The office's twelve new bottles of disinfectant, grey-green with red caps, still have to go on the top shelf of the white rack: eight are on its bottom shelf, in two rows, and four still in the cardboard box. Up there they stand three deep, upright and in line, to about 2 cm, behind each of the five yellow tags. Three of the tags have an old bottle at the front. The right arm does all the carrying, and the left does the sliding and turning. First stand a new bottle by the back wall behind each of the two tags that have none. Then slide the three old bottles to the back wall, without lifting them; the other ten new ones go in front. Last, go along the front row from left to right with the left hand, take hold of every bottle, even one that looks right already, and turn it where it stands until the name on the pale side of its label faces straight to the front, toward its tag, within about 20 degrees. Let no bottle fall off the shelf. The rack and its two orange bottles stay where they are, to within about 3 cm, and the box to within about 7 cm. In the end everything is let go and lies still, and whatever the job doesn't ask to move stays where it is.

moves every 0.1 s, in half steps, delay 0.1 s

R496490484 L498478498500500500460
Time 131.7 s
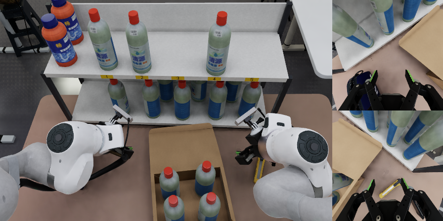C555 R557716367482585549579482559087e602604243 L451717372520587545581511442087e397605253

R491482467 L493458497502500500460
R480466436500502502500 L489422492504498497460
R476458421501504504500 L484406488507498495468
R467448402499506508500 L478392489513496490478
R463446394500508510500 L474388490518494485487
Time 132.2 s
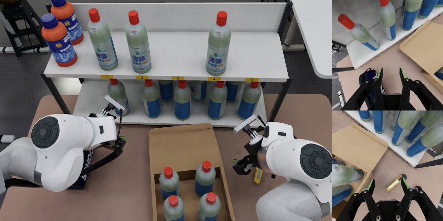C555 R553708354481584550580484557087e607607228 L448700372522584550582512444052e391606241

R459444391500508512500 L465392493520494483500
R461446393500508512500 L459396498520494483500
R459448393498508512500 L447402508520496483500
R457448393498510512500 L443406511522496483500
R454452396500510510500 L434412516521496481500
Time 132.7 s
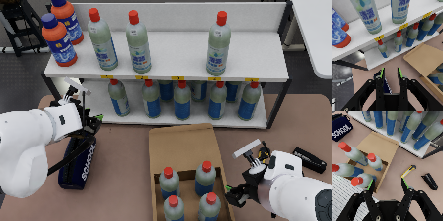C555 R541693326475582551586494551087e622622199 L437671373530568567587509451044e380613223

R454458400499508508500 L430418517521496481500
R458482424499504506500 L426418521519498481500
R461502443 L428416521519500481500
R470530474500502502500 L435420522514500484500
R472542490 L438430520510500488500
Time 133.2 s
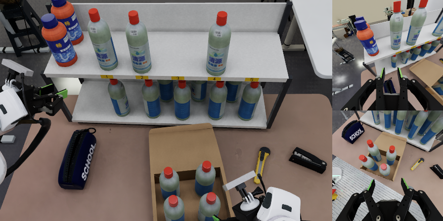C555 R530688305472581552588500548087e632634189 L417648378538549579590502456044e368620217

R481542505 L456448515505500495500
R485530506 L467462509
R492512503e482492499 L481476505
R498504502e487502492 L483480505
L492492503
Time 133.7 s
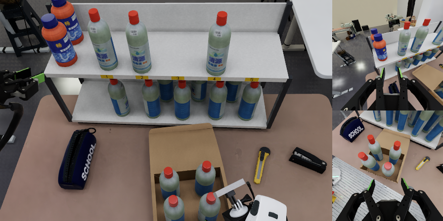C555 R526695305472581552588500547087e628630191 L407636381539544581590500456044e364622217

hold
hold
hold
hold
R490518516
R483540533
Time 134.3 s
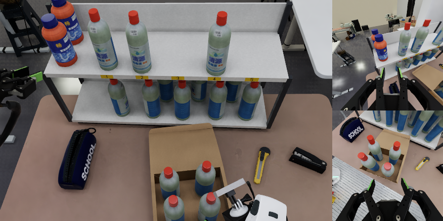C555 R526695306472580552588500547087e626629191 L407636381539544581590500456044e364622217

R474560553
R471562561
R474546544
R483532531
R492510511500502500460
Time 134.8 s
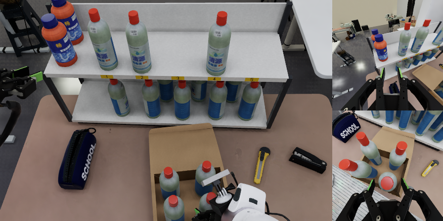C555 R521708317472581552588500547087e610615205 L407636381539544581590500456044e364622217

R496504503500502500460
R498498500500500500460
R500500500500500498460
R502488500500500498460
R502478500500500500461
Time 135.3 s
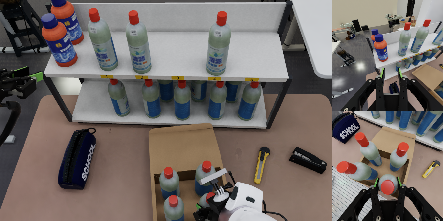C555 R520709318472581552588500547059e608614206 L407636381539544581590500456044e364622217

R500460500500500500461
R496452501500500502461e514518472
R496468503
R499486504
hold
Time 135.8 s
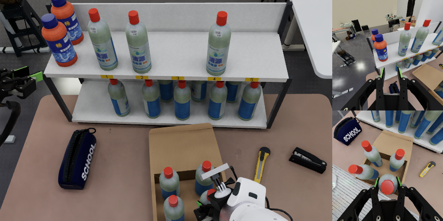C555 R520702318473581552589500546058e610617202 L407636381539544581590500456044e364622217

R496494503
R496494503
R496494503
R498496502
hold
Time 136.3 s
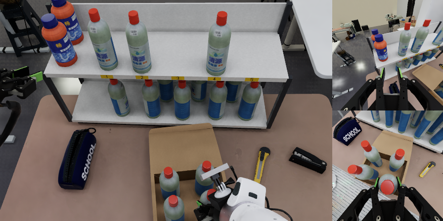C555 R520702318472581552589500546058e610617201 L407636381539544581590500456044e364622217

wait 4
R501478504
R503456506
R505420503
R504402497
R507382503
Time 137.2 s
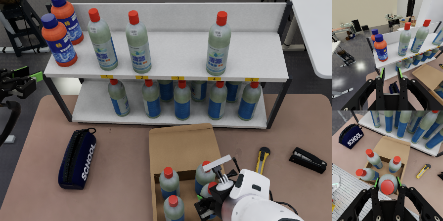C555 R520690319472580553589501546058e612619199 L407636381539544581590500456044e364622217

R512376510
R523380531
R527388544498502498490
R539408569498504498490
R541420585
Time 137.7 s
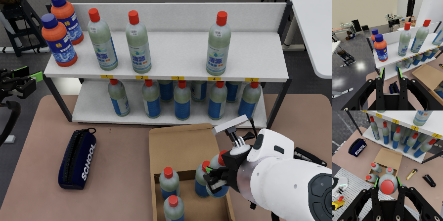C555 R526659327473580553589500545058e613621197 L407636381539544581590500456044e364622217

R549436598498504498490
R547442598
R547444598500504498490
R546442600
R548444600498504500490
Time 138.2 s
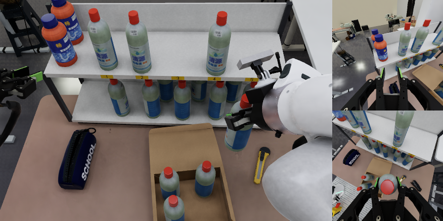C555 R540642353475580554591500542058e606611212 L407636381539544581590500456044e364622217

R546444602498504500490
R544446604498504498490
R540448605
R532462614498502500490
R527470621498504500490
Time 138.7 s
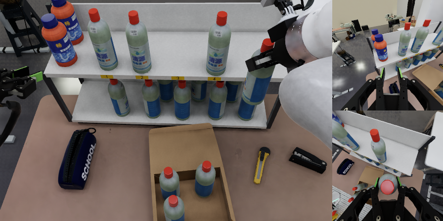C555 R553628381478580555593500538058e602605235 L407636381539544581590500456044e364622217

R513490625498504500490
R508498628
R502506629500502500490
R502508629
R499506624
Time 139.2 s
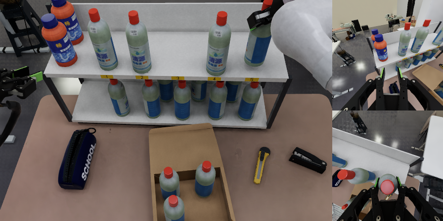C555 R559627415480580556594500534058e598607266 L407636381539544581590500456044e364622217

R500504617498500500490
R498502593
R497502569
R494508539
R493514523
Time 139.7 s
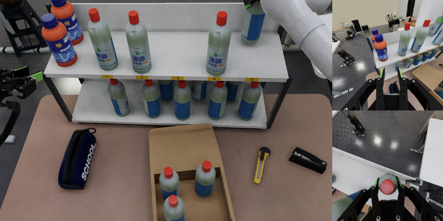C555 R560630440481581556594499534058e595620293 L407636381539544581590500456044e364622217

R491518509
R493514505
R492508501
R494506499
R493504497
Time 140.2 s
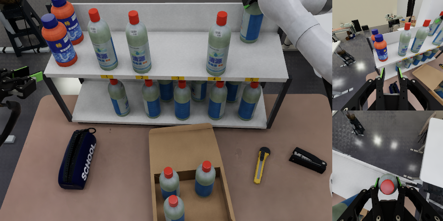C555 R560633443481581556594499534058e594622297 L407636381539544581590500456044e364622217

R491502497
R492502499
R492502499
R494502499
R496502499
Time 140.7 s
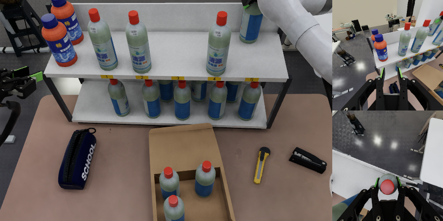C555 R560633443480581556594499534058e594622296 L407636381539544581590500456044e364622217

R496502501
R498502500
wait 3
R500502498498500500519
R500502498498500500519
R500500498500500500519
R502498500500500500514
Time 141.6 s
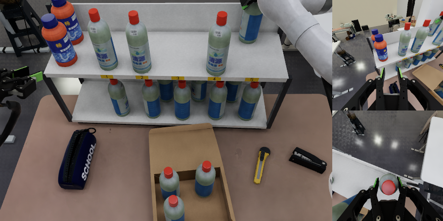C555 R559633443480581555594500534068e594622296 L407636381539544581590500456044e364622217

R509496480500502500513
R516494461500502500508
R521488426500500500506
R522490408
R517498386
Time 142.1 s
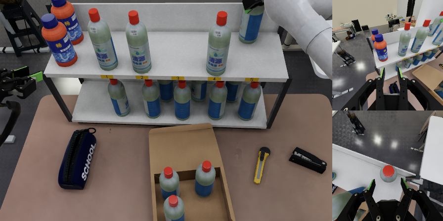C555 R563630432480581555594500533086e596615284 L407636381539544581590500456044e364622217

R509504375
R506508368504494501500
R506506370504490501500
R501520376507482503500
R492530382509476503500
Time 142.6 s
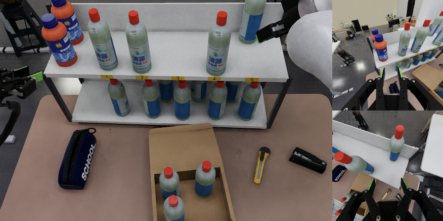C555 R564630400477580555592500539086e601604250 L407636381539544581590500456044e364622217

R484548393509470507500
R479556400509468507500
R470566413509466509500
R465572418509466507500
R463576421509466509500
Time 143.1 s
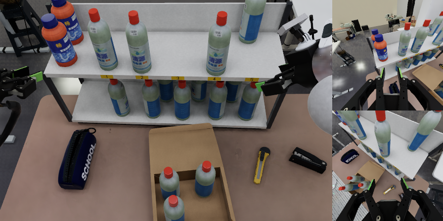C555 R558644373457575551577500564086e608607224 L407636381539544581590500456044e364622217

R463572421509468509500
R463574419508468511500
R463574419508466511500
R464574423508466511500
R464574423506466511500
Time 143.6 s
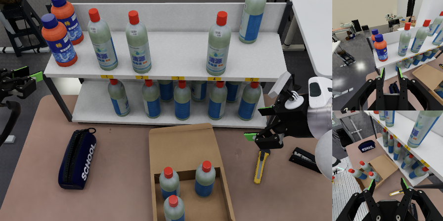C555 R547664351438568539553500585086e622613214 L407636381539544581590500456044e364622217

R460580427504470510500
R462588435504474510500
R463594455505482507500
R463594473503488506500
R472574492
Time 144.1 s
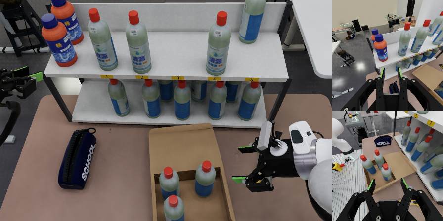C555 R537687335425562524531500595086e635616218 L407636381539544581590500456044e364622217

R478556503
R489532506
R492526501
R496512503
R498504502
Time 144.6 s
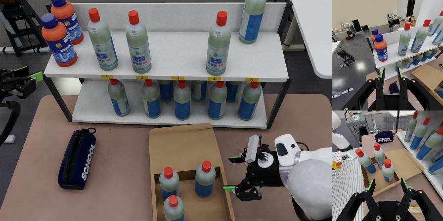C555 R533698334425561523530500595086e636612230 L407636381539544581590500456044e364622217

hold
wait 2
R477514508
R456528515
R433544523
R429544527
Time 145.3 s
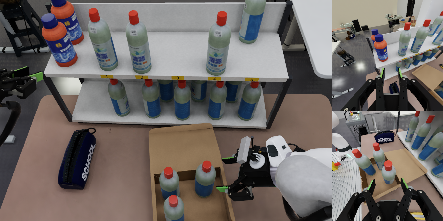C555 R527703336425562523530500595086e633610238 L407636381539544581590500456044e364622217

R447530522
R464520518
R487504506500500502460
R496500501500500502460
R500498500500500500460
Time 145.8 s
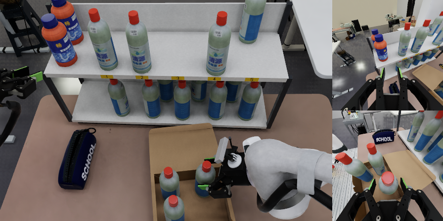C555 R517709340425561524530500595078e622606253 L407636381539544581590500456044e364622217

R500498500500500500460
R500486500500500500460
R500476500500500500461
R500458500500500502461
R500450500500500502461
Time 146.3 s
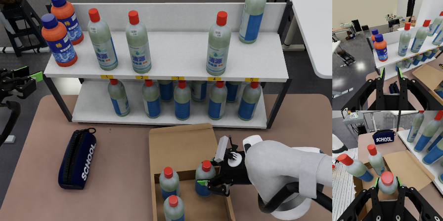C555 R517706340425562524530500595059e623606252 L407636381539544581590500456044e364622217

R500468498
R500488498
hold
R496492503
R496492503
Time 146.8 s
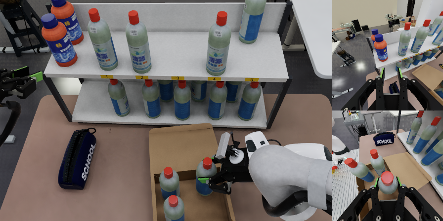C555 R517702339425562523530500595058e626607248 L407636381539544581590500456044e364622217

R496492503
R498494500
hold
hold
hold
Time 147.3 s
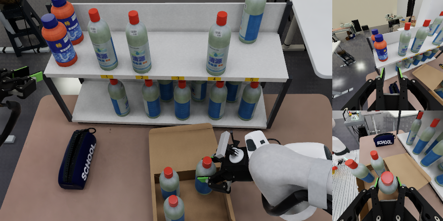C555 R517701340425561524530500595058e626607248 L407636381539544581590500456044e364622217

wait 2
R499480496
R501460494
R503422491
R505404493
R500384502500504498490
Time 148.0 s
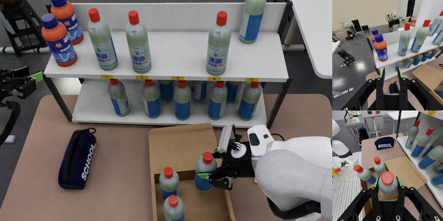C555 R517690339424561524530500595058e628608241 L407636381539544581590500456044e364622217

R496376511500506498490
R487378532500514498490
R481384547498520500490
R472402569500526498490
R466414582498528498490
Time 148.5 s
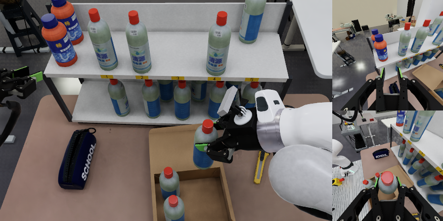C555 R514658346428561533541500591058e624609229 L407636381539544581590500456044e364622217

R462422595500532498490
R463426599500532500490
R459428599500532500490
R461430601500532498490
R464432607500534498490
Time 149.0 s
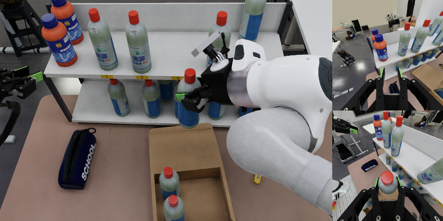C555 R505637369440561552565501576058e606604239 L407636381539544581590500456044e364622217

R464438609500532500490
R476452617500532500490
R483464626500532498490
R494486628500532498490
R498496630502532500490
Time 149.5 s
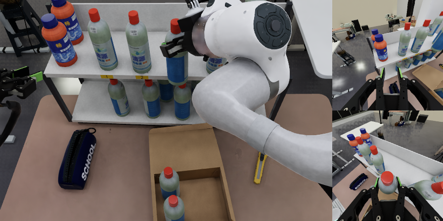C555 R500625399458562567585501553058e592606261 L407636381539544581590500456044e364622217

R506506631502526500490
R506504633500522500490
R508504628500514500490
R505506623502510498490
R503506597
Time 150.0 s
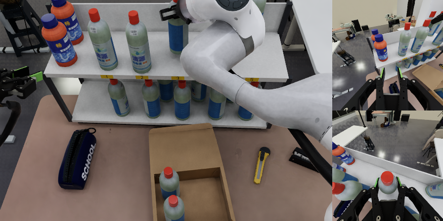C555 R503627432473562574594501534058e583619288 L407636381539544581590500456044e364622217

R502506577
R499510545
R498518529
R496520513
R497516509
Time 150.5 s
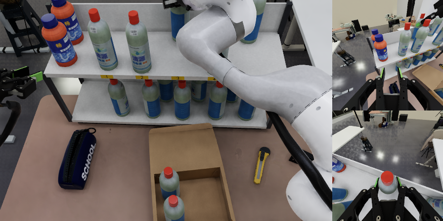C555 R504631446474562574595500533058e577633303 L407636381539544581590500456044e364622217

R497510505
R496506503
R496504501
R496504501
R496504501
R496504501
R496504501
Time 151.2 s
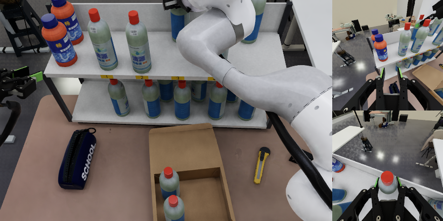C555 R504632447474561574594500533058e577633303 L407636381539544581590500456044e364622217

hold
hold
hold
R500502500498498500519
R500500500498498500519
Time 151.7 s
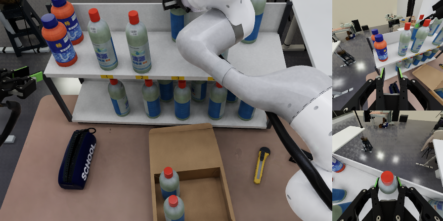C555 R504632447474561575594500533058e577633303 L407636381539544581590500456044e364622217

R500500498500500500519
R500498498500500500514
R499488478500504500513
R497478456500506500508
R498472419500506498506
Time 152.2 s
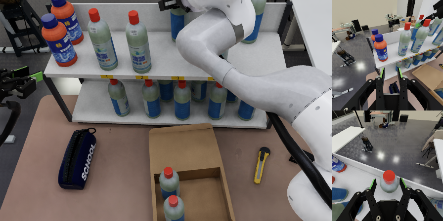C555 R503630445474561575594501533083e578630300 L407636381539544581590500456044e364622217

R503478400
R502490382
R496498371500504500500
R498506367502508500500
R504508372504508499500
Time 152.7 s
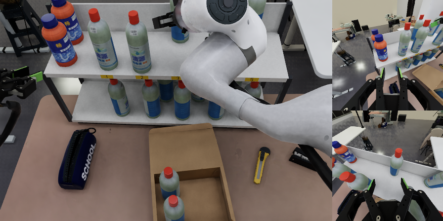C555 R501625416476561575595500530086e586612276 L407636381539544581590500456044e364622217

R524528395506510501500
R535544414508514501500
R552572441510516500500
R560586456512518502500
R574604481514520502500
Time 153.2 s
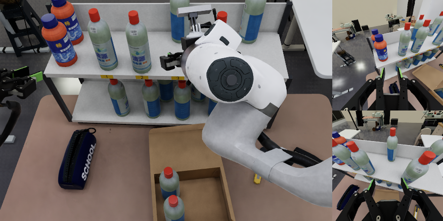C555 R510636392485557581598500518086e595604253 L407636381539544581590500456044e364622217

R575610490514522502500
R574612495514522502500
R574608495516522500500
R574608493516522498500 L520508509502500498500
R572606495516524498500 L539518518502498498500
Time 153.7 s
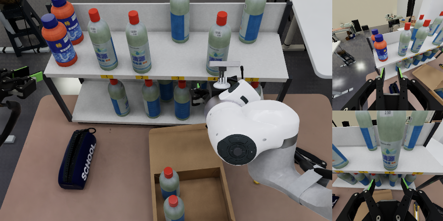C555 R530666389502547588600500498086e595604247 L407636381539544581590500456044e365621218

R568604498516524500500 L566532536508490497500
R566604498516522498500 L576536545510482496500
R566606498514518498500 L588544547514478496500
R566606496512514498500 L589544549516476496500
R562600507508508499500 L582540546516476496500
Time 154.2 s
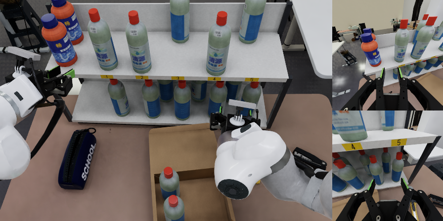C555 R549696387520537591598500478086e593605253 L426645391531536588594500467044e376611232

R557592515506504499500 L577538543514478496500
R540562526 L558522534510486498500
R529542530 L544518526506492499500
R513514530 L525510518
R509508529 L520508513
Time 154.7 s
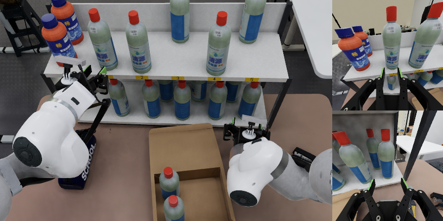C555 R562715391523534591597500475086e593607267 L443654400520528594598500479044e399605249

R501500518 L509502507
R497498509
R496496503
R496494503
R498496502
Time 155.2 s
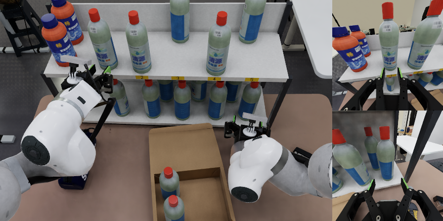C555 R562716394523534591597500475086e593608270 L445654401520528594598500480044e401605252

hold
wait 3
L501500520
L504500540
L506500552
L505502548
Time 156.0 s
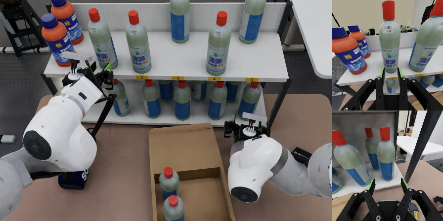C555 R562715394523534591597500475086e593608270 L445654406519528594598500480044e402605255

L505500544
L505500548
L506500566
L506500578
L505500584
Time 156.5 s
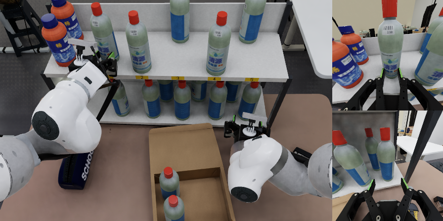C555 R562715394523534591597500475086e593608270 L446654419519528594598500480044e404606267

L507500582
L505498574
L506498568
L504500552
L504500540
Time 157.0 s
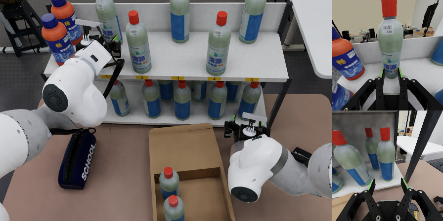C555 R562715394523534591597500475086e593608270 L447655437519528594598500480044e406610282

L502500528
L502500524
L500500514
L501500508
hold
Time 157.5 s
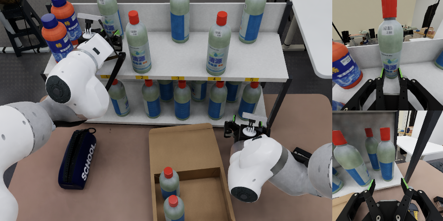C555 R562715394523534591597500475086e593608270 L447654442519528594598499480044e407612286

hold
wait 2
L499502478
L495502452
L490502408
L487500387
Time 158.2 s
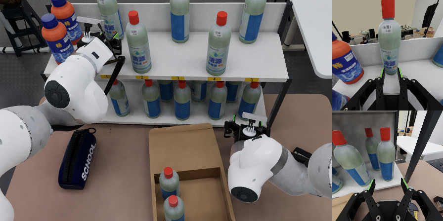C555 R562715394523534591597500475086e593608270 L447654436519527594598500480044e406610282

L484502373
L484502373
L496502385500502500500
L509502399498506500500
L534504430498506500500
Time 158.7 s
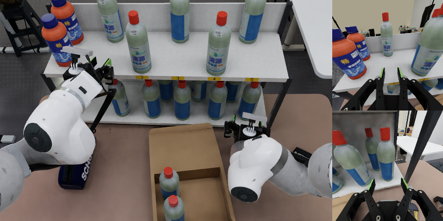C555 R562715394523534591597500475086e593608270 L445654406521527594598500478044e402605257

L549504450500506500500
L575502476500506500500
L586502491500506500500
L578500504
L560502507500502500500
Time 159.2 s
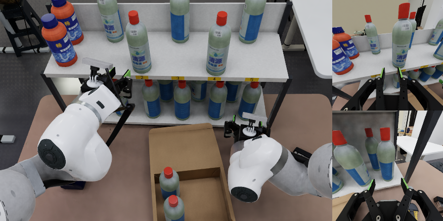C555 R562715394523534591597500475086e593608270 L462654397527528592596500472044e405605251

L535500505
L527500502
L512500500
hold
L496502501
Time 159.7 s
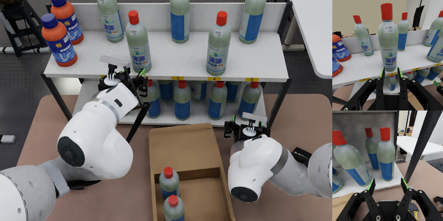C555 R562715394523534591597500475086e593608270 L471654398528528592596500471044e409605256

hold
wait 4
L503500520
L506502540
L508500549
L509498543
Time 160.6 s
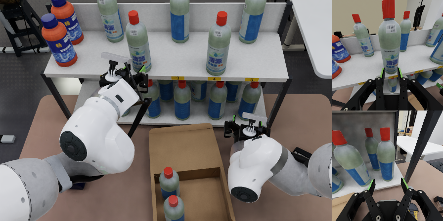C555 R562715394523534591597500475086e593608270 L471655403527528592596500472044e409606260

L508496541
L506498552
L505500570
L506500580
L509500582
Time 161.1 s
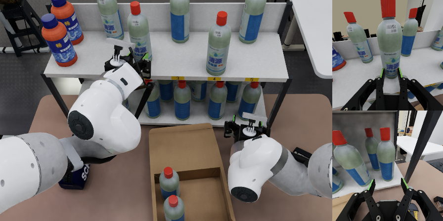C555 R562715394523534591597500475086e593608270 L473655416527528592596500472044e410608274

L509496582
L511498573
L508496568
L506498552
L506496540
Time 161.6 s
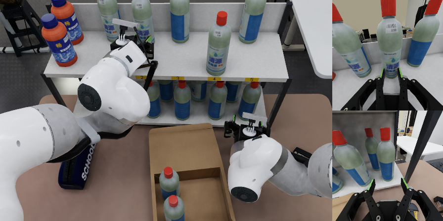C555 R562715394523534591597500475086e593608270 L474655435527528592596500472044e412614290

L506496525
L505498519
L502498512
L501498506
hold
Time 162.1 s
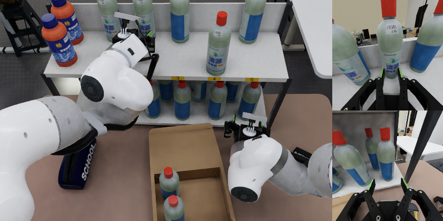C555 R562715394523534591597500475086e593608270 L475655440527528592596500472044e414617294

hold
hold
L498500474
L494500446
L485500401
L481500379
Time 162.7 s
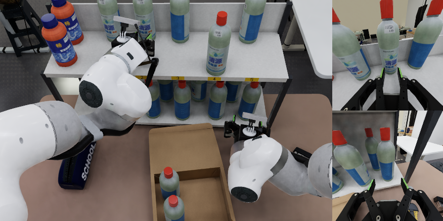C555 R562715394523534591597500475086e593608270 L474654434527528592596500472044e412614288

L480502368
L481504365
L494504386496504501500
L509504403494506501500
L535502436492506501500
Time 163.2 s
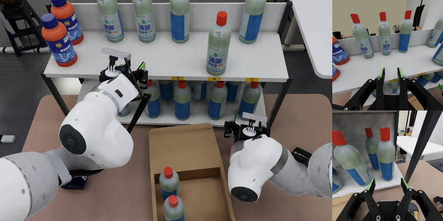C555 R562715394523534591597500475086e593608270 L472654402529529591595500470044e410606261

L546504455492506503500
L561502478492506503500
L558498493492504503500
L567502500492504503500
L576502496492506503500
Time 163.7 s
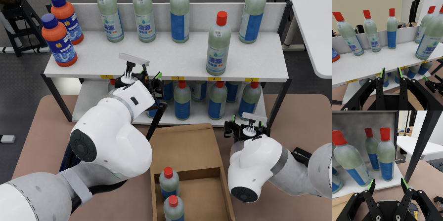C555 R562715394523534591597500475086e593608270 L485654394533536587594499465044e417608251

L596504495491508505500e623552432
L611510497487510508500
L611508501487508506500
L608498504490508504500
L588502505494504503500
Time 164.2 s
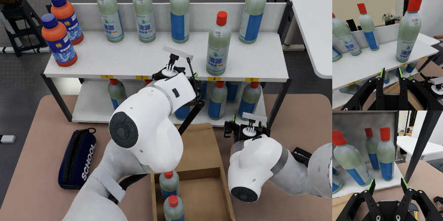C555 R562715394523534591597500475086e593608270 L512654392539545581590499457044e441619241

L566508506
L543506503498500502500
L531504503
L509504505
L501506504
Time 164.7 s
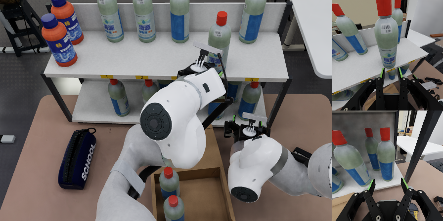C555 R562715394523534591597500475086e593608270 L527654392540547579589500455044e451626242

L496508503
L496506503
L496506503
L496506503
L498506502
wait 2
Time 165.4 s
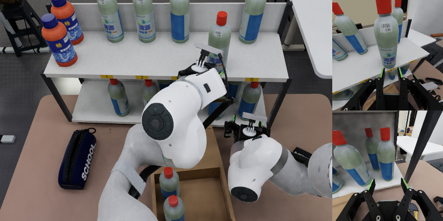C555 R562715394523534591597500475086e593608270 L526655393539547579589500455044e452626243

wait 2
L505500519
L508500539
L510500549
L509500543
L510500541
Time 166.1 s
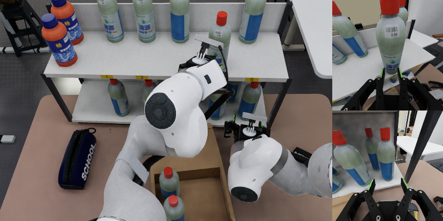C555 R562715394523534591597500475086e593608270 L527655400539547579590500456044e454628249

L506500554
L503498572
L504498580
L509498582
L510498579
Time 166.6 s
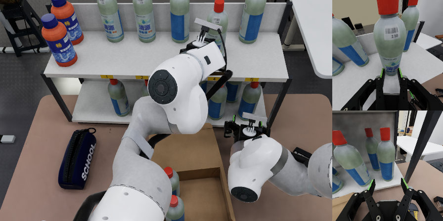C555 R562715394523534591597500475086e593608270 L528655416539547579590500456044e457632263

L509498573
L508498568
L508496551
L508496539
L508496525
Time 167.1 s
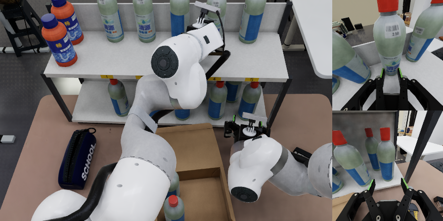C555 R562715394523534591597500475086e593608270 L529656433539547579590500456044e459639278

L505496519
L504498510
L502498502
L502496498
L502496498
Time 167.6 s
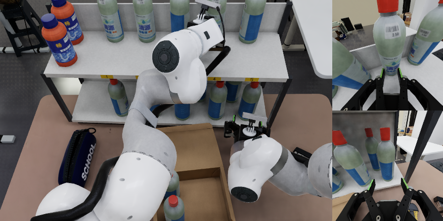C555 R562715394523534591597500475086e593608270 L529655437539547579590500456044e460642282

L502496498
L502496498
L502496498
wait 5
R506506525 L491496479
R512512551 L479492457
R518520574 L459486419
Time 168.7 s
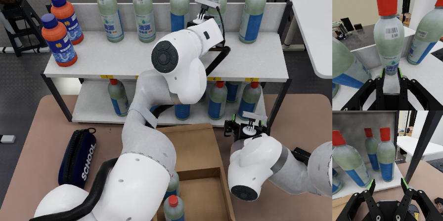C555 R563716397523533591597500475086e593609272 L529654434539547579589500455044e458639279

R514522579 L448486401
R509514559 L440486384496498501500
R506508542 L439482380494498503500
R502502516500500500460 L440480388493498505500
R499498504500500500460 L445482395493498505500
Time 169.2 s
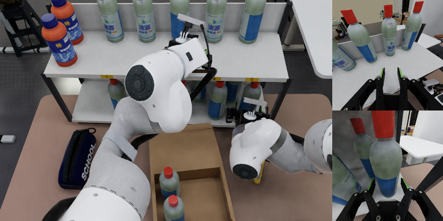C555 R566720412523534591597500475085e595614284 L516649408539549578589499455044e449623255

R500500498500500500460 L458488422494498503500
R500498498500500500460 L469490442496498503500
R500486498500500500460 L479496467
R500476498500500500461 L484492474
R500476500500500500462 L492496487
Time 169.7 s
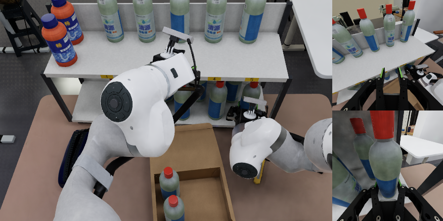C555 R566719412523534591597500475058e595614285 L508646391538553576590500456044e442620237

R502484502502500500462 L495498495
R502496502
R500494502
R501490504
R501490504
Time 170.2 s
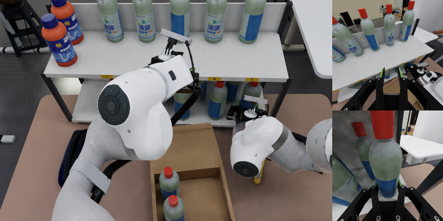C555 R566718411523535591597500475058e595613283 L507646390538553576590500456044e441620236

R498492502
R500496500
hold
hold
hold
R495488483 L478494499500500500512
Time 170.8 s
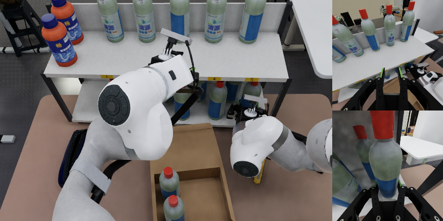C555 R566717412523534591597500475058e595613282 L507646390537553576590500456044e440620235

R491480467 L455486499500500500512
R485470440 L422476492500502500510
R482472426 L405472486
R474478411498498500490 L386470485
R463484407 L382468486496502501500
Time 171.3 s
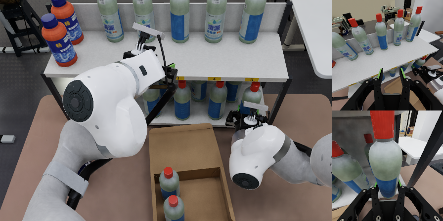C555 R562711399522534591597500476058e594608271 L489640390537553577590500456056e434617231

R448476427500494500490 L380464484
R439464449500492498490 L380464484e453492471
R422444482500488498490 L380468486e450490475
R410434496498484500490 L380470486496502501500
R400424509498480500490 L381466488
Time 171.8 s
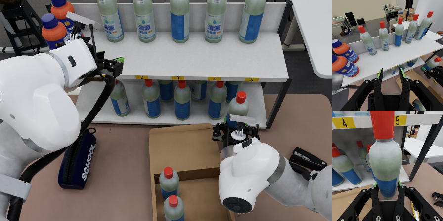C555 R546701385515533593599500485058e592605256 L456630387537554576590500457056e423615224

R405426511498478500490 L380464486
R405426511498476500490 L383468488
R401426511498476500490 L381468490496502503500
R403426513498476500490 L391468490e464488505
R399426514500476500490 L398470494e461486510
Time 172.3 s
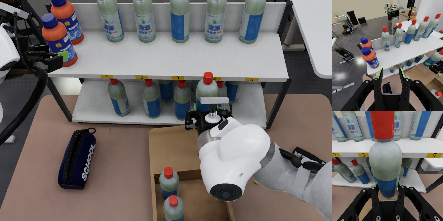C555 R520681387494534594600500506058e592605254 L424620383536556575590500457056e418614222

R399428514498476500490 L427482497
R399426514498476500490 L445488500
R399424514498476500490 L470492501
R401426513500476500490 L474496502
R399428514498476500490 L488502502
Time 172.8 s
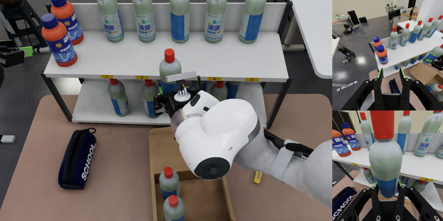C555 R494661389474533591596500528058e590606261 L408614382536556575590500456056e413612223

R397426516498474500490 L496502503
R402436533498476500490 L501504504
R406448547500478500490 L501504504
R412474572500478500490 L501506504
R416486586498480502490 L501506504
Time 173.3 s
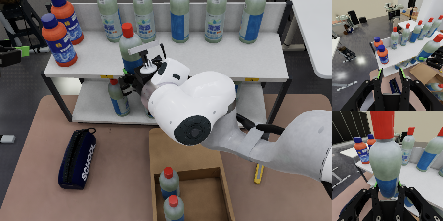C555 R469646396456534583588499547058e585613277 L407614382536556574590500456056e413612224

R427502606498484502490 L501504504
R430508612500486500490
R436508609500490502490
R441508604500494502490
R454502580
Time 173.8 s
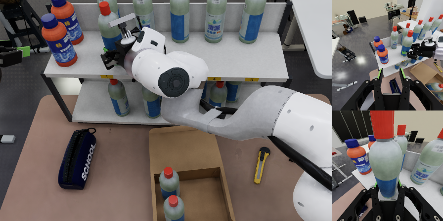C555 R452649422446535577582500557058e574636303 L407615382537556574590500456056e413612224

R463502560
R479506538
R490512528
R497514517
R500510510
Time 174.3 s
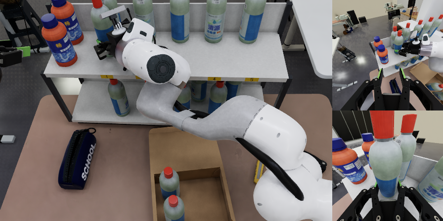C555 R445652434446535577582500558058e561657310 L407615383537556574590500456056e413612224

R501508504
R500508502
R500508502
R500508502
R500508502
R500508502
R500508502
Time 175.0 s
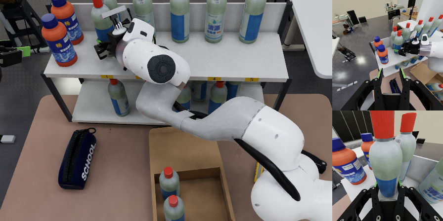C555 R445652434446534577581500558058e560658310 L407615383537556574590500456056e413612224

R500506502
R500506502
R500504502500500500520
R500502502500500500520
R502500502500500500520
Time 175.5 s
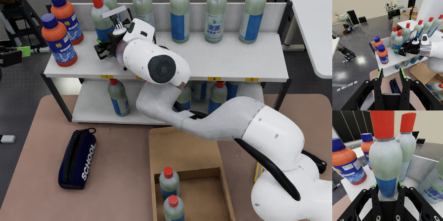C555 R445652435445534577581500558060e561658310 L407615383537556574590500456056e413612224

R502494500500500500514
R512488484500500500513
R521490468500498500508
R544488443500500500507
R557490426
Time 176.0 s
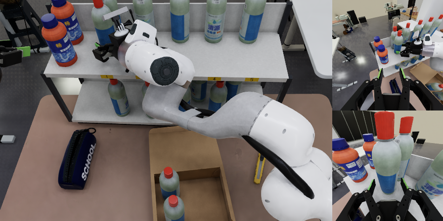C555 R448651431445534577581500558085e567648308 L407615383537556574590500456056e413612224

R568496402498504498500
R573498396498506500500
R575506397498518498500
R574512406498528498500
R568530419498536498500
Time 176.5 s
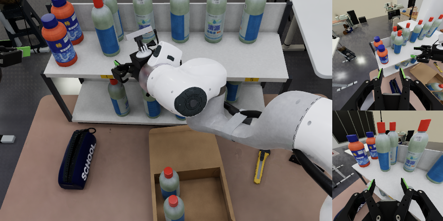C555 R467651408453535581586500550086e582619288 L407615383537556574590500456056e413612224

R568544431498536498500
R566568455496536499500
R562576468496536499500
R554584482496536499500
R550586486496536499500
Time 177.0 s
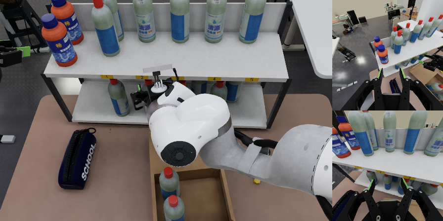C555 R485667394483540590598500518086e584610271 L407615383537556574590500456056e413612224

R549590492498534498500
R549596492498532500500
R546590497500518500500
R543580501500508500500
R532558509
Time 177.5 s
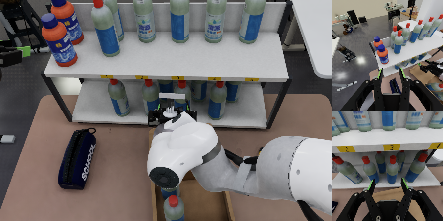C555 R499693392507542590600499493086e581612275 L407615383537556574590500456056e413612224

R518542513
R505520517
R503514518
R496502511
R492498503
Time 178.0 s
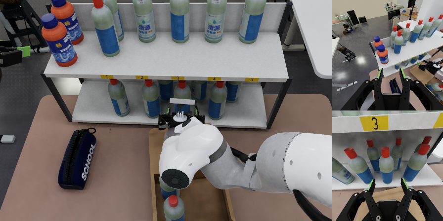C555 R505702396508543590600500492086e581614278 L407615383537556574590500456056e413612224

R492496501
R494496501
R494496501
R494496501
R494498499
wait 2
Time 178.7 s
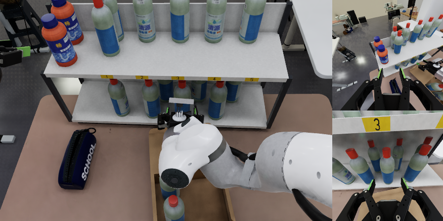C555 R504702396507542590600500492086e581614279 L407615383537556574590500456056e413612224

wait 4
R502504526
R504510552
R506518576
R502520579
R499510559
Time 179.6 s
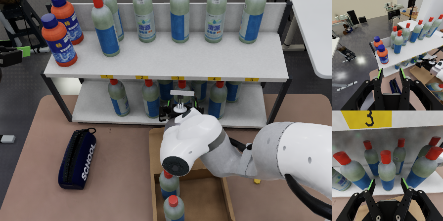C555 R505704407508542590600500492086e580618285 L407615383537556574590500456056e413612224

R498508541
R498502516500498500460
R499500504500498500460
R500498498500498500460
R502496498500500500460
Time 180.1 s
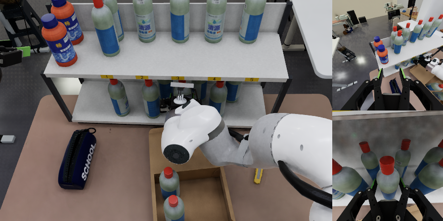C555 R505706415507542590600500492069e579622291 L407615383537556574590500456056e413612224

R502486498500500500460
R502476498500500500460
R500476500500500500461
R500484502500500500461
R500496502
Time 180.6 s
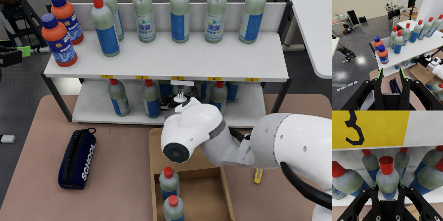C555 R505703414507542590600500492059e579621289 L407615383537556574590500456056e413612224

R500494502
R500490502
R498490502
R500494500
hold
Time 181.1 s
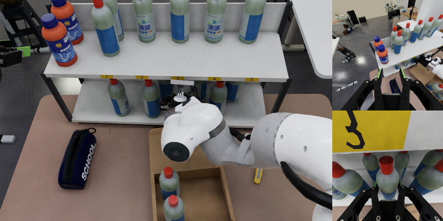C555 R505703414507542590600500492059e579620289 L407615383537556574590500456056e413612224

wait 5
R498484486
R495468470
R493462442
R494470424
R493478412500500498490
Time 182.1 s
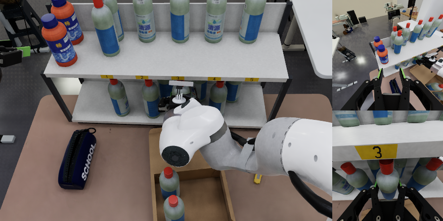C555 R504697406506542590600500493059e581616283 L407615383537556574590500456056e413612224

R488474411
R482452434502498500490
R477434455502496500490
R467404485500494500490
R461388498498492500490
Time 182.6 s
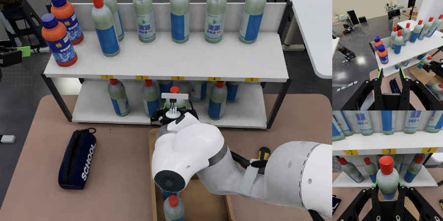C555 R499684389504542591600500496059e584609269 L407615383537556574590500456056e413612224

R457376507498492500490
R459380508500492500490
R457384509500492500490
R455380509500490500490
R458386515498492500490
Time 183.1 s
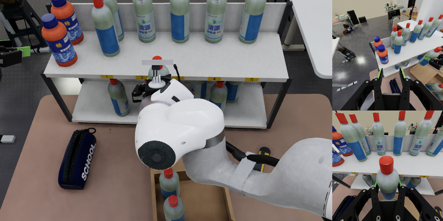C555 R488652390496541591600500504059e585608265 L407615383537556574590500456056e413612224

R459396523498492500490
R465428546498494498490
R470450565500494500490
R476484595
R477498613500494500490
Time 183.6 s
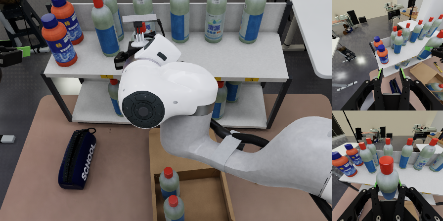C555 R479631400491542590599500510059e581612273 L407615383537556574590500456056e413612224

R481510624
R483512624500496502490
R484512595
R483510571
R488512542
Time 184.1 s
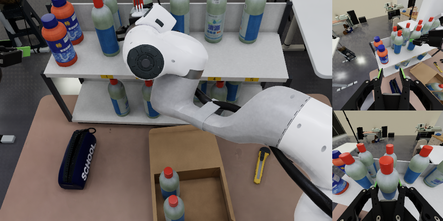C555 R476635428488542590599500513059e572627294 L407615383537556574590500456056e413612224

R494516529
R498518514
R495514509
R497508505
R496504503
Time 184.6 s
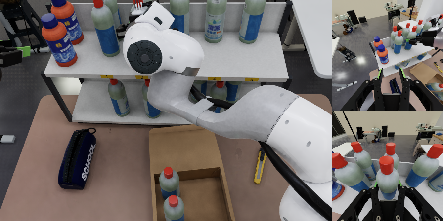C555 R475638433488543590599500513059e569633298 L407615383537556574590500456056e413612224

R496504503
R496504501
R496504501
R498504502
R498504502
R498504502
R498504500
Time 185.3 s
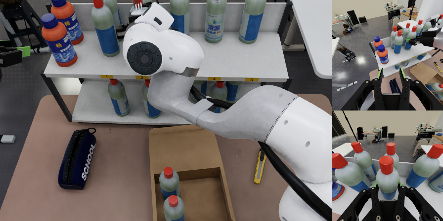C555 R475638433488542590599500513059e569633298 L407615383537556574590500456056e413612224

hold
hold
hold
R500502500500500500519
R500500500500500500519
R500498498500500500519
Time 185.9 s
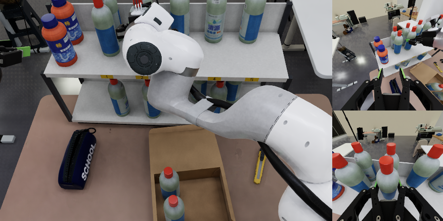C555 R475638433488542590599500513061e569633298 L407615383537556574590500456056e413612224

R502496498500500500513
R505490477500500500513
R508488458500500498508
R516484421500500498506
R521486400
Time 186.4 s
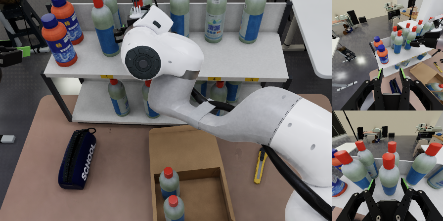C555 R475637427488542590599500513086e571628293 L407615383537556574590500456056e413612224

R528500380
R532512378500502500500
R541536399500506500500
R548548420502508500500
R559576450502514500500
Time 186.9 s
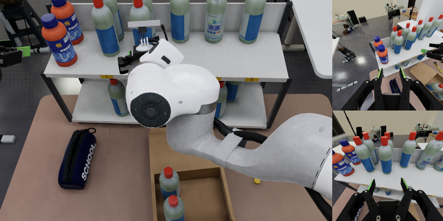C555 R482640399490543590599500510085e582611272 L407615383537556574590500456056e413612224

R567590465502516500500
R574604481500518498500
R575604486500518500500
R575604490502518500500
R573604491502518500500
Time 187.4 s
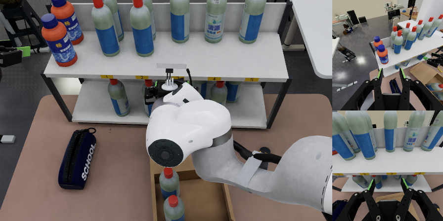C555 R500666393505543590600500495085e586608265 L407615383537556574590500456056e413612224

R575604490502518500500
R573604491502518500500
R573606491502516500500
R571606491502514498500
R569598500502508498500
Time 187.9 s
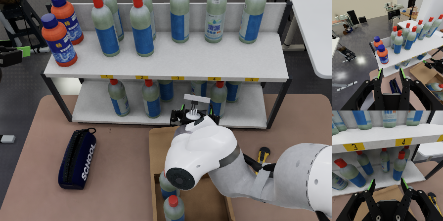C555 R519696390519543588598500478085e586609268 L407615383537556574590500456056e413612224

R566594506502504500500
R551568518
R534546523
R516518526
R512512522
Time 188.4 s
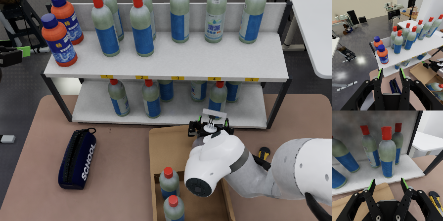C555 R532715394522542588597500475085e585612276 L407615383537556574590500456056e413612224

R504502514
R501498504
hold
hold
hold
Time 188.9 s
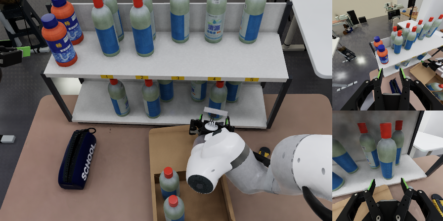C555 R533716396522542588597500476085e584613278 L407615383537556574590500456056e413612224

hold
hold
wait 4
R508506525
R514512550
R516520575
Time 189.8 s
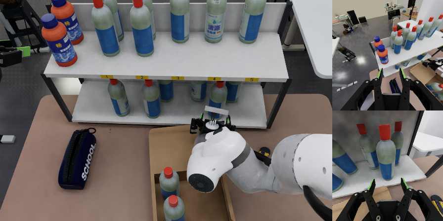C555 R535716398523542588597500475085e585613279 L407615383537556574590500456056e413612224

R512522579
R509514561
R505510544
R501504518500500500460
R497500507500500500460
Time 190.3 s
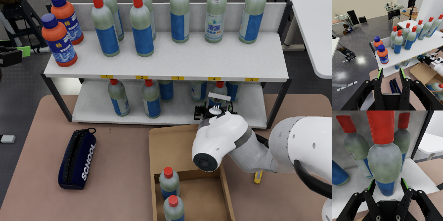C555 R538720413523542588597500475084e584618289 L407615383537556574590500456056e413612224

R498500500500500500460
R498500500500500500460
R498488500500500500460
R498478500500500500461
R498478500500500500461
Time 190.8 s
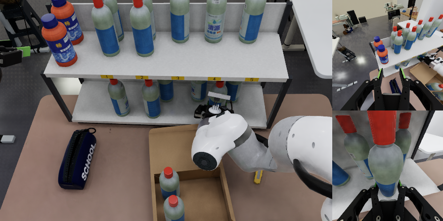C555 R538719413523542588597500475059e584619289 L407615383537556574590500456056e413612224

R500486502500500500461
R500496502
R501494504
R499492504
R499492504
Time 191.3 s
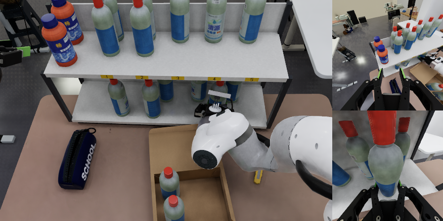C555 R538718413523543587597500475059e584618288 L407615383537556574590500456056e413612224

R500494502
hold
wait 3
R504486487
R508472474
R506464446
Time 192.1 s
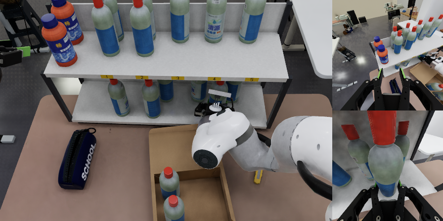C555 R538715412522542588597500475059e585617285 L407615383537556574590500456056e413612224

R499468427
R484480411500498500490
R475486407
R458478426502496500490
R445464446
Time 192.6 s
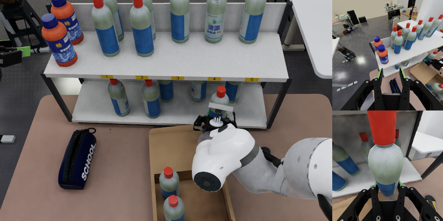C555 R534709392520543588597500478059e587609271 L407615383537556574590500456056e413612224

R424442479500492500490
R410432496500490498490
R400422509500488500490
R398424510500490500490
R396426510500488500490
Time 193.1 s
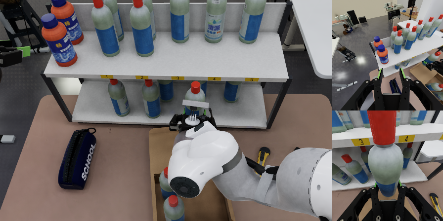C555 R512692388512542590599500487059e586608266 L407615383537556574590500456056e413612224

R397426512500488498490
R399424514498488498490
R397422514498490500490
R397422512500490500490
R397424512500488500490
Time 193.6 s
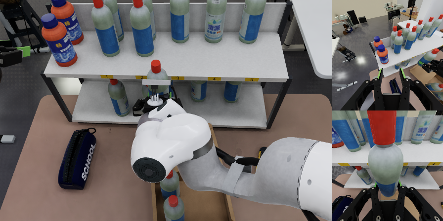C555 R485671390501542591600500499059e580611271 L407615383537556574590500456056e413612224

R399424514500488500490
R399420516500488500490
R404428521498490498490
R405436525498492498490
R426456546500494500490
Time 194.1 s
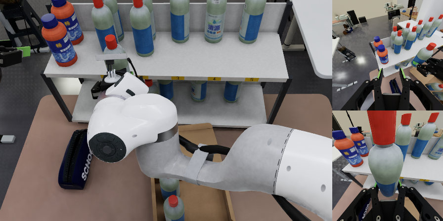C555 R459651393491542590599500510058e570619280 L407615383537556574590500456056e413612224

R438472558
R460496581498498500490
R468506592
R478516582
R486518565
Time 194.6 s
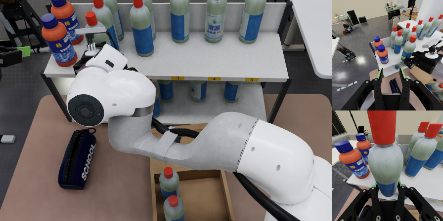C555 R447647411489543590599500513058e556637292 L407615383537556574590500456056e413612224

R491516536
R496518525
R498518512
R497518509e503500504
R498510502
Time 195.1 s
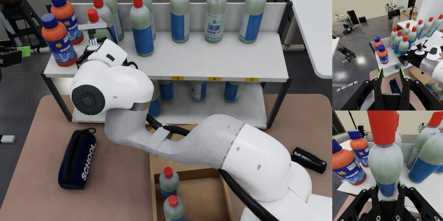C555 R446652418489543590599500513058e550649296 L407615383537556574590500456056e413612224

R498508500e504494499
R500508500
R500508500e504494501
R500508500
R498508500
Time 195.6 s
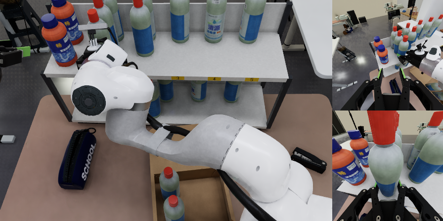C555 R446652419488542590599500513058e550649296 L407615383537556574590500456056e413612224

R498508500
R498506500
R498504500500498500519
R500502500500498500519
R500500500500498500519
R502492498500500500513
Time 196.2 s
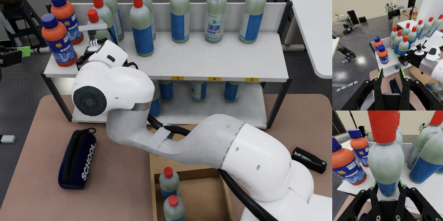C555 R446653419488542590599500514068e551648296 L407615383537556574590500456056e413612224

R503488477500500500513
R506488461500500500508
R514488433500502500507
R518488420
R527506425
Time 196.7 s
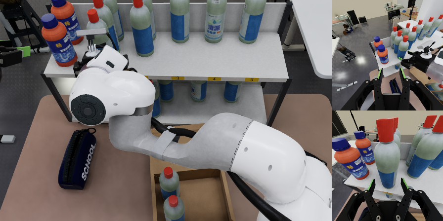C555 R447650409487542590599500514086e557637292 L407615383537556574590500456056e413612224

R540518441
R569542463500504500500
R588558468500506500500
R604570476498508500500
R605572484498510500500
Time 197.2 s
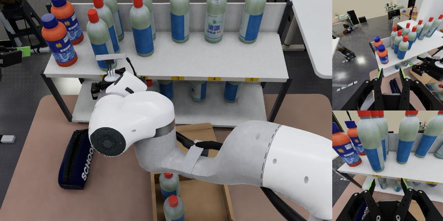C555 R462660396491543590600500510086e570620282 L407615383537556574590500456056e413612224

R608572489498512500500
R605574488498514500500
R605572486498514500500
R603570488498512500500
R604570490498512500500
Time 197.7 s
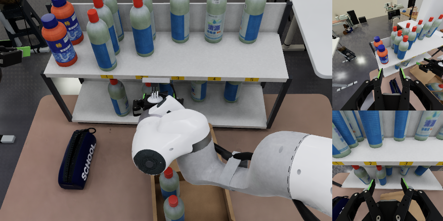C555 R490680393503546589600499497086e580612274 L407615383537556574590500456056e413612224

R604570490498512500500
R601570488498512502500
R601570488498512502500
R606568490498514500500
R602570490498514500500
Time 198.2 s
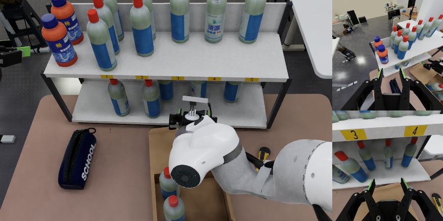C555 R517700391513548587599500485086e586609270 L407615383537556574590500456056e413612224

R597566499498512500500
R597562511498510502500
R581548538
R570542558500504500500
R549526581
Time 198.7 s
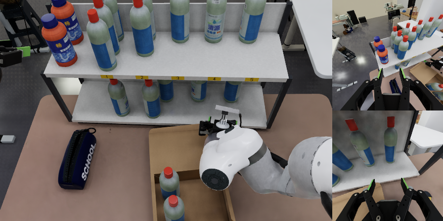C555 R542716394521550584597500476086e588610273 L407615383537556574590500456056e413612224

R535516594
R521504582
R516502562
R506498538
R505496530
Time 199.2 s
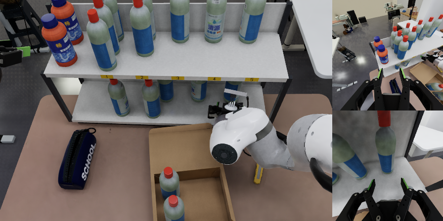C555 R550720413522550584597500475086e588615285 L407615383537556574590500456056e413612224

R505498517
R501498508
hold
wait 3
R508498525
R514498550
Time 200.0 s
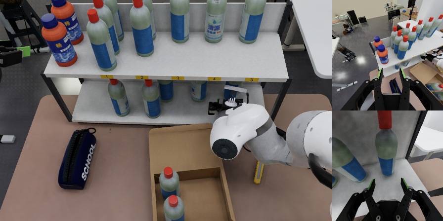C555 R551720416522550584597500475086e588617288 L407615383537556574590500456056e413612224

R518502574
R516504578
R509502559
R504502542
R502500516498500500460
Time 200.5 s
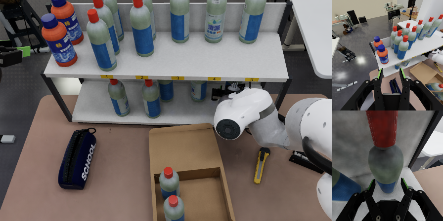C555 R555720432522549584597500475086e588623296 L407615383537556574590500456056e413612224

R501498506498500500460
R500498498500500502460
R500498498500500502460
R500488498500500500460
R500478498500500500461
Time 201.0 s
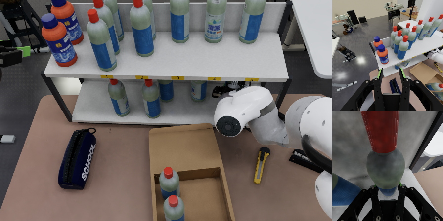C555 R555720433521550584597500475059e588624298 L407615383537556574590500456056e413612224

R500478500500500500461
R500484502502500500461
R500494500
R500494502
R501490504
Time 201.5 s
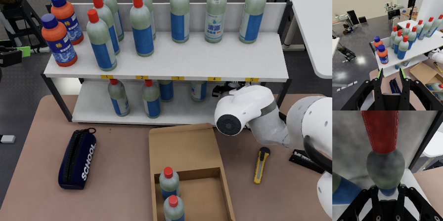C555 R555718433521550584597500475058e589623297 L407615383537556574590500456056e413612224

R501490504
R500494502
R500496500
hold
hold
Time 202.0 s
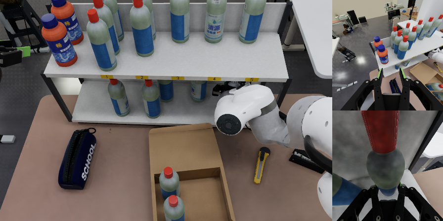C555 R555717433521550584597500475058e589623296 L407615383537556574590500456056e413612224

hold
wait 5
R495498479
R489496457
R480494420
R477496400
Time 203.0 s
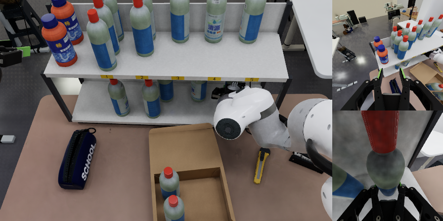C555 R553717427521550584597500476058e589620292 L407615383537556574590500456056e413612224

R475484391
R478470396
R479470400
R478484398
R470482408498498500490
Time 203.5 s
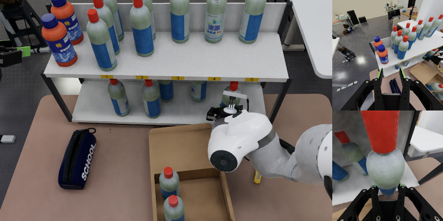C555 R546712400521549584597500476058e590610274 L407615383537556574590500456056e413612224

R461468421
R454440452500496500490
R447424472500496498490
R437400496500492500490
R434388506498490500490
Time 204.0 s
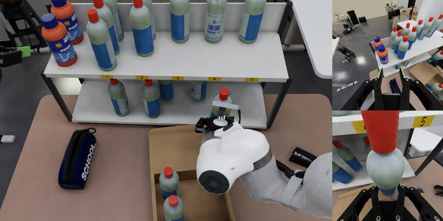C555 R534697385518549585598500480058e592606259 L407615383537556574590500456056e413612224

R433384510498490500490
R431386511498490500490
R429388511498490498490
R431386511498490498490
R434390518500492500490
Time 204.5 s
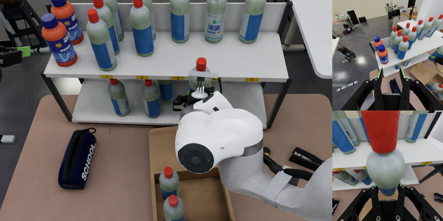C555 R516667387509550586599500489058e593605255 L407615383537556574590500456056e413612224

R435398522500492500490
R448424542498492500490
R460444559498494500490
R480476590498494500490
R485494610500492500490
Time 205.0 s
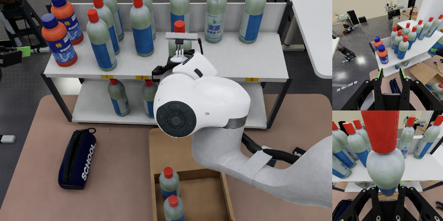C555 R504646397504550587600500495058e589607262 L407615383537556574590500456056e413612224

R495508626500492500490
R499514628
R498512604
R494508580
R495510545
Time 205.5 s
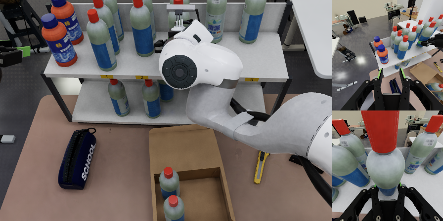C555 R504649425501550587600500499058e582615282 L407615383537556574590500456056e413612224

R497516531
R497518517
R496512513
R497506507
R497506505
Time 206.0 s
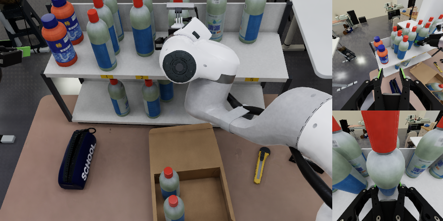C555 R504652430501550587600500499058e580619287 L407615383537556574590500456056e413612224

R497506505
R497506505
R497506505
R499506504
R498506502
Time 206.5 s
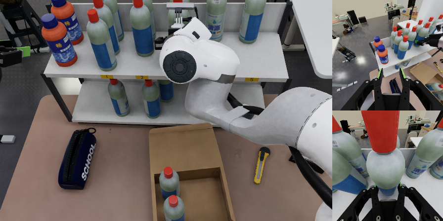C555 R504652431501550587600500499058e580619287 L407615383537556574590500456056e413612224

R498504500
R500504500
R500504500500500500519
R500502500500500500519
R500500500500500500519
R500494498500500500514
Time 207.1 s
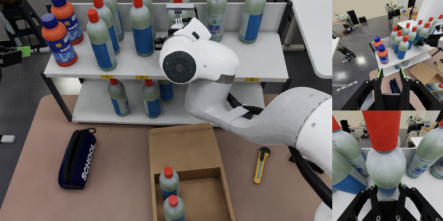C555 R504653431501550587600500499068e580619287 L407615383537556574590500456056e413612224

R500486476500500500513
R501486455500500500508
R503486417500500500506
R506488394
R506496370498500500500
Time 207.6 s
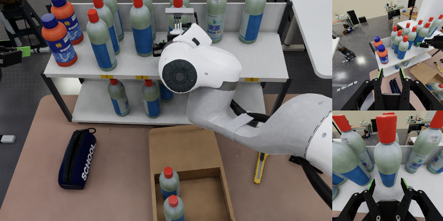C555 R503651420500550587600500500086e583614279 L407615383537556574590500456056e413612224

R507502363498498500500
R507514361496494499500
R507520363494490499500
R506528368490486500500
R508534369490482500500
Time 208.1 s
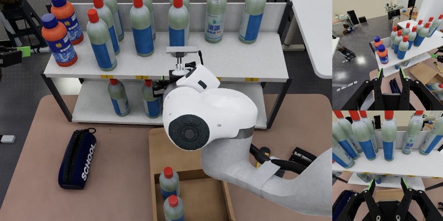C555 R503653385495553585600500506086e593605254 L407615383537556574590500456056e413612224

R506540372488480498500
R508542371488480498500
R508540371488482498500
R508542371490480498500
R506542372490480498500
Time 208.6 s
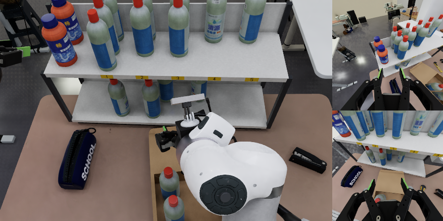C555 R503664352481562577597500524086e606605234 L407615383537556574590500456056e413612224

R507542373490480498500
R507542375489482496500
R509542375489482496500
R510544379491484495500e561528460
R508548383493486495500e553528463
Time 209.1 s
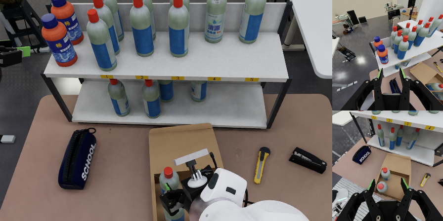C555 R503675318470569566591501541086e622609223 L407615383537556574590500456056e413612224

R503562417495492497500
R497572444
R495570481500498498500
R493560497
R493540509
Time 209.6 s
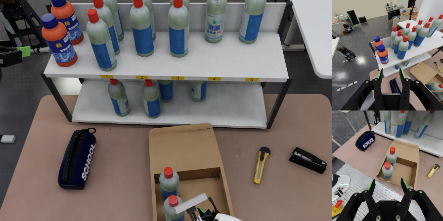C555 R502691302468572561588500547086e625612219 L407615383537556574590500456056e413612224

R495530507
R499512504
R502502502
hold
hold
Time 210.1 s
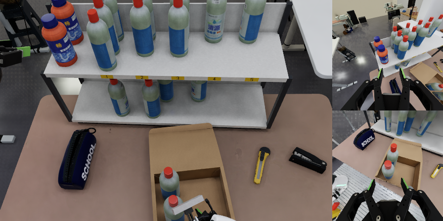C555 R501696303468572562588500547086e620610219 L407615383537556574590500456056e413612224

hold
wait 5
R491518520
R480534540
R466552556
R461552561
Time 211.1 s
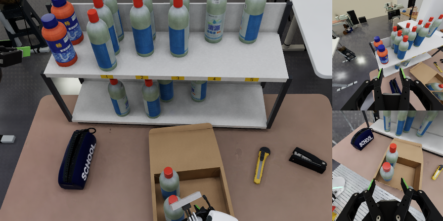C555 R500701308468572562589499546086e613609221 L407615383537556574590500456056e413612224

R469538545
R477526532
R490508512500500502460
R494502501500500502460
R498498498498500500460
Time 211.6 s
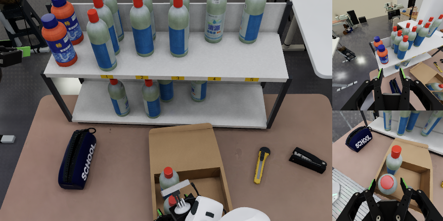C555 R495709317468572562589500546079e598606228 L407615383537556574590500456056e413612224

R500498500500500500460
R500488500500500500460
R500478500500500500461
R498462500500500500461
R498450500500500502462
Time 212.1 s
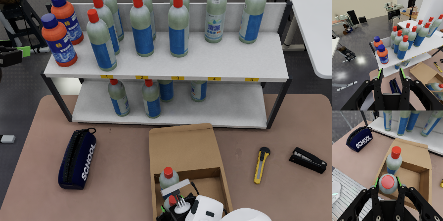C555 R495706317468572562589500546058e599606228 L407615383537556574590500456056e413612224

R498466500
R498486502
hold
R496494503
R494492503
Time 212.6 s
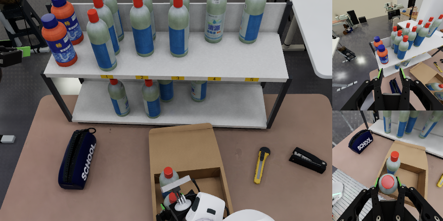C555 R495702316468572562589500546058e603606227 L407615383537556574590500456056e413612224

R494492503
R498496502
hold
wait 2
R500474498
R500448498
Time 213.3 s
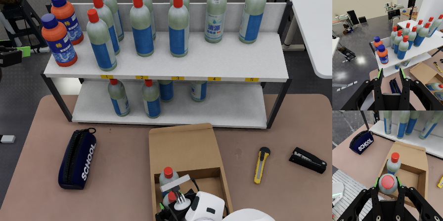C555 R494701317467572562588500547058e605606227 L407615383537556574590500456056e413612224

R501410496
R503394493
R500376498
R499368504
R492374526
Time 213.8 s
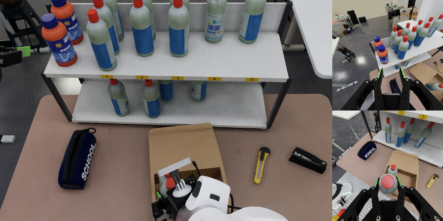C555 R494674317467571562589501547058e616607225 L407615383537556574590500456056e413612224

R489386544498498498490
R479408574
R471422589498496498490e450482546
R467438602e438482554
R466444608500496498490
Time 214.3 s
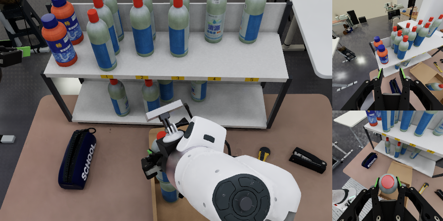C555 R490648334466571561588500548058e613605234 L407615383537556574590500456056e413612224

R466452610
R464452611
R466450610498496500490
R466448610
R467452612498496498490
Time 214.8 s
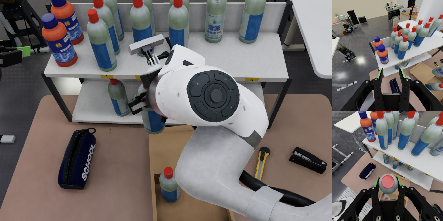C555 R483635364465571561587500550058e596605252 L407615383537556574590500456056e413612224

R463456613
R463466617498496500490
R469474624
R472494620
R473504611
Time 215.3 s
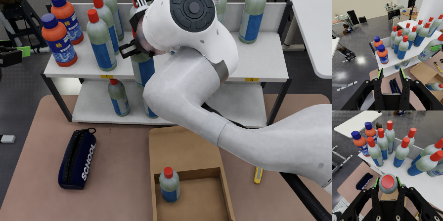C555 R476626396464571560586499552058e578613273 L407615383537556574590500456056e413612224

R477510585
R486508565
R489514534
R491520520
R493520507
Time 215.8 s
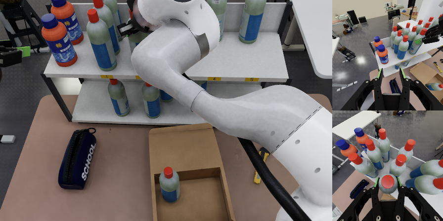C555 R473630415464572560586499552058e567627291 L407615383537556574590500456056e413612224

R492514503
R494508499
R495506497
R495506497
R495506497
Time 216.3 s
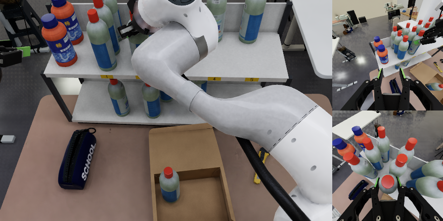C555 R473632417464571560586499552058e567628291 L407615383537556574590500456056e413612224

R495506497
R495506497
R495506497
R495506497
R497506496
R497506496
R497504496498498500520
R498502498498498500520
R500500498498500500520
R502492502502500498514
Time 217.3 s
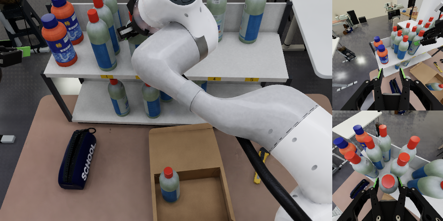C555 R472632416463572559585501553068e567627290 L407615383537556574590500456056e413612224

R516486485502500498513
R525486468502502500508
R545484436502500500507
R558486416
R562510403500486498500
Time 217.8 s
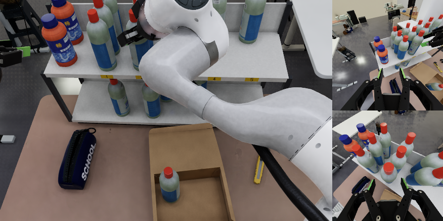C555 R478630406463572558585501553086e575618281 L407615383537556574590500456056e413612224

R560532402500476498500
R549552413498464500500
R542556421498458498500
R533560428498454498500
R532560434500454498500
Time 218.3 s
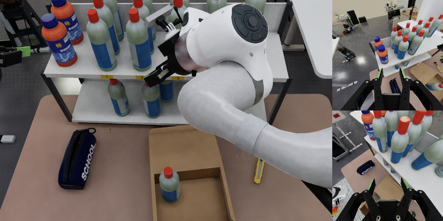C555 R490641382450575543566500576086e592606260 L407615383537556574590500456056e413612224

R532562434498454498500
R530562433497454496500
R530560431499454496500
R530560433500454498500
R532562432500454498500
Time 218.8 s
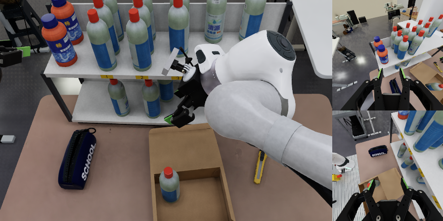C555 R497659363440578517528500596086e600604252 L407615383537556574590500456056e413612224

R532560434499454496500
R528564433501456496500
R526568431501456496500
R519580440502466498500
R510586450500476500500
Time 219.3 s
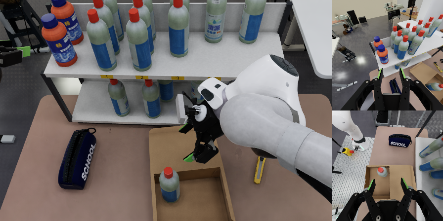C555 R503678343441580491486501599086e604604249 L407615383537556574590500456056e413612224

R500572472502488500500
R492556487
R490532502
R492524501
R497508507
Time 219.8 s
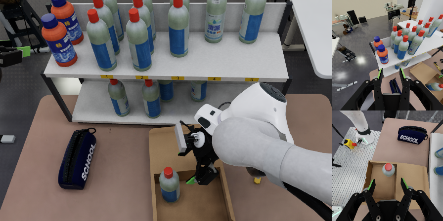C555 R503694336443581486478501598086e603604250 L407615383537556574590500456056e413612224

R497500507
R499496506
R499496506
R499496506
R499496506
R501498504
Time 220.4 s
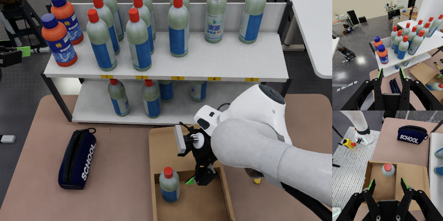C555 R502695336443581487478501598086e603604251 L407615383537556574590500456056e413612224

hold
hold
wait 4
R481520497
R464540491
R446560490
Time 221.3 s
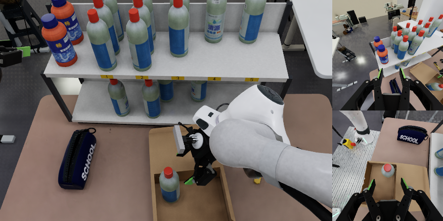C555 R500697336443581487478501598086e601604252 L407615383537556574590500456056e413612224

R444560488
R456544493
R469528495
R488508498500500502460
R496500499500500502460
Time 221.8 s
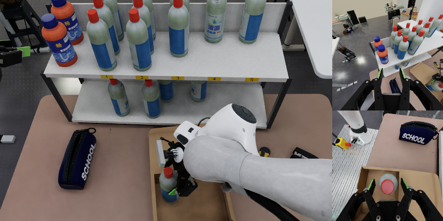C555 R490709334443581487478500598085e593605258 L407615383537556574590500456056e413612224

R500498500500500502460
R502498500500500500460
R502486500500500500460
R502476500500500500460
R502458500500500500461
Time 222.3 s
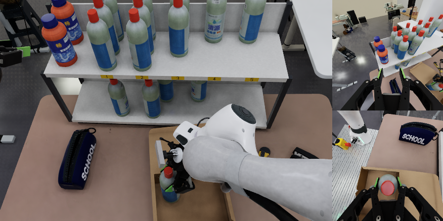C555 R489708334443581487478500598059e593605258 L407615383537556574590500456056e413612224

R500450498498500500461
R500466498
R500488500
hold
R498494502
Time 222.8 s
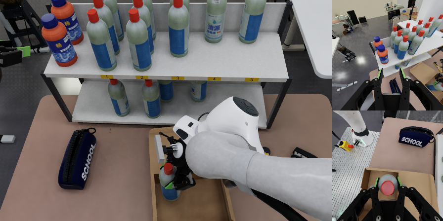C555 R490702334443581486478501598058e595605256 L407615383537556574590500456056e413612224

R498492502
R498492500
R500496498
hold
hold
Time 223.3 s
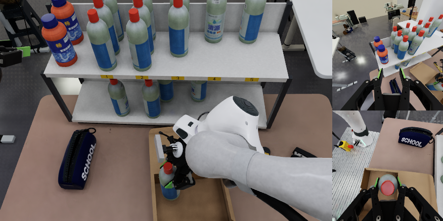C555 R489702334443581487478501598058e596605256 L407615383537556574590500456056e413612224

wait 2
R500478500
R500456500
R500416500
R502398500
R501382508500512500490
R502378516500522500490
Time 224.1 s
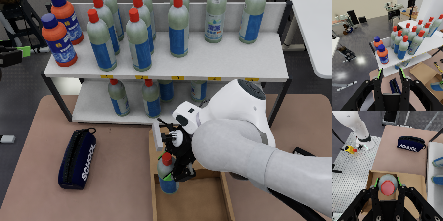C555 R489683334442580488480501598058e600604252 L407615383537556574590500456056e413612224

R504394528502536498490
R507410535500544498490
R508430549502548498490
R508436553502550500490
R509442561502552498490
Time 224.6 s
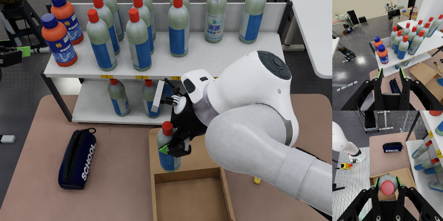C555 R492658343441580510517501599058e605604245 L407615383537556574590500456056e413612224

R510446563502552498490
R509450569500552498490
R507452574502550500490
R510454575502550500490
R509454573502552500490
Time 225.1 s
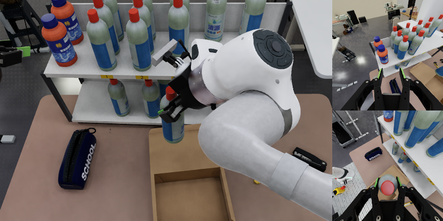C555 R495644360453581536561501579058e601604246 L407615383537556574590500456056e413612224

R509452573502552498490
R509452573502550498490
R510452575500550498490
R510456575500552498490
R507464586502550498490
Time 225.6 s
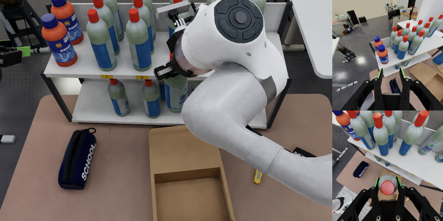C555 R500632378475581553591501541058e592606257 L407615383537556574590500456056e413612224

R507468596502548498490
R505484609500536498490
R502492615500528498490
R499502599502514500490
R498506577
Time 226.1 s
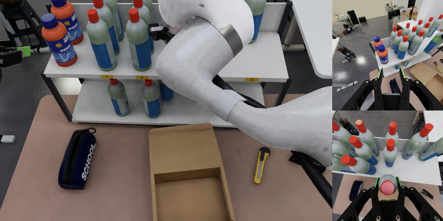C555 R502628404496581558600500507058e579615280 L407615383537556574590500456056e413612224

R497510545
R498516529
R496520515
R496516511
R497510505
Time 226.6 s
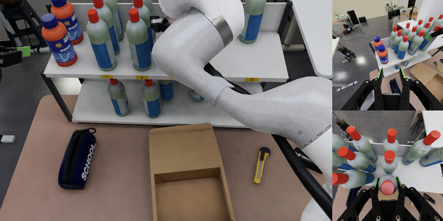C555 R503632414497581558600500506058e574622288 L407615383537556574590500456056e413612224

R496504503
R496502503
R496502503
R496502503
R496502503
R496502503
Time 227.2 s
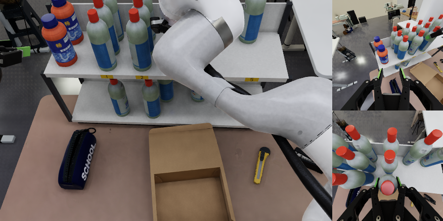C555 R503632414496581559600500506058e575621288 L407615383537556574590500456056e413612224

hold
hold
hold
R500500502500500500519
R500500500500500500519
R500498500500500500519
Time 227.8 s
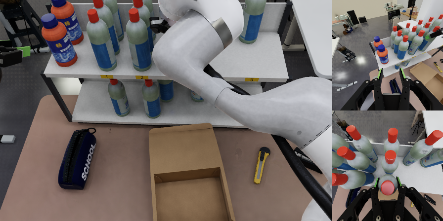C555 R502632414496581559600500507061e575621288 L407615383537556574590500456056e413612224

R500498498500500500513
R503496477498500500513
R503494457498500500508
R507492424498502500507
R507494412
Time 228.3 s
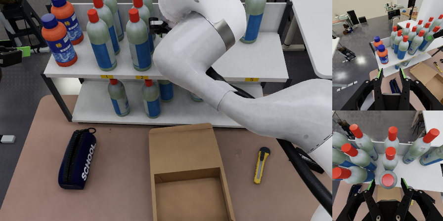C555 R502630409496581559600500507086e577618284 L407615383537556574590500456056e413612224

R500518423502500500500
R495538444
R481582469508504501500
R470604478512506500500
R462624488516506500500
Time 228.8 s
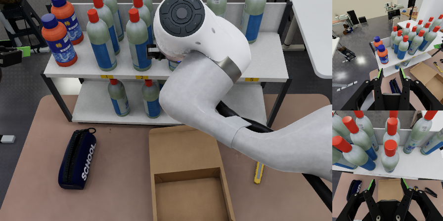C555 R500640394497579562600500505086e584610270 L407615383537556574590500456056e413612224

R465624495518508501500
R464620502520510501500
R460624500518508499500
R460620502518508499500
R462618502520508501500
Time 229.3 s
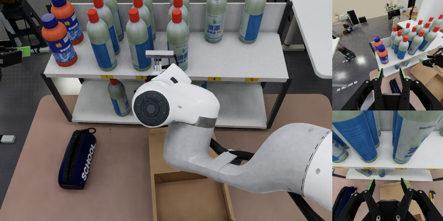C555 R489673393502568573600499498086e579612273 L407615383537556574590500456056e413612224

R462622500518508501500
R460622502516508500500
R463612510512506498500
R464606514508504499500
R475578522
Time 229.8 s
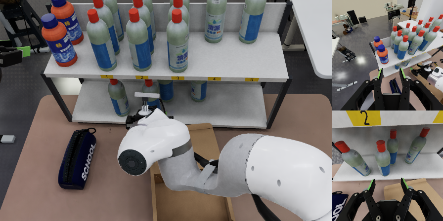C555 R478705393506558581600499493086e567622282 L407615383537556574590500456056e413612224

R486552526
R494522525
R497516521
R500506514
R501502506
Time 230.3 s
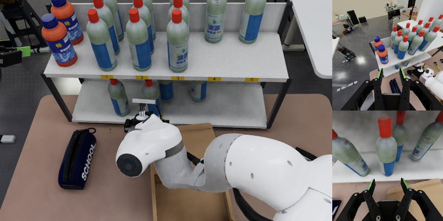C555 R475716399507557582600499492086e561629288 L407615383537556574590500456056e413612224

hold
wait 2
R504506524
R506512550
R504518576
R500520581
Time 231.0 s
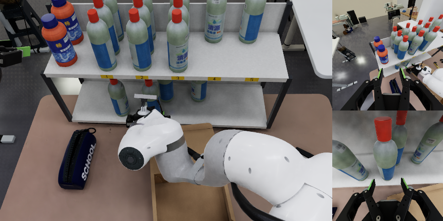C555 R477717406507557582600499492086e560632291 L407615383537556574590500456056e413612224

R499514561
R498510541
R497504517500500500460
R497500507500500500460
R498500500498500500460
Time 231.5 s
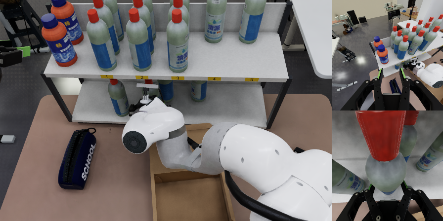C555 R477720417507557582600499492079e558640297 L407615383537556574590500456056e413612224

R500500500498500500460
R500488500500500500460
R500478500500500502460
R500478500500500502460
R500484500500500500461
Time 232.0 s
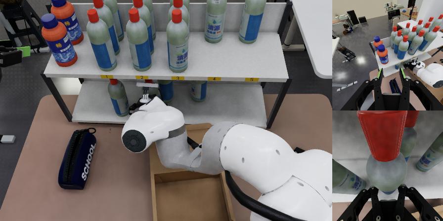C555 R477718417506557582600500492059e558640297 L407615383537556574590500456056e413612224

R500496500
R500496502
R500492502
R500492502
R500494502
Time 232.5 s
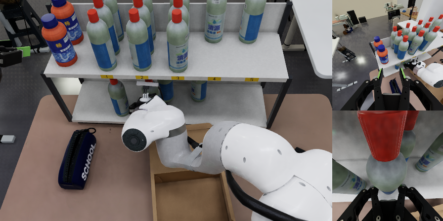C555 R477718417506557582600500492059e559639297 L407615383537556574590500456056e413612224

hold
hold
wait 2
R497488482
R496476464
R496468434
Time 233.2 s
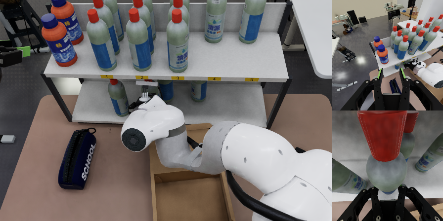C555 R476716416506557582600500492059e559638295 L407615383537556574590500456056e413612224

R498470419
R506476408
R514476409
R533460428502498500490
R545444449
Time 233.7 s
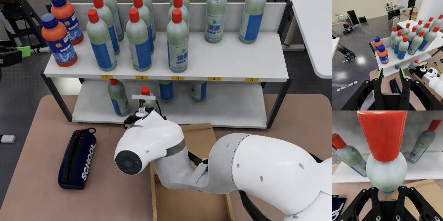C555 R477708395506557582600500493059e565624283 L407615383537556574590500456056e413612224

R567420475
R577408486498496500490
R586400493
R586400493
R582404491500496500490
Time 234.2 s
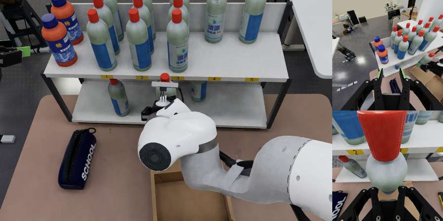C555 R495684390505557582600499494059e581611269 L407615383537556574590500456056e413612224

R580402492
R584400495
R584400493498496500490
R575408499
R572416507
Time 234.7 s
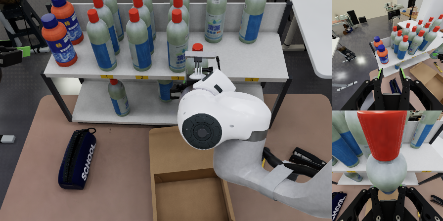C555 R517657388503557582600499497059e596604254 L407615383537556574590500456056e413612224

R556440532498496502490
R542458550
R527484585
R516498607
R502512621
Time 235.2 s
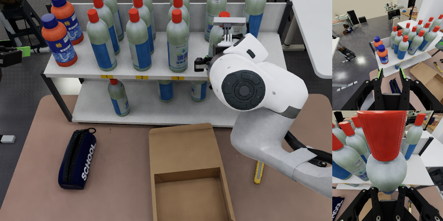C555 R531645401502558582600500498059e599605254 L407615383537556574590500456056e413612224

R501516625502498500490
R499512599
R498508577
R499508543
R501514530
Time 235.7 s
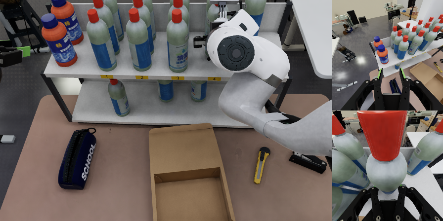C555 R531649426501557582600499499059e589610273 L407615383537556574590500456056e413612224

R498518514
R500514510
R499504506
hold
hold
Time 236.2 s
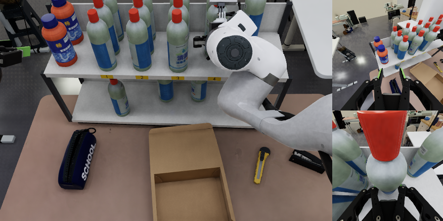C555 R531653429501557582600499499059e588611276 L407615383537556574590500456056e413612224

hold
R500500502500500502519
R500498502500500502519
R500498500500500500519
R500502498500500500513
R506504475498498500512
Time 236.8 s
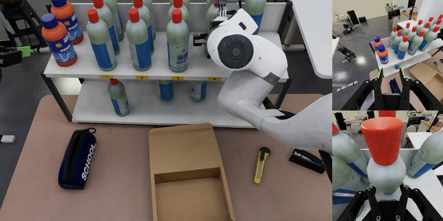C555 R531651429501557582600500499076e589610275 L407615383537556574590500456056e413612224

R513500455498498500507
R515496415498498500506
R510496393
R501512376
R501522376500504498500
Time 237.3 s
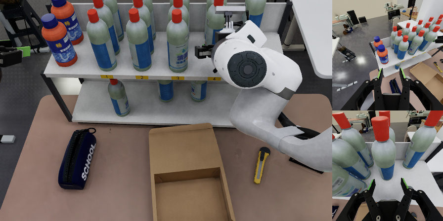C555 R533649412499557582600500501086e595606263 L407615383537556574590500456056e413612224

R491548400502506500500
R486562421504508499500
R475592457506508499500
R470610474508512499500
R462626492508514499500
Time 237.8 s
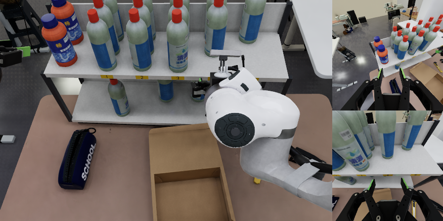C555 R529664391504554584600500495086e599604252 L407615383537556574590500456056e413612224

R459628498510514498500
R458624500510514498500
R460624500510514498500
R463620508510514498500
R468616515510514498500
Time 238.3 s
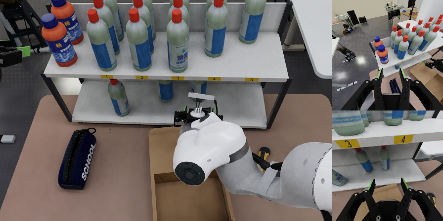C555 R518698391515547587599500483086e585609268 L407615383537556574590500456056e413612224

R479594538508510499500
R488574554506506499500
R507546582
R517534595500502498500
R517516582
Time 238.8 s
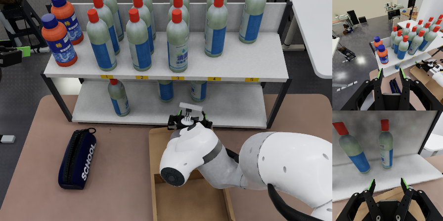C555 R516718405522542588597500476086e573620284 L407615383537556574590500456056e413612224

R511510561
R505504536
R506504527
R504506512
R502506500
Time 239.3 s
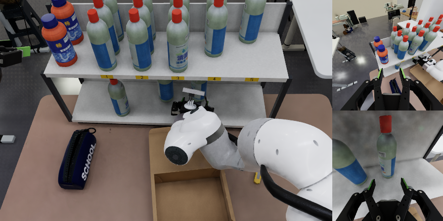C555 R518719418522542588597500476086e572626292 L407615383537556574590500456056e413612224

R499504496
R501504496
R501504496
R501504496
R502504498
hold
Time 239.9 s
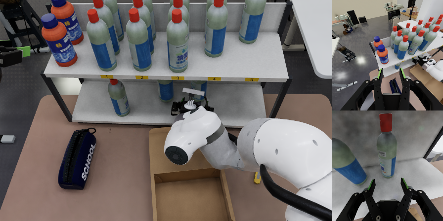C555 R518719418522542588597499476086e572626292 L407615383537556574590500456056e413612224

hold
R508500525
R514500548
R516502575
R514506579
R510502563
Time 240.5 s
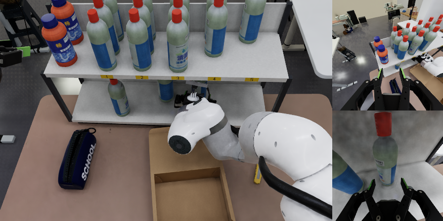C555 R522719428523542588597499475086e572629296 L407615383537556574590500456056e413612224

R505502544
R499500518500500500460
R497500507500500500460
R498500500500500500460
R500500500500500500460
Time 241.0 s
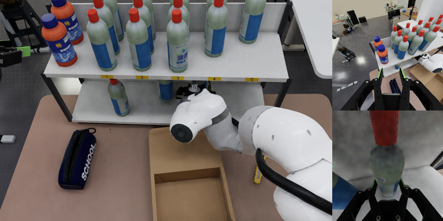C555 R523720436522542588597499475069e572634301 L407615383537556574590500456056e413612224

R500488500500500500460
R500478500500500500461
R500478500500500500461
R500484502502500500462
R500494500
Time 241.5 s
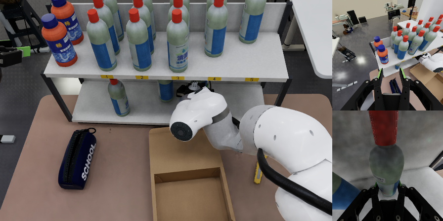C555 R523717436523543588597499475058e572633300 L407615383537556574590500456056e413612224

R500494502
R498490502
R498490502
R500492502
hold
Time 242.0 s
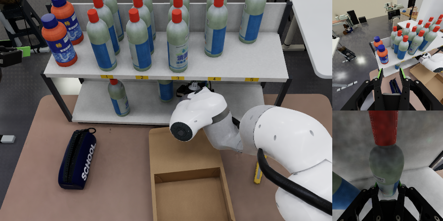C555 R523717436523542588597499475058e572633300 L407615383537556574590500456056e413612224

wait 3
R493496483
R488494463
R481494428
R478494408
R476484398
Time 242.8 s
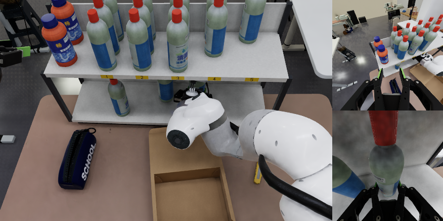C555 R519716426522542588597500476058e572628295 L407615383537556574590500456056e413612224

R477472400
R480472400
R480482400498498500490
R485484405498494500490
R493476412500492500490
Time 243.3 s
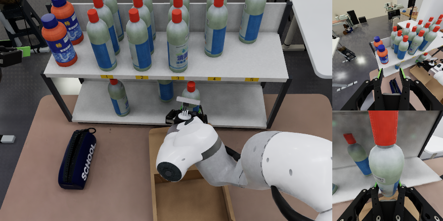C555 R512710400521542588597500477058e575617280 L407615383537556574590500456056e413612224

R508452434500488500490
R515434451500484500490
R527406480500476500490
R537392492500472500490
R540384498498470500490
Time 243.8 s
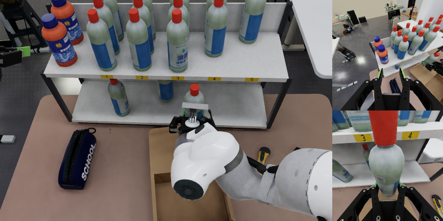C555 R515692387507541591600500493058e587608264 L407615383537556574590500456056e413612224

R538384498498472498490
R534386499498472500490
R534386499498472500490
R533390505498472500490
R530394510498474500490
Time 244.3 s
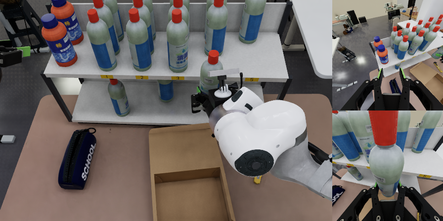C555 R525661387483541589598500519058e603604249 L407615383537556574590500456056e413612224

R519424529498480500490
R515444546500486500490
R501480573500490500490
R494494590500490500490
R491510586500494500490
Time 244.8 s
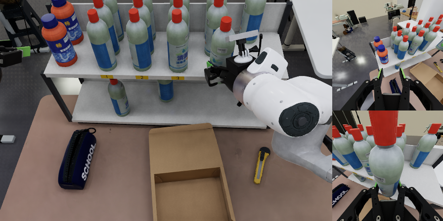C555 R530646399471542586595499532058e606604251 L407615383537556574590500456056e413612224

R490510568
R494512539
R496514529
R496516515
R498510510
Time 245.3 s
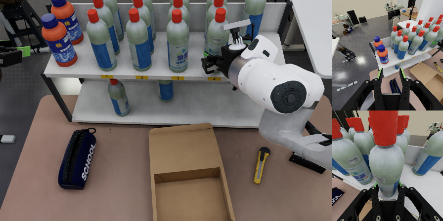C555 R529651412470543585594499533058e599606263 L407615383537556574590500456056e413612224

R499504504
R498502502
R498502502
R498502502
R498502502
R498502502
R498502502
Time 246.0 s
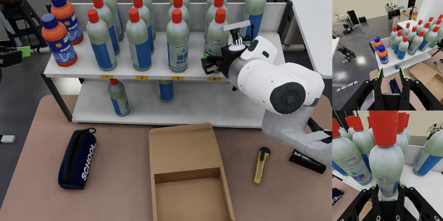C555 R529652412470542586594500533058e598606265 L407615383537556574590500456056e413612224

R498502502
hold
hold
hold
R500502500500500500520
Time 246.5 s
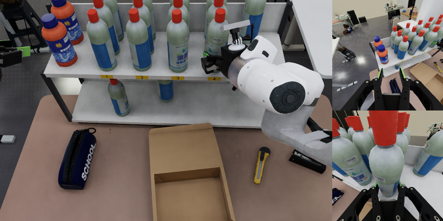C555 R529652413470542586594500534058e598606265 L407615383537556574590500456056e413612224

R500500500500500500520
R500498498500500500520
R500496498500500500514
R509492478500500500513
R516490457500500500508
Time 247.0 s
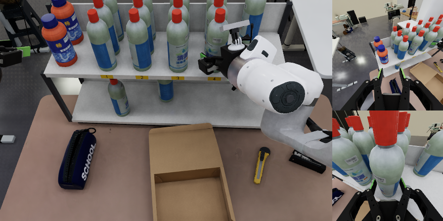C555 R529652412469542585594500534078e599606264 L407615383537556574590500456056e413612224

R529488427500500500508
R535490414
R523510424
R507526440498504498500
R480556465498506498500
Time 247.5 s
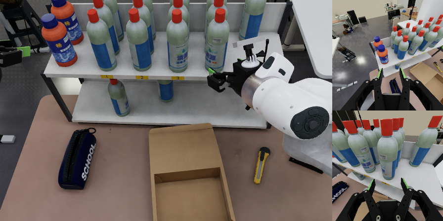C555 R534651395469542585594500534086e606604251 L407615383537556574590500456056e413612224

R463572473498508498500
R448594490500510500500
R436600504498512500500
R428604507498512498500
R430604505498512498500
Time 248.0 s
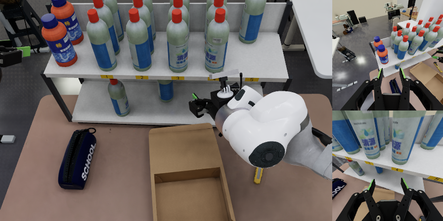C555 R521675391476545586596500527086e598605257 L407615383537556574590500456056e413612224

R432604504500514498500
R428604507498514498500
R427604511498514500500
R430600517498512500500
R441582539500510500500
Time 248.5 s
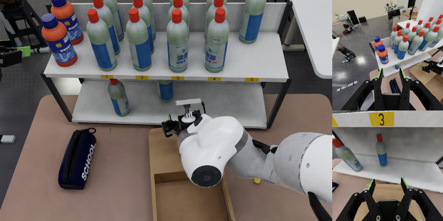C555 R503705392487549586599500515086e582612274 L407615383537556574590500456056e413612224

R448566557500508500500
R462540585
R471528598
R481508590
R489502571
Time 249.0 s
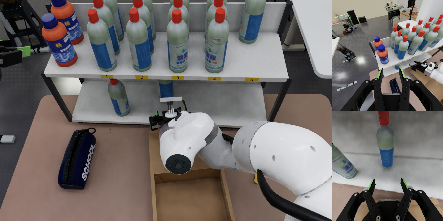C555 R492720410491550586599500510086e570626290 L407615383537556574590500456056e413612224

R493494544
R495494531
R496496515
R499496504
R500496500
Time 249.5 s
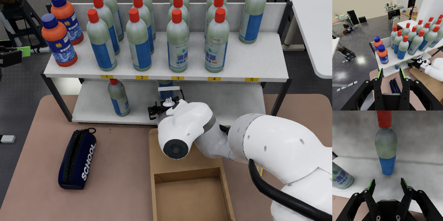C555 R491721419491550586599500510086e568632296 L407615383537556574590500456056e413612224

R502494500
R502494500
R502494500
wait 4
R498500525
R494500552
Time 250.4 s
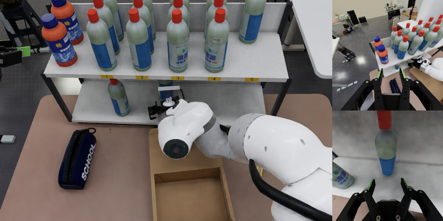C555 R491720419491549587599500510086e568632297 L407615383537556574590500456056e413612224

R490502576
R486506581
R490502564
R491500544
R495498519498500500460
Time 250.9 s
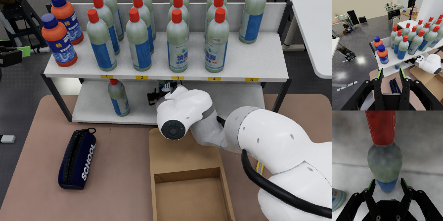C555 R490720435491549587599500510086e566642305 L407615383537556574590500456056e413612224

R495498507498500500460
R498502500498500500460
R500500502500500500460
R500490502500500500460
R500478502500500500461
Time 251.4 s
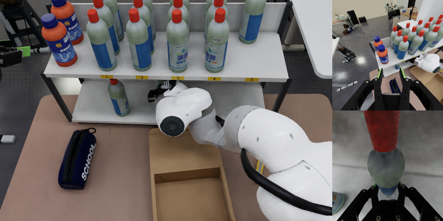C555 R489720437491550586599500510059e566644306 L407615383537556574590500456056e413612224

R500480502500500500461
R500484502500500500461
R500496500
R500494502
R499490504
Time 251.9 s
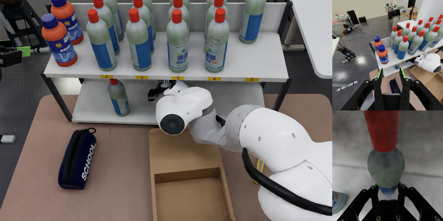C555 R489718437491551586599500510058e567643305 L407615383537556574590500456056e413612224

R499490504
R498494502
hold
hold
R503496479
R504494459
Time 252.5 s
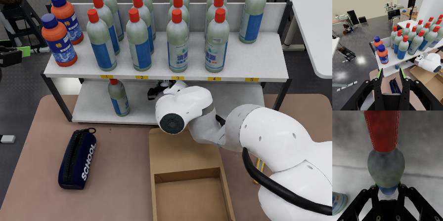C555 R489717437491550586599500510058e567642304 L407615383537556574590500456056e413612224

R508492420
R513494401
R515482390
R516466396
R517466398
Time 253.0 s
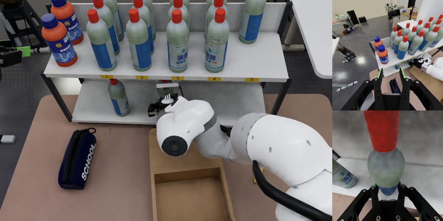C555 R490714415491550586599500511058e570628293 L407615383537556574590500456056e413612224

R518482396
R530484406
R540470419
R560444444502502502490
R571432461
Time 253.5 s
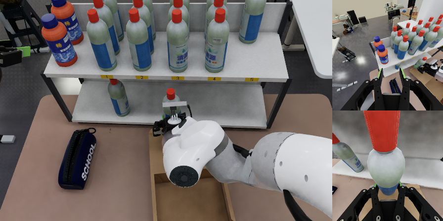C555 R497706391491550586599500510058e579614275 L407615383537556574590500456056e413612224

R584414483
R590408490498502500490
R594402494
R590406490
R590408490
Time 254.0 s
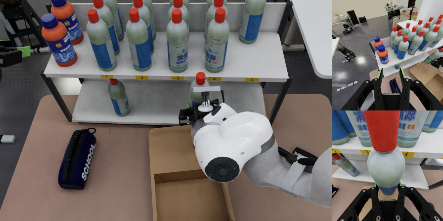C555 R520682388493549587600500508058e596605257 L407615383537556574590500456056e413612224

R592406494
R590404492
R588404493498502500490
R583410499
R578416506
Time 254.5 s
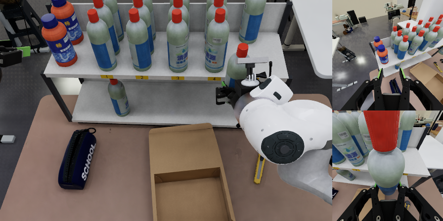C555 R544657386494549587600500507058e610604241 L407615383537556574590500456056e413612224

R561440529
R546458548
R523484583
R513496607
R505510625
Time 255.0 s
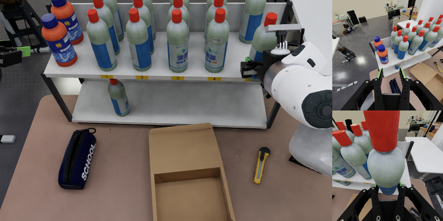C555 R558645399495550586600499507058e613605243 L407615383537556574590500456056e413612224

R499514626
R497510600
R498506577
R499508545
R501512530
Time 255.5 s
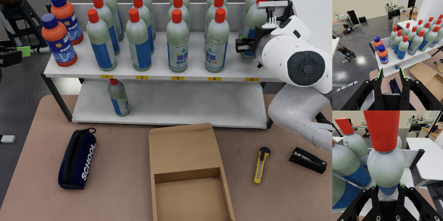C555 R559650424494550586600500507058e601606264 L407615383537556574590500456056e413612224

R498516516
R500510510
R499502506
R499502504
hold
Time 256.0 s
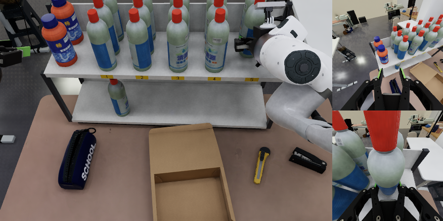C555 R559652427494550586600500507058e599607267 L407615383537556574590500456056e413612224

hold
hold
hold
hold
hold
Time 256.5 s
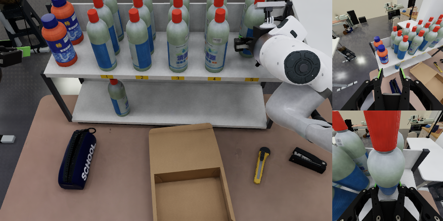C555 R558652427494550586600500507058e598607267 L407615383537556574590500456056e413612224

hold
R500500500500502500519
R502500500500502500519
R502498498500502500519
R502498498500500500514
R507494479500500500513
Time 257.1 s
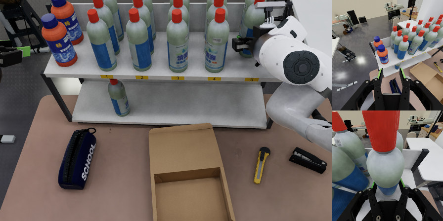C555 R559652427494550587600500507075e599607266 L407615383537556574590500456056e413612224

R514492457500498500508
R518490422498498500506
R515492403
R506498384
R501506378
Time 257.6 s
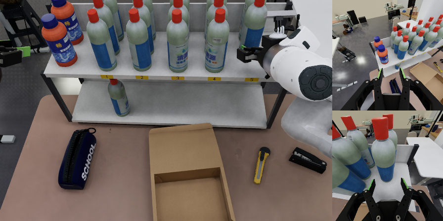C555 R561650411493550586600501508086e607604255 L407615383537556574590500456056e413612224

R484520397500498498500
R467526420
R440540455500496500500
R424548469502494500500
R405558490502492500500
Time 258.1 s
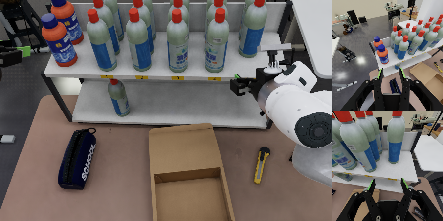C555 R551656390490550586599500511086e613605241 L407615383537556574590500456056e413612224

R395564504500490500500
R388564511500488500500
R392562511502486500500
R394562508502486502500
R392562509502488502500
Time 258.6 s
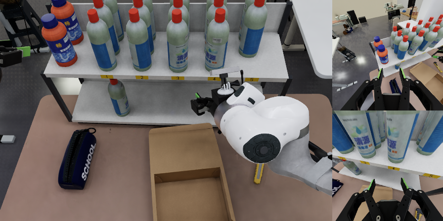C555 R523674390481551584597500523086e599605256 L407615383537556574590500456056e413612224

R390562509502488500500
R390560509502488500500
R392560511502488502500
R392562511502486502500
R390562511502486502500
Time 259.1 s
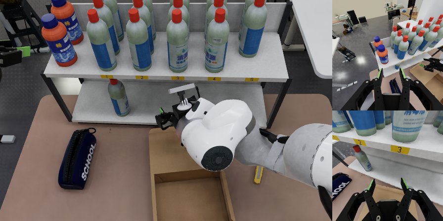C555 R494692392470550581594500535086e584611273 L407615383537556574590500456056e413612224

R390562511500488500500
R393560513502492500500
R391560515502494502500
R399552526
R409546538
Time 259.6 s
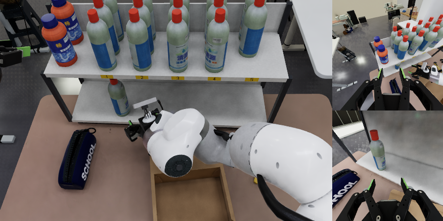C555 R466710394463550578590500543086e568624287 L407615383537556574590500456056e413612224

R438526542e469560547
R455514539e481550537
R479502534
R484500525
R491500509
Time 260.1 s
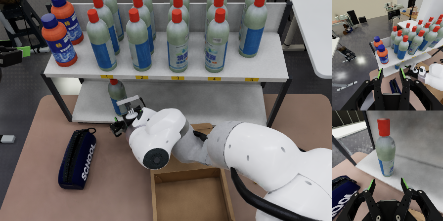C555 R453716403463550578590500543086e560638297 L407615383537556574590500456056e413612224

R499496504
R500496500
R500496500
R500496500
R500496500
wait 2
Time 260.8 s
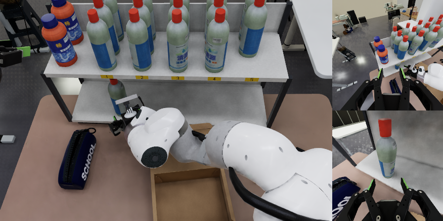C555 R452716404463549579590500543086e560640298 L407615383537556574590500456056e413612224

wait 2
R491504522
R479510546
R466518570
R459522573
R466512558
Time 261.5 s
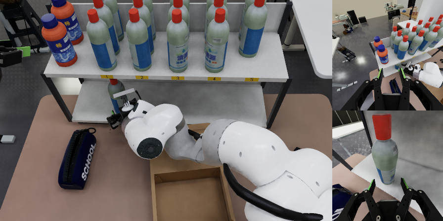C555 R448719414463550579591500542086e558648303 L407615383537556574590500456056e413612224

R474506540
R489500518500498500460
R495498507500498500460
R500498500500500500460
R498500498500500500460
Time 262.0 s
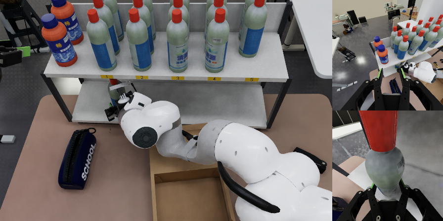C555 R445720421462550578590500543069e556660307 L407615383537556574590500456056e413612224

R498488498500500500460
R500478500500500500460
R500478500500500500460
R500484500502500500460
R498496500
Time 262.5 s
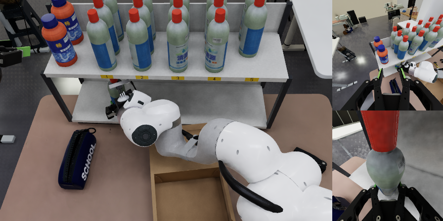C555 R445718421462550578590500544059e556659307 L407615383537556574590500456056e413612224

R498496500
R496490503
R496490503
R498494502
hold
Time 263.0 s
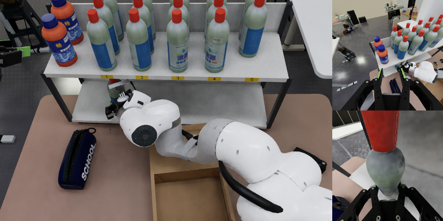C555 R444717421462550578590500544059e556658307 L407615383537556574590500456056e413612224

hold
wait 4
R507492483
R515482465
R531474437
R542470421
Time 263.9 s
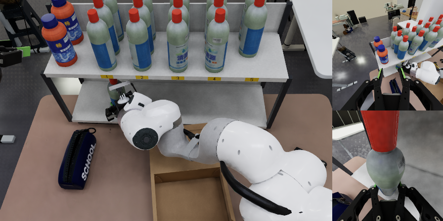C555 R446715416462549578590500544059e558652304 L407615383537556574590500456056e413612224

R558482402498504498490
R567490395498508498490
R581480411500512498490
R591462431502514500490
R604438464502518500490
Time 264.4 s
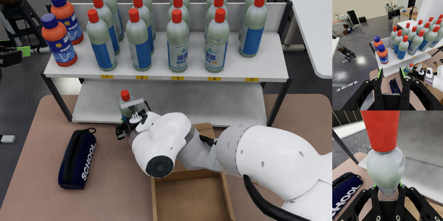C555 R461708394467550580592500538059e566627288 L407615383537556574590500456056e413612224

R610430477500520498490
R611426487498522498490
R609426487498520498490
R610426489500522498490
R610424489500522498490
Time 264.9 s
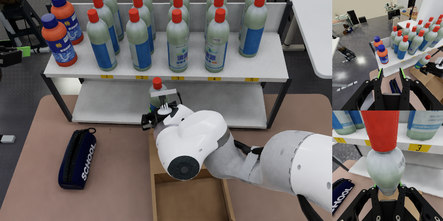C555 R489689390482549585598501521059e582611272 L407615383537556574590500456056e413612224

R609426487498522498490
R609426487498520498490
R610426489497522496490
R605428488498522498490
R605428488498520498490
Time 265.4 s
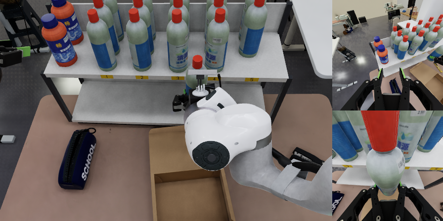C555 R517667389500549587600501500059e596605254 L407615383537556574590500456056e413612224

R608428489500520498490
R608430491498520498490
R602432494498516498490
R587450515498510498490
R576466533500508498490
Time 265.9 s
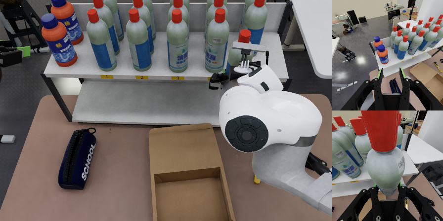C555 R545648388515549586598501482059e606604242 L407615383537556574590500456056e413612224

R550496563
R537506581498502498490
R525518581
R512518567
R502518540
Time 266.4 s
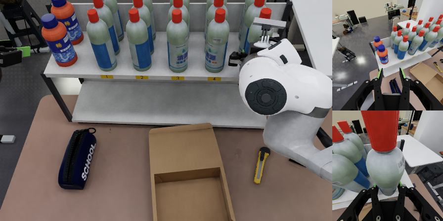C555 R557648405519550584598500478059e604604250 L407615383537556574590500456056e413612224

R504520526
R502520512
R501516506
R500508502
R500504500
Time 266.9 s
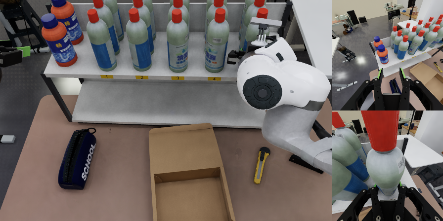C555 R558652410519550584598500478059e601604255 L407615383537556574590500456056e413612224

hold
hold
R500500498500500500518 L518498509500496500500
R500500498500500500518 L535496519500492500500
R502498498500500500518 L553496530500476500500
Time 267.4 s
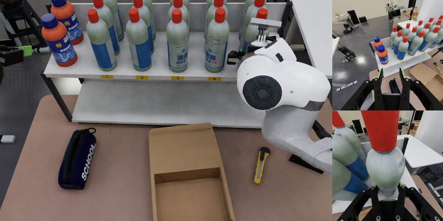C555 R558652410519550585598500479062e601604255 L409614383536556575590499457056e414612224

R502500498500500500513 L554498534500464500500
R496506474 L554498532502454502500
R489500453 L547498527502448502500
R494490422 L540498526500446502500
R500488409500500500500 L542498526500446502500
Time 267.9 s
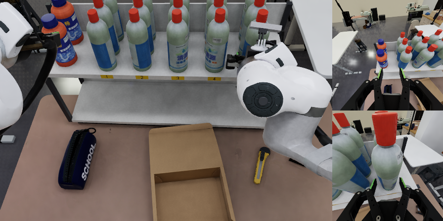C555 R556651403518550585598500479077e604604249 L423614391506555583600499493056e430617227

R523494413502482500500 L540494526500446502500
R543498427504466499500 L542496526500446502500e592548557
R560502440507452503500 L544494526500446502500e579546569
R556500443506448501500 L544492526500448502500
R548500446506448501500 L540494524498448502500
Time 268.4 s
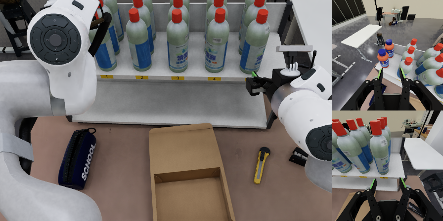C555 R564648384495546589600499506077e621608229 L435613398466554577591499541056e453629241

R546500446505450503500 L540494526500448502500
R542502447503452504500 L542492524500452500500
R541502449501456504500 L542492522500456500500
R538502456500468502500e640622491 L540490520498464500500
R535500462500478502500 L540492524498470502500
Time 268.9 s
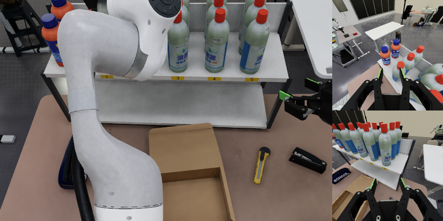C555 R576647371458541581589500546077e655628222 L445613404437553556566499575056e461638266

R526502472500490500500 L540494522500478500500
R517506477 L538494521500484500500
R506504489 L531494515500492500500
R501504496 L524494514
R498504498 L513500508
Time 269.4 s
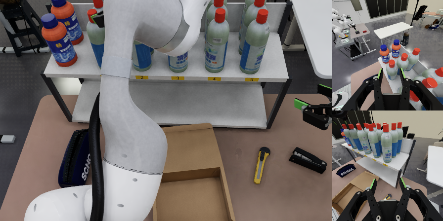C555 R582647365452540578585500552077e667643218 L454612409428552545553500585056e454640290

R498504498 L504500499
L502502498e494496503
Le495498505
Le491498509
Le491498509
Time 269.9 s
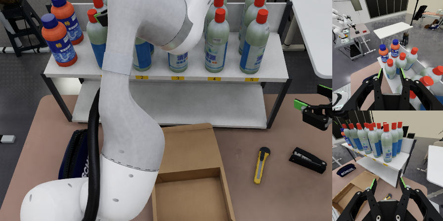C555 R582647365452540578585500552077e667643218 L455611409428553545553500585056e451640294

Le491498509
Le493498509
Le493498509
Le493498507
Le493498507
Le493498507
Le493498507
Le493500507
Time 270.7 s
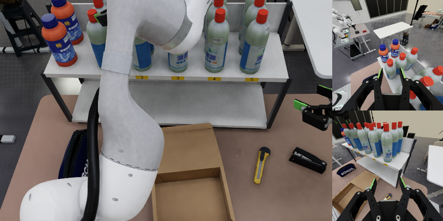C555 R581647365452540578585500552077e667643218 L455612409428553545553500585056e451639294

L481506509e505500493
L465514520500498500500e514502484
L454522527e516506483
L458522527500498500500
L467516519
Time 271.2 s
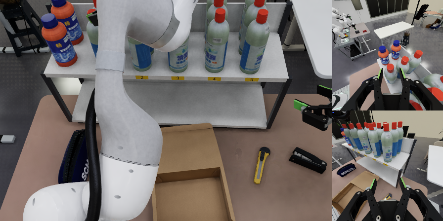C555 R581647365452540578585500552077e667643218 L448615413428553544552500585056e453640291

L474510514
L491504505500500502460
L498502500500500502460
L502498500500500502460
L498498498500500500460
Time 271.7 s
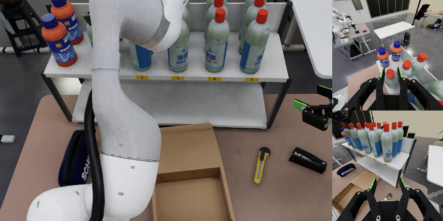C555 R581647365452540578585500552077e667643218 L444616416427553544552500586039e455641290

L500500500500508500465
L500498502500518500466
L500500500500534498466
L500500498500548498466
L495500497502554498490
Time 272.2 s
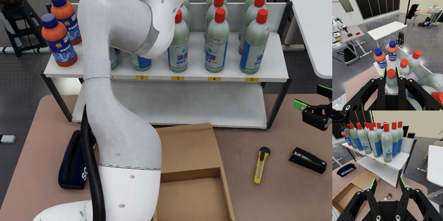C555 R581647365452540578585500552077e667643218 L445616417436554556566501575033e458638280

L495498497502552500490
L498498500502552500490
L500498502502554500490
L500498498502554500490
L499496496502554500490
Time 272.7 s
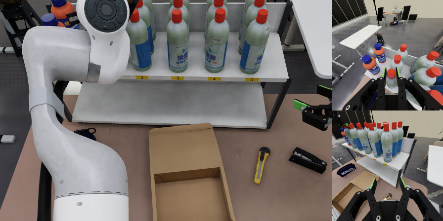C555 R581647365452540578585500552077e667643218 L445616417471554579594501535033e452627257

L502496498502552498490
L502496500502554498490
L504496497502554500490
L503496495502554498490
L503494495502552498490e396464508
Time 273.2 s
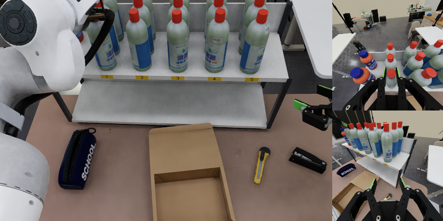C555 R581647365452540578585500552077e667643218 L446617417512554584599500486033e429611251

L503494495500554498490
L503494495500554500490
L503494495500554500490
L505494495502552498490
L506494497501554496490
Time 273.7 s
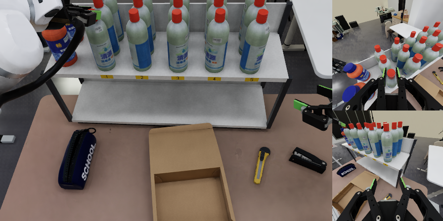C555 R581647365452540578585500552077e667643218 L447617416549554568581500441033e409606258

L502494498500554498490
L502494500500554498490
L502494500500552498490
L502494500500550498490
L500494500500536500490
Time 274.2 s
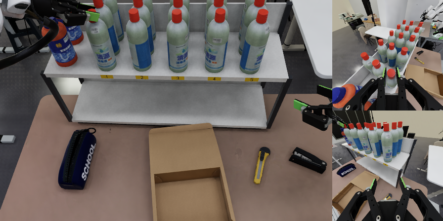C555 R581647365452540578585500552077e667643218 L448617415576553536543499410033e399607273

L500494502500524500490
L502496500502510500490
L502496500
L502496500
L502496500
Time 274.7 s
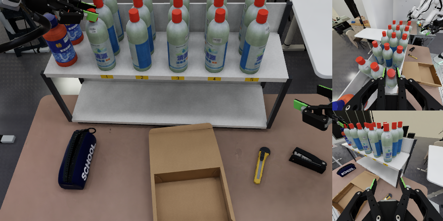C555 R581647365452540578585500552077e667643218 L447617415581553524529499404033e394610283

L502496500
L502496500
L502496500
hold
hold
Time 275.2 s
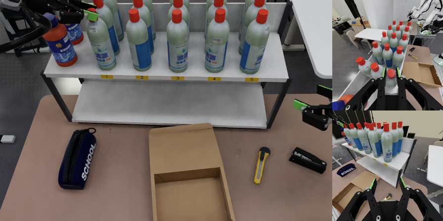C555 R581647365452540578585500552077e667643218 L448616415581553525529500404033e395610283

hold
L500498500500500500522
L498498500500500500522
L481484495500500500522
L464476489498502502516
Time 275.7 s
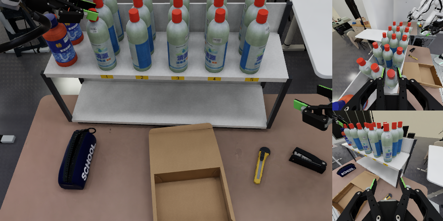C555 R581647365452540578585500552077e667643218 L447615415581552525530500404043e395610283

L465472485498502502508
L480472487498500502500
L519488491497496505500
L541496490495494509500
L569506491496492513500
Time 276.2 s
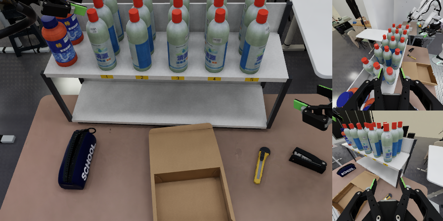C555 R581647365452540578585500552077e667643218 L445608412580554526531499405056e394610282

L576512492496490513500
L564518494496492511500
L548518495497494509500
L526520496499496504500
L522520497
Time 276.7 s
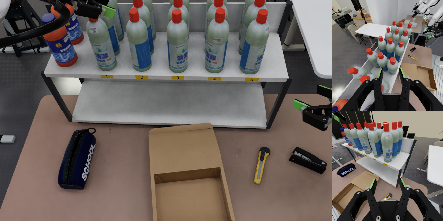C555 R581647365452540578585500552077e667643218 L462609410574561529537500407056e399608279

L510516498
L502508502
L496506501
L498506500
L498504500
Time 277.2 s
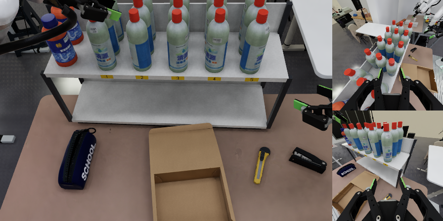C555 R581647365452540578585500552077e667643218 L464611409574561529537500407056e400608277

hold
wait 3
L519508507
L537516515
L550520521
L548518521
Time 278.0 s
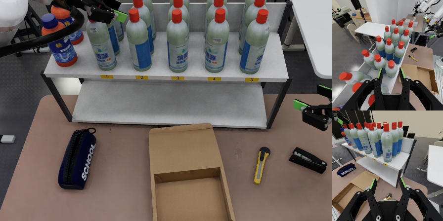C555 R581647365452540578585500552077e667643218 L468614411574561529537500407056e400609279

L535512515
L528510512
L511504508500498500460
L505500503500498500460
L500498500500500500460
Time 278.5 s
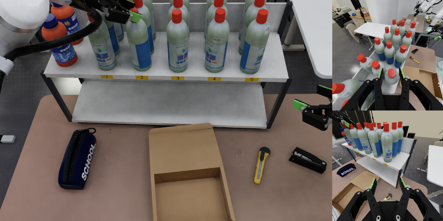C555 R581647365452540578585500552077e667643218 L475616414573561529537500407048e401610283

L500500500500500500460
L500500500500492500465
L500500502500486500468
L500500500500470502468
L500500500500456502468
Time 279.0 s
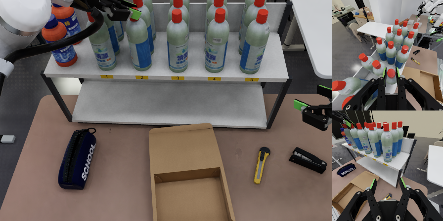C555 R581647365452540578585500552077e667643218 L475616415571561534544499410032e402609280

L500500498502448502490
L500500500502448500490
L496498503500448500490
L497498505500450500490
L496500503500450502490
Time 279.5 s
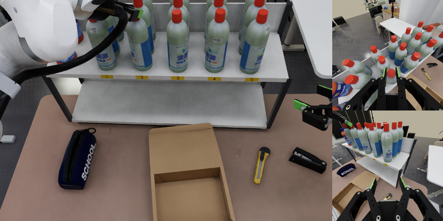C555 R581647365452540578585500552077e667643218 L475616415549562562579499439032e407606267

L494500503502452502490
L494500501500452502490
L494500501500454502490
L494500501500452502490
L494500503500452500490
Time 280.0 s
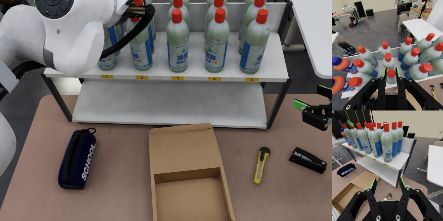C555 R581647365452540578585500552077e667643218 L474616415518562577598499478031e410606265

L497498505500452500490
L499498504500454500490
L498500502500452502490
L498500500500452502490
L500500500500454500490e520536590
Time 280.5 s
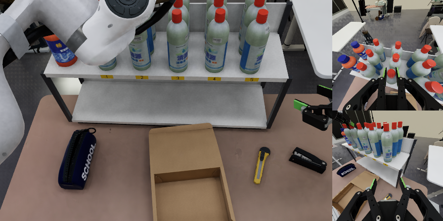C555 R581647365452540578585500552077e667643218 L472616415483562577598500522031e409609277

L502500500500456500490e547542580
L504500497498468500490
L504500499498478500490
L500502502500490498490
hold
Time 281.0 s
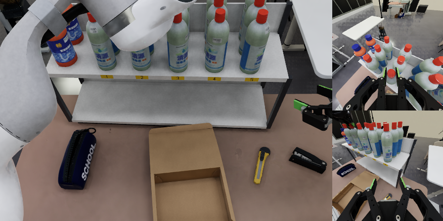C555 R581647365452540578585500552077e667643218 L472616415461562568587500550031e416617294

hold
hold
hold
L502500500500500500524
L502500500500500500525
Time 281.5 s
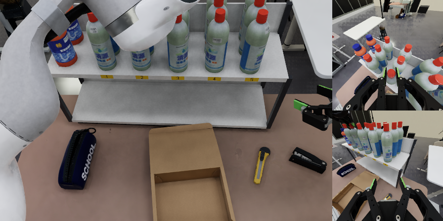C555 R581647365452540578585500552077e667643218 L472616415460562568586500551031e417618294

L513486478500500500525
L524472458500502500518
L548464442502512502509
L562470444505522503500
L581490461509534505500
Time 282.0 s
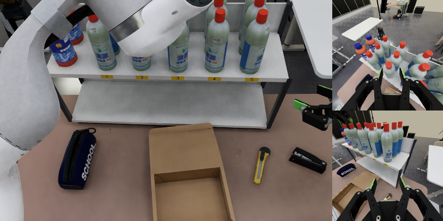C555 R581647365452540578585500552077e667643218 L480611407465561571589499545056e418616290

L591500472513540506500
L578506482511532504500
L558504485507522503500
L542500494502510500500
L532502497502504500500
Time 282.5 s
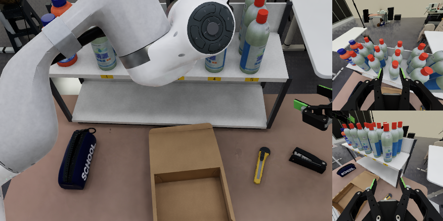C555 R581647365452540578585500552077e667643218 L500611400484554583598500519056e415612283

L518500499
L504496499
L494492501
L498496498
hold
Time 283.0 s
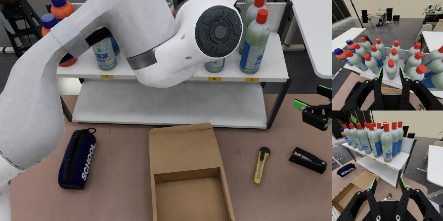C555 R581647365452540578585500552077e667643218 L504611400485553583598499518056e417613285

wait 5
L497508521
L494516539
L492522556
L494520554
L496512537
L500510526
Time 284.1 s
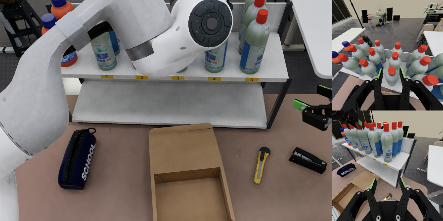C555 R581647365452540578585500552077e667643218 L501615410484553583598500519056e417616290

L502504512500500500460
L501500506500500500460
L500498500500500500460
L500498500500500500460
L502500500500508500465
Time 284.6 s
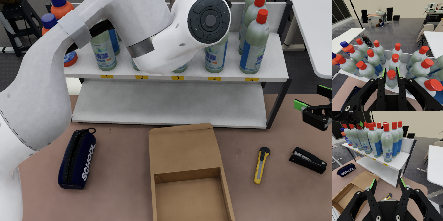C555 R581647365452540578585500552077e667643218 L501616413485553583598500519034e417617292

L502500502500516500467
L500500500500532498467
L500500500500544500467
L498500498502550498490
L498498498502548498490e482472434
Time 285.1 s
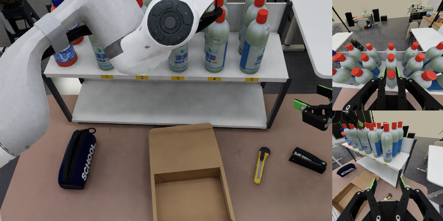C555 R581647365452540578585500552077e667643218 L502616413507554584600500492032e410612285

L501498496500548498490
L501498496500546500490
L500498498500536500490
L500498498500524498490
L501498496500510500490
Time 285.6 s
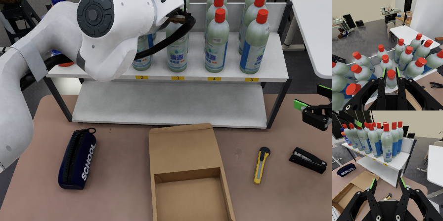C555 R581647365452540578585500552077e667643218 L503616413538553575589500455032e408608275

hold
hold
hold
hold
hold
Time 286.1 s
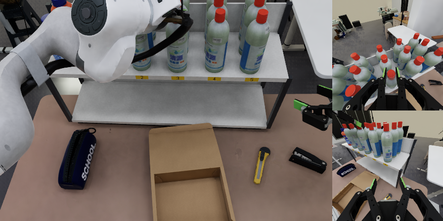C555 R581647365452540578585500552077e667643218 L503616412540554574588500453032e408608274

hold
L500498500502500500524
L500498500500500500524
L491482483500500498524
L481472467498500500517
L489468455500510502508
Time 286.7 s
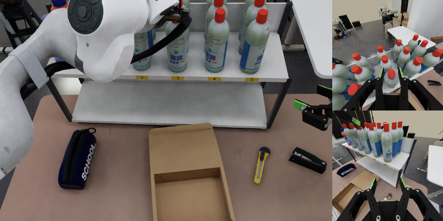C555 R581647365452540578585500552077e667643218 L501613411541553575588499453051e409607272

L509472456500520500500
L524486482498536498500
L536496496498546500500
L557500499498554498500
L555502504498556498500
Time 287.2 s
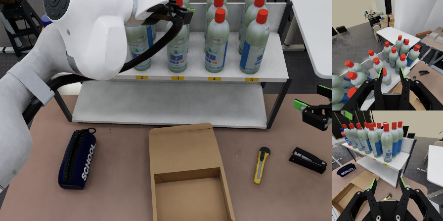C555 R581647365452540578585500552077e667643218 L507608404559553561572500431055e411607268

L553508500498548500500
L545510503500538500500
L536514500500522500500
L532516499500512498500
L516510500
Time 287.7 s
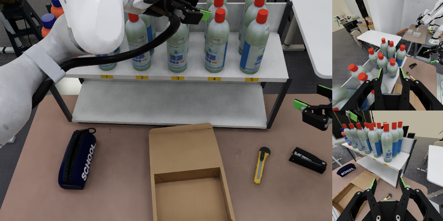C555 R581647365452540578585500552077e667643218 L518610404576553538546499411055e405612286

L508504499
hold
L502504500
L502504500
L502504500
L502504500
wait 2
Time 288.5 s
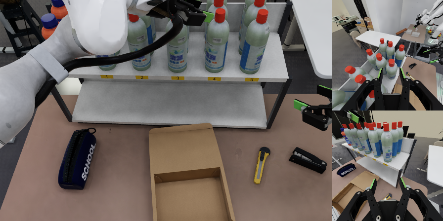C555 R581647365452540578585500552077e667643218 L520611404576553538544499410055e406613288

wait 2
L518508511
L537516519
L551520527
L547518527
L531508519500498502460
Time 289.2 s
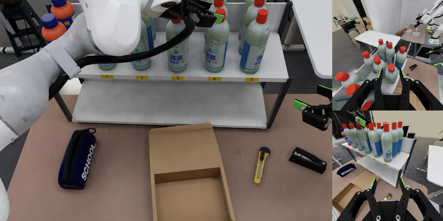C555 R581647365452540578585500552077e667643218 L528615408577553537544499410055e408616295

L524506512500498500460
L507500505498500500460
L500498502500500500460
L496496501500500500465
L498496500500500500466
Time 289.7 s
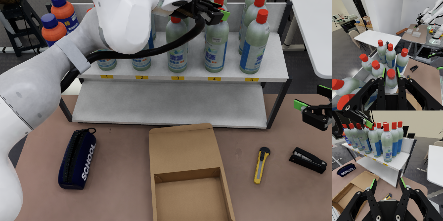C555 R581647365452540578585500552077e667643218 L532617410576553537544499410034e411620299

L498496500500488500466
L498496502500478500466
L500496498502462502490
L498496500502450500490
L496496501502446500490
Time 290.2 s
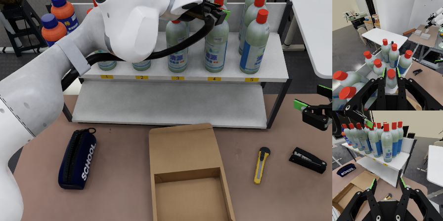C555 R581647365452540578585500552077e667643218 L532617411567554551561499421033e413617295

L496496503502450500490
L495496507500450500490
L495496507500448502490
L496498503500460502490
L499498504502472500490
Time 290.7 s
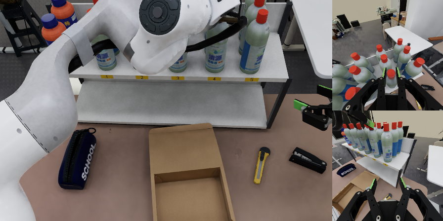C555 R581647365452540578585500552077e667643218 L531616411537554576590500456033e420616289

L495498507502488498490
L497498505
hold
hold
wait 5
L500498500500500500523
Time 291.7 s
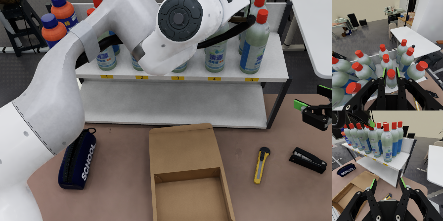C555 R581647365452540578585500552077e667643218 L531616411531553579593500464032e422617289

L500498500500500500523
L492486477500500500523
L485476454498500500517
L499474441500498500508
L516482447504496499500
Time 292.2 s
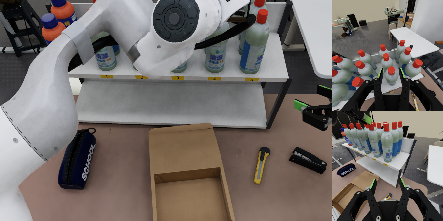C555 R581647365452540578585500552077e667643218 L529612406531553579593499464056e422615286

L566500466508494497500
L591506476512492496500
L593504486512492496500
L576502492508494497500
L544496497504496497500
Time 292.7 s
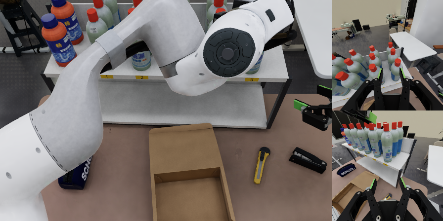C555 R581647365452540578585500552077e667643218 L547611397529546584595500468056e429619287

L536500496
L518502499
L504500501
hold
hold
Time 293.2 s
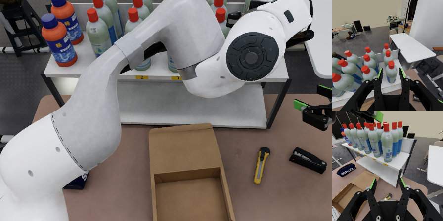C555 R581647365452540578585500552077e667643218 L553611397528544585595499469056e435623289

L502504498
hold
hold
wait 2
L505508519
L512516537
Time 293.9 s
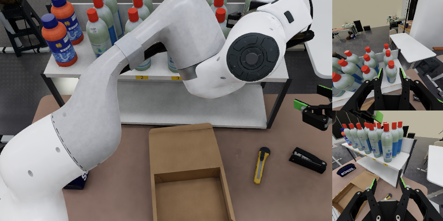C555 R581647365452540578585500552077e667643218 L553611397528545585595499469056e436624290

L520522552
L522520551
L516510538
L509506529
L504500512502500502460
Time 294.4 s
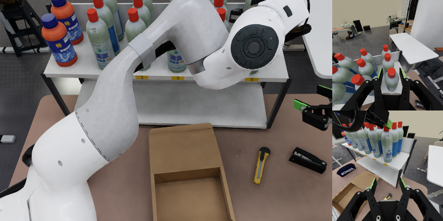C555 R581647365452540578585500552077e667643218 L556616408528545585595499469056e444634296

L503498504502500502460
L502498498500500500460
L500498500500500500460
L500500502500508500465
L500500502500516500467
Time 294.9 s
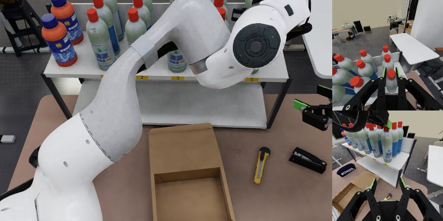C555 R581647365452540578585500552077e667643218 L557616408528544585595500468033e444635297

L498500502500532498467
L500500498500544500468
L500500498498548498490
L500500498498546500490
L503498495500536500490
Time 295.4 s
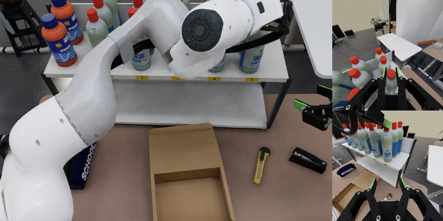C555 R581647365452540578585500552077e667643218 L557616409554544572580500440032e432629300

L504498497500524498490
L505500495500512498516
L504500497498504498516
L502500498500488500516
L500500500500476500509
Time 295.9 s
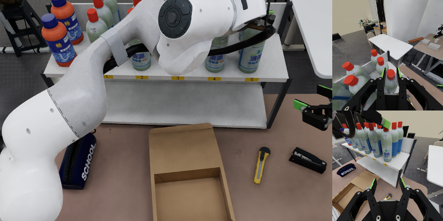C555 R581647365452540578585500552077e667643218 L557616408563544564571499430042e429629303

L500498500500452500500
L496498503500434500500
L500494502502444502500
L506496501502464500500
L497500519500486498460
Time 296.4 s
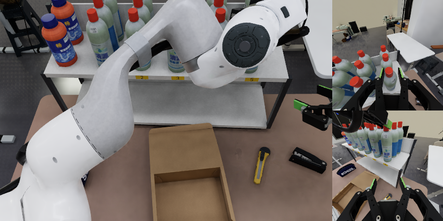C555 R581647365452540578585500552077e667643218 L557616407531545584594500465047e442632296

L498498512502496500460
L500496498500500500460
L499498496500500500464
L500498498500508500466
L502498498500516500466
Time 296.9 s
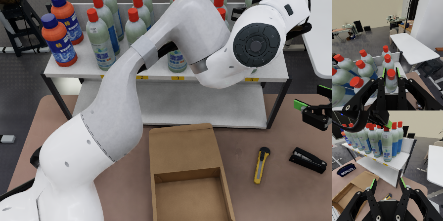C555 R581647365452540578585500552077e667643218 L557616409528544585595500468033e445636297

L500498500500532498466
L500498500500544500490
L498498500500548498490
L500498498500548500490e454484515
L505498493500536500490e475492510
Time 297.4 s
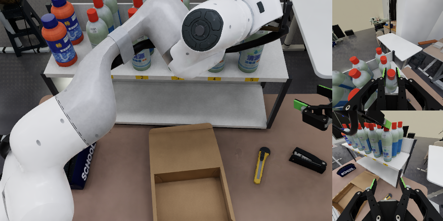C555 R581647365452540578585500552077e667643218 L557616409554544572580500440033e432629300

L503498493498524498490
L501498496500510500490
hold
hold
hold
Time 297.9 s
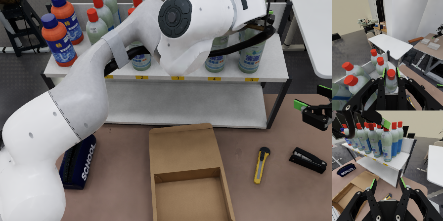C555 R581647365452540578585500552077e667643218 L558616408564544563570500429033e429628302

L500498500500500500522
L500498500500500500522
L488488488500500500522
L474480476500500500516
L448474453498496500508
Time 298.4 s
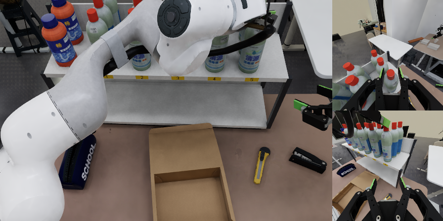C555 R581647365452540578585500552077e667643218 L557614407564544563570500428051e427626300

L432474442498494500500
L420484429500490502500
L412494427498488500500
L421502435498488500500
L435500447500490502500
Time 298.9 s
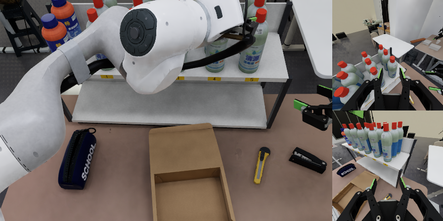C555 R581647365452540578585500552077e667643218 L539607391560544567575499434056e414611279

L456500464
L464502475
L474504486
L482504487
L491504491
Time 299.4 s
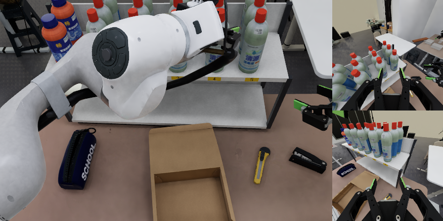C555 R581647365452540578585500552077e667643218 L529606383557544570577500436056e412606261

L494504499
L496504503
L498504502
hold
L498504500
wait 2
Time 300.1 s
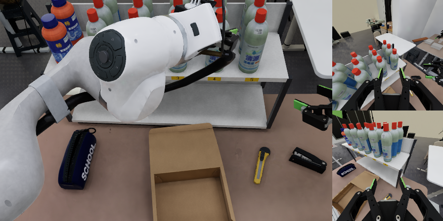C555 R581647365452540578585500552077e667643218 L528607382557544569577500436056e412606259

hold
hold
hold
hold
hold
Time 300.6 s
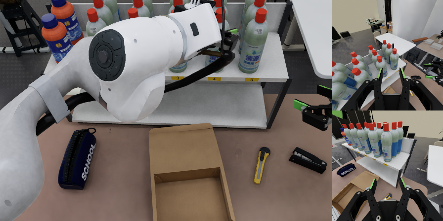C555 R581647365452540578585500552077e667643218 L528607382557544569577500436056e412606259

hold
hold
hold
hold
hold
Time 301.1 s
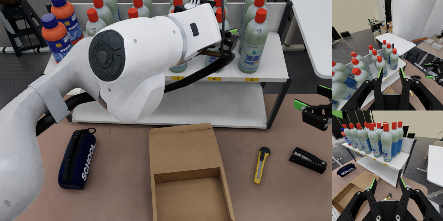C555 R581647365452540578585500552077e667643218 L528607382557544569577500436056e412606259

hold
hold
hold
hold
hold
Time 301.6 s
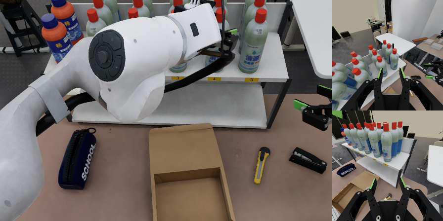C555 R581647365452540578585500552077e667643218 L528607382557544569577500436056e412606259

done
